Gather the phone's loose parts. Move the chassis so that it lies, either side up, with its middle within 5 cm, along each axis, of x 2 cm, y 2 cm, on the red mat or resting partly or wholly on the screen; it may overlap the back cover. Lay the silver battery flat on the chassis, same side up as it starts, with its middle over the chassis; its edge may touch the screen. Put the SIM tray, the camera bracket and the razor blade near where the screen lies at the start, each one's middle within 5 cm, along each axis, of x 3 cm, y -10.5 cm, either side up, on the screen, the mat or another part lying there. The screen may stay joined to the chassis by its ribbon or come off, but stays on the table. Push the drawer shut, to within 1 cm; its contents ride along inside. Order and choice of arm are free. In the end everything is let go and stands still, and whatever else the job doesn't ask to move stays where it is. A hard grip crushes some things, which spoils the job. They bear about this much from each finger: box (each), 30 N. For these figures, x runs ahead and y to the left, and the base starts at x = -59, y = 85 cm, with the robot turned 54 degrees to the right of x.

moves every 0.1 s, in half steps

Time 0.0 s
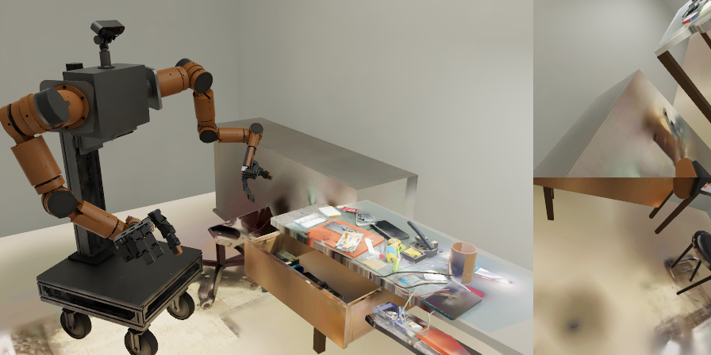C520 R419686576570570483528496596150e319658621 L499715828592538492489506401151e417662876 E500536

R498490520499492509495
R494478542497484519495
R488464566497474529491
R486454586497468538492
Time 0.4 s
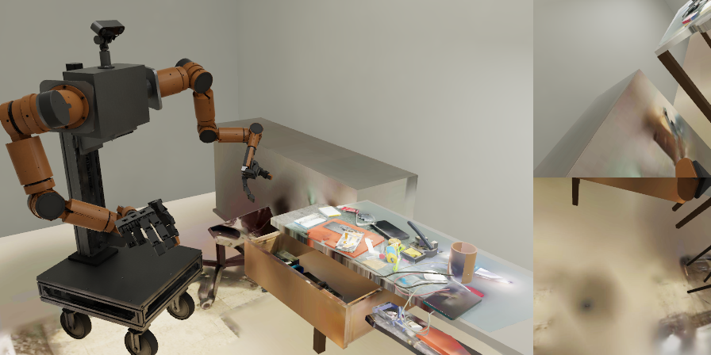C520 R417680588556582491513502599137e311658616 L499715828592538493489506401151e417662876 E500536

R485448593497464538491
R485448593497464538491
R485448593497464538491
R487448594497464538491
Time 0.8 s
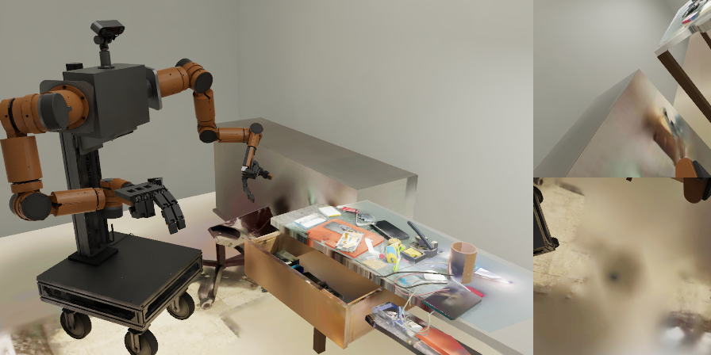C520 R414670608529596499485506599119e304656611 L499715828592538492489506401151e417662876 E500536

R487448594497464538486
R488446596497464538487
R491456577499474529500
R496468558502480521500
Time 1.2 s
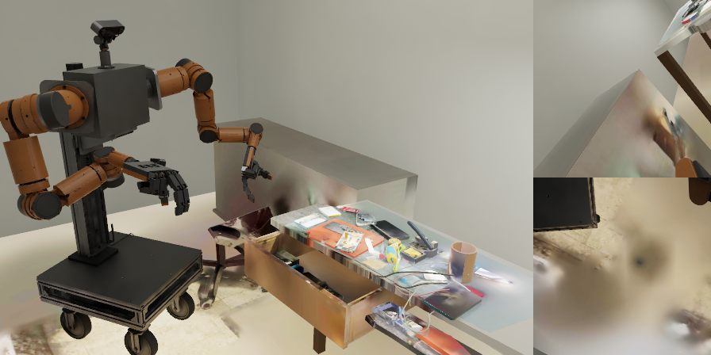C520 R411661625502600499462501593105e309657616 L499715828592538492489506401151e417662876 E500536

R500484530502490510500
R504492509
R500500500
hold
B504498505
B509495509
B513492514
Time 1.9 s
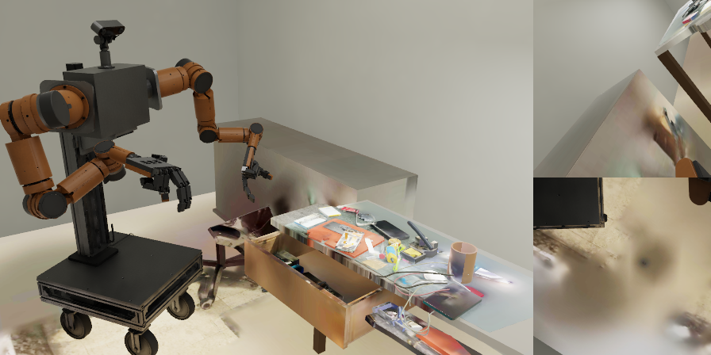C520 R412659627500600500460500591105e313658617 L499715828592538493490506401151e417662876 E500536

B516490515
B517489518
B518488519
B518488520
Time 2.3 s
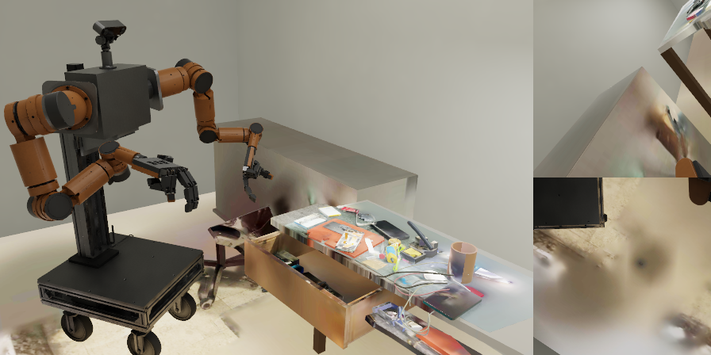C520 R418659626500600500457500590105e320658613 L500715829592538495492506400151e417662875 E500536

B518488520
B518488520
B518488521
B518488520
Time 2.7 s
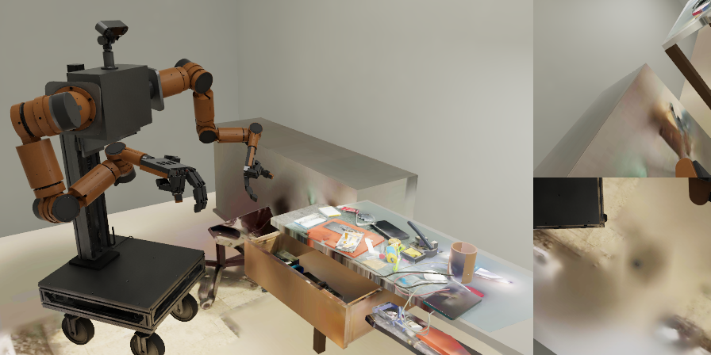C520 R425659625500600500454500589105e327658610 L501715831592538498495506400151e417662874 E500536

B518488521
B518488520
B518488521
B518488521
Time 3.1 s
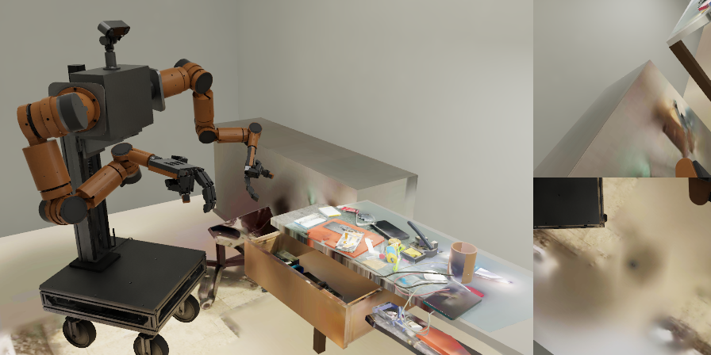C520 R433659624500600500452500588105e335658606 L502715832592538501498506400151e416662873 E500536

B518488521
B518488521
B518488521
B518489520
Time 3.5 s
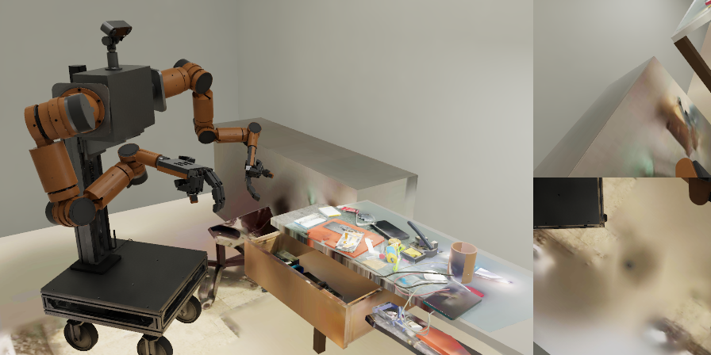C520 R440659624500600500449500586105e343658602 L502715834592538504502506400151e415662872 E500536

B518489520
B518488520
B518488520
B518488521
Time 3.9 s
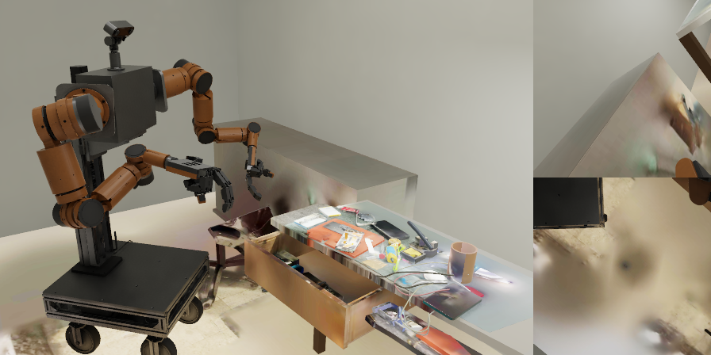C520 R447659624500600500446500584105e351658599 L503715836592538507505506400151e415662871 E500536

B518488521
B518488521
B518488520
B518488520
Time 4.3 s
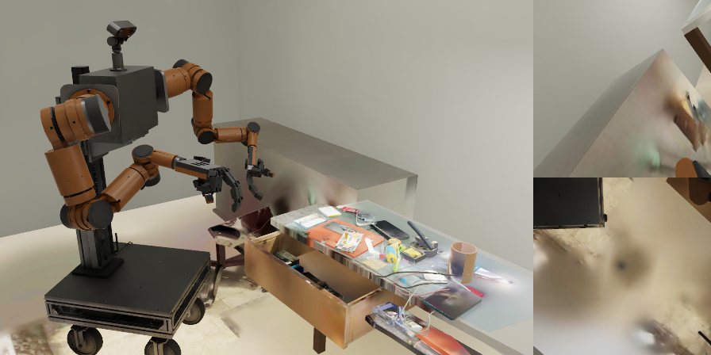C520 R455659624500600500444500583105e359658596 L504715838592538510508506401151e415662870 E500536

B518488520
B518488521
B518488521
B518488521
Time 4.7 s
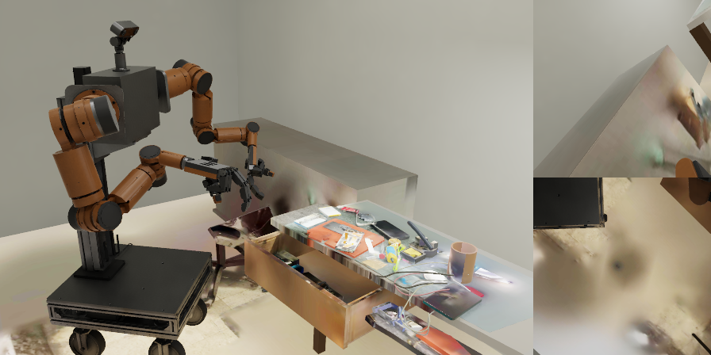C520 R462659625500600500441500581105e367658594 L504715840592538513511506401151e414662869 E500536

B518488521
B517488521
B517488520
B517488520
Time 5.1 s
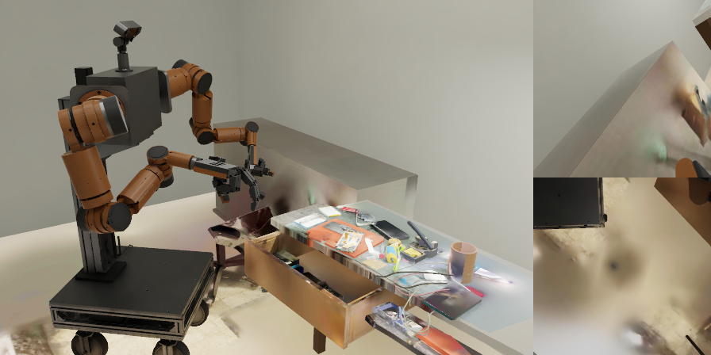C520 R469659625500600500438500579105e376658591 L505715841591538516514506401151e414662868 E500536

B518488520
B518488520
B518488520
B518488521
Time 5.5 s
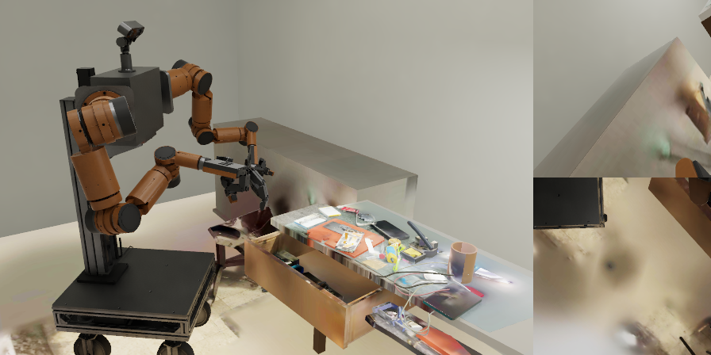C520 R476659626500600500436500577105e384658589 L505715843591538518517506402151e413662867 E500536

B518488521
B518488521
B517488521
B517488520
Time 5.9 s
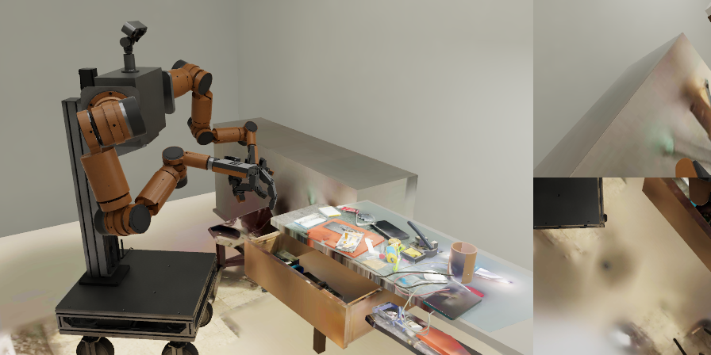C520 R484659627500600500434500575105e393658588 L505715845590538521520506402151e413662866 E500536

B517487520
B517487520
B518487521
B518488521
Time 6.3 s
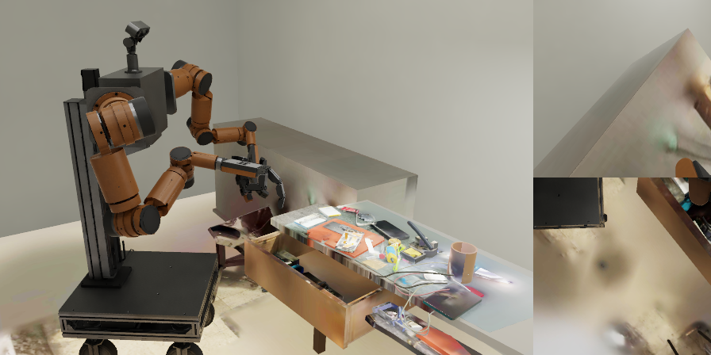C520 R491659628500600500431500573105e401658586 L506715847589538524523506403151e413662864 E500536

B518488521
B518488521
B518488520
B517488520
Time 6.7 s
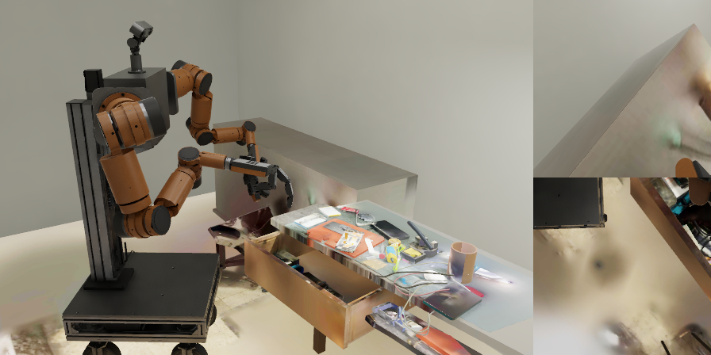C520 R498659630500600500429500570105e410658585 L506715849588538527527506404151e412662863 E500536

B517488520
B517488520
B517488521
B518488521
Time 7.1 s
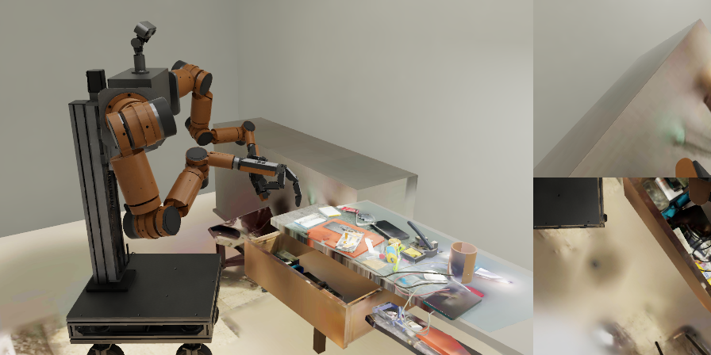C520 R505659632500600500427500568105e418658584 L506715851588538530530506405151e412662862 E500536

B518487521
B518487521
B518487521
B517488520
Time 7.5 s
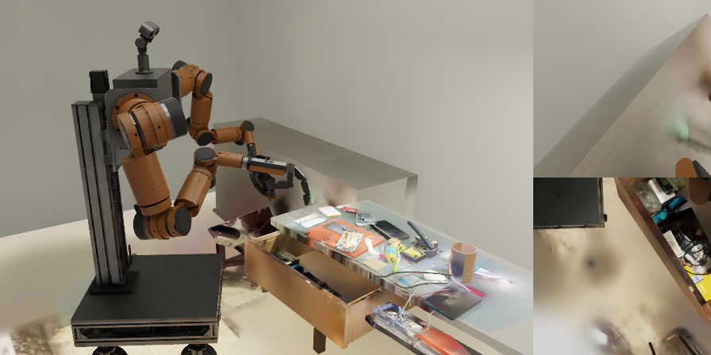C520 R512659633500600500425500566105e427658583 L506715852587538532533506406151e412662861 E500536

B517488520
B517488520
B517488520
B517488521
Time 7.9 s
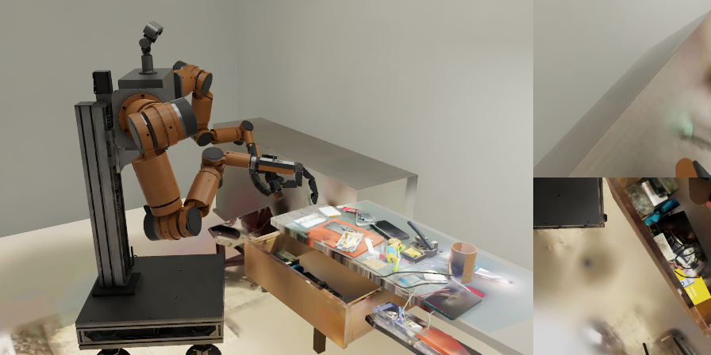C520 R519659636500600500423500563105e435658582 L506715854586538535535506407151e412662860 E500536

B517488521
B517487520
B518487521
B518487520
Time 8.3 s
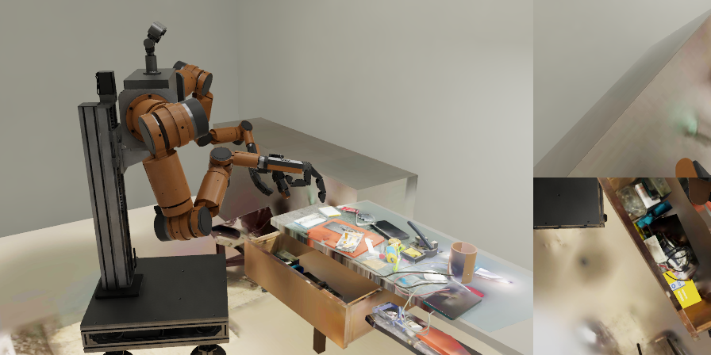C520 R525659638500600500421500561105e443658582 L506715856585538537538506408151e412662859 E500536

B518487521
B518488521
B517488521
B517488521
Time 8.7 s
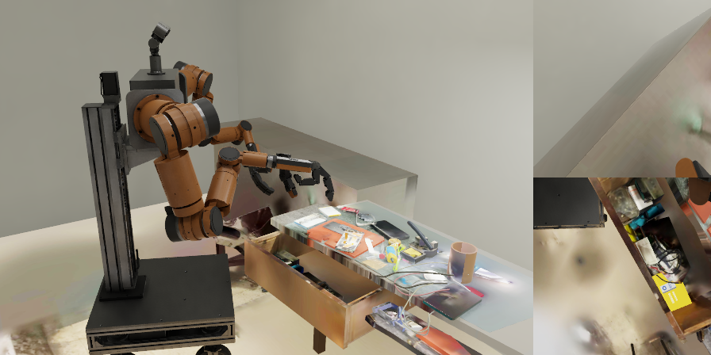C520 R533659641500600500419500558105e453658582 L506715858583538540541506409151e412662858 E500536

B517488521
B517488520
B517488520
B517487520
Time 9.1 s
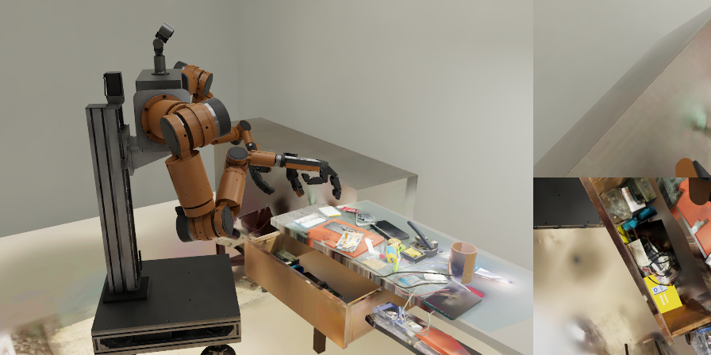C520 R540659643500600500417500556105e461658582 L506715860582538543544506410151e412662857 E500536

B517487520
B517487521
B517488521
B517488521
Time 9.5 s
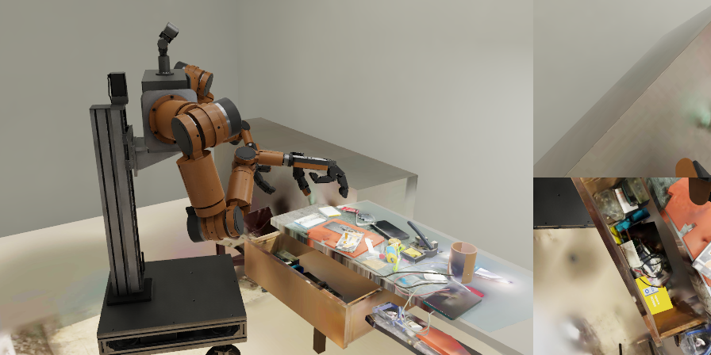C520 R546659646500600500415500553105e470658583 L506715862580538546547506412151e412662855 E500536

B517488521
B518488521
B518488520
B518488520
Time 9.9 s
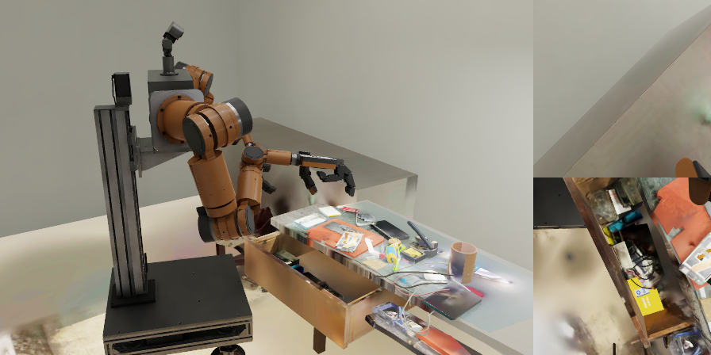C520 R553659649500600500414500550105e478658583 L506715863579538548550506413151e411662854 E500536

B518489520
B518489521
B518489521
B518489521
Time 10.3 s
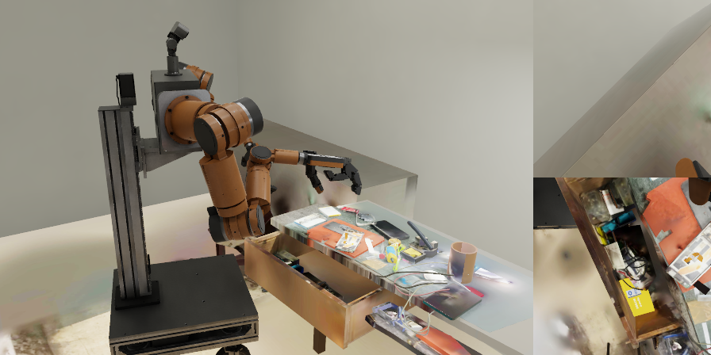C520 R559659652500600500412500548105e487658584 L505715865577538551552506415151e412662853 E500536

B519489521
B519490521
B519490520
B519490520
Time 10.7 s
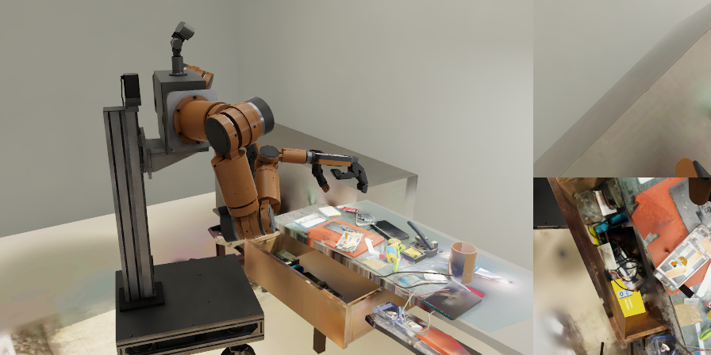C520 R565659656500600500411500545105e494658585 L505715866576538553555506417151e412662852 E500536

B519490520
B518489520
B514492516
B510495511
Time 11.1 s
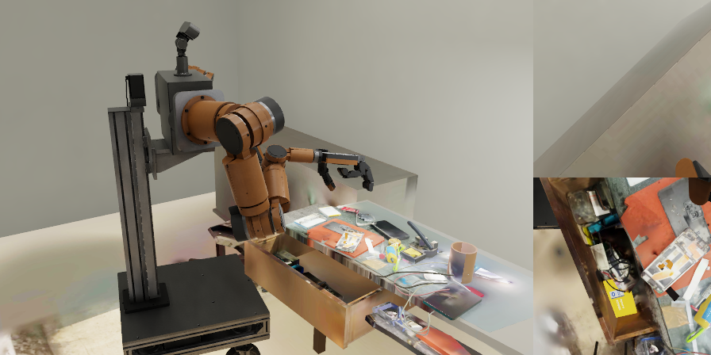C520 R571659660500600500409500542105e503658587 L505715868574538555558506418151e412662851 E500536

B506497507
hold
hold
hold
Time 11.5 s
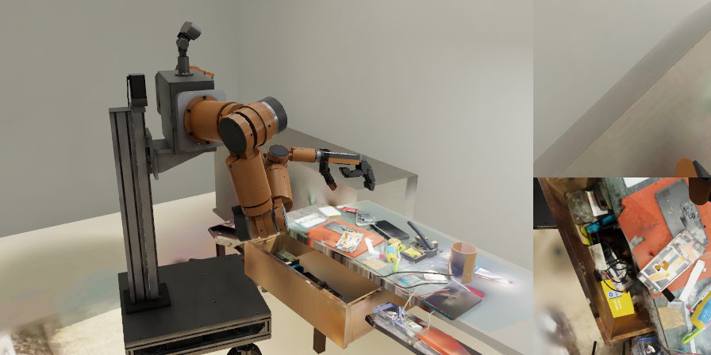C520 R572659661500600500409500542105e505658588 L504715869574538556558506419151e411663850 E500536

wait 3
R500514500e500514500 L500514500e500514500
R500528500e500528500 L500528500e500528500
R500536500e500536500 L500536500e500536500
R500536500e500536500 L500536500e500536500
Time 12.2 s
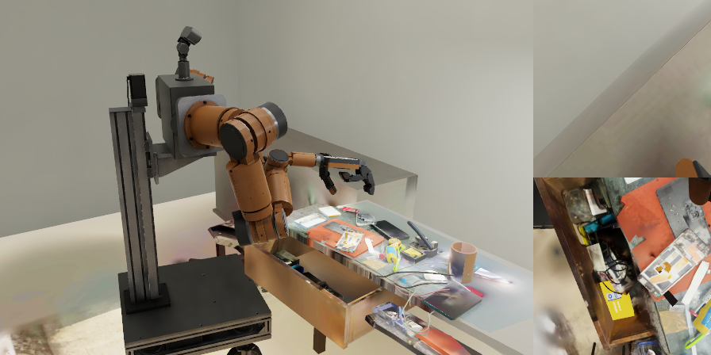C520 R572664661500600500409500541105e505663588 L504720869574538556558506419151e411667850 E500536

R500536500e500536500 L500536500e500536500
R500536500e500536500 L500536500e500536500
R500534500e500536500 L500536500e500536500
R500534500e500536500 L500536500e500536500
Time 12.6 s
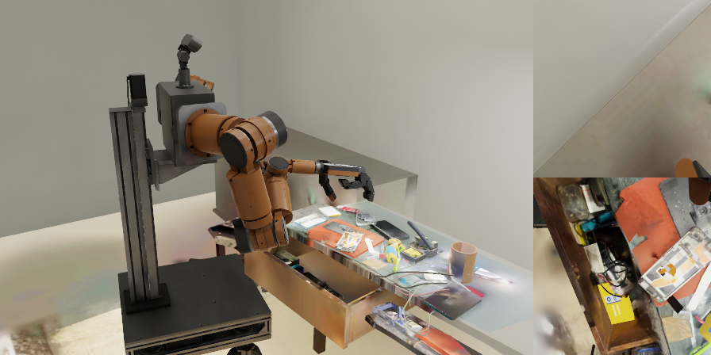C520 R572671661500600500409500541105e505669588 L504727869574538556558506419151e411674850 E500536

R500524500e500524500 L500524500e500524500
R500512500e500512500 L500512500e500512500
R500506500e502506501 L500504500e500506500
R500506500e501508503 L500504500e500508500
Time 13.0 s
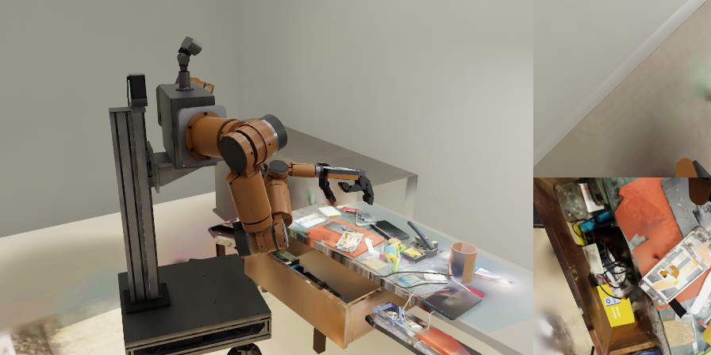C520 R572674661500600500409500541105e505672587 L504729869574538556558506419151e411676850 E500536

R500506500e501510503 L500506500e500510500
R500506500e502512505 L500506500e499512502
R500506500e501510503 L500508500e500510500
R500506500e502508501 L500506500e500508500
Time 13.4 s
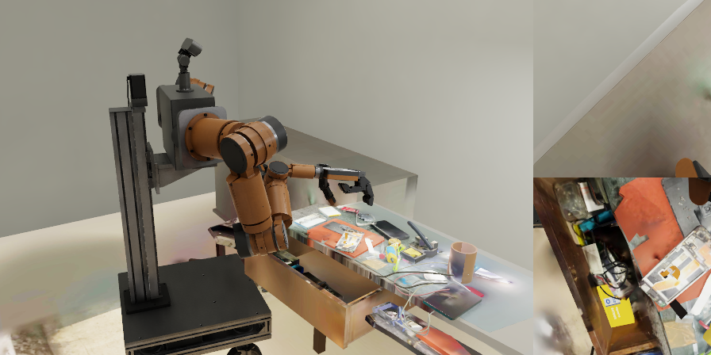C520 R572675661500600500409500541105e505673587 L504730869574538556558506419151e411677850 E500536

R500506500e501510503 L500506500e500510500
R500506500e502512505 L500506500e499512502
R500506500e502510501 L500506500e499510502
R500506500e500508500 L500506500e500508500
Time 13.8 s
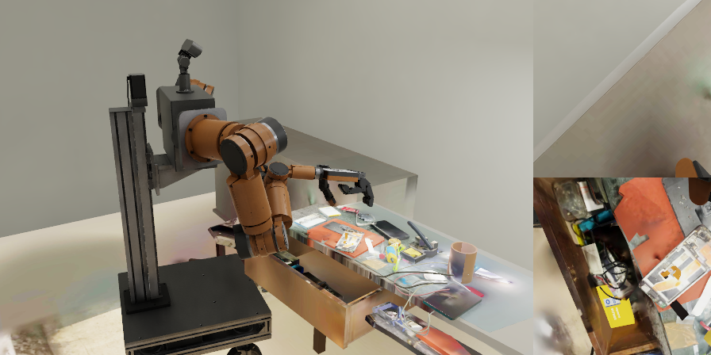C520 R572676661500600500409500541105e505674588 L504731869574538556558506419151e411678850 E500536

R500506500e501510503 L500506500e500510500
R500506500e503510503 L500506500e500510500
R499506502e500508500 L500508500e500508500
R500506500e500506500 L500506500e500506500
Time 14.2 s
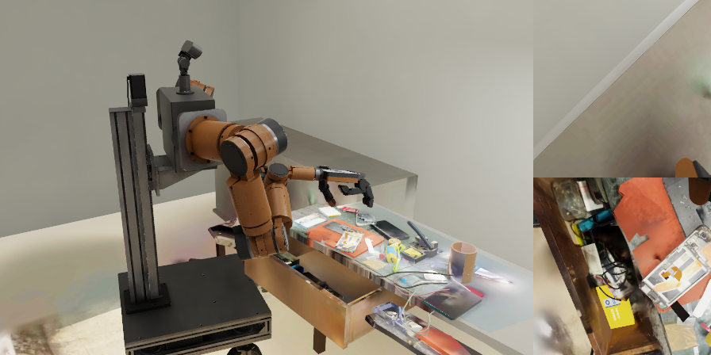C520 R572676661500600500409500541105e505675588 L504732869574538556558506419151e411679850 E500536

R500506500e500508500 L500506500e500508500
R500506500e501510503 L500506500e499510502
R500506500e503512503 L500506500e499512502
R500506500e502510501 L500506500e500510500
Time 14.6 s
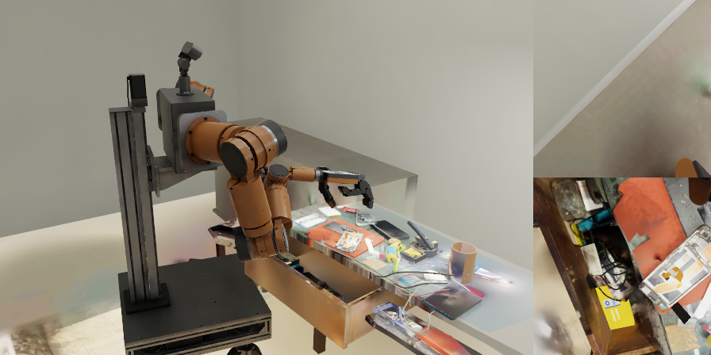C520 R572678661500600500409500541105e505676588 L504734869574538556558506419151e411681850 E500536

Re500506500 Le500506500
Re501506503 Le500506500
Re501506503 Le500506500
Re501506503 Le500506500
Re501504503 Le500504500
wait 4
R500516483497508501500
R497532467496518501500
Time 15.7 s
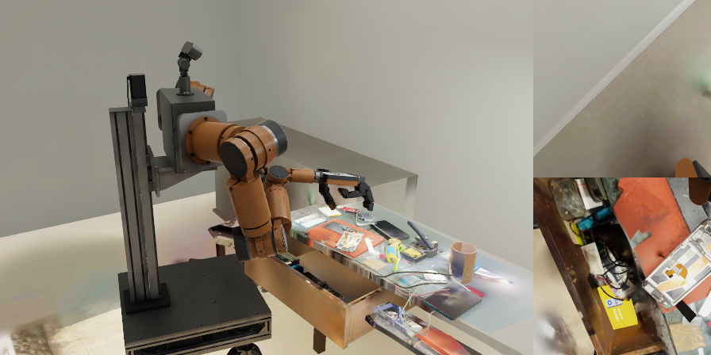C520 R572679659500600500410500544105e504676587 L504734869574538556558506419151e411681850 E500536

R496552446493530502500
R495566430490538503500
R495554441491532501500
R495538458493524502500
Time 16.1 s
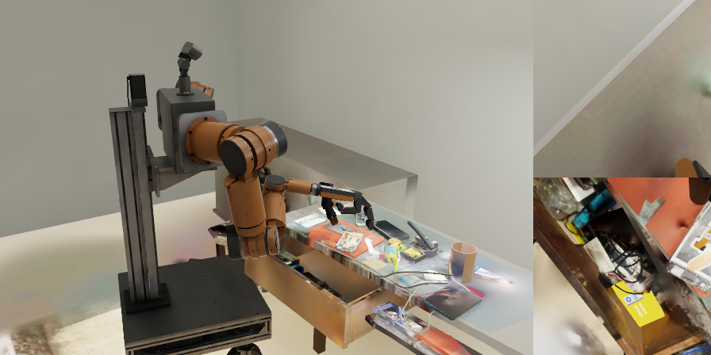C520 R572691646498600494425502566105e499677588 L504734869574538556558506419151e411681850 E500536

R496520480497512501500
R499506496e508500496
Re510500497
hold
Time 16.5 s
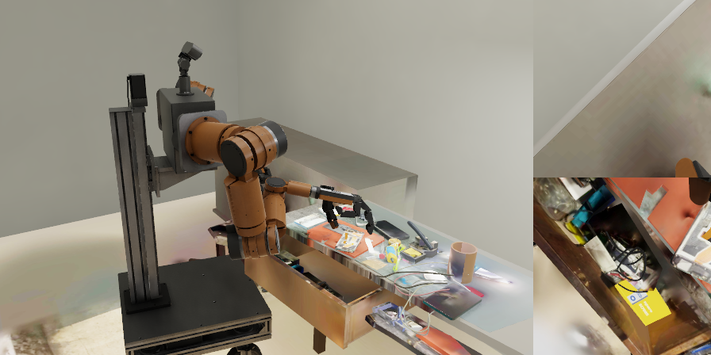C520 R571693644497600493427503568105e499677589 L504734869574538556558506419151e411681850 E500536

hold
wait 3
R499512502
R499522502
R500536500
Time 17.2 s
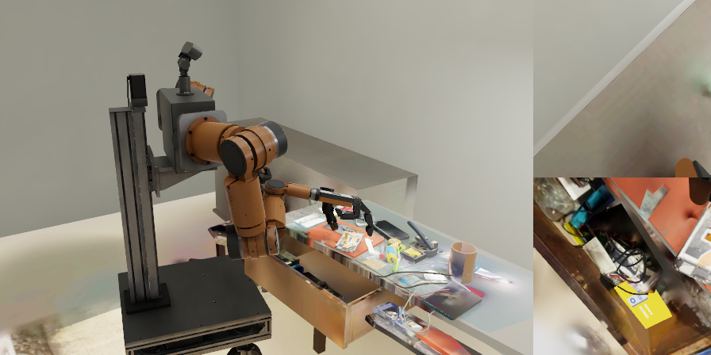C520 R571696645497600494427502568105e498677588 L504734869574538556558506419151e411681850 E500536

R500546500
R499540497e507498486
R499532497e511498487
R500522500
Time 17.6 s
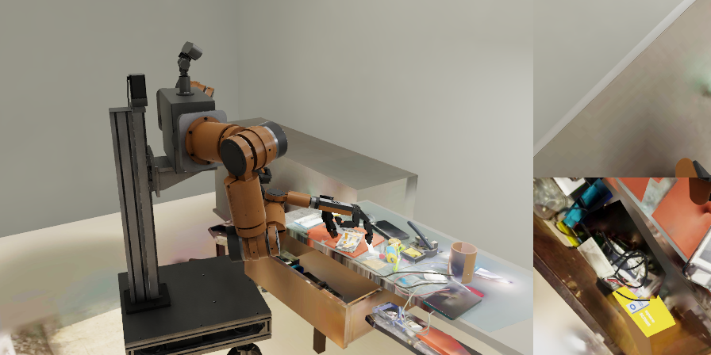C520 R571703645497600494427502568105e499677586 L504734869574538556558506419151e411681850 E500536

R500516500
R505510498499498502482
R508506496499498502482
R506504496500500500484
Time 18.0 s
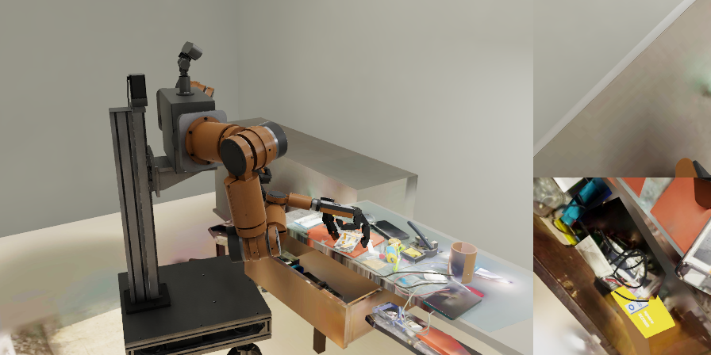C520 R572705644497600493426502567080e499677584 L504734869574538556558506419151e411681850 E500536

R505504498500500500484
R503504499498500499491
R501502498500500500495
hold
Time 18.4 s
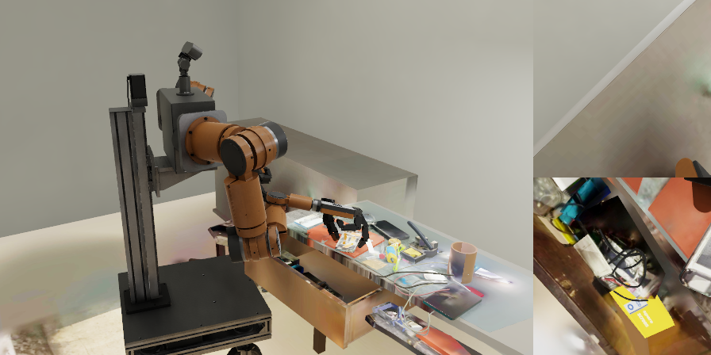C520 R573706644497600493426502567064e500677584 L504734869574538556558506419151e411681850 E500536

hold
hold
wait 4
R500492500
R500486500
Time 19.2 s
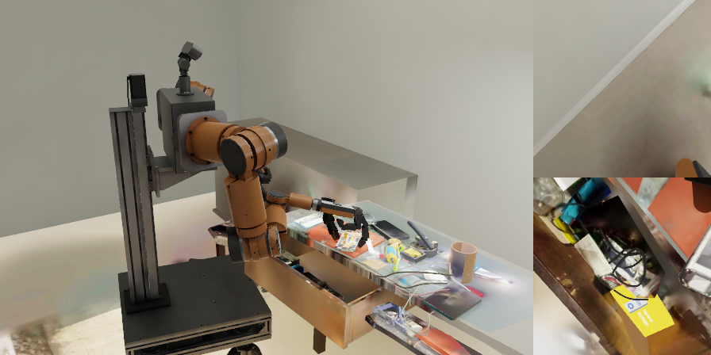C520 R573705644496600493426502567065e500677584 L504734869574538556558506419151e411681850 E500536

R499476502
R499468502
R501474503
R502482501e515498505
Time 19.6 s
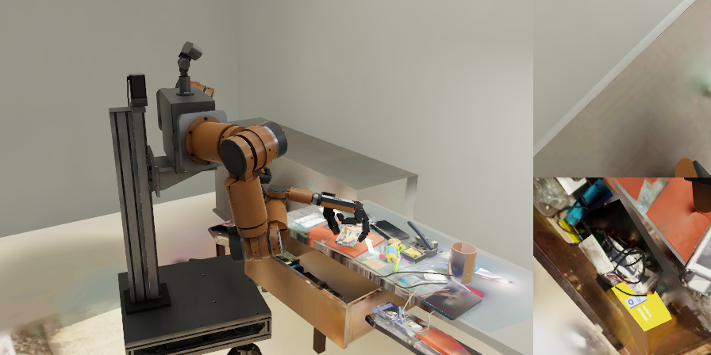C520 R573699644496600493426502567065e501677585 L504734869574538556558506419151e411681850 E500536

R500490500e514498503
hold
hold
hold
R490498511498502499500
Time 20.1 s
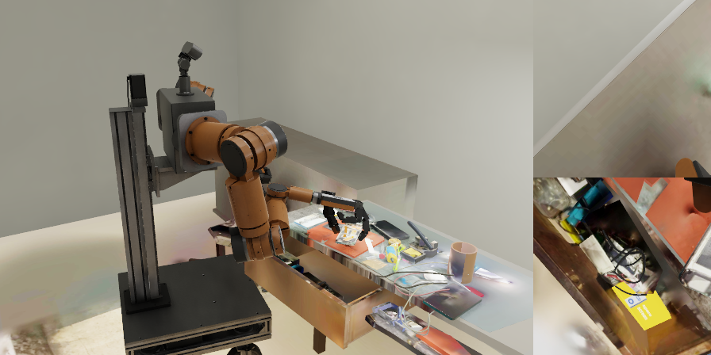C520 R572698644496600493426502568065e502676587 L504734869574538556558506419151e411681850 E500536

R477496524498504499500
R462494542503504499500
R450494553503506499500
R446498558500506500500
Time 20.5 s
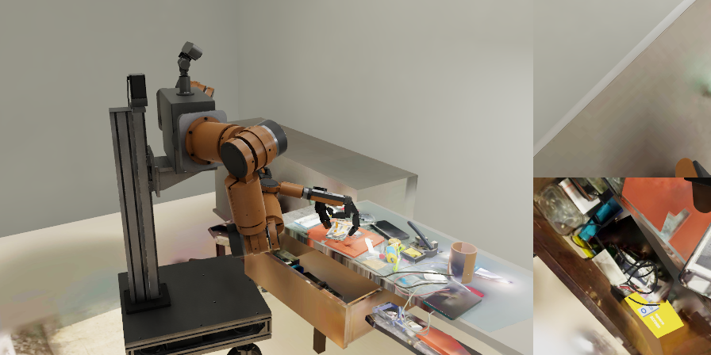C520 R564697653497600493429503571065e499677598 L504734869574538556558506419151e411681850 E500536

R447500560500506500500e500496574
R448500558500506500500e504492573
R448498558500506500500
R450504553500506500500
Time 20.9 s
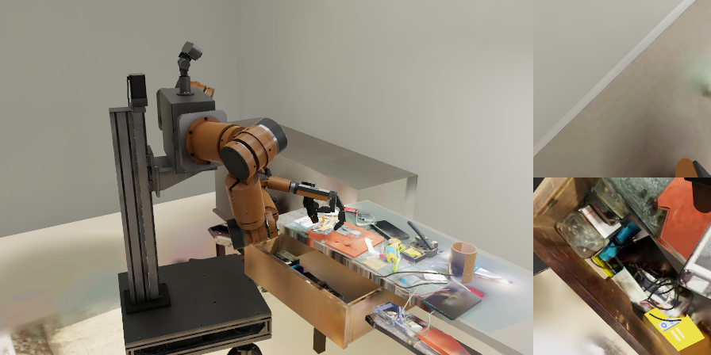C520 R554697664496600493433503574065e497676612 L504734869574538556558506419151e411681850 E500536

R456508548500506500500
R470520532
R483532519e499496515
R490532509e507498505
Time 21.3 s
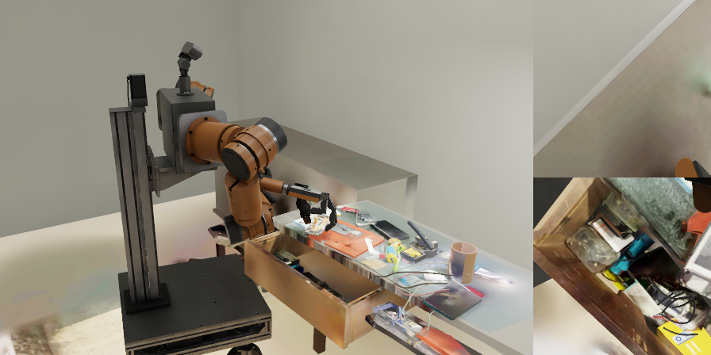C520 R547702671496600494435502576065e493674620 L504734869574538556558506419151e411681850 E500536

R497526503
R499518502
R500512500
R500506500
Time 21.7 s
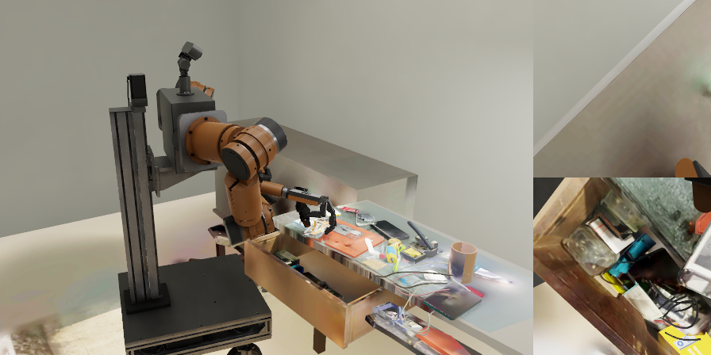C520 R546706671496600493435503576065e493674619 L504734869574538556558506419151e411681850 E500536

hold
R498502499500500500517
R498500499500500500517
R500500500500500500505e510500501
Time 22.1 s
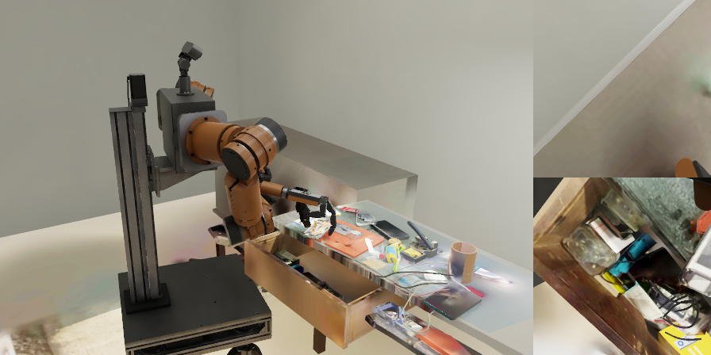C520 R546706671496600493435503576081e493674619 L504734869574538556558506419151e411681850 E500536

hold
hold
hold
hold
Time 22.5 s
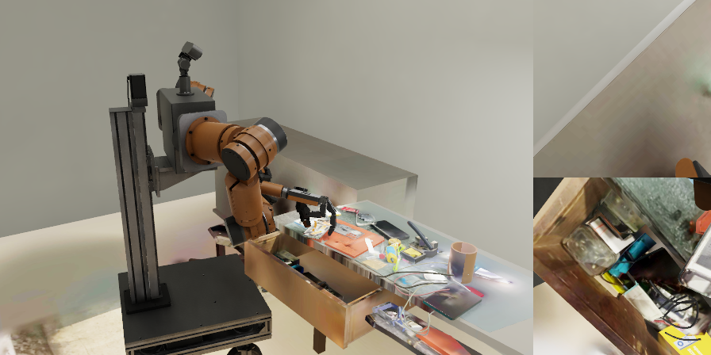C520 R546706671496600493435503576080e494674620 L504734869574538556558506419151e411681850 E500536

R497500503500500500514
R492496504500500500514
R495498502
hold
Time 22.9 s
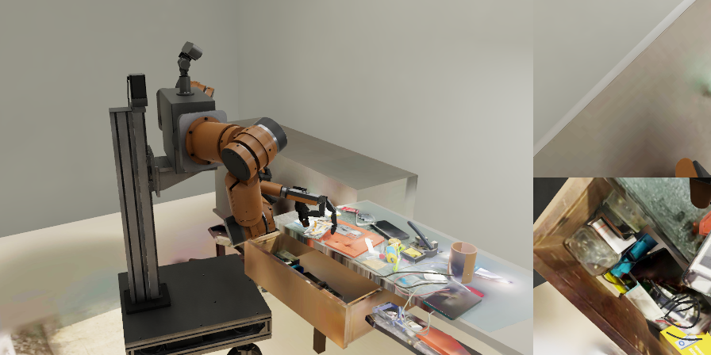C520 R545705672496600493435503576094e494674620 L504734869574538556558506419151e411681850 E500536

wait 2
R500486500
R500470500
R504456499
R509448499
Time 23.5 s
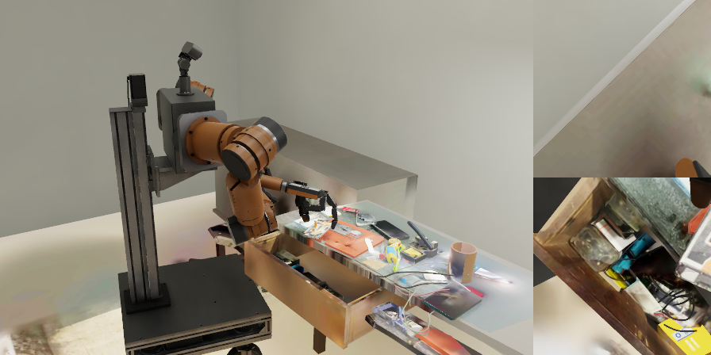C520 R546698671496600493435503576094e497674619 L504734869574538556558506419151e411681850 E500536

R531464502505472498500
R553482506508442496500
R561494496506436496500
R563500495505436493500
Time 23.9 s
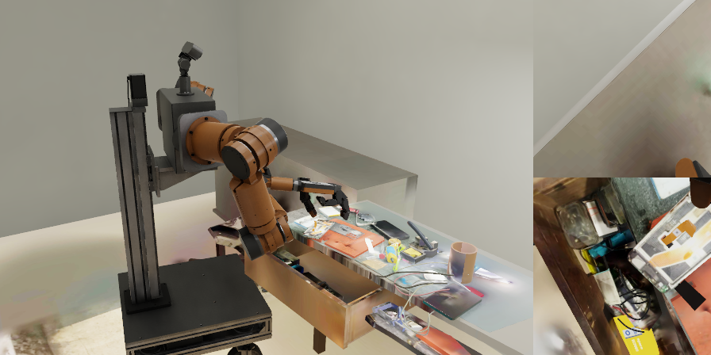C520 R557694674501600498410502543094e510673597 L504734870573538556559506419151e411681850 E500536

R563500497505434493492e597452326
R561500494504434495492
R560500491502436494500
R560500491501436492500
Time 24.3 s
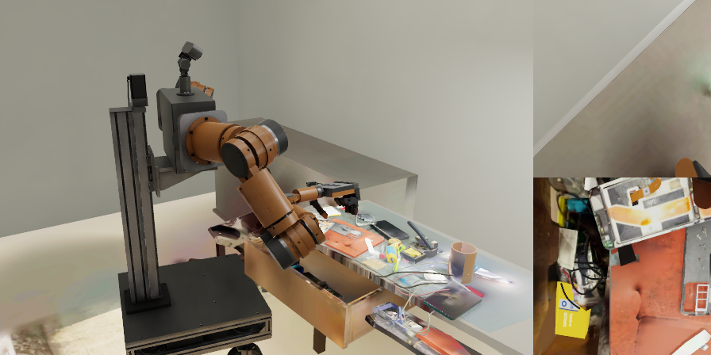C520 R568693676503600505400504492086e530656563 L504734869573538556559506419151e411681850 E500536

R558498491503436492500
R559500489501436492500
R550496496502448488500
R544506488499458491500e549420500
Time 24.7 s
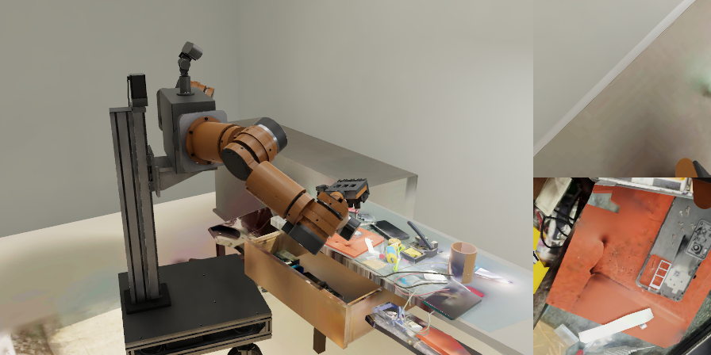C520 R575692677504599512410508457086e542634551 L504734869574538556558506419151e412681850 E500536

R544504488499458491500e550428520
R538502488498466493500
R532500492498470493500
R524498498502468494500
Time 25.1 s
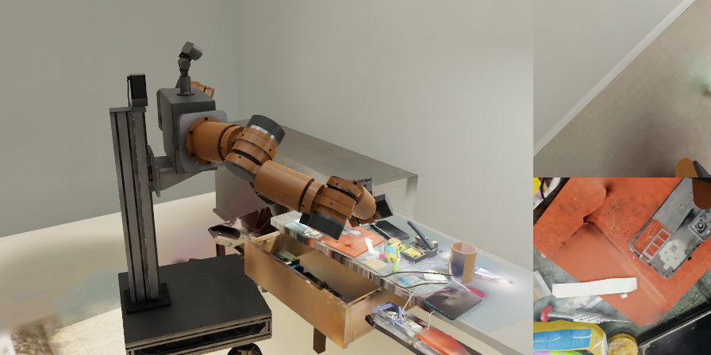C520 R581693675503599513427511432086e551623556 L504734869574538556558506419151e412681850 E500536

R517498500501482496500
R508500501
hold
hold
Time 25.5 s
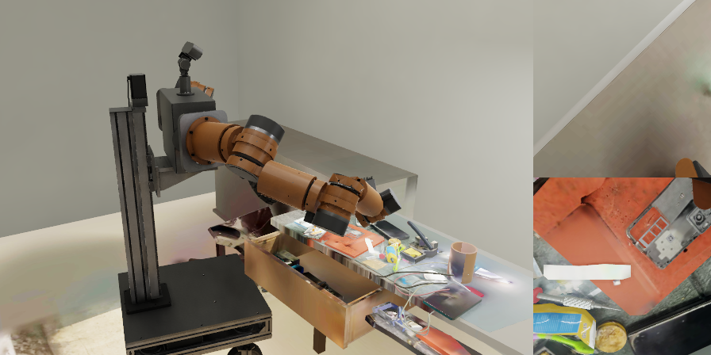C520 R583693676503599514431512429086e553622559 L504734870573538556559506419151e411681850 E500536

hold
R506508494501500503500
R511516487504500506500
R521528478507498509500
R527536471511498510500
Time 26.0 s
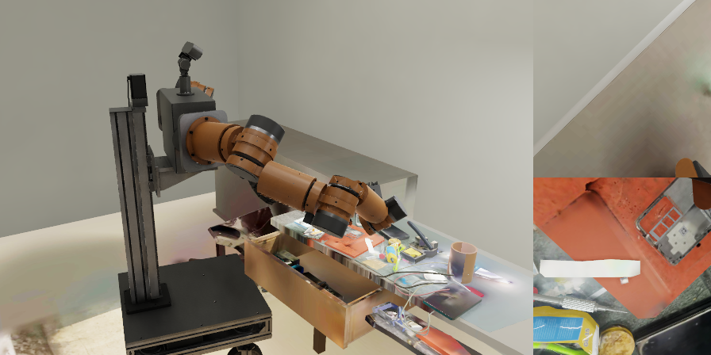C520 R586696672498598519431512429086e553625562 L504734870573538556559506419151e411681850 E500536

R527538471511500510500
R524538473509500512500
R514532486504498506500
R503526497
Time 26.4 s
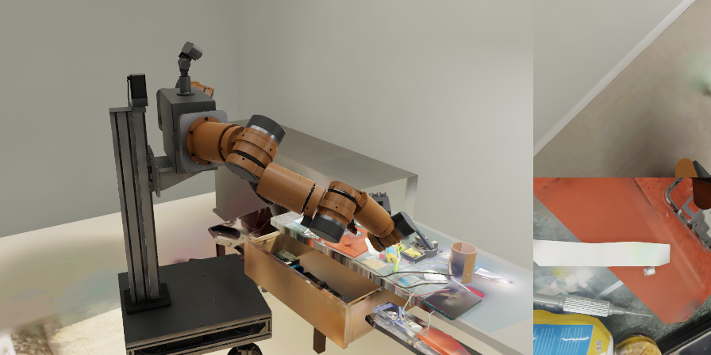C520 R590703668492597524431512429086e553632567 L504734870573538556559506419151e411681850 E500535

R500516500
R500512500
R500506500
hold
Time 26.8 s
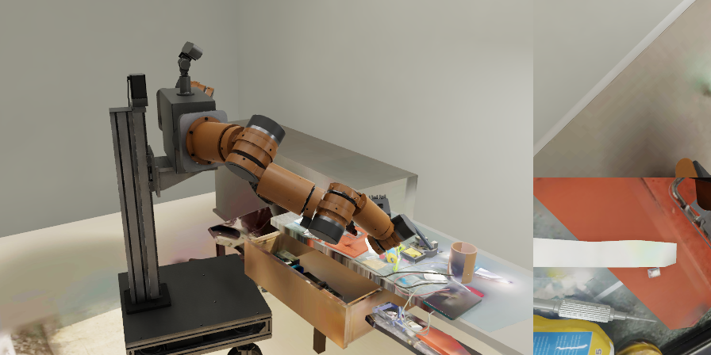C520 R590705668492597524431512429085e553633569 L504734869573538556559506419151e411681850 E500535

hold
hold
R496502494500504500500
R491504488
R486504478500504500500
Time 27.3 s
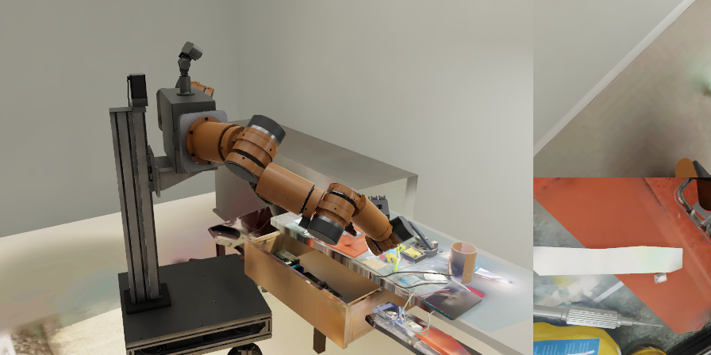C520 R589705666493597524429513430085e552633567 L504734870573538556559506419151e411681850 E500535

R488502473500506500500
R492502476
R494502481
R496478499
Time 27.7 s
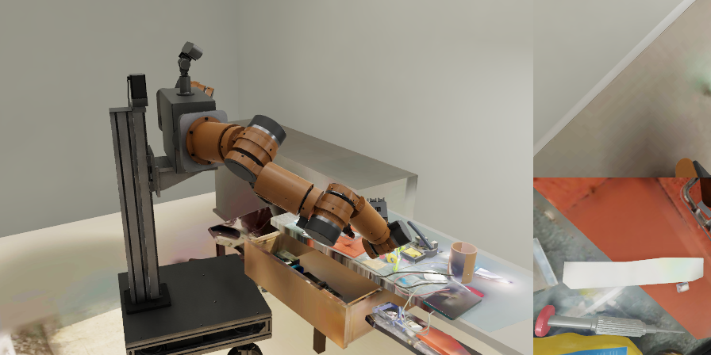C520 R587705662493597524428512432086e551631562 L504734870573538556559506419151e411681850 E500536

R497456514
R493444538
R488442557
R492464535
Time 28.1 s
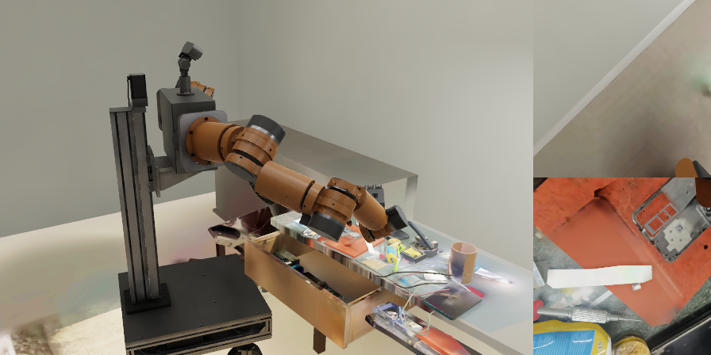C520 R586695670493597524428512432086e551626560 L504734869574538556558506419151e411681850 E500536

R499488508
R500500500
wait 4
R484500533494486494500
R469502563490474486500
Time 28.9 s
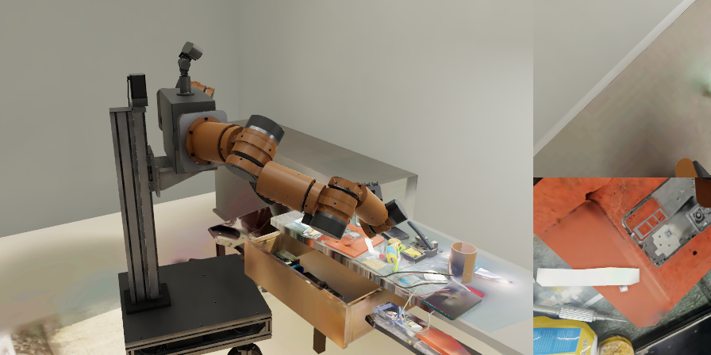C520 R584694672494597522431512429086e552625561 L504734869574538556558506419151e412681850 E500536

R466498573489472483500
R464498572486470485500
R481496542493482491500
R498496512
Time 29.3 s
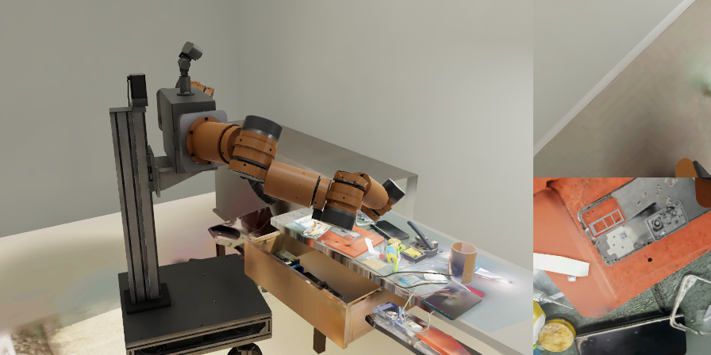C520 R578694686500599514447512416086e558624572 L504734870573538556559506419151e411681850 E500536

hold
hold
hold
R514522490500502500500
R528542480502506501500
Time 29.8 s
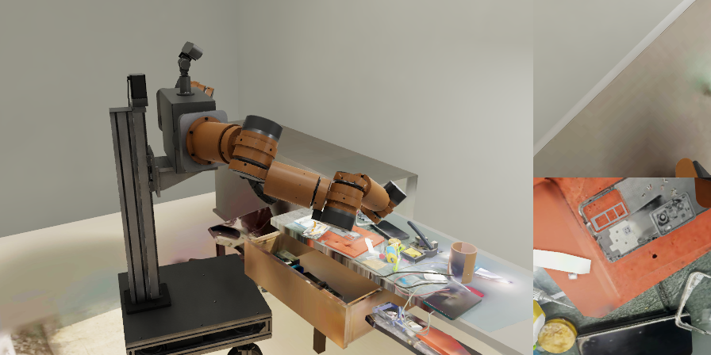C520 R580697685501599514446512417086e558625573 L504734870573538556559506419151e411681850 E500535

R523544483
R515538488
R506530496
R500524500
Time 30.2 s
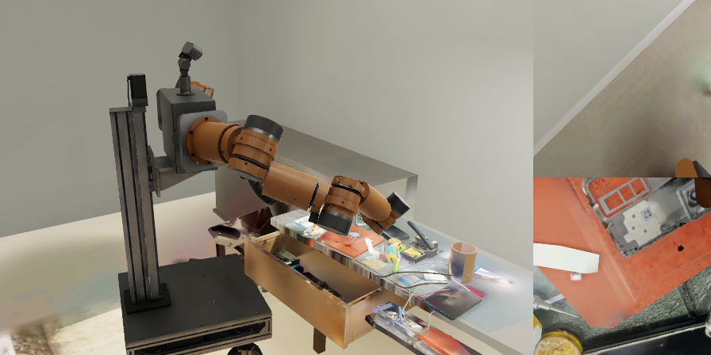C520 R583704683501599514445512418086e557630575 L504734870573538556559506419151e411681850 E500535

R508514490500514500500
R517504481500526500500
R525502464499538502500
R534502457500550500500
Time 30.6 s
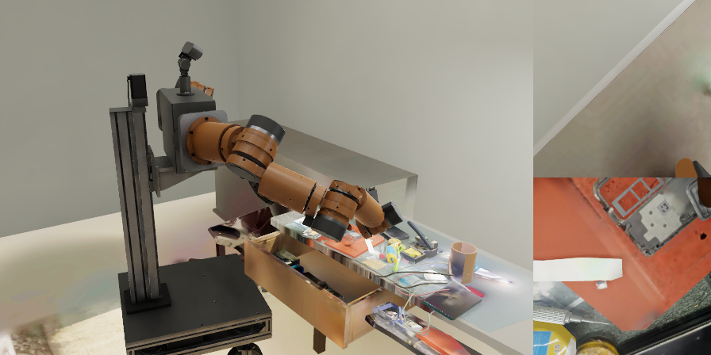C520 R588705678506599514427514433086e553631567 L503734870573538556559506419151e411681850 E500536

R527502452499546502500
R521504452499538504500
R516504465501526503500
R509504474501520503500
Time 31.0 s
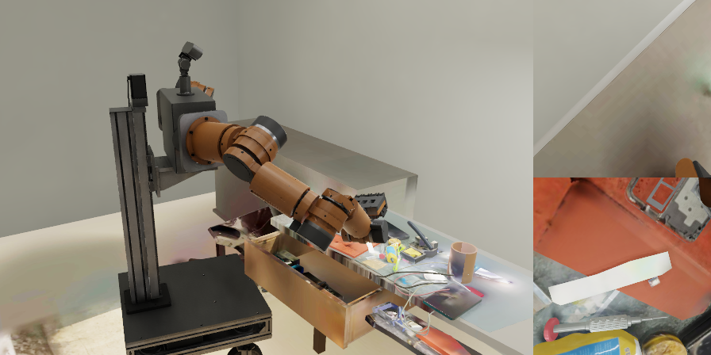C520 R593705669508599512412513454085e546633557 L504734869573538556559506419151e411681850 E500536

R505494487499510502500
R499486497
R505464517497506497500
R508450530495514496500
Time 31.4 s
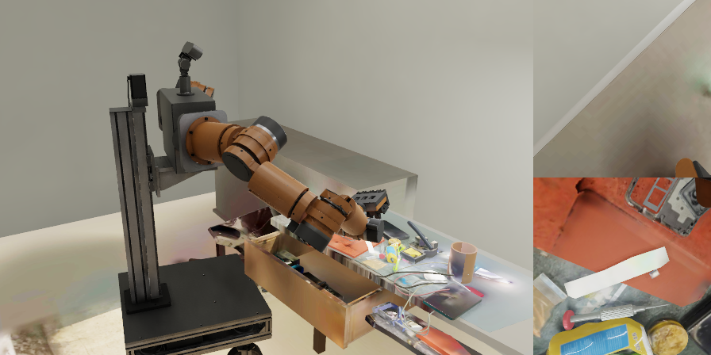C520 R595700670510599509409513460086e544633554 L504734869574538556558506419151e412681850 E500536

R505454535496514501500
R501466532496512501500
R500482519
R495496507
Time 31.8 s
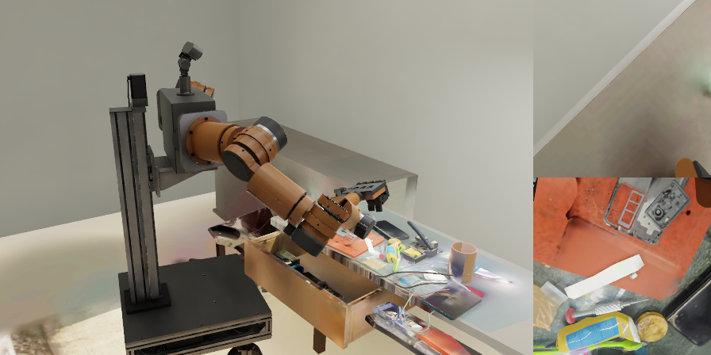C520 R595694675511599506407512466086e543637555 L504734869574538556558506419151e412681850 E500536

hold
hold
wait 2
R506522494
R513546488
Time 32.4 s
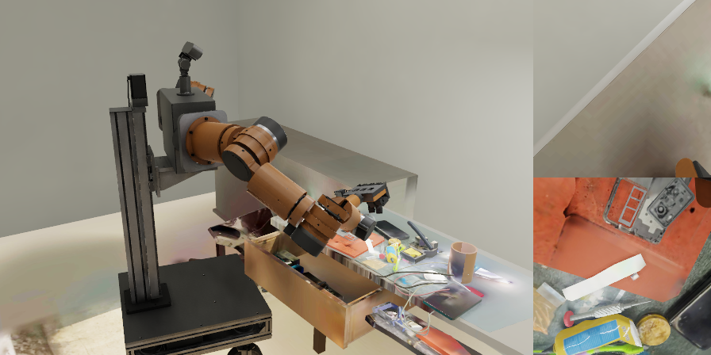C520 R596697674510599506407512466086e543638556 L504734869574538556558506419151e412681850 E500536

R510542491
R506532496
R503526499
R501522498
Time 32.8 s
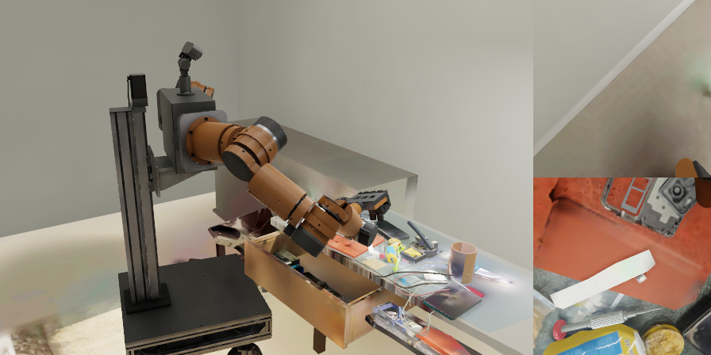C520 R597704673511599506407512466086e543639557 L504734869574538556558506419151e412681850 E500536

R493510491498502499500
R487502483496502499500
R484502480
R485502478
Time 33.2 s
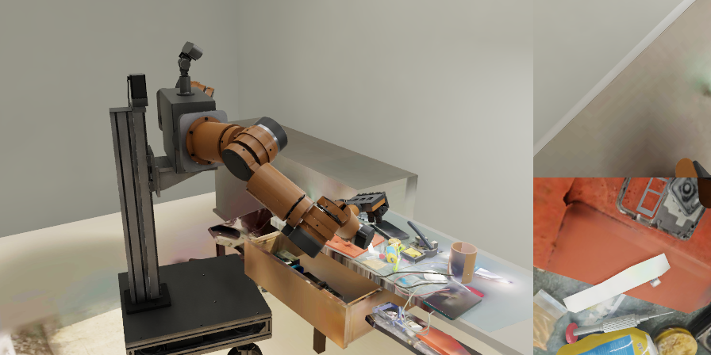C520 R594705670511599505407512466085e542639556 L504734869573538556559506419151e411681850 E500536

R492502487
R498502495
hold
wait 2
R491500490
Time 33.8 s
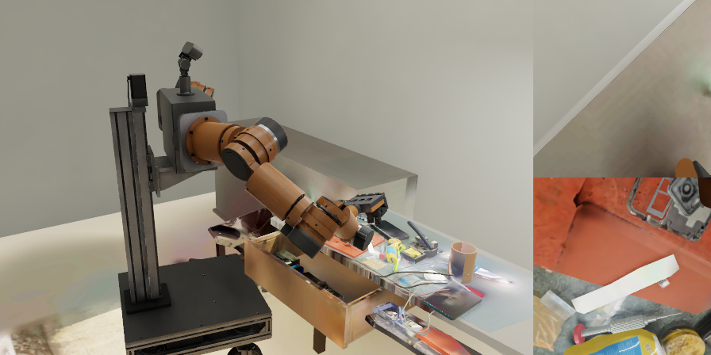C520 R593705668511599504407512466085e541638554 L504734869573538556559506419151e411681850 E500536

R483500483
R479500482
R477502481
R488502487
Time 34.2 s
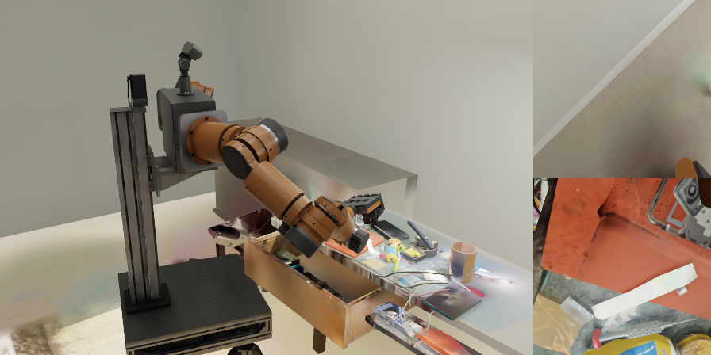C520 R589705665511599504407512466085e539637551 L504734870573538556559506419151e411681850 E500536

R497502497
hold
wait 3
R504492501500504500500
R506482502500506500500
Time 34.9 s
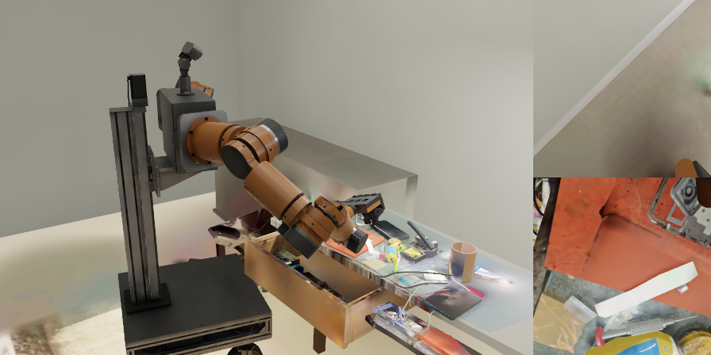C520 R590703665512599504406512468086e539638551 L504734870573538556559506419151e411681850 E500536

R510490508502514501500
R516500510504520501500
R506512508503512503500
R499518504
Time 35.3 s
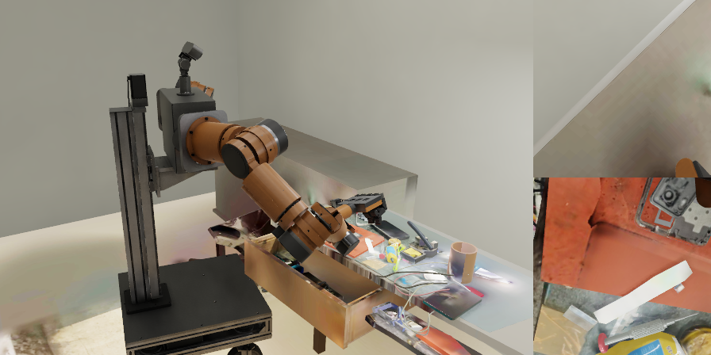C520 R592704666511599504403512477086e536643552 L504734870573538556559506419151e411681850 E500536

R488510487
R478502473496500499500
R487500483
R497500497
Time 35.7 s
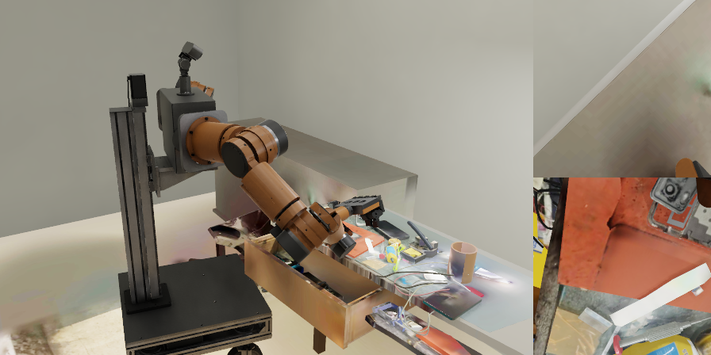C520 R589705663512599502403512477086e535642550 L504734870573538556559506419151e411681850 E500536

hold
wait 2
R500492500
R500482500
R482470509502484501500
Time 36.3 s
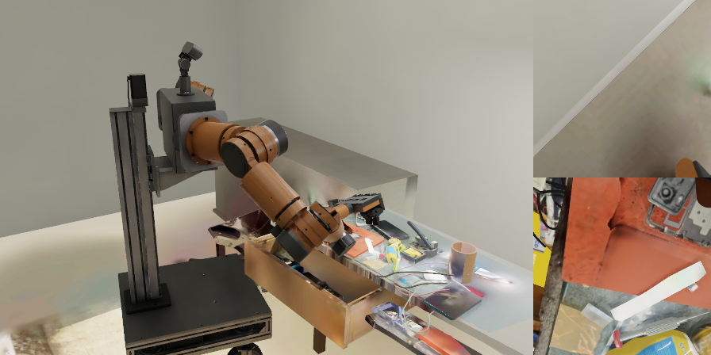C520 R588702664511599503404512475086e536640549 L504734869573538556559506419151e411681850 E500536

R466462518504466501500
R474468514501468498500
R480476510499474497500
R489488507501486498500
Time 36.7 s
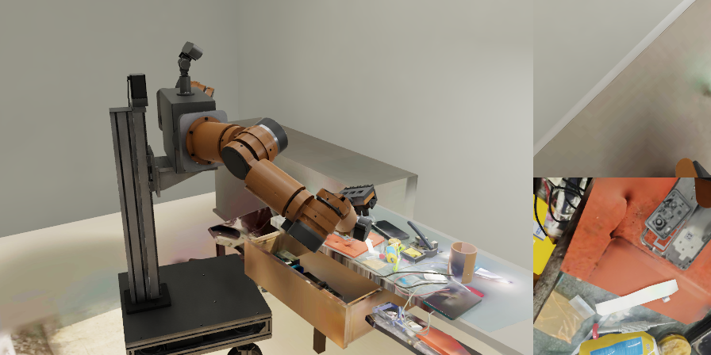C520 R582696667510599507411512455086e541630547 L504734869573538556559506419151e411681850 E500536

hold
hold
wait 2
R505518485
R512536470
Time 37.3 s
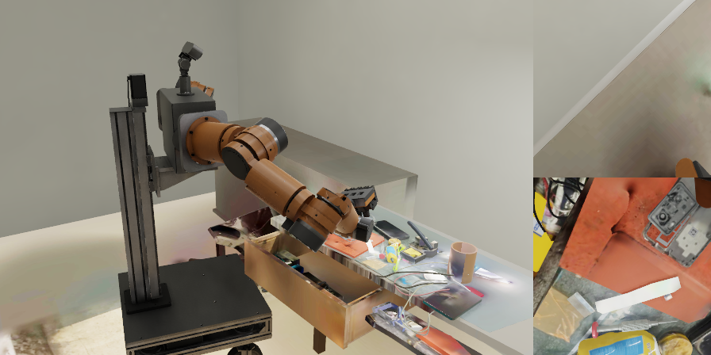C520 R583698665510599508412512455086e541630548 L504734870573538556559506419151e411681850 E500536

R513536475
R507528486
R502522494
R500522500
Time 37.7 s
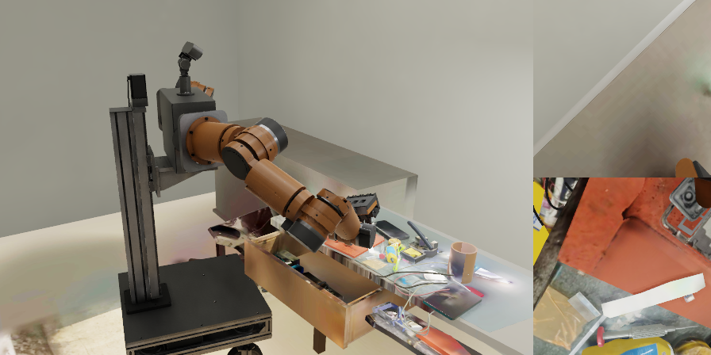C520 R584704662510599508412512455086e541630548 L504734870573538556559506419151e411681850 E500536

R491512495
R483502488
R500500500
R500500500
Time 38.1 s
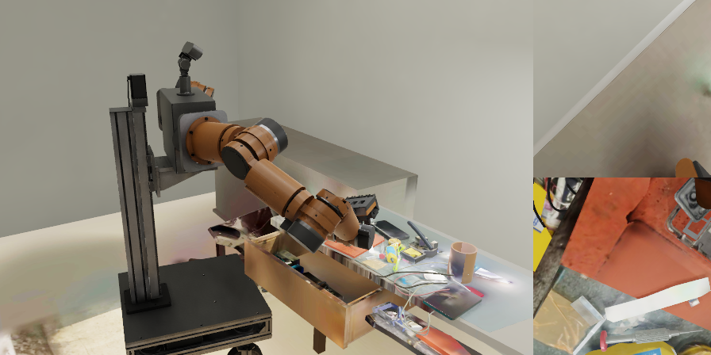C520 R583704662510599507412512455086e541631548 L504734869574538556558506419151e411681850 E500536

R497500497
R497502497
hold
hold
R496502499500492500500
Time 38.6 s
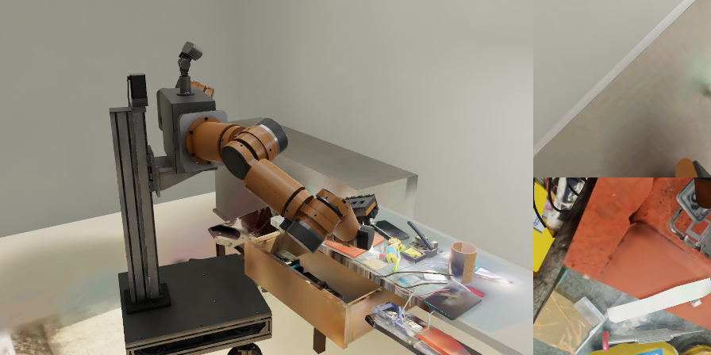C520 R582704661510599508412512454086e541630548 L504734869574538556558506419151e411681850 E500536

R491502497499482502500
R488502492498472499500
R485502488499466497500
R490504480501476498500
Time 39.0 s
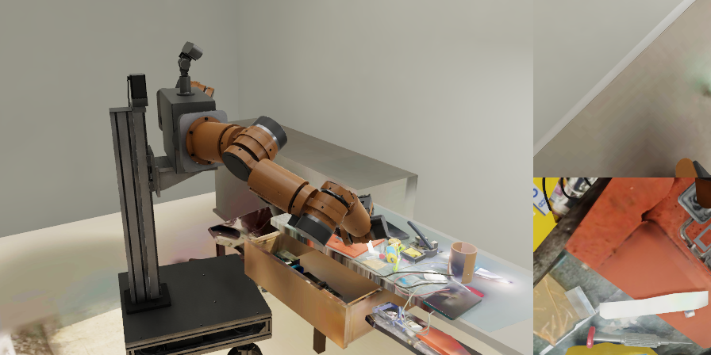C520 R579705659507599510423511437086e544625549 L504734869574538556558506419151e411681850 E500536

R496506475502490501500
R497508473503496503500
R501506473503498503500
R502506484
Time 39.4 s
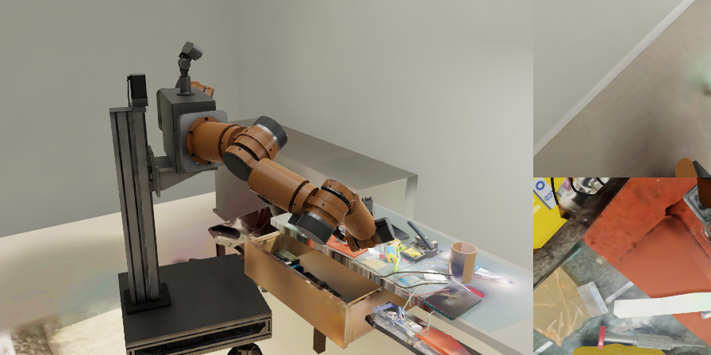C520 R578705655504599512426512434086e545624549 L504734870573538556559506419151e411681850 E500536

R502504488
R503502486502500501500
R503494491
R501484498
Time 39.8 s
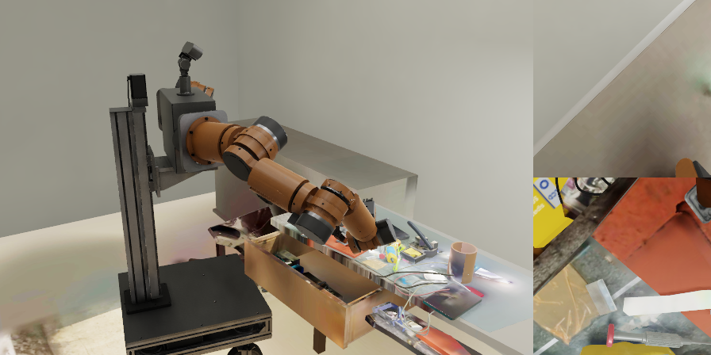C520 R579705653504599513426512434086e544623548 L504734870573538556559506419151e411681850 E500536

R512472515500506500500
R524464528500510500500
R519474526503508499500
R513486517
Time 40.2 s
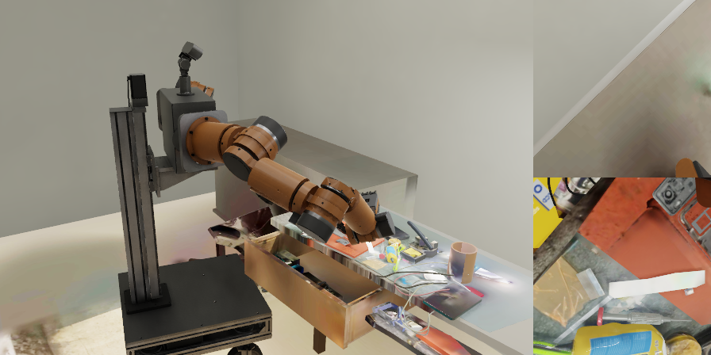C520 R582699657505599513422512439086e545622548 L504734870573538556559506419151e411681850 E500536

R508492513500504500500
R510490514
R507492511500504500500
R507494509
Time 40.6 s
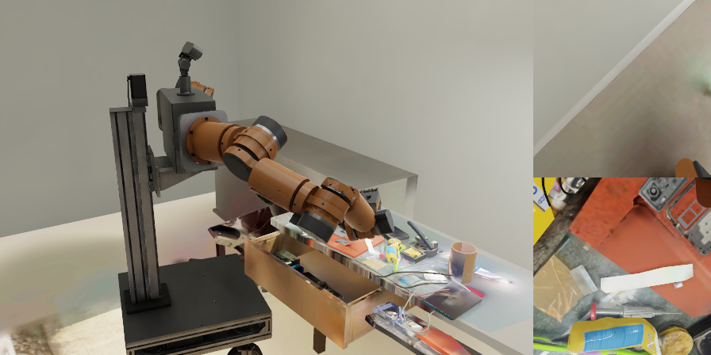C520 R584697660506599513420513441086e545622548 L504734870573538556559506419151e411681850 E500536

R505496510
R507494509500502500500
R506494508
R504496508500504500500
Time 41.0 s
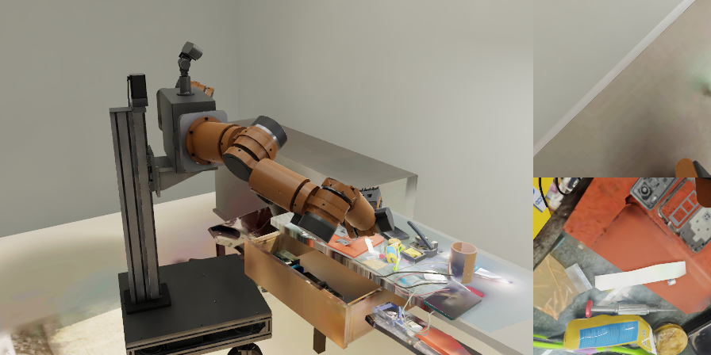C520 R586696661506599513419512442086e545622549 L504734870573538556559506419151e411681850 E500536

R504496506
R502498505
R502498505
R503498503
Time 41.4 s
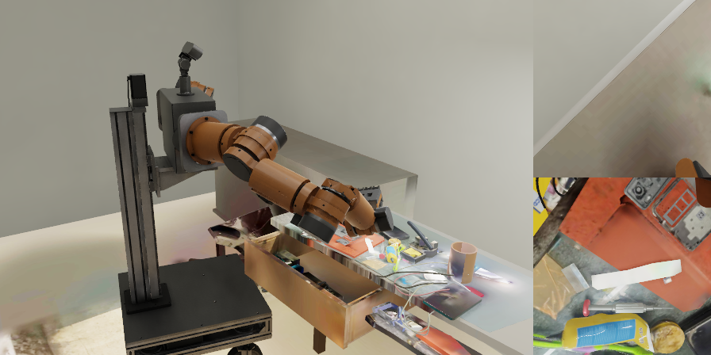C520 R586696662506599513419512443086e545623549 L504734870573538556559506419151e411681850 E500536

R503496503502502501500
R503498503
R503498503
R503498503
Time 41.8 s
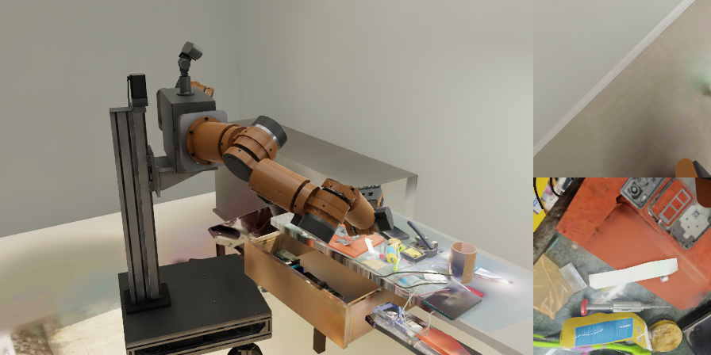C520 R587695663506599513418513444086e545623549 L504734870573538556559506419151e411681850 E500536

R502498505498502499500
R502498505
R501498504
R501498503
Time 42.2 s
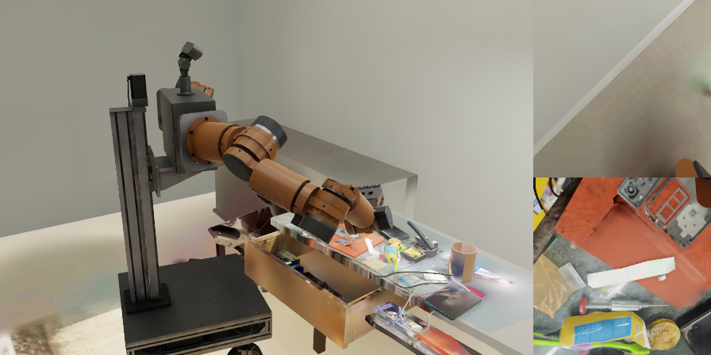C520 R587695664506599512418512444086e546623549 L504734870573538556559506419151e411681850 E500536

R503498503502502501500
R503498503
R501498503
R501498503
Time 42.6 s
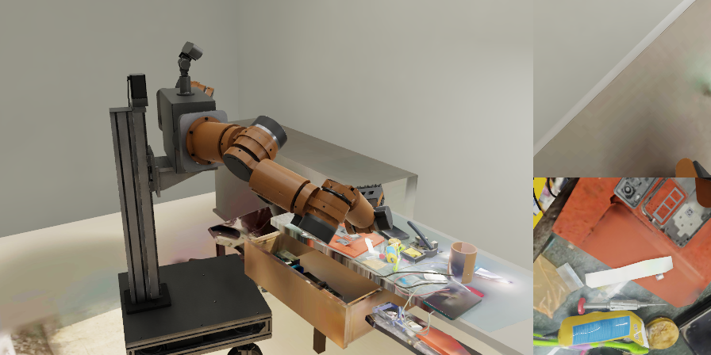C520 R588694664506599513417512445086e546624550 L504734870573538556559506419151e411681850 E500536

hold
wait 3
R512524513
R522550527
R515546524498502499500
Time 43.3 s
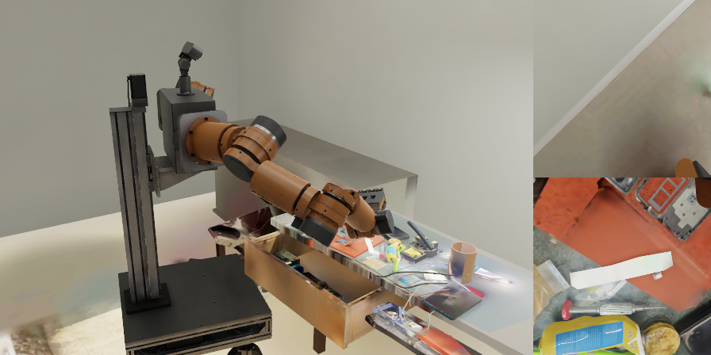C520 R590700667506599513417512446086e547628553 L504734869574538556558506419151e412681850 E500536

R509534516
R504524508
R499516502
R504510501
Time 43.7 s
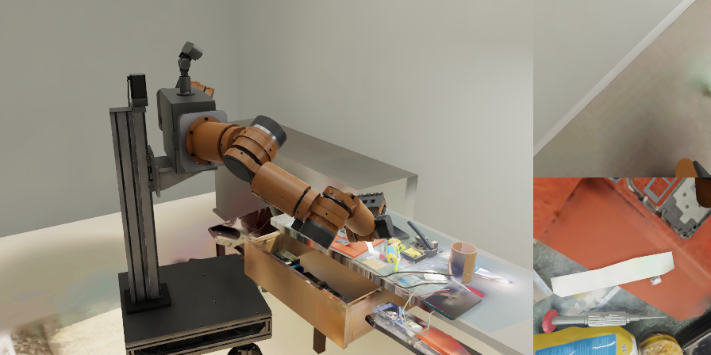C520 R592705669506599513417512446086e547631557 L504734869574538556558506419151e412681850 E500536

R508504503
R513502506
R516502508
R513502506
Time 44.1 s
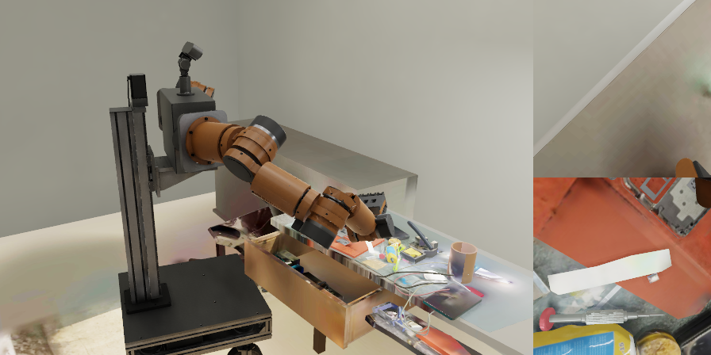C520 R592705669506599513416512446086e547632557 L504734869574538556558506419151e412681850 E500536

R500500500 B500500500
R500500500
R497504497
R495500496
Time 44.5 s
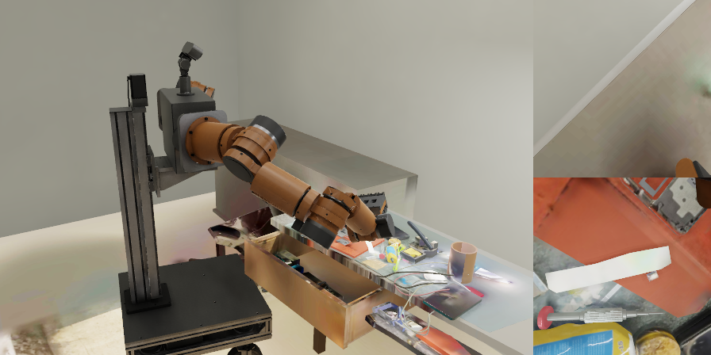C520 R593705669507599512416512446086e547632558 L505734869574538556558506419151e412681850 E500536

R497500497
hold
hold
R498492499
R497482497
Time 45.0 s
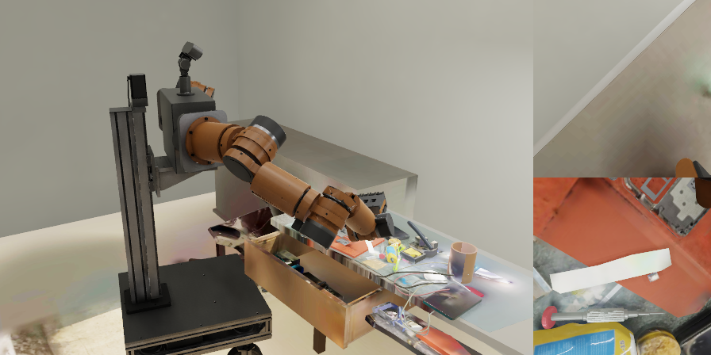C520 R592704669507599512416512446086e546632556 L505734869574538556558506419151e412681850 E500536

R502484488500522500500
R505488479499544497500
R493496478499552497500
R490502486499534502500
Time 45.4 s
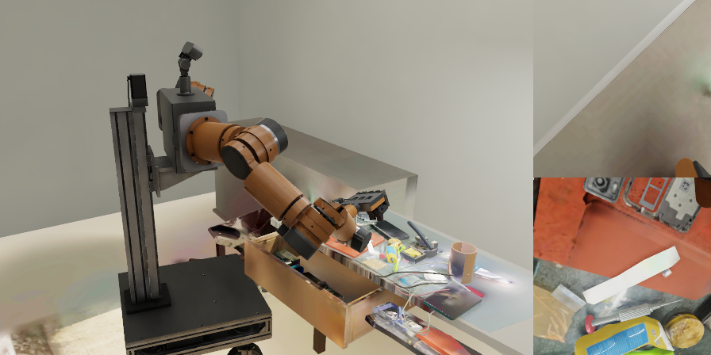C520 R594701666514599507405515472086e537641552 L504734869574538556558506419151e412681850 E500536

R491504482501538503500
R498498476499554496500
R486502478503560499500
R483502481501560498500
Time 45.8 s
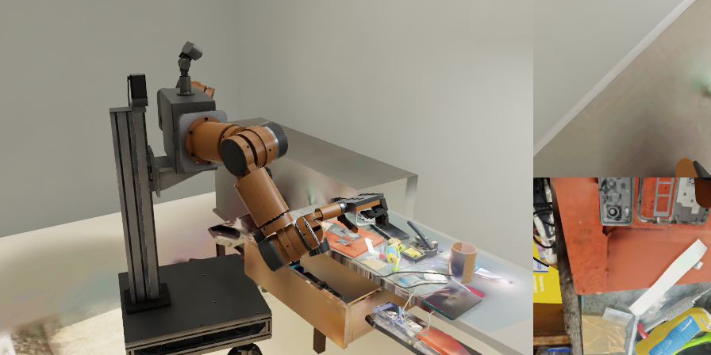C520 R594700659520598498403520512086e522659559 L505734869574538556558506419151e412681850 E500536

R482500483501560498500
R483498488501560496500
R482498490499560496500
R485508499501538498500
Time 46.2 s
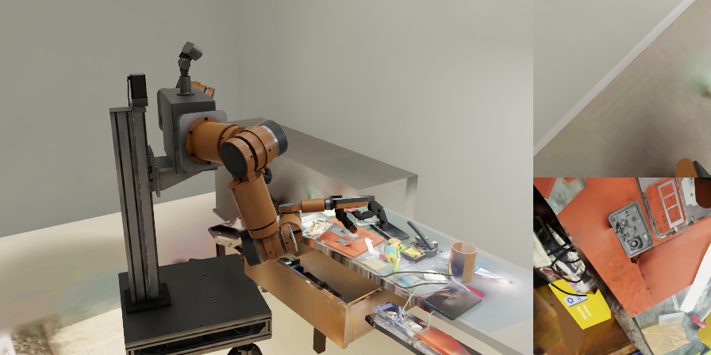C520 R591700655520597488418523552086e511674582 L505734869574538556558506419151e412681850 E500536

R492516504503516499500
R498516499501506498500
R500514500
R500510500
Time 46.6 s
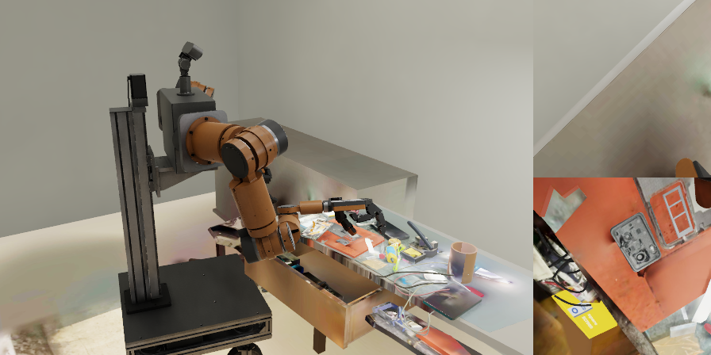C520 R591703655521597488420524556086e510675587 L504734869574538556558506419151e412681850 E500536

R500506500
hold
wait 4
R501500503
R505498504
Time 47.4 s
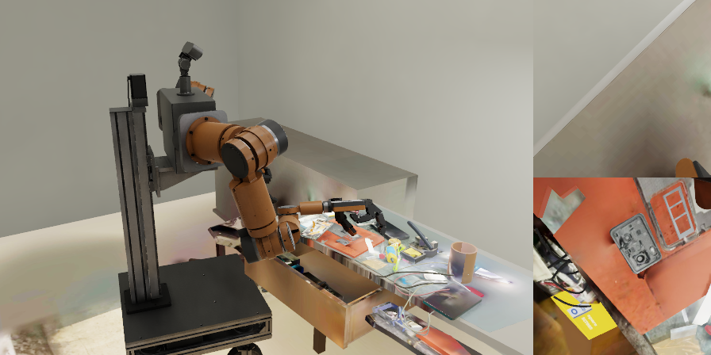C520 R591704656521597488420524555086e510675587 L504734869574538556558506419151e412681850 E500536

R510498508
R515500512
R512500508
R509500505
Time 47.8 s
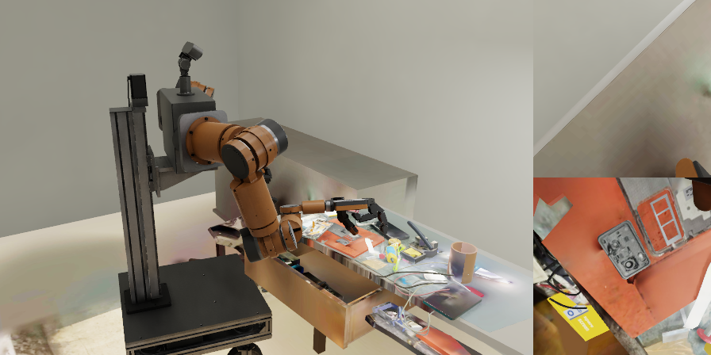C520 R593704657521597488420524555086e512675588 L504734869574538556558506419151e412681850 E500536

R504484506499496502500
R500466506501492503500
R497460520506472502500
R495460532509450503500
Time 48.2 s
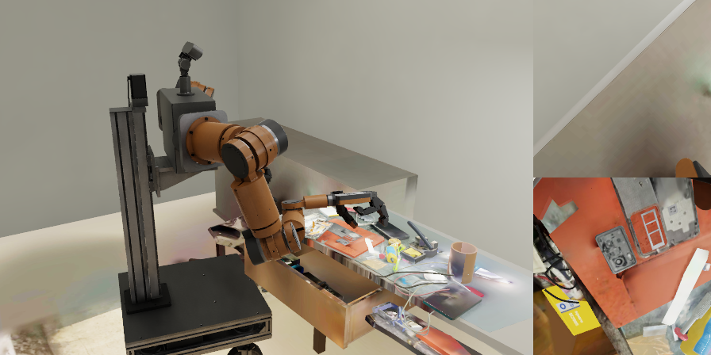C520 R593697662520598495411520542086e515672581 L504734869574538556558506419151e412681850 E500536

R495460532509444505500
R493460532507446505500
R497478514504472501500
R503496497
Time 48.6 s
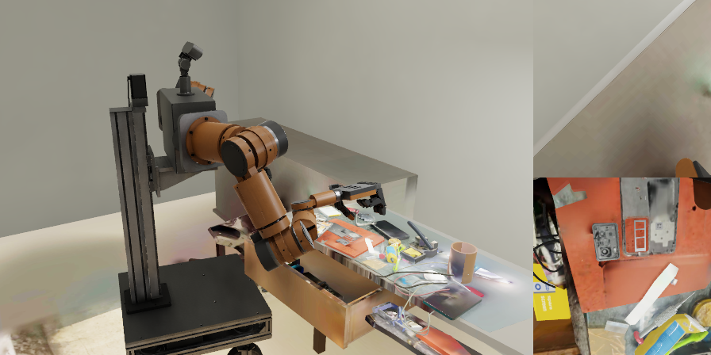C520 R592691667518598505403517516086e521664565 L504734869574538556558506419151e412681850 E500536

hold
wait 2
R488504487497508501500
R473510474497518501500
R452518460499532504500
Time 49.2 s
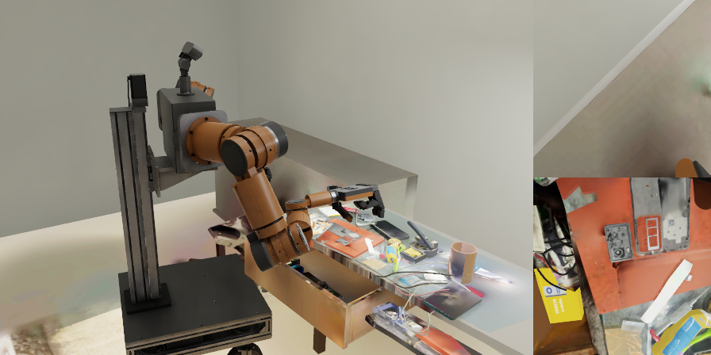C520 R588692662518598501405517526086e516667568 L504734869574538556558506419151e412681850 E500536

R439524449496540505500
R434526454496540505500
R434526454497542503500
R452532473499526502500
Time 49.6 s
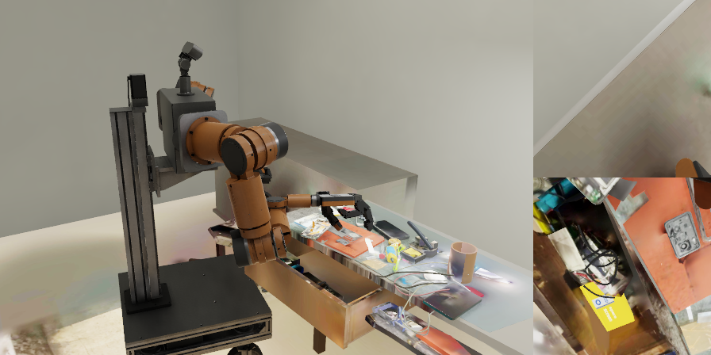C520 R576697651515599493417516553086e503675578 L504734869574538556558506419151e412681850 E500536

R474538491499508502500
R487534494
R494528498
R498518499
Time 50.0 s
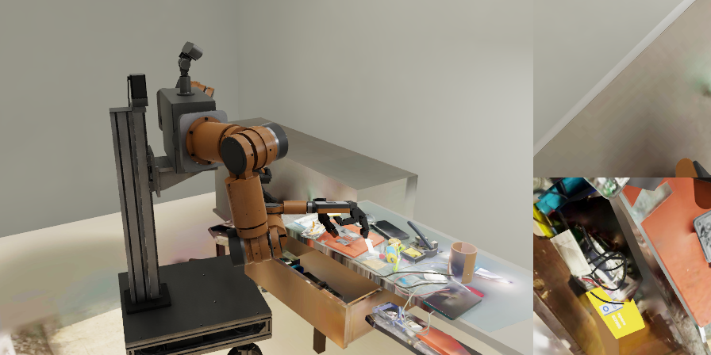C520 R573704650514599493418516554086e500675579 L504734869574538556558506419151e412681850 E500536

R500510500
R501504503
R505500504
R509500505
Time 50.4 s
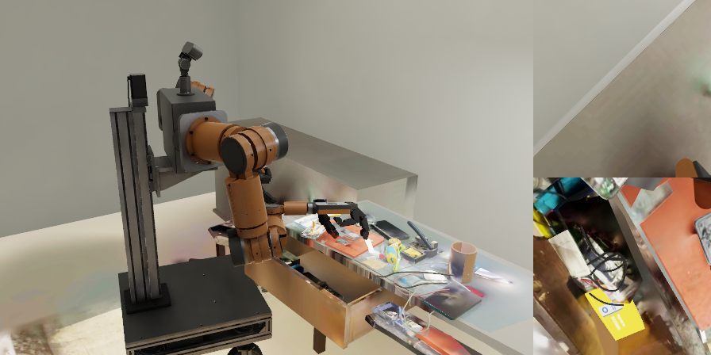C520 R574705651514599492418516554086e501675579 L504734869574538556558506419151e412681850 E500536

R511500506
R512500508
R512500508
R509500505
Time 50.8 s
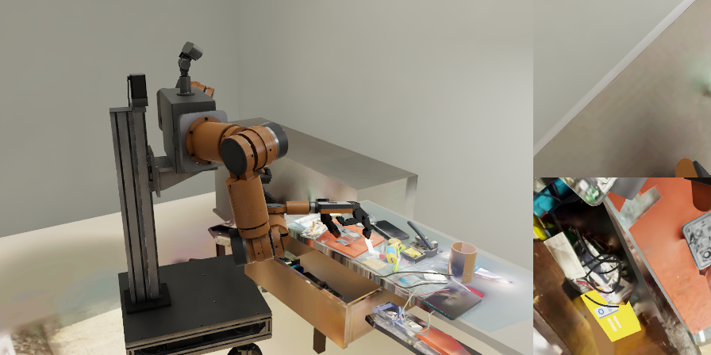C520 R576705652514599492418516554086e502675581 L504734869574538556558506419151e412681850 E500536

R507500505
R504484506502498501500
R501466504502494501500
R511458529503472497500
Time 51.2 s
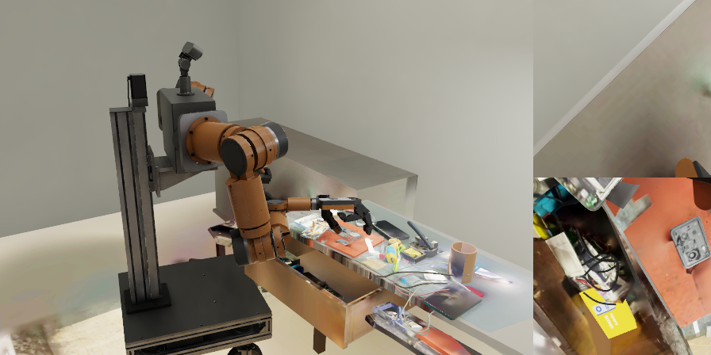C520 R577700655514599495414515549086e505674578 L504734869574538556558506419151e412681850 E500536

R522458552506452496500
R526456553504446495500
R526454553504446495500
R515474529501472496500
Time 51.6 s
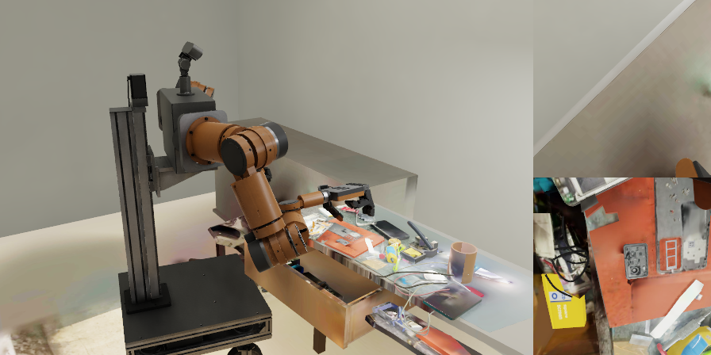C520 R581691667517598504403516516086e517666564 L504734869574538556558506419151e412681850 E500536

R508494501
hold
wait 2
R501500522
R502500543
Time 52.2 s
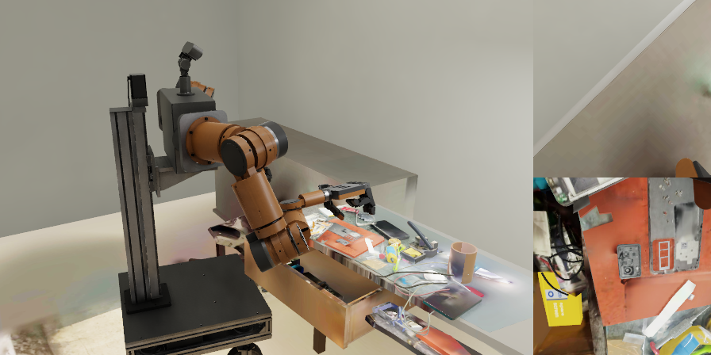C520 R582691668518598504403517515086e518666565 L504734869574538556558506419151e412681850 E500536

R499500571
R494502591
R476504600494494504500
R462506599487488506500
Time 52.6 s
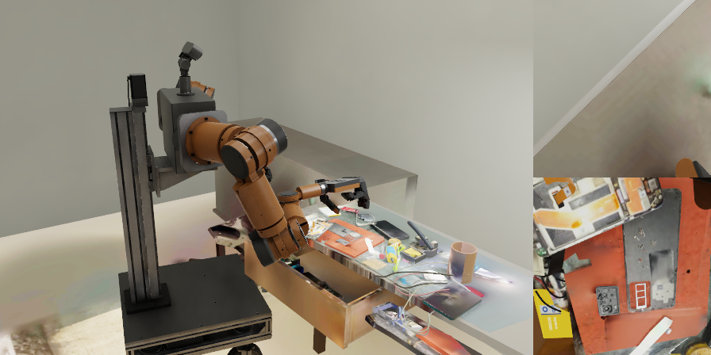C520 R579692688516599500402516512086e519671585 L505734869574538556558506419151e412681850 E500536

R454506596487488506500
R448508594489488509500
R447508598489488509500
R448508596487488508500
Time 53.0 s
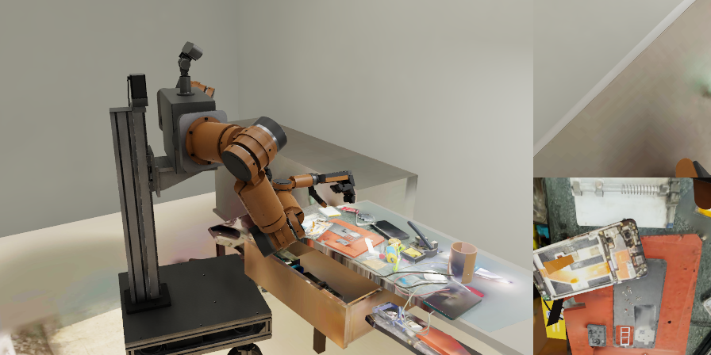C520 R570695705511599492401512503086e518672602 L505734869574538556558506419151e412681850 E500536

R459506577490492505500
R470504555494494504500
R484502528
R495498507
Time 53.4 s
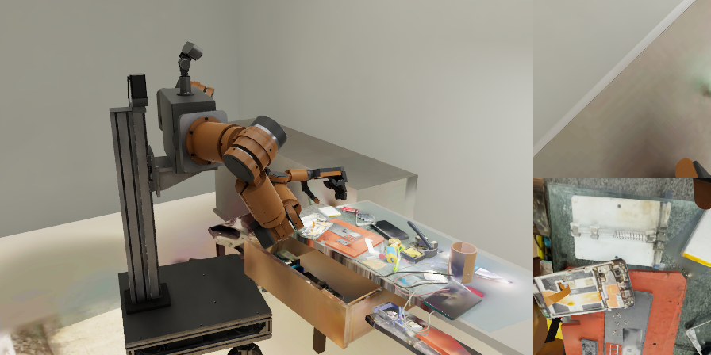C520 R563696718508599487400508497086e517670614 L504734869574538556558506419151e412681850 E500536

hold
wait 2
R511506498498500493500
R523512495498500489500
R537522490496500482500
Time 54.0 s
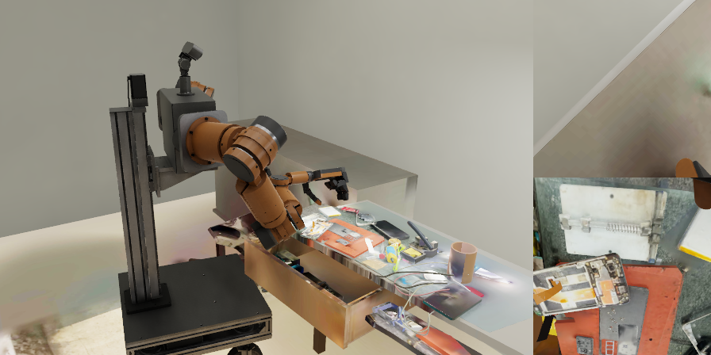C520 R567697717515598486401514497086e519670613 L504734869574538556558506419151e412681850 E500536

R548526485495500477500
R536528489495500483500
R521526495497500490500
R507522498
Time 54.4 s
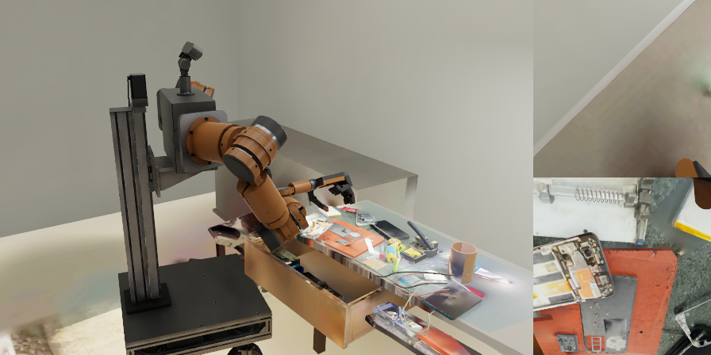C520 R573703716525595484403525496086e521670612 L504734869574538556558506419151e412681850 E500535

R496518501
R483504505e503496510
R478492509e502496513
R473472510501500509500
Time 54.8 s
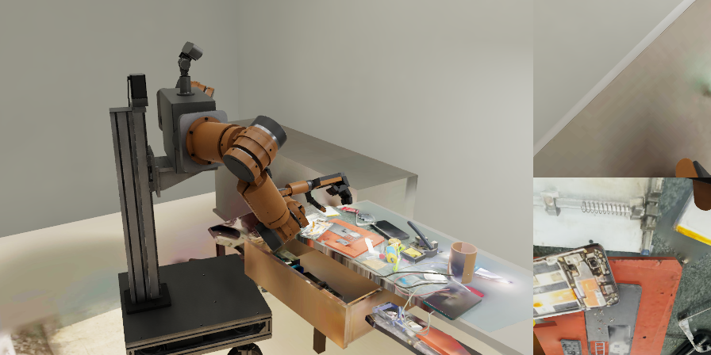C520 R569703717524596483403524496086e521669613 L504734869574538556558506419151e412681850 E500536

R470456508504500518500
R470462508505498523500
R471474509505498523500
R483488505504500512500
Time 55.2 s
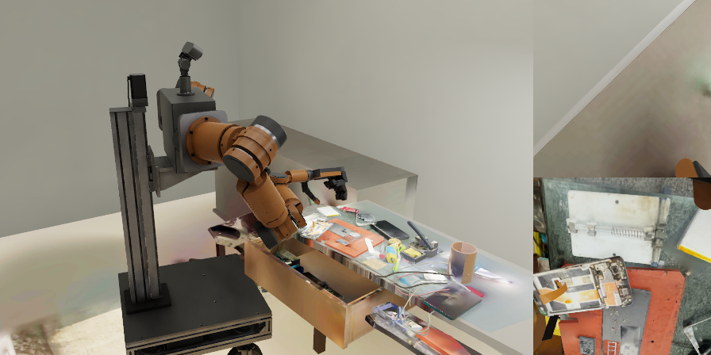C520 R563696718510598486401509496086e520669614 L504734869574538556558506419151e412681850 E500536

R495496502
Re510496501
Re510496501
hold
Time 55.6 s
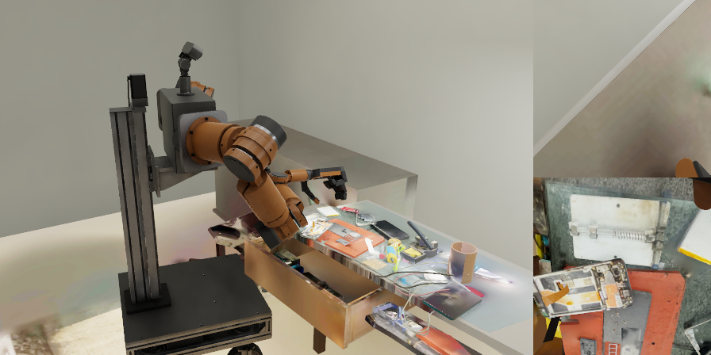C520 R563696718509599486400509496086e520669615 L504734869574538556558506419151e412681850 E500536

hold
hold
hold
R501512496
R501522492
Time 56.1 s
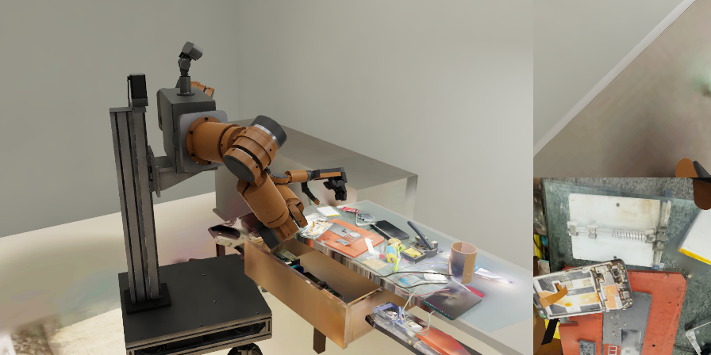C520 R563697718509599487400509496086e520669614 L504734869574538556558506419151e412681850 E500536

R502536488
R502546488500502500500
R501542490
R499532496
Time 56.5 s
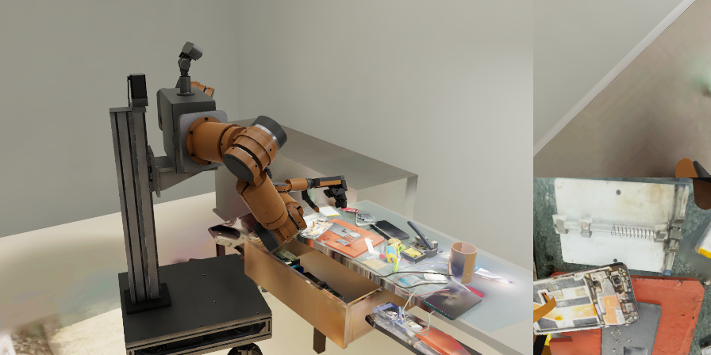C520 R563706716509599487400509497086e520670611 L504734869574538556558506419151e412681850 E500536

R501522498e508496501
R500516500e510494501
R504508501498500499491
R504506501498500499491
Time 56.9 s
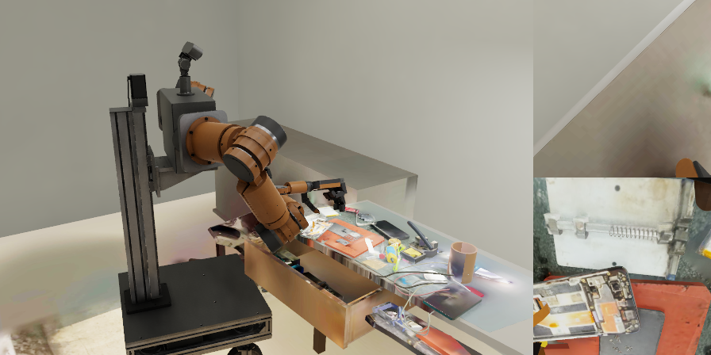C520 R563708716509599486400509497076e520670611 L504734869574538556558506419151e412681850 E500536

R504504501500500500487
R500500500
R500500500500500500511
R499500502502500501514
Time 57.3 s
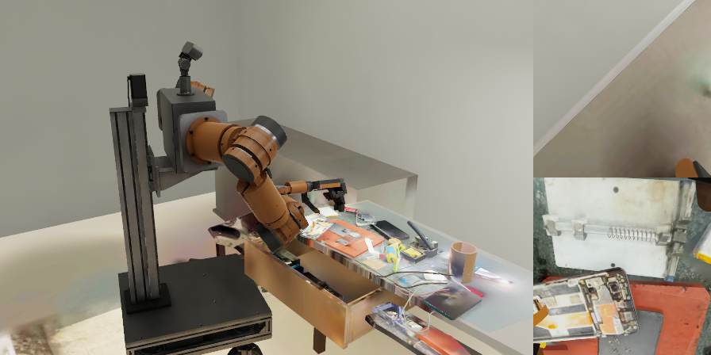C520 R563708716509599487400509497075e520670612 L504734869574538556558506419151e412681850 E500536

hold
hold
hold
hold
R498500499498500499495
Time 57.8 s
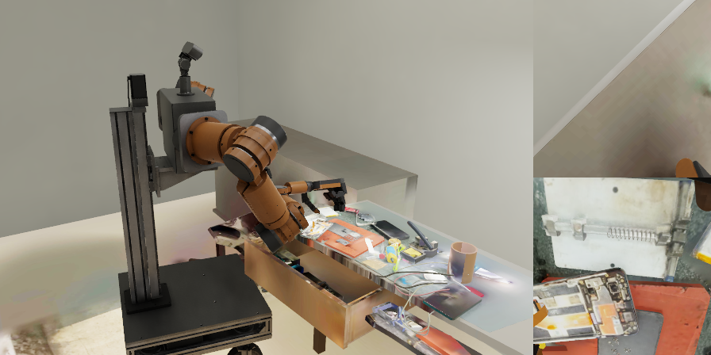C520 R563708716509599487400509497073e520670612 L504734869574538556558506419151e412681850 E500536

R498500499498500499495
R500500500500500500493
R500500500500500500494
hold
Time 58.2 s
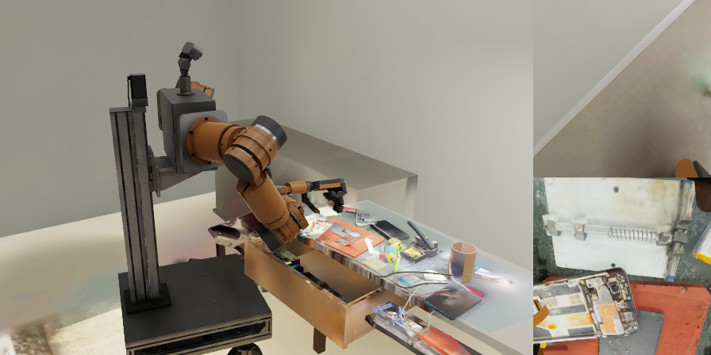C520 R563708716509599486400509497063e520670612 L504734869574538556558506419151e412681850 E500536

hold
hold
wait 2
R500500500500500500495
R500500500500500500495
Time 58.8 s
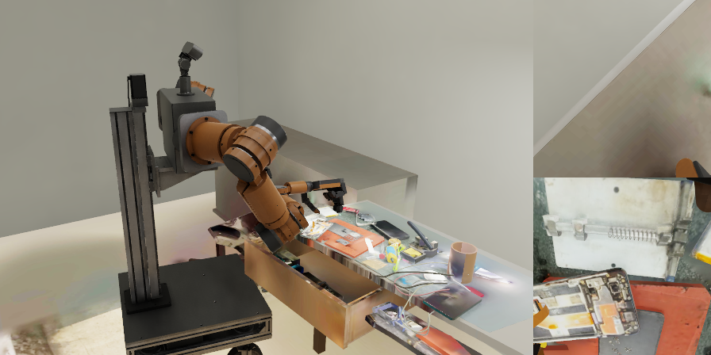C520 R563708716509599486400509497060e520670612 L504734869574538556558506419151e412681850 E500536

hold
hold
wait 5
R500490500
R500480500
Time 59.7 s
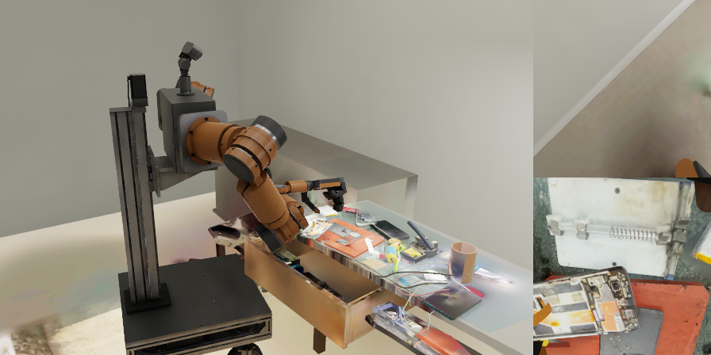C520 R563707716509599486400509497059e521670612 L504734869574538556558506419151e412681850 E500536

R500468500
R500458500
R499464502
R499474502
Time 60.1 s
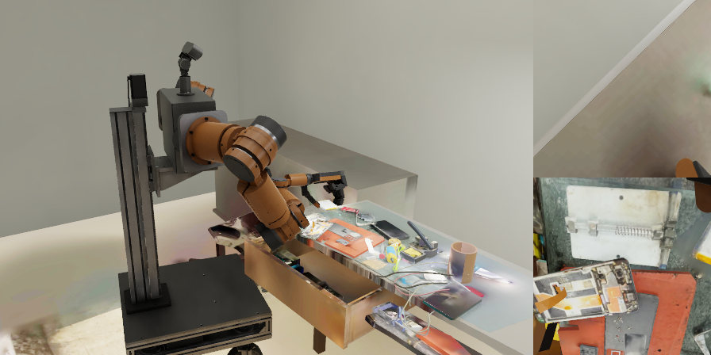C520 R563699716509599486400509497059e521669613 L504734869574538556558506419151e412681850 E500536

R499486502e511494504
Re512494502
hold
hold
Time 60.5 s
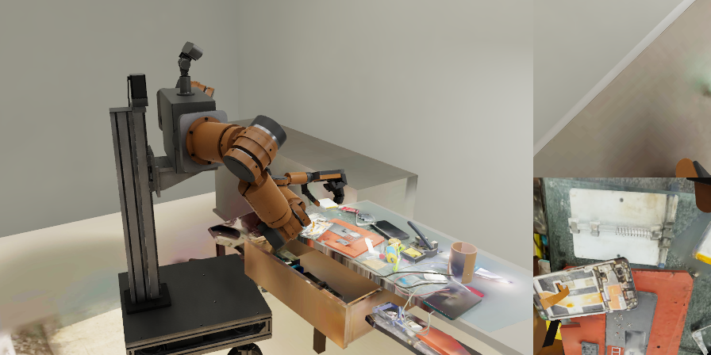C520 R563698716509599486400509497059e523668612 L504734869574538556558506419151e412681850 E500536

hold
R499494485500496500500
R495486471500492500500
R493482449500488500500
R490482433500484500500
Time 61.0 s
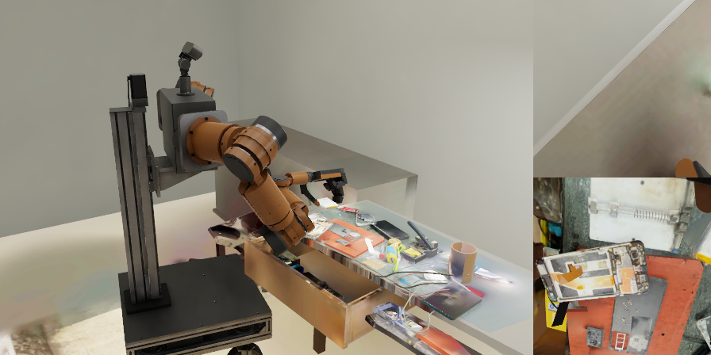C520 R562695711510599487401509491059e525669605 L504734869573538556559506419151e411681850 E500536

R490490426500480500500
R488500424498480499500
R490502420498482499500
R490502420499480502500
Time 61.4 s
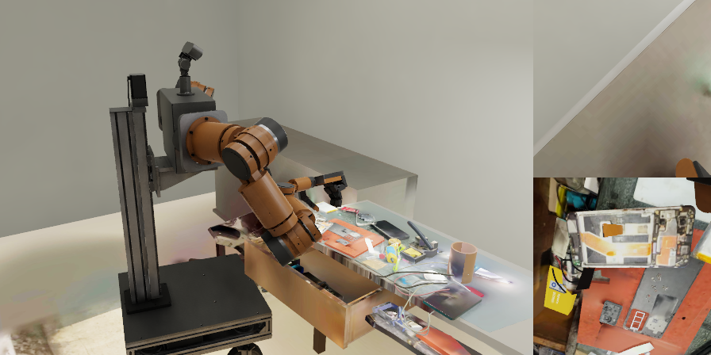C520 R558694693512599489404509474059e528664578 L504734869573538556558506419151e411681850 E500536

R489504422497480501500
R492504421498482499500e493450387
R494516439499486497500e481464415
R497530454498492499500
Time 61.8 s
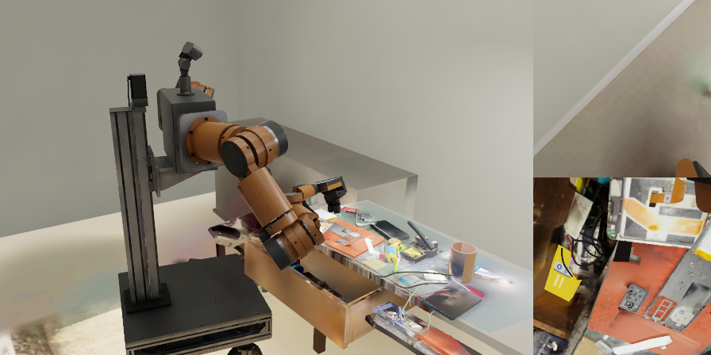C520 R556696679513599491408509462058e527656558 L504734869574538556558506419151e412681850 E500536

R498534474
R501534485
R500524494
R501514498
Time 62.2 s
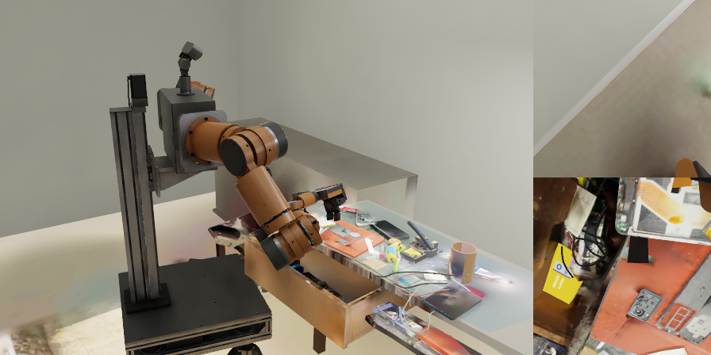C520 R556701676513599490408508462058e525655555 L505734869574538556558506419151e412681850 E500536

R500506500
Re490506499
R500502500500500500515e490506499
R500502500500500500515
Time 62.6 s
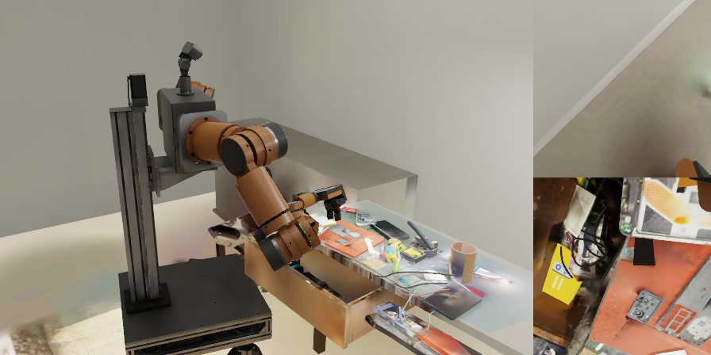C520 R556702676513599490408508462068e524655555 L505734869574538556558506419151e412681850 E500536

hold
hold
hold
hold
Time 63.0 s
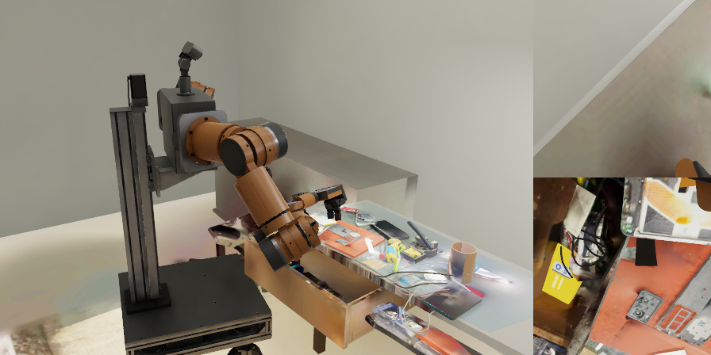C520 R556702676513599490408508462073e524655555 L505734869574538556558506419151e412681850 E500536

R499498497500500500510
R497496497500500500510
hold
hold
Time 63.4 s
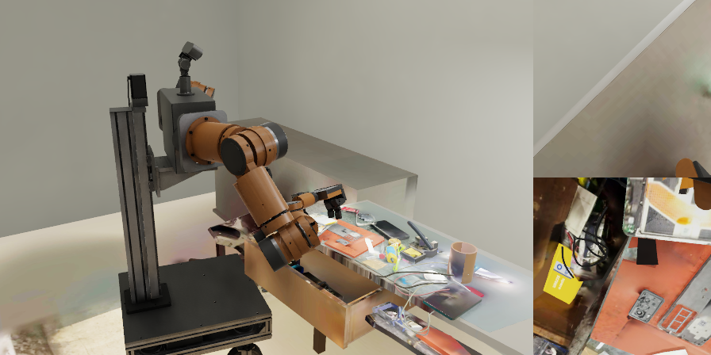C520 R555701676513599490408508462083e524655554 L505734869574538556558506419151e412681850 E500536

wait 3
R500492500
R500486500
R499474504
R500464506
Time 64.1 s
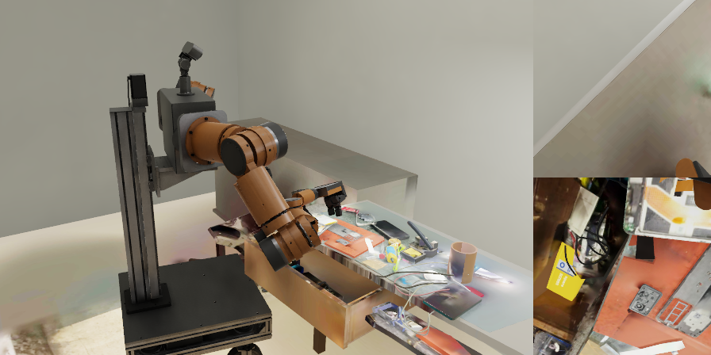C520 R555697676513599490408508462082e525655555 L505734869574538556558506419151e412681850 E500536

R500456519500500500514
R498454529500500500514e506520532
R497462528e501520528
R497472520
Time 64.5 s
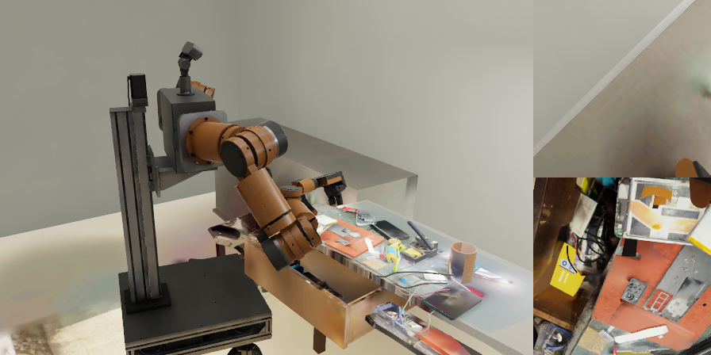C520 R556689681513599489408508462096e526658560 L505734869574538556558506419151e412681850 E500536

R499486510
R499496504
hold
hold
R501514498500508500495
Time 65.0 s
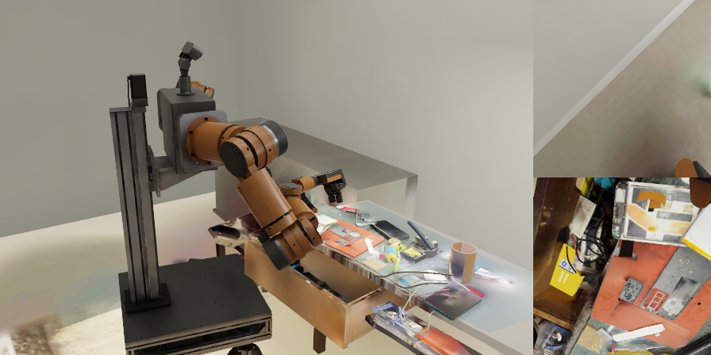C520 R556688681513599490407509463094e526659562 L505734869574538556558506419151e412681850 E500536

R504526495500518500495
R502540494502522501500
R502548494502524501500
R499540496500512500500
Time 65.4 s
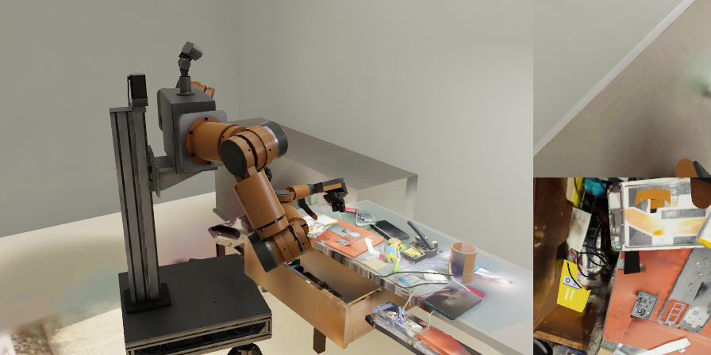C520 R556696680512599489403509478091e519665566 L505734869574538556558506419151e412681850 E500536

R496530501e475512500
R501522498e477510498
R501516498
R504510501500502500488
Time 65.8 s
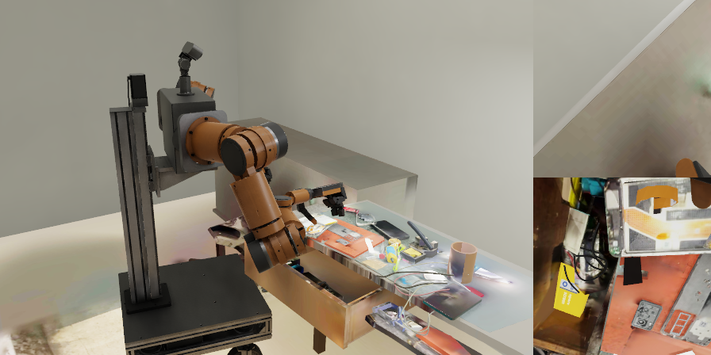C520 R556701680512599489403509478085e516666565 L505734869574538556558506419151e412681850 E500536

R505508504500500500488
R505504504500500500485
R504502501498500499486
R502500501500500500494
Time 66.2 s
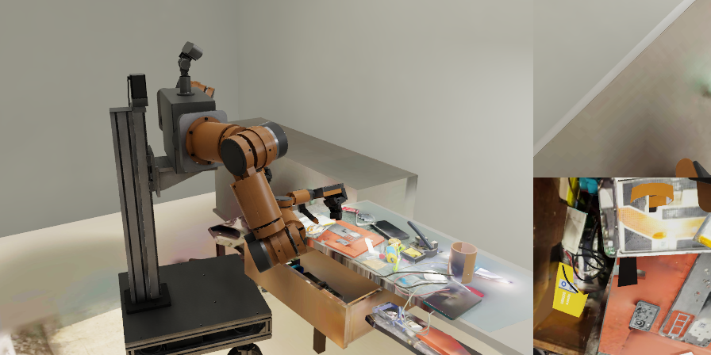C520 R557701681512599488403509478063e516666566 L505734869574538556558506419151e412681850 E500536

R500500500500500500495
hold
hold
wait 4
R500494500
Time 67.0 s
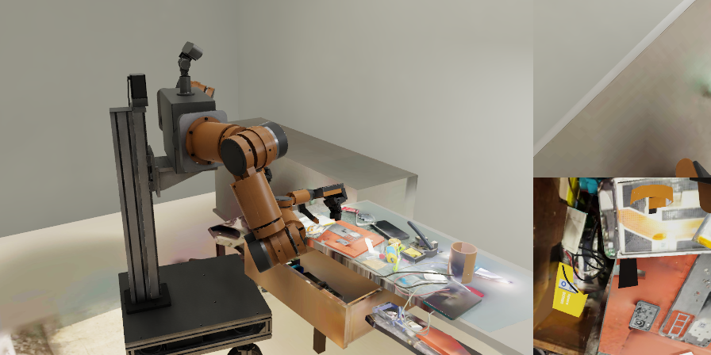C520 R557701681512599488403509478058e516666566 L505734869574538556558506419151e412681850 E500536

R500486500
R499484502
R502484501e487506502
R502490501e487506500
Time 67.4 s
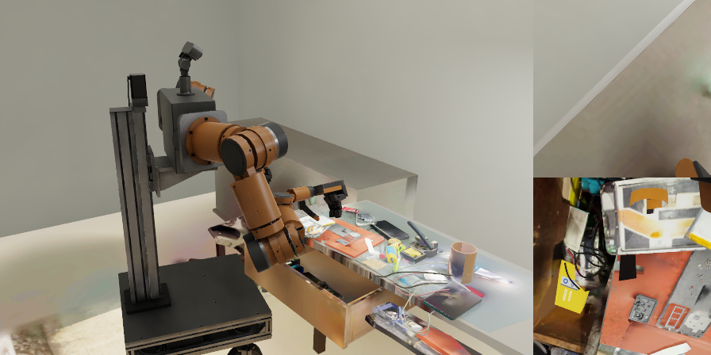C520 R557698681512599488403509478058e515667566 L505734869574538556558506419151e412681850 E500536

hold
hold
hold
R500486500
R500472500
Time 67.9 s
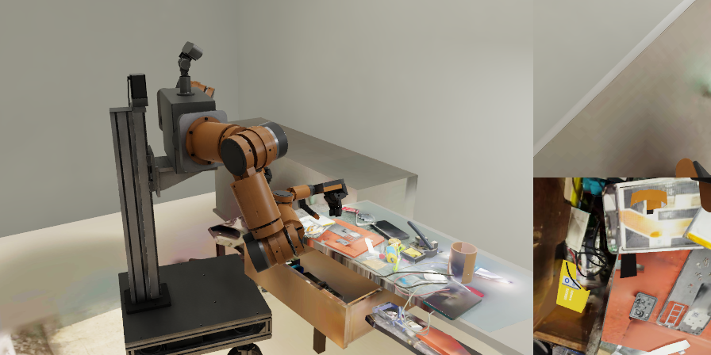C520 R557696681512599488403509478058e515667567 L505734869574538556558506419151e412681850 E500536

R498452499
R498438499
R477462462502500501506
R457488424502500501506e435460412
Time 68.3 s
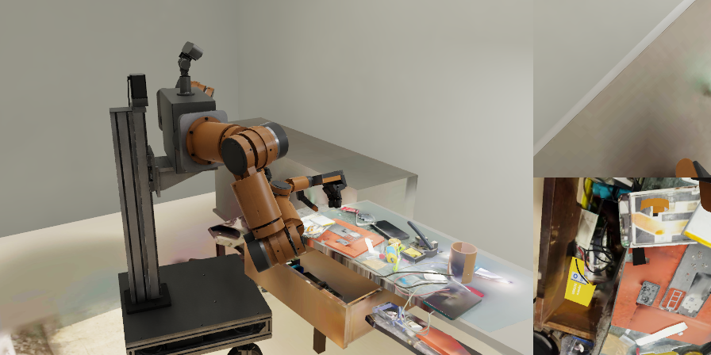C520 R555687678512599489403509478062e516666566 L504734870573538556559506419151e411681850 E500536

R445510392500500500508e287466396
R436518374497500501507 L500496500
R437532359496506505509
R437528366495504502506e407358391 L500504500
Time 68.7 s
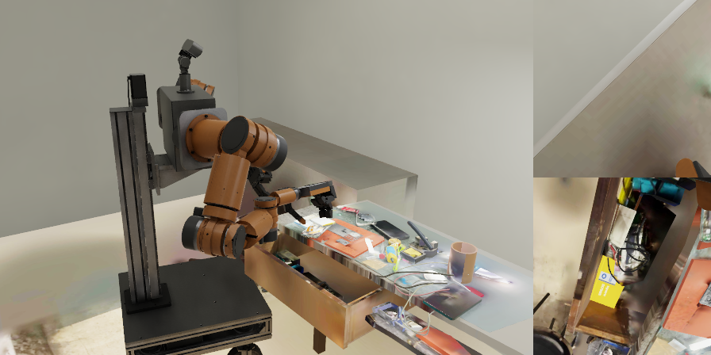C520 R540690651511599491403509479077e472649541 L505733869574538556558506419151e412678850 E500536

R437530364493502502508e519332378 L500504500
R430524364494498498507e561324390
R430524370494496498509
R431524375496496501506
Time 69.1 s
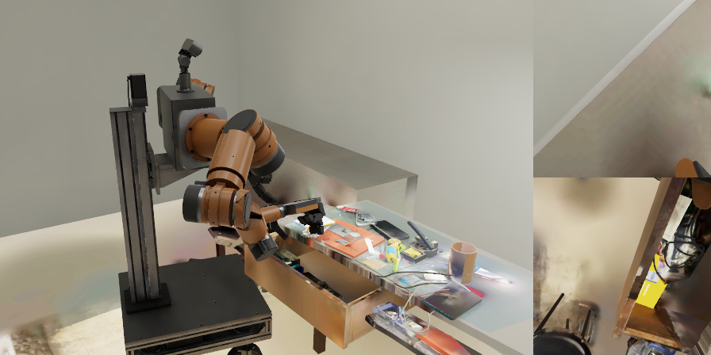C520 R527694623511599490403509479090e478617522 L505734869574538556558506419151e412678850 E500536

R431524375496498499512
R430524377498498499510
R427530399495508513500
R425534417494520523500
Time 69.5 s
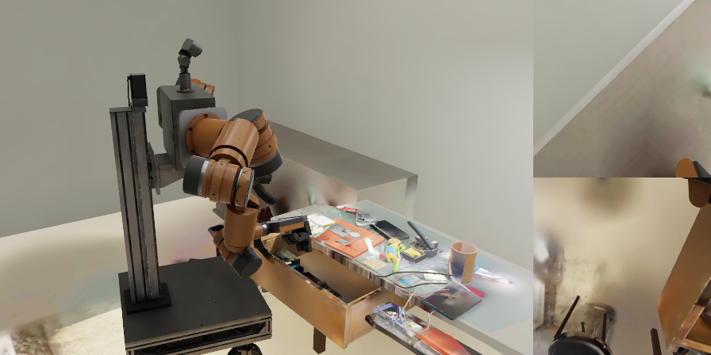C520 R511700599505599487401503483101e478603520 L505734869574538556558506419151e412678850 E500536

R425536447496532537500
R426540468493540546500
R451550483497526528500
R477560492499510508500
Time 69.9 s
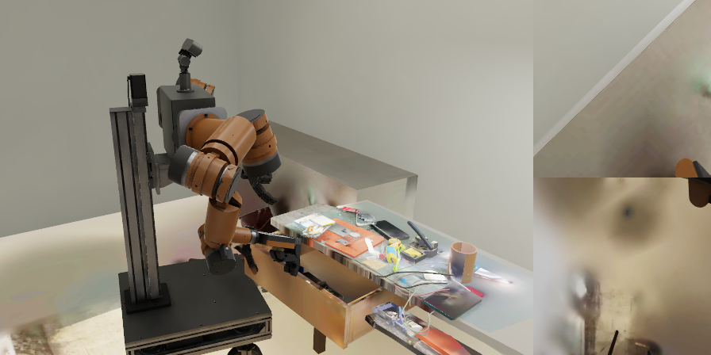C520 R499711593479597486402479504101e470602522 L505734869574538556558506419151e412678850 E500536

R494562498
R501558503e504554506
R507540504e509540503
R508524507
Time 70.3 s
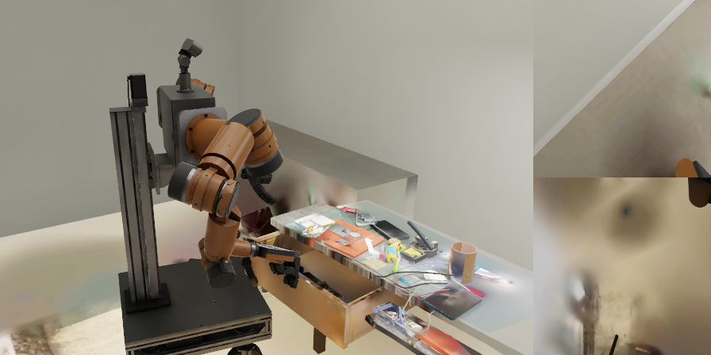C520 R499721593479597486402479505101e469612523 L505734869574538556558506419151e412678850 E500536

R505512504
hold
hold
hold
R508498507
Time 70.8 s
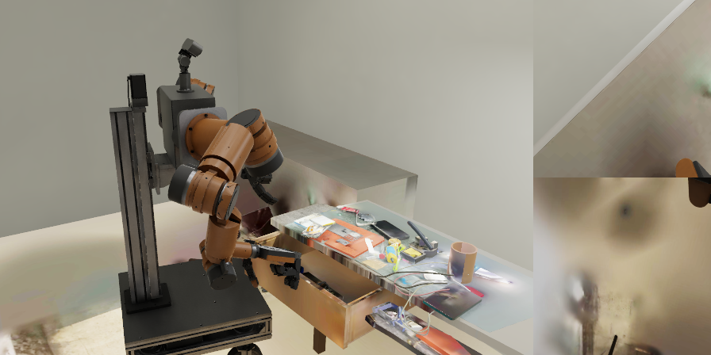C520 R500722594479597486402479505101e469613523 L505734869574538556558506419151e412678850 E500536

R519498513
R531498521
R539500528
R542498531
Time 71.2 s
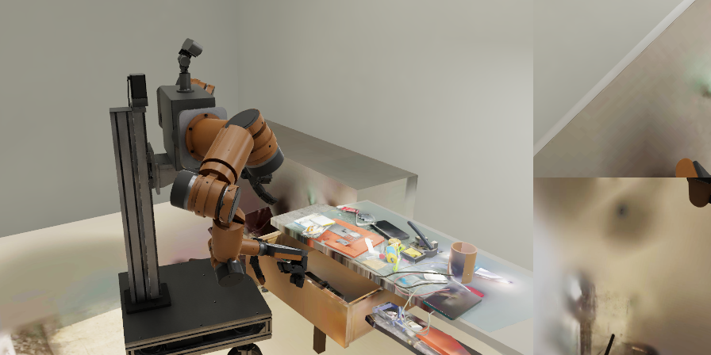C520 R507722598478597485402479505100e470616523 L505734869574538556558506419151e412678850 E500536

R542498531
R542498531
R542498531
R542498531
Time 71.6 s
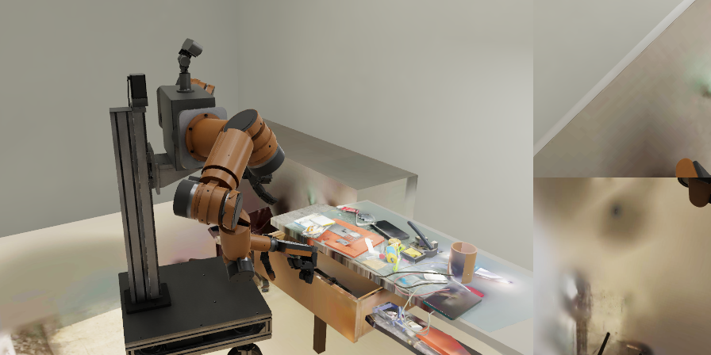C520 R514722604478597485402479505100e472620524 L505734869574538556558506419151e412678850 E500536

R542498531
R542498531
R542498531
R542496531
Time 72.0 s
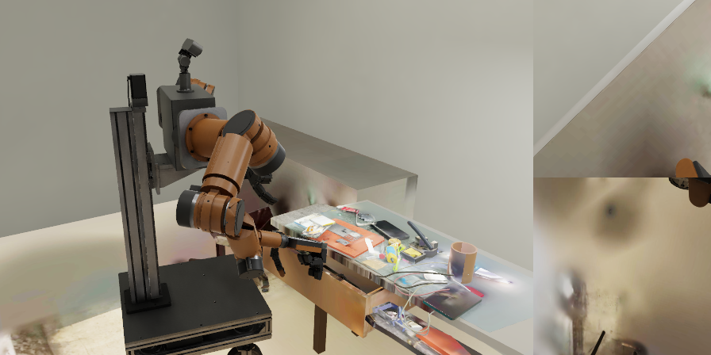C520 R524722611478597485402479505100e473626526 L505734869574538556558506419151e412678850 E500536

R542496531
R532498524
R522498516e513514505
R515498512e512508502
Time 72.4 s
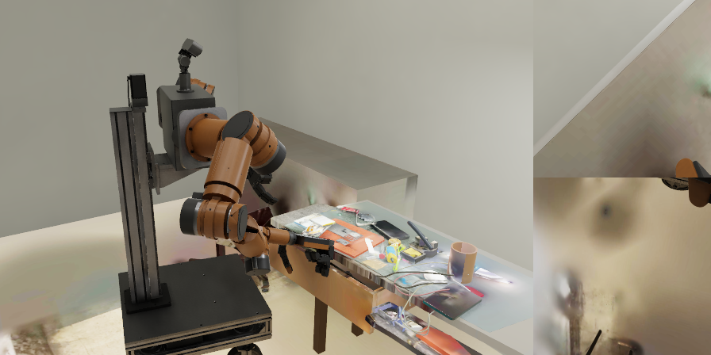C520 R530722616479597485402479505100e475631528 L505734869574538556558506419151e412678850 E500536

R509498510
R505498504
hold
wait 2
R491496495
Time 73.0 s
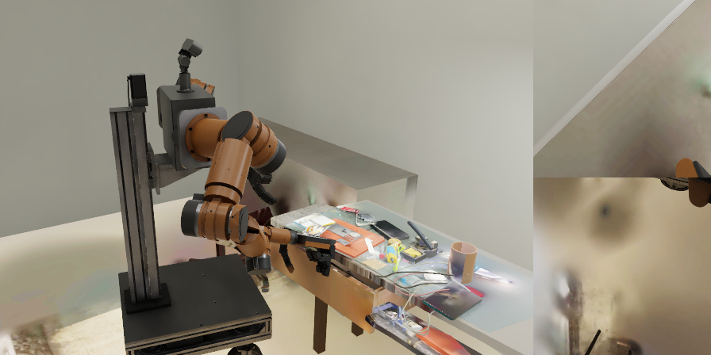C520 R531722616479597486402479505100e475631527 L505734869574538556558506419151e412678850 E500536

R481494487
R483464488
R489432490
R501418496
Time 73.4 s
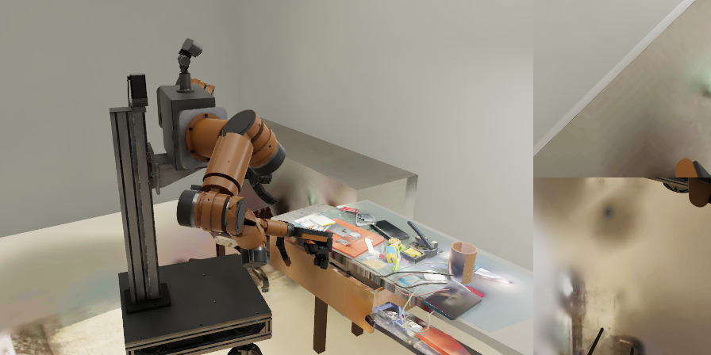C520 R529712614479597486402479505101e473625525 L505734869574538556558506419151e412678850 E500536

R514414503
R549438506501506490500
R580464508503512480500
R595480514502516475491
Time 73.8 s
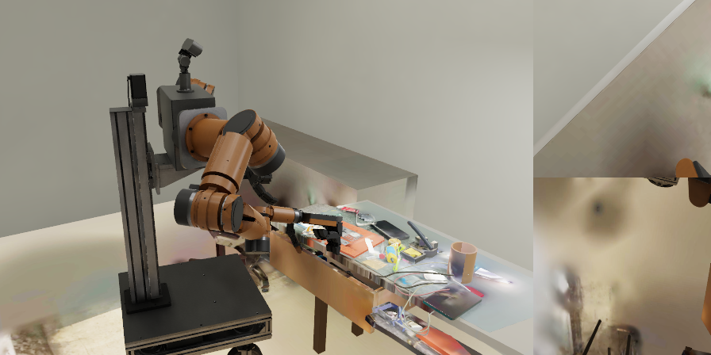C520 R541700615488598487401489511096e472626526 L505734869574538556558506419151e412678850 E500536

R600486516500516475491
R606486517503516473500
R606488517503516473500
R605488515500516475500
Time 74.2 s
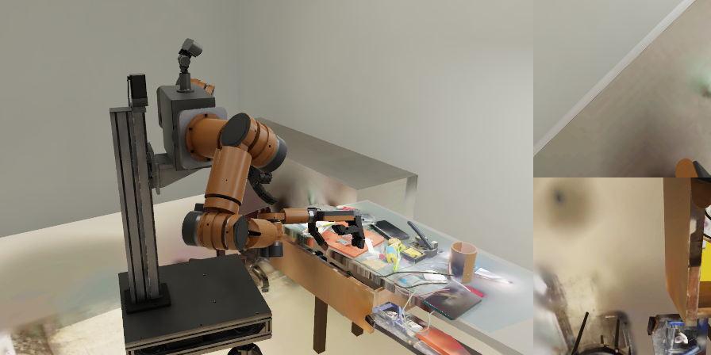C520 R561698618504599487403507521092e473642534 L505734869574538556558506419151e412678850 E500536

R604486517503516473500
R604488519503516473495
R602490516500516475495
R602488516502514475500
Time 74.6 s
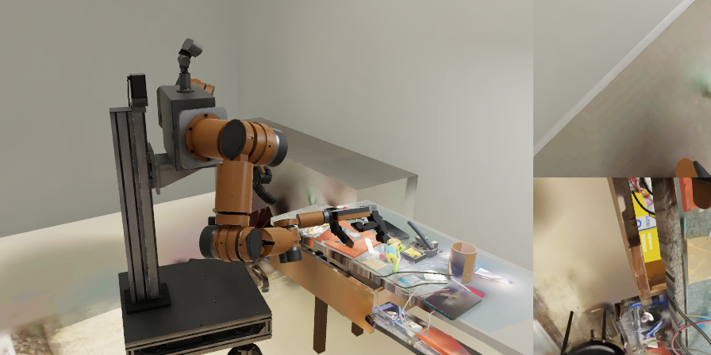C520 R586696622524596487410527535086e484659547 L505734869574538556558506419151e412678850 E500536

R602488518503514473500
R580490513501512479500
R557492511499510485500
R530496506501506492500
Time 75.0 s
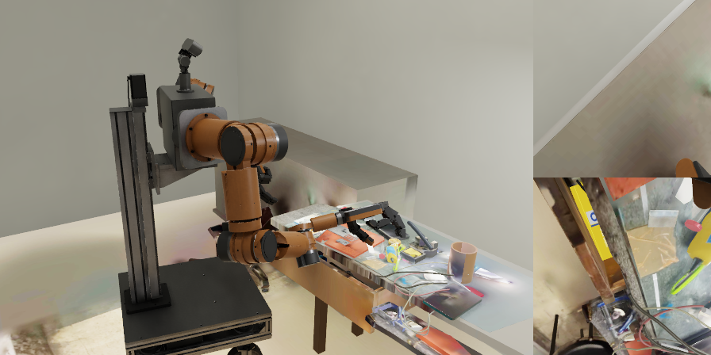C520 R601695625536592485418539542086e493666557 L504734869574538556558506419151e412678850 E500536

R506498502e513498500
Re508496494
hold
hold
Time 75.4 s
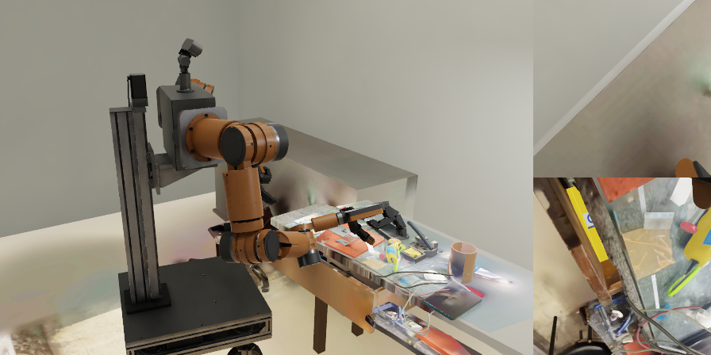C520 R602695625536592485418539542086e495665557 L504734870574538556558506419151e411678850 E500536

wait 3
R500510489
R499518478
R501530462
R500540451497500501500
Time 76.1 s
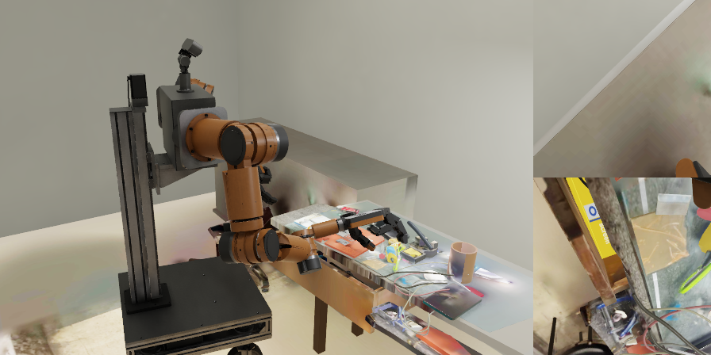C520 R602700619536592486418538542086e495664555 L504734870573538556558506419151e411678850 E500536

R499536466
R501528485
R501520496
R500512500
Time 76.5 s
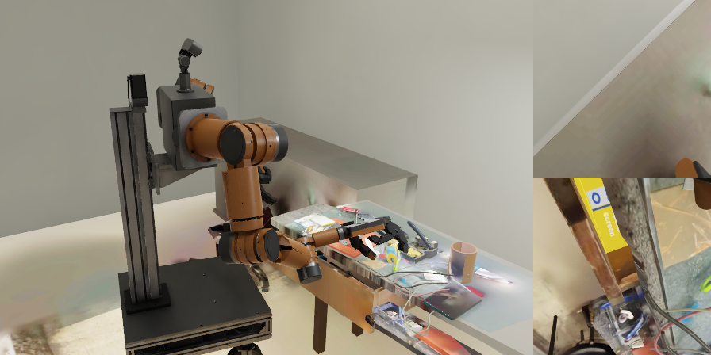C520 R602705616535592484418539542086e495663553 L504734869574538556558506419151e412678850 E500536

R499506502
hold
hold
hold
R494500498500496500500
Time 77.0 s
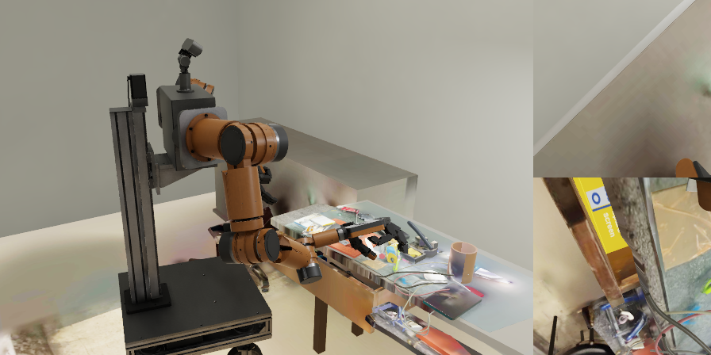C520 R602706616536592485418539541085e495662553 L504734869574538556558506419151e412678850 E500536

R491500495500492500500
R486500491498486499500
R480500491498482499500
R479500488498480499500
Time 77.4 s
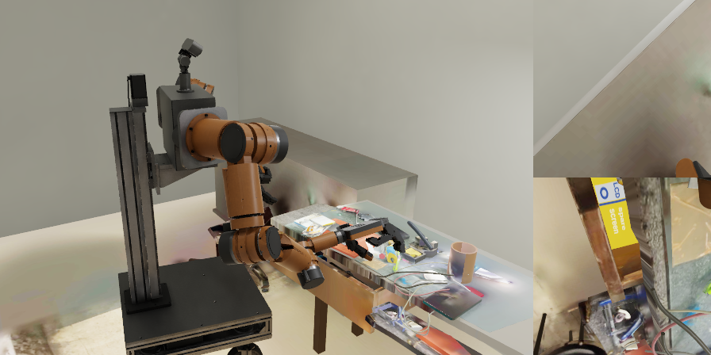C520 R598706615538592489414539532086e497656546 L504734869574538556558506419151e412678850 E500536

R481500489500480500500
R487500493498466499500
R491502501498452499500
R494500500496446499500
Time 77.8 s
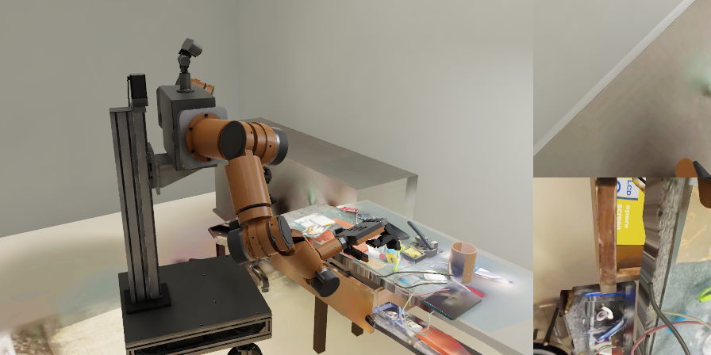C520 R595706615539592502408538505086e506644537 L504734869574538556558506419151e412678850 E500536

R494500504496442499500
R496500505494440498500
R495500507497440497500
R496498505497454497500
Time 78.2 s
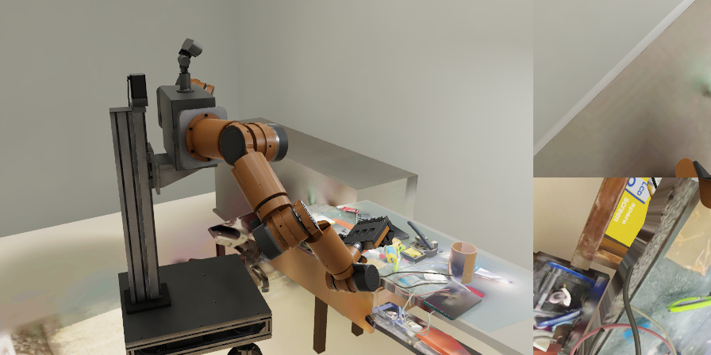C520 R592706617534592518415539465085e521635536 L504734869574538556558506419151e412678850 E500535

R499498504497468497500
R499492502499484497500
R504484499
R492482493501502504500
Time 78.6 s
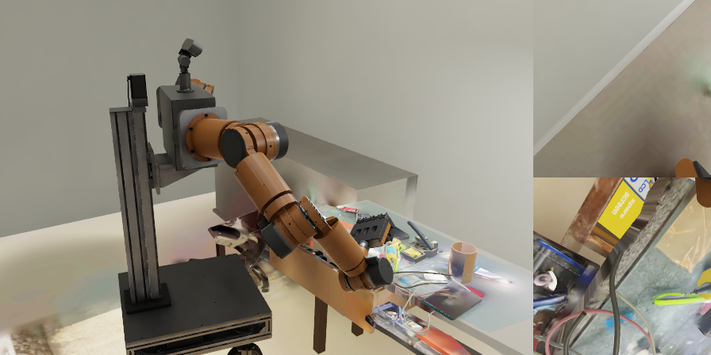C520 R592704617533592521419539456086e525632537 L504734870573538556559506419151e411678850 E500535

R481482489499504508500
R461496478497506514482
R447506469498510518482
R455508471497508516500
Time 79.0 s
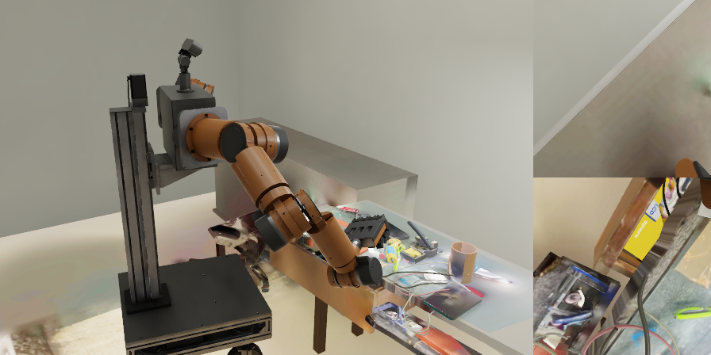C520 R584703613524595518413530461068e522625532 L504734870574538556558506419151e411678850 E500536

R465506479498504512500
R484502490
R497500497
hold
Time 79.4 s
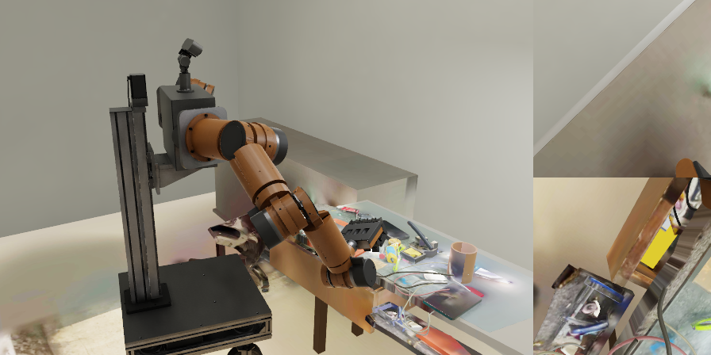C520 R580704610521596517411526462068e520623530 L505734869574538556558506419151e412678850 E500536

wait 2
R504506499500490500500
R510514497500478500500
R511524498498484499500
R508530501498492499500
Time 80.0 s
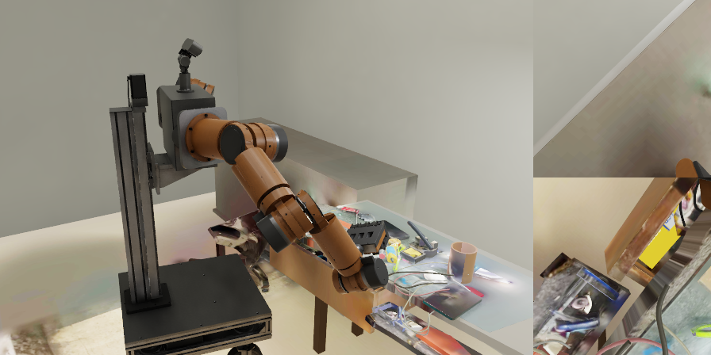C520 R582708610518597519416525452068e523627533 L505734869574538556558506419151e412678850 E500535

R502526501
R502522501
R500516500
R499510502
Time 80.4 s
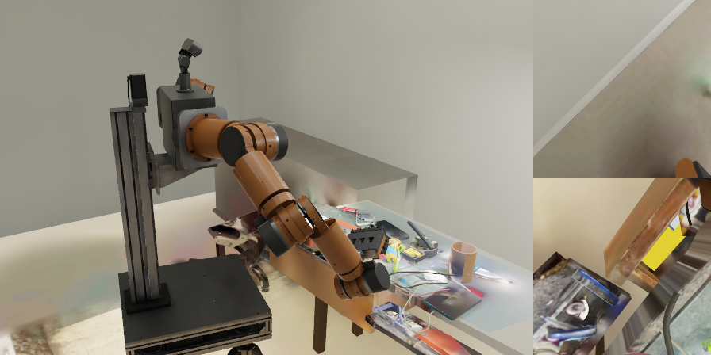C520 R582712610518596519416525451068e524631536 L505734869574538556558506419151e412678850 E500535

R499504502
hold
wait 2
R500502500
R500504500
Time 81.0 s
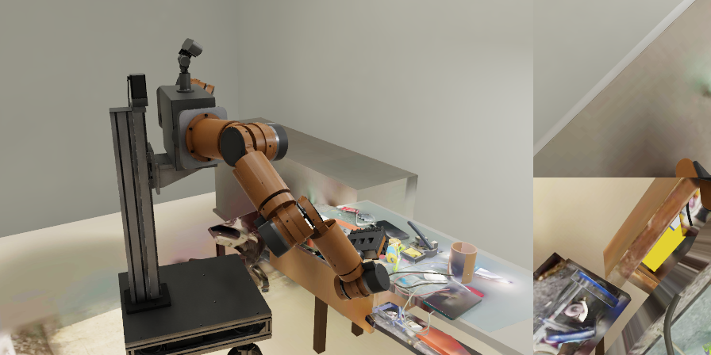C520 R582712610518596519416525451068e524632536 L505734869574538556558506419151e412678850 E500535

R500504500
R501506498
R500504500
hold
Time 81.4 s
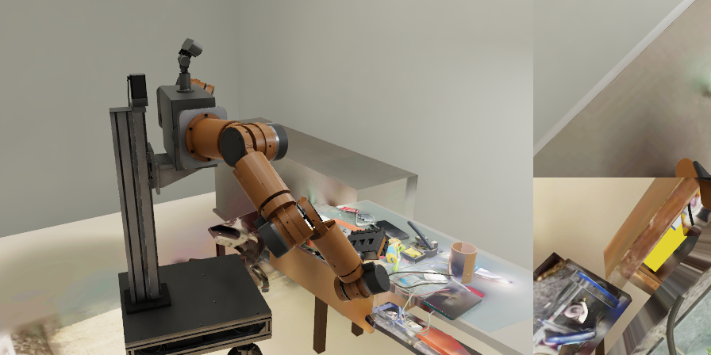C520 R582713610518596519416525451068e524633537 L505734869574538556558506419151e412678850 E500535

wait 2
R498498499502500494494
R496496501506500489494
R494498500508502490493
R496500501506502489494
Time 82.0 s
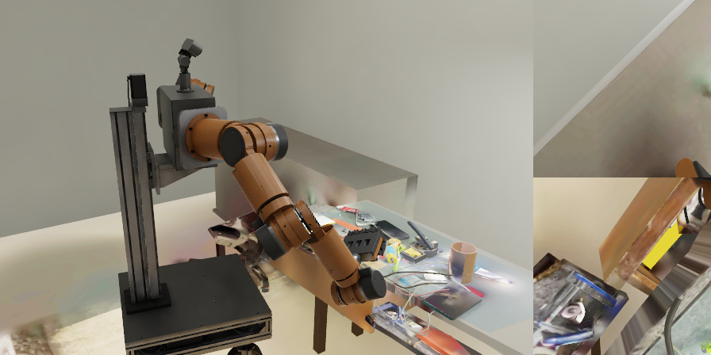C520 R581713610526594522418533453055e522637538 L504734869574538556558506419151e412678850 E500535

R496500499506500487493
R496500499508500488494
R500502500505500493500
hold
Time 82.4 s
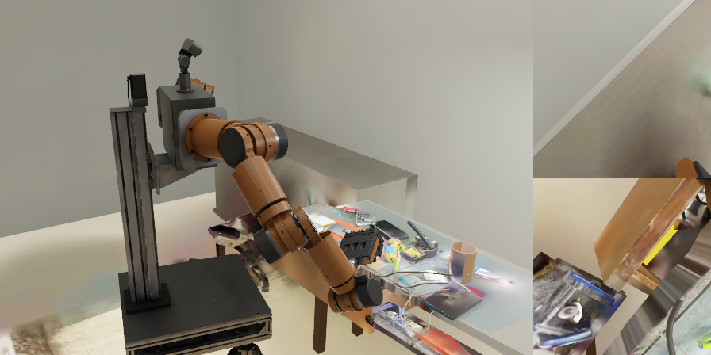C520 R581713610532591526421541454048e521641541 L505734869574538556558506419151e412678850 E500535

hold
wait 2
R497500501500500500493
R496500501501500498493
R498502499501500498494
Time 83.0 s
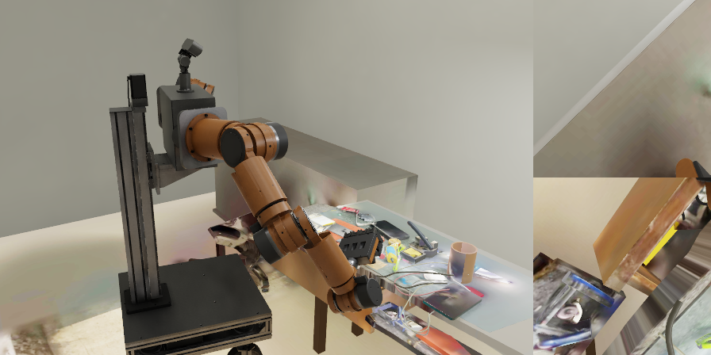C520 R580713610532591526421541454038e521642541 L504734869574538556558506419151e412678850 E500535

R498502499500500500495
hold
hold
R500492500
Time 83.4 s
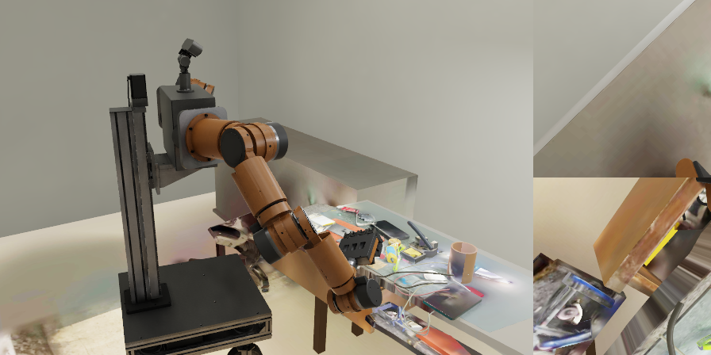C520 R580713610532591526421541454035e521641541 L504734869574538556558506419151e412678850 E500535

R500484500
R500474500
R500466500
R507470509
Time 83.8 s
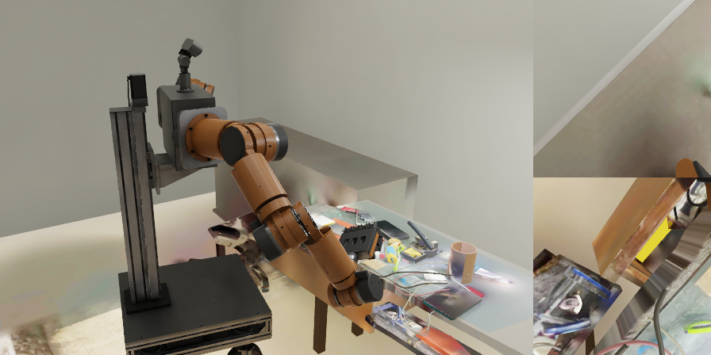C520 R581707610532591526421541454035e521637537 L505734869574538556558506419151e412678850 E500535

R516476520
R518482521
R515488518
R507494509
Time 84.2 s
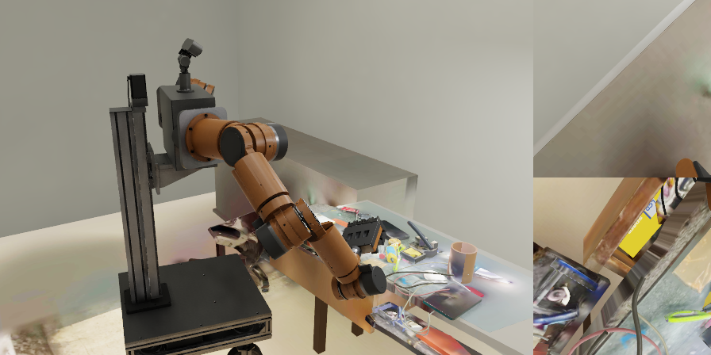C520 R584704614532591526421541454035e522634537 L505734869574538556558506419151e412678850 E500535

R501498503
hold
hold
R498494512
R496490524
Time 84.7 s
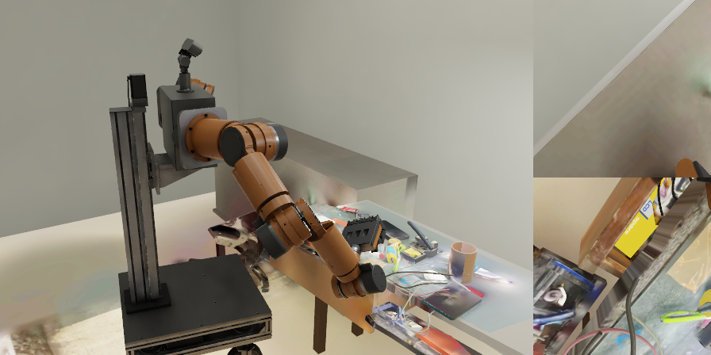C520 R583704616532591526421541454035e523633536 L505734869574538556558506419151e412678850 E500536

R491490539498500506500
R486490552497500509500
R484496558490500518500
R484502560485500526500
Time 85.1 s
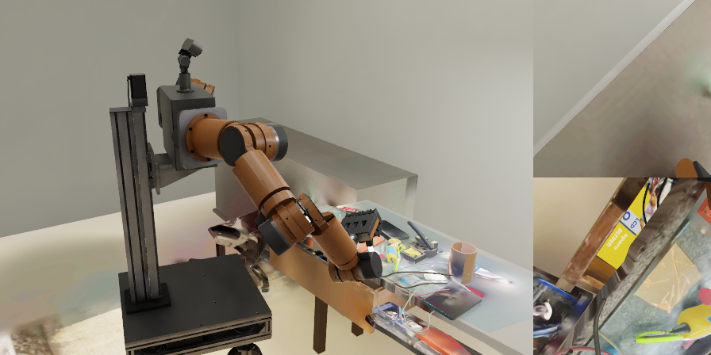C520 R581703627522595520417529453035e524629535 L505734869574538556558506419151e412678850 E500536

R484502558485498526500
R487504557485498526500
R491508537492500516500
R497512516
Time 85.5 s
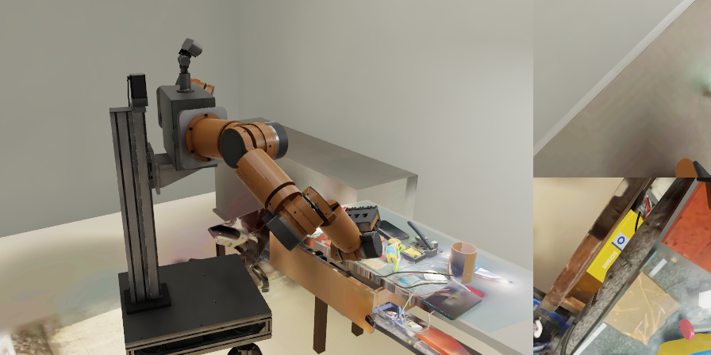C520 R579705637507599513414513450035e529625536 L504734869574538556558506419151e412678850 E500536

R498516506
R499512502
R500506500500500500511
R500502500500500500511
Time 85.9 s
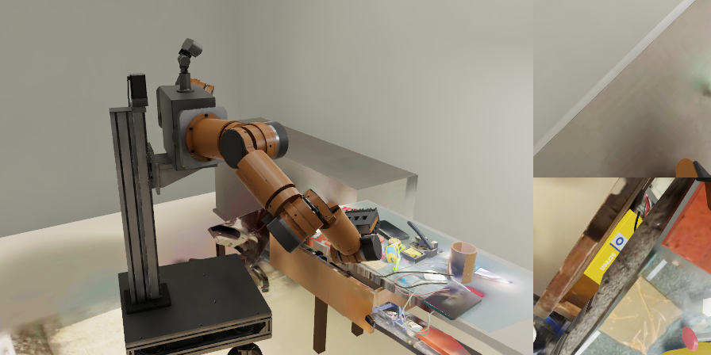C520 R579707638507599513414512450044e529627537 L504734869574538556558506419151e411678850 E500536

hold
hold
hold
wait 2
R500498500500500500512
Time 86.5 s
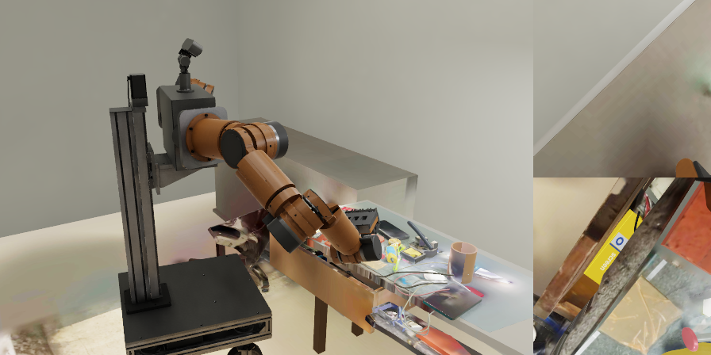C520 R578707638507599513414512450049e529627537 L504734869574538556558506419151e411678850 E500536

R500498500500500500512
hold
hold
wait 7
R500488500
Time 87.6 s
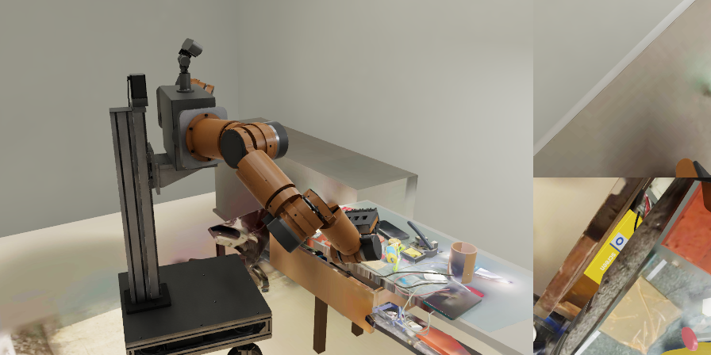C520 R578707638507599513414512450057e529626537 L504734869574538556558506419151e411678850 E500536

R500476500
R500458506
R498444512
R490434528500500500511
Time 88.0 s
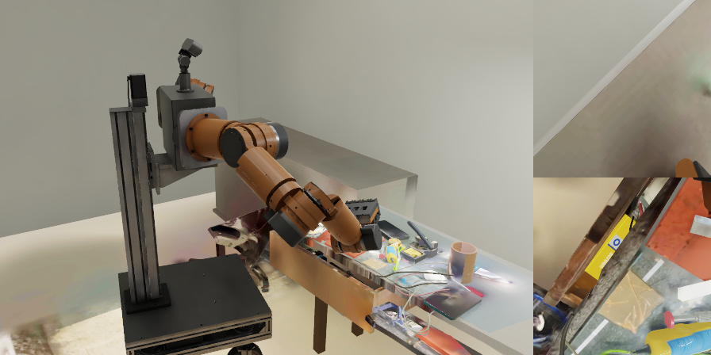C520 R578697640507599513414512451061e529620534 L504734869574538556558506419151e412678850 E500536

R485432542500498500511
R484430547500498500516
R485428550500500500513
R489442538
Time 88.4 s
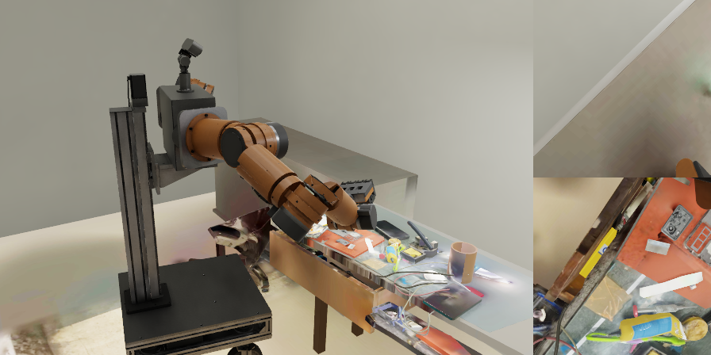C520 R575682650507599512414512450082e530615533 L504734869574538556558506419151e412678850 E500536

R492458529
R495478515
R499492504
hold
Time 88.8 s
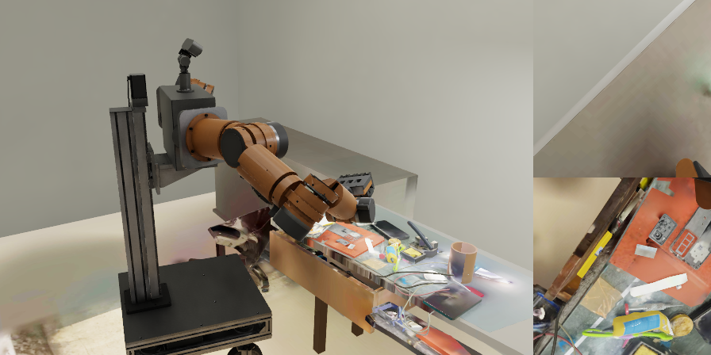C520 R574678652507599512414512450081e530614533 L504734869574538556558506419151e412678850 E500536

hold
hold
hold
hold
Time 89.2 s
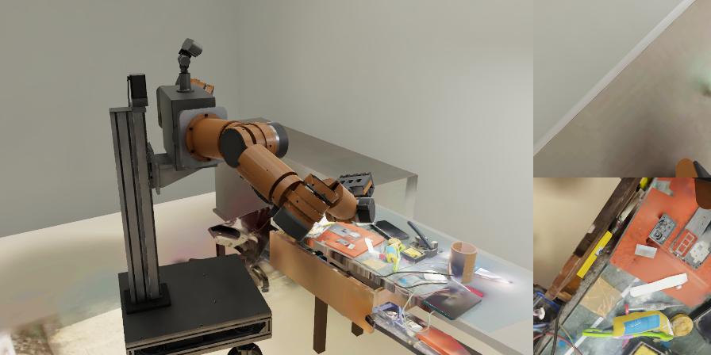C520 R574678652507599512414512450081e530614533 L504734869574538556558506419151e412678850 E500536

hold
hold
hold
hold
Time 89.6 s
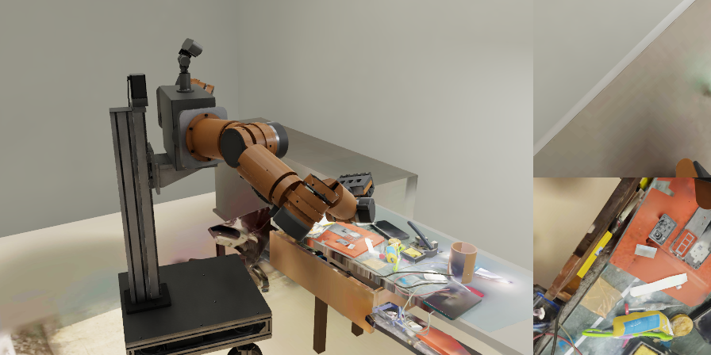C520 R574678652507599513414512450081e530614533 L504734869574538556558506419151e412678850 E500536

hold
hold
hold
hold
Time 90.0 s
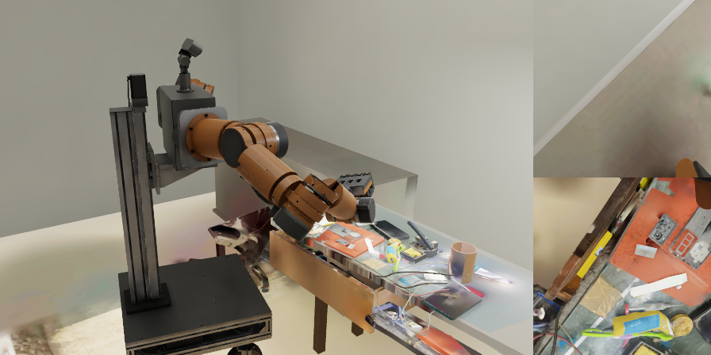C520 R574678652507599513414512450081e530614533 L504734869574538556558506419151e412678850 E500536

done
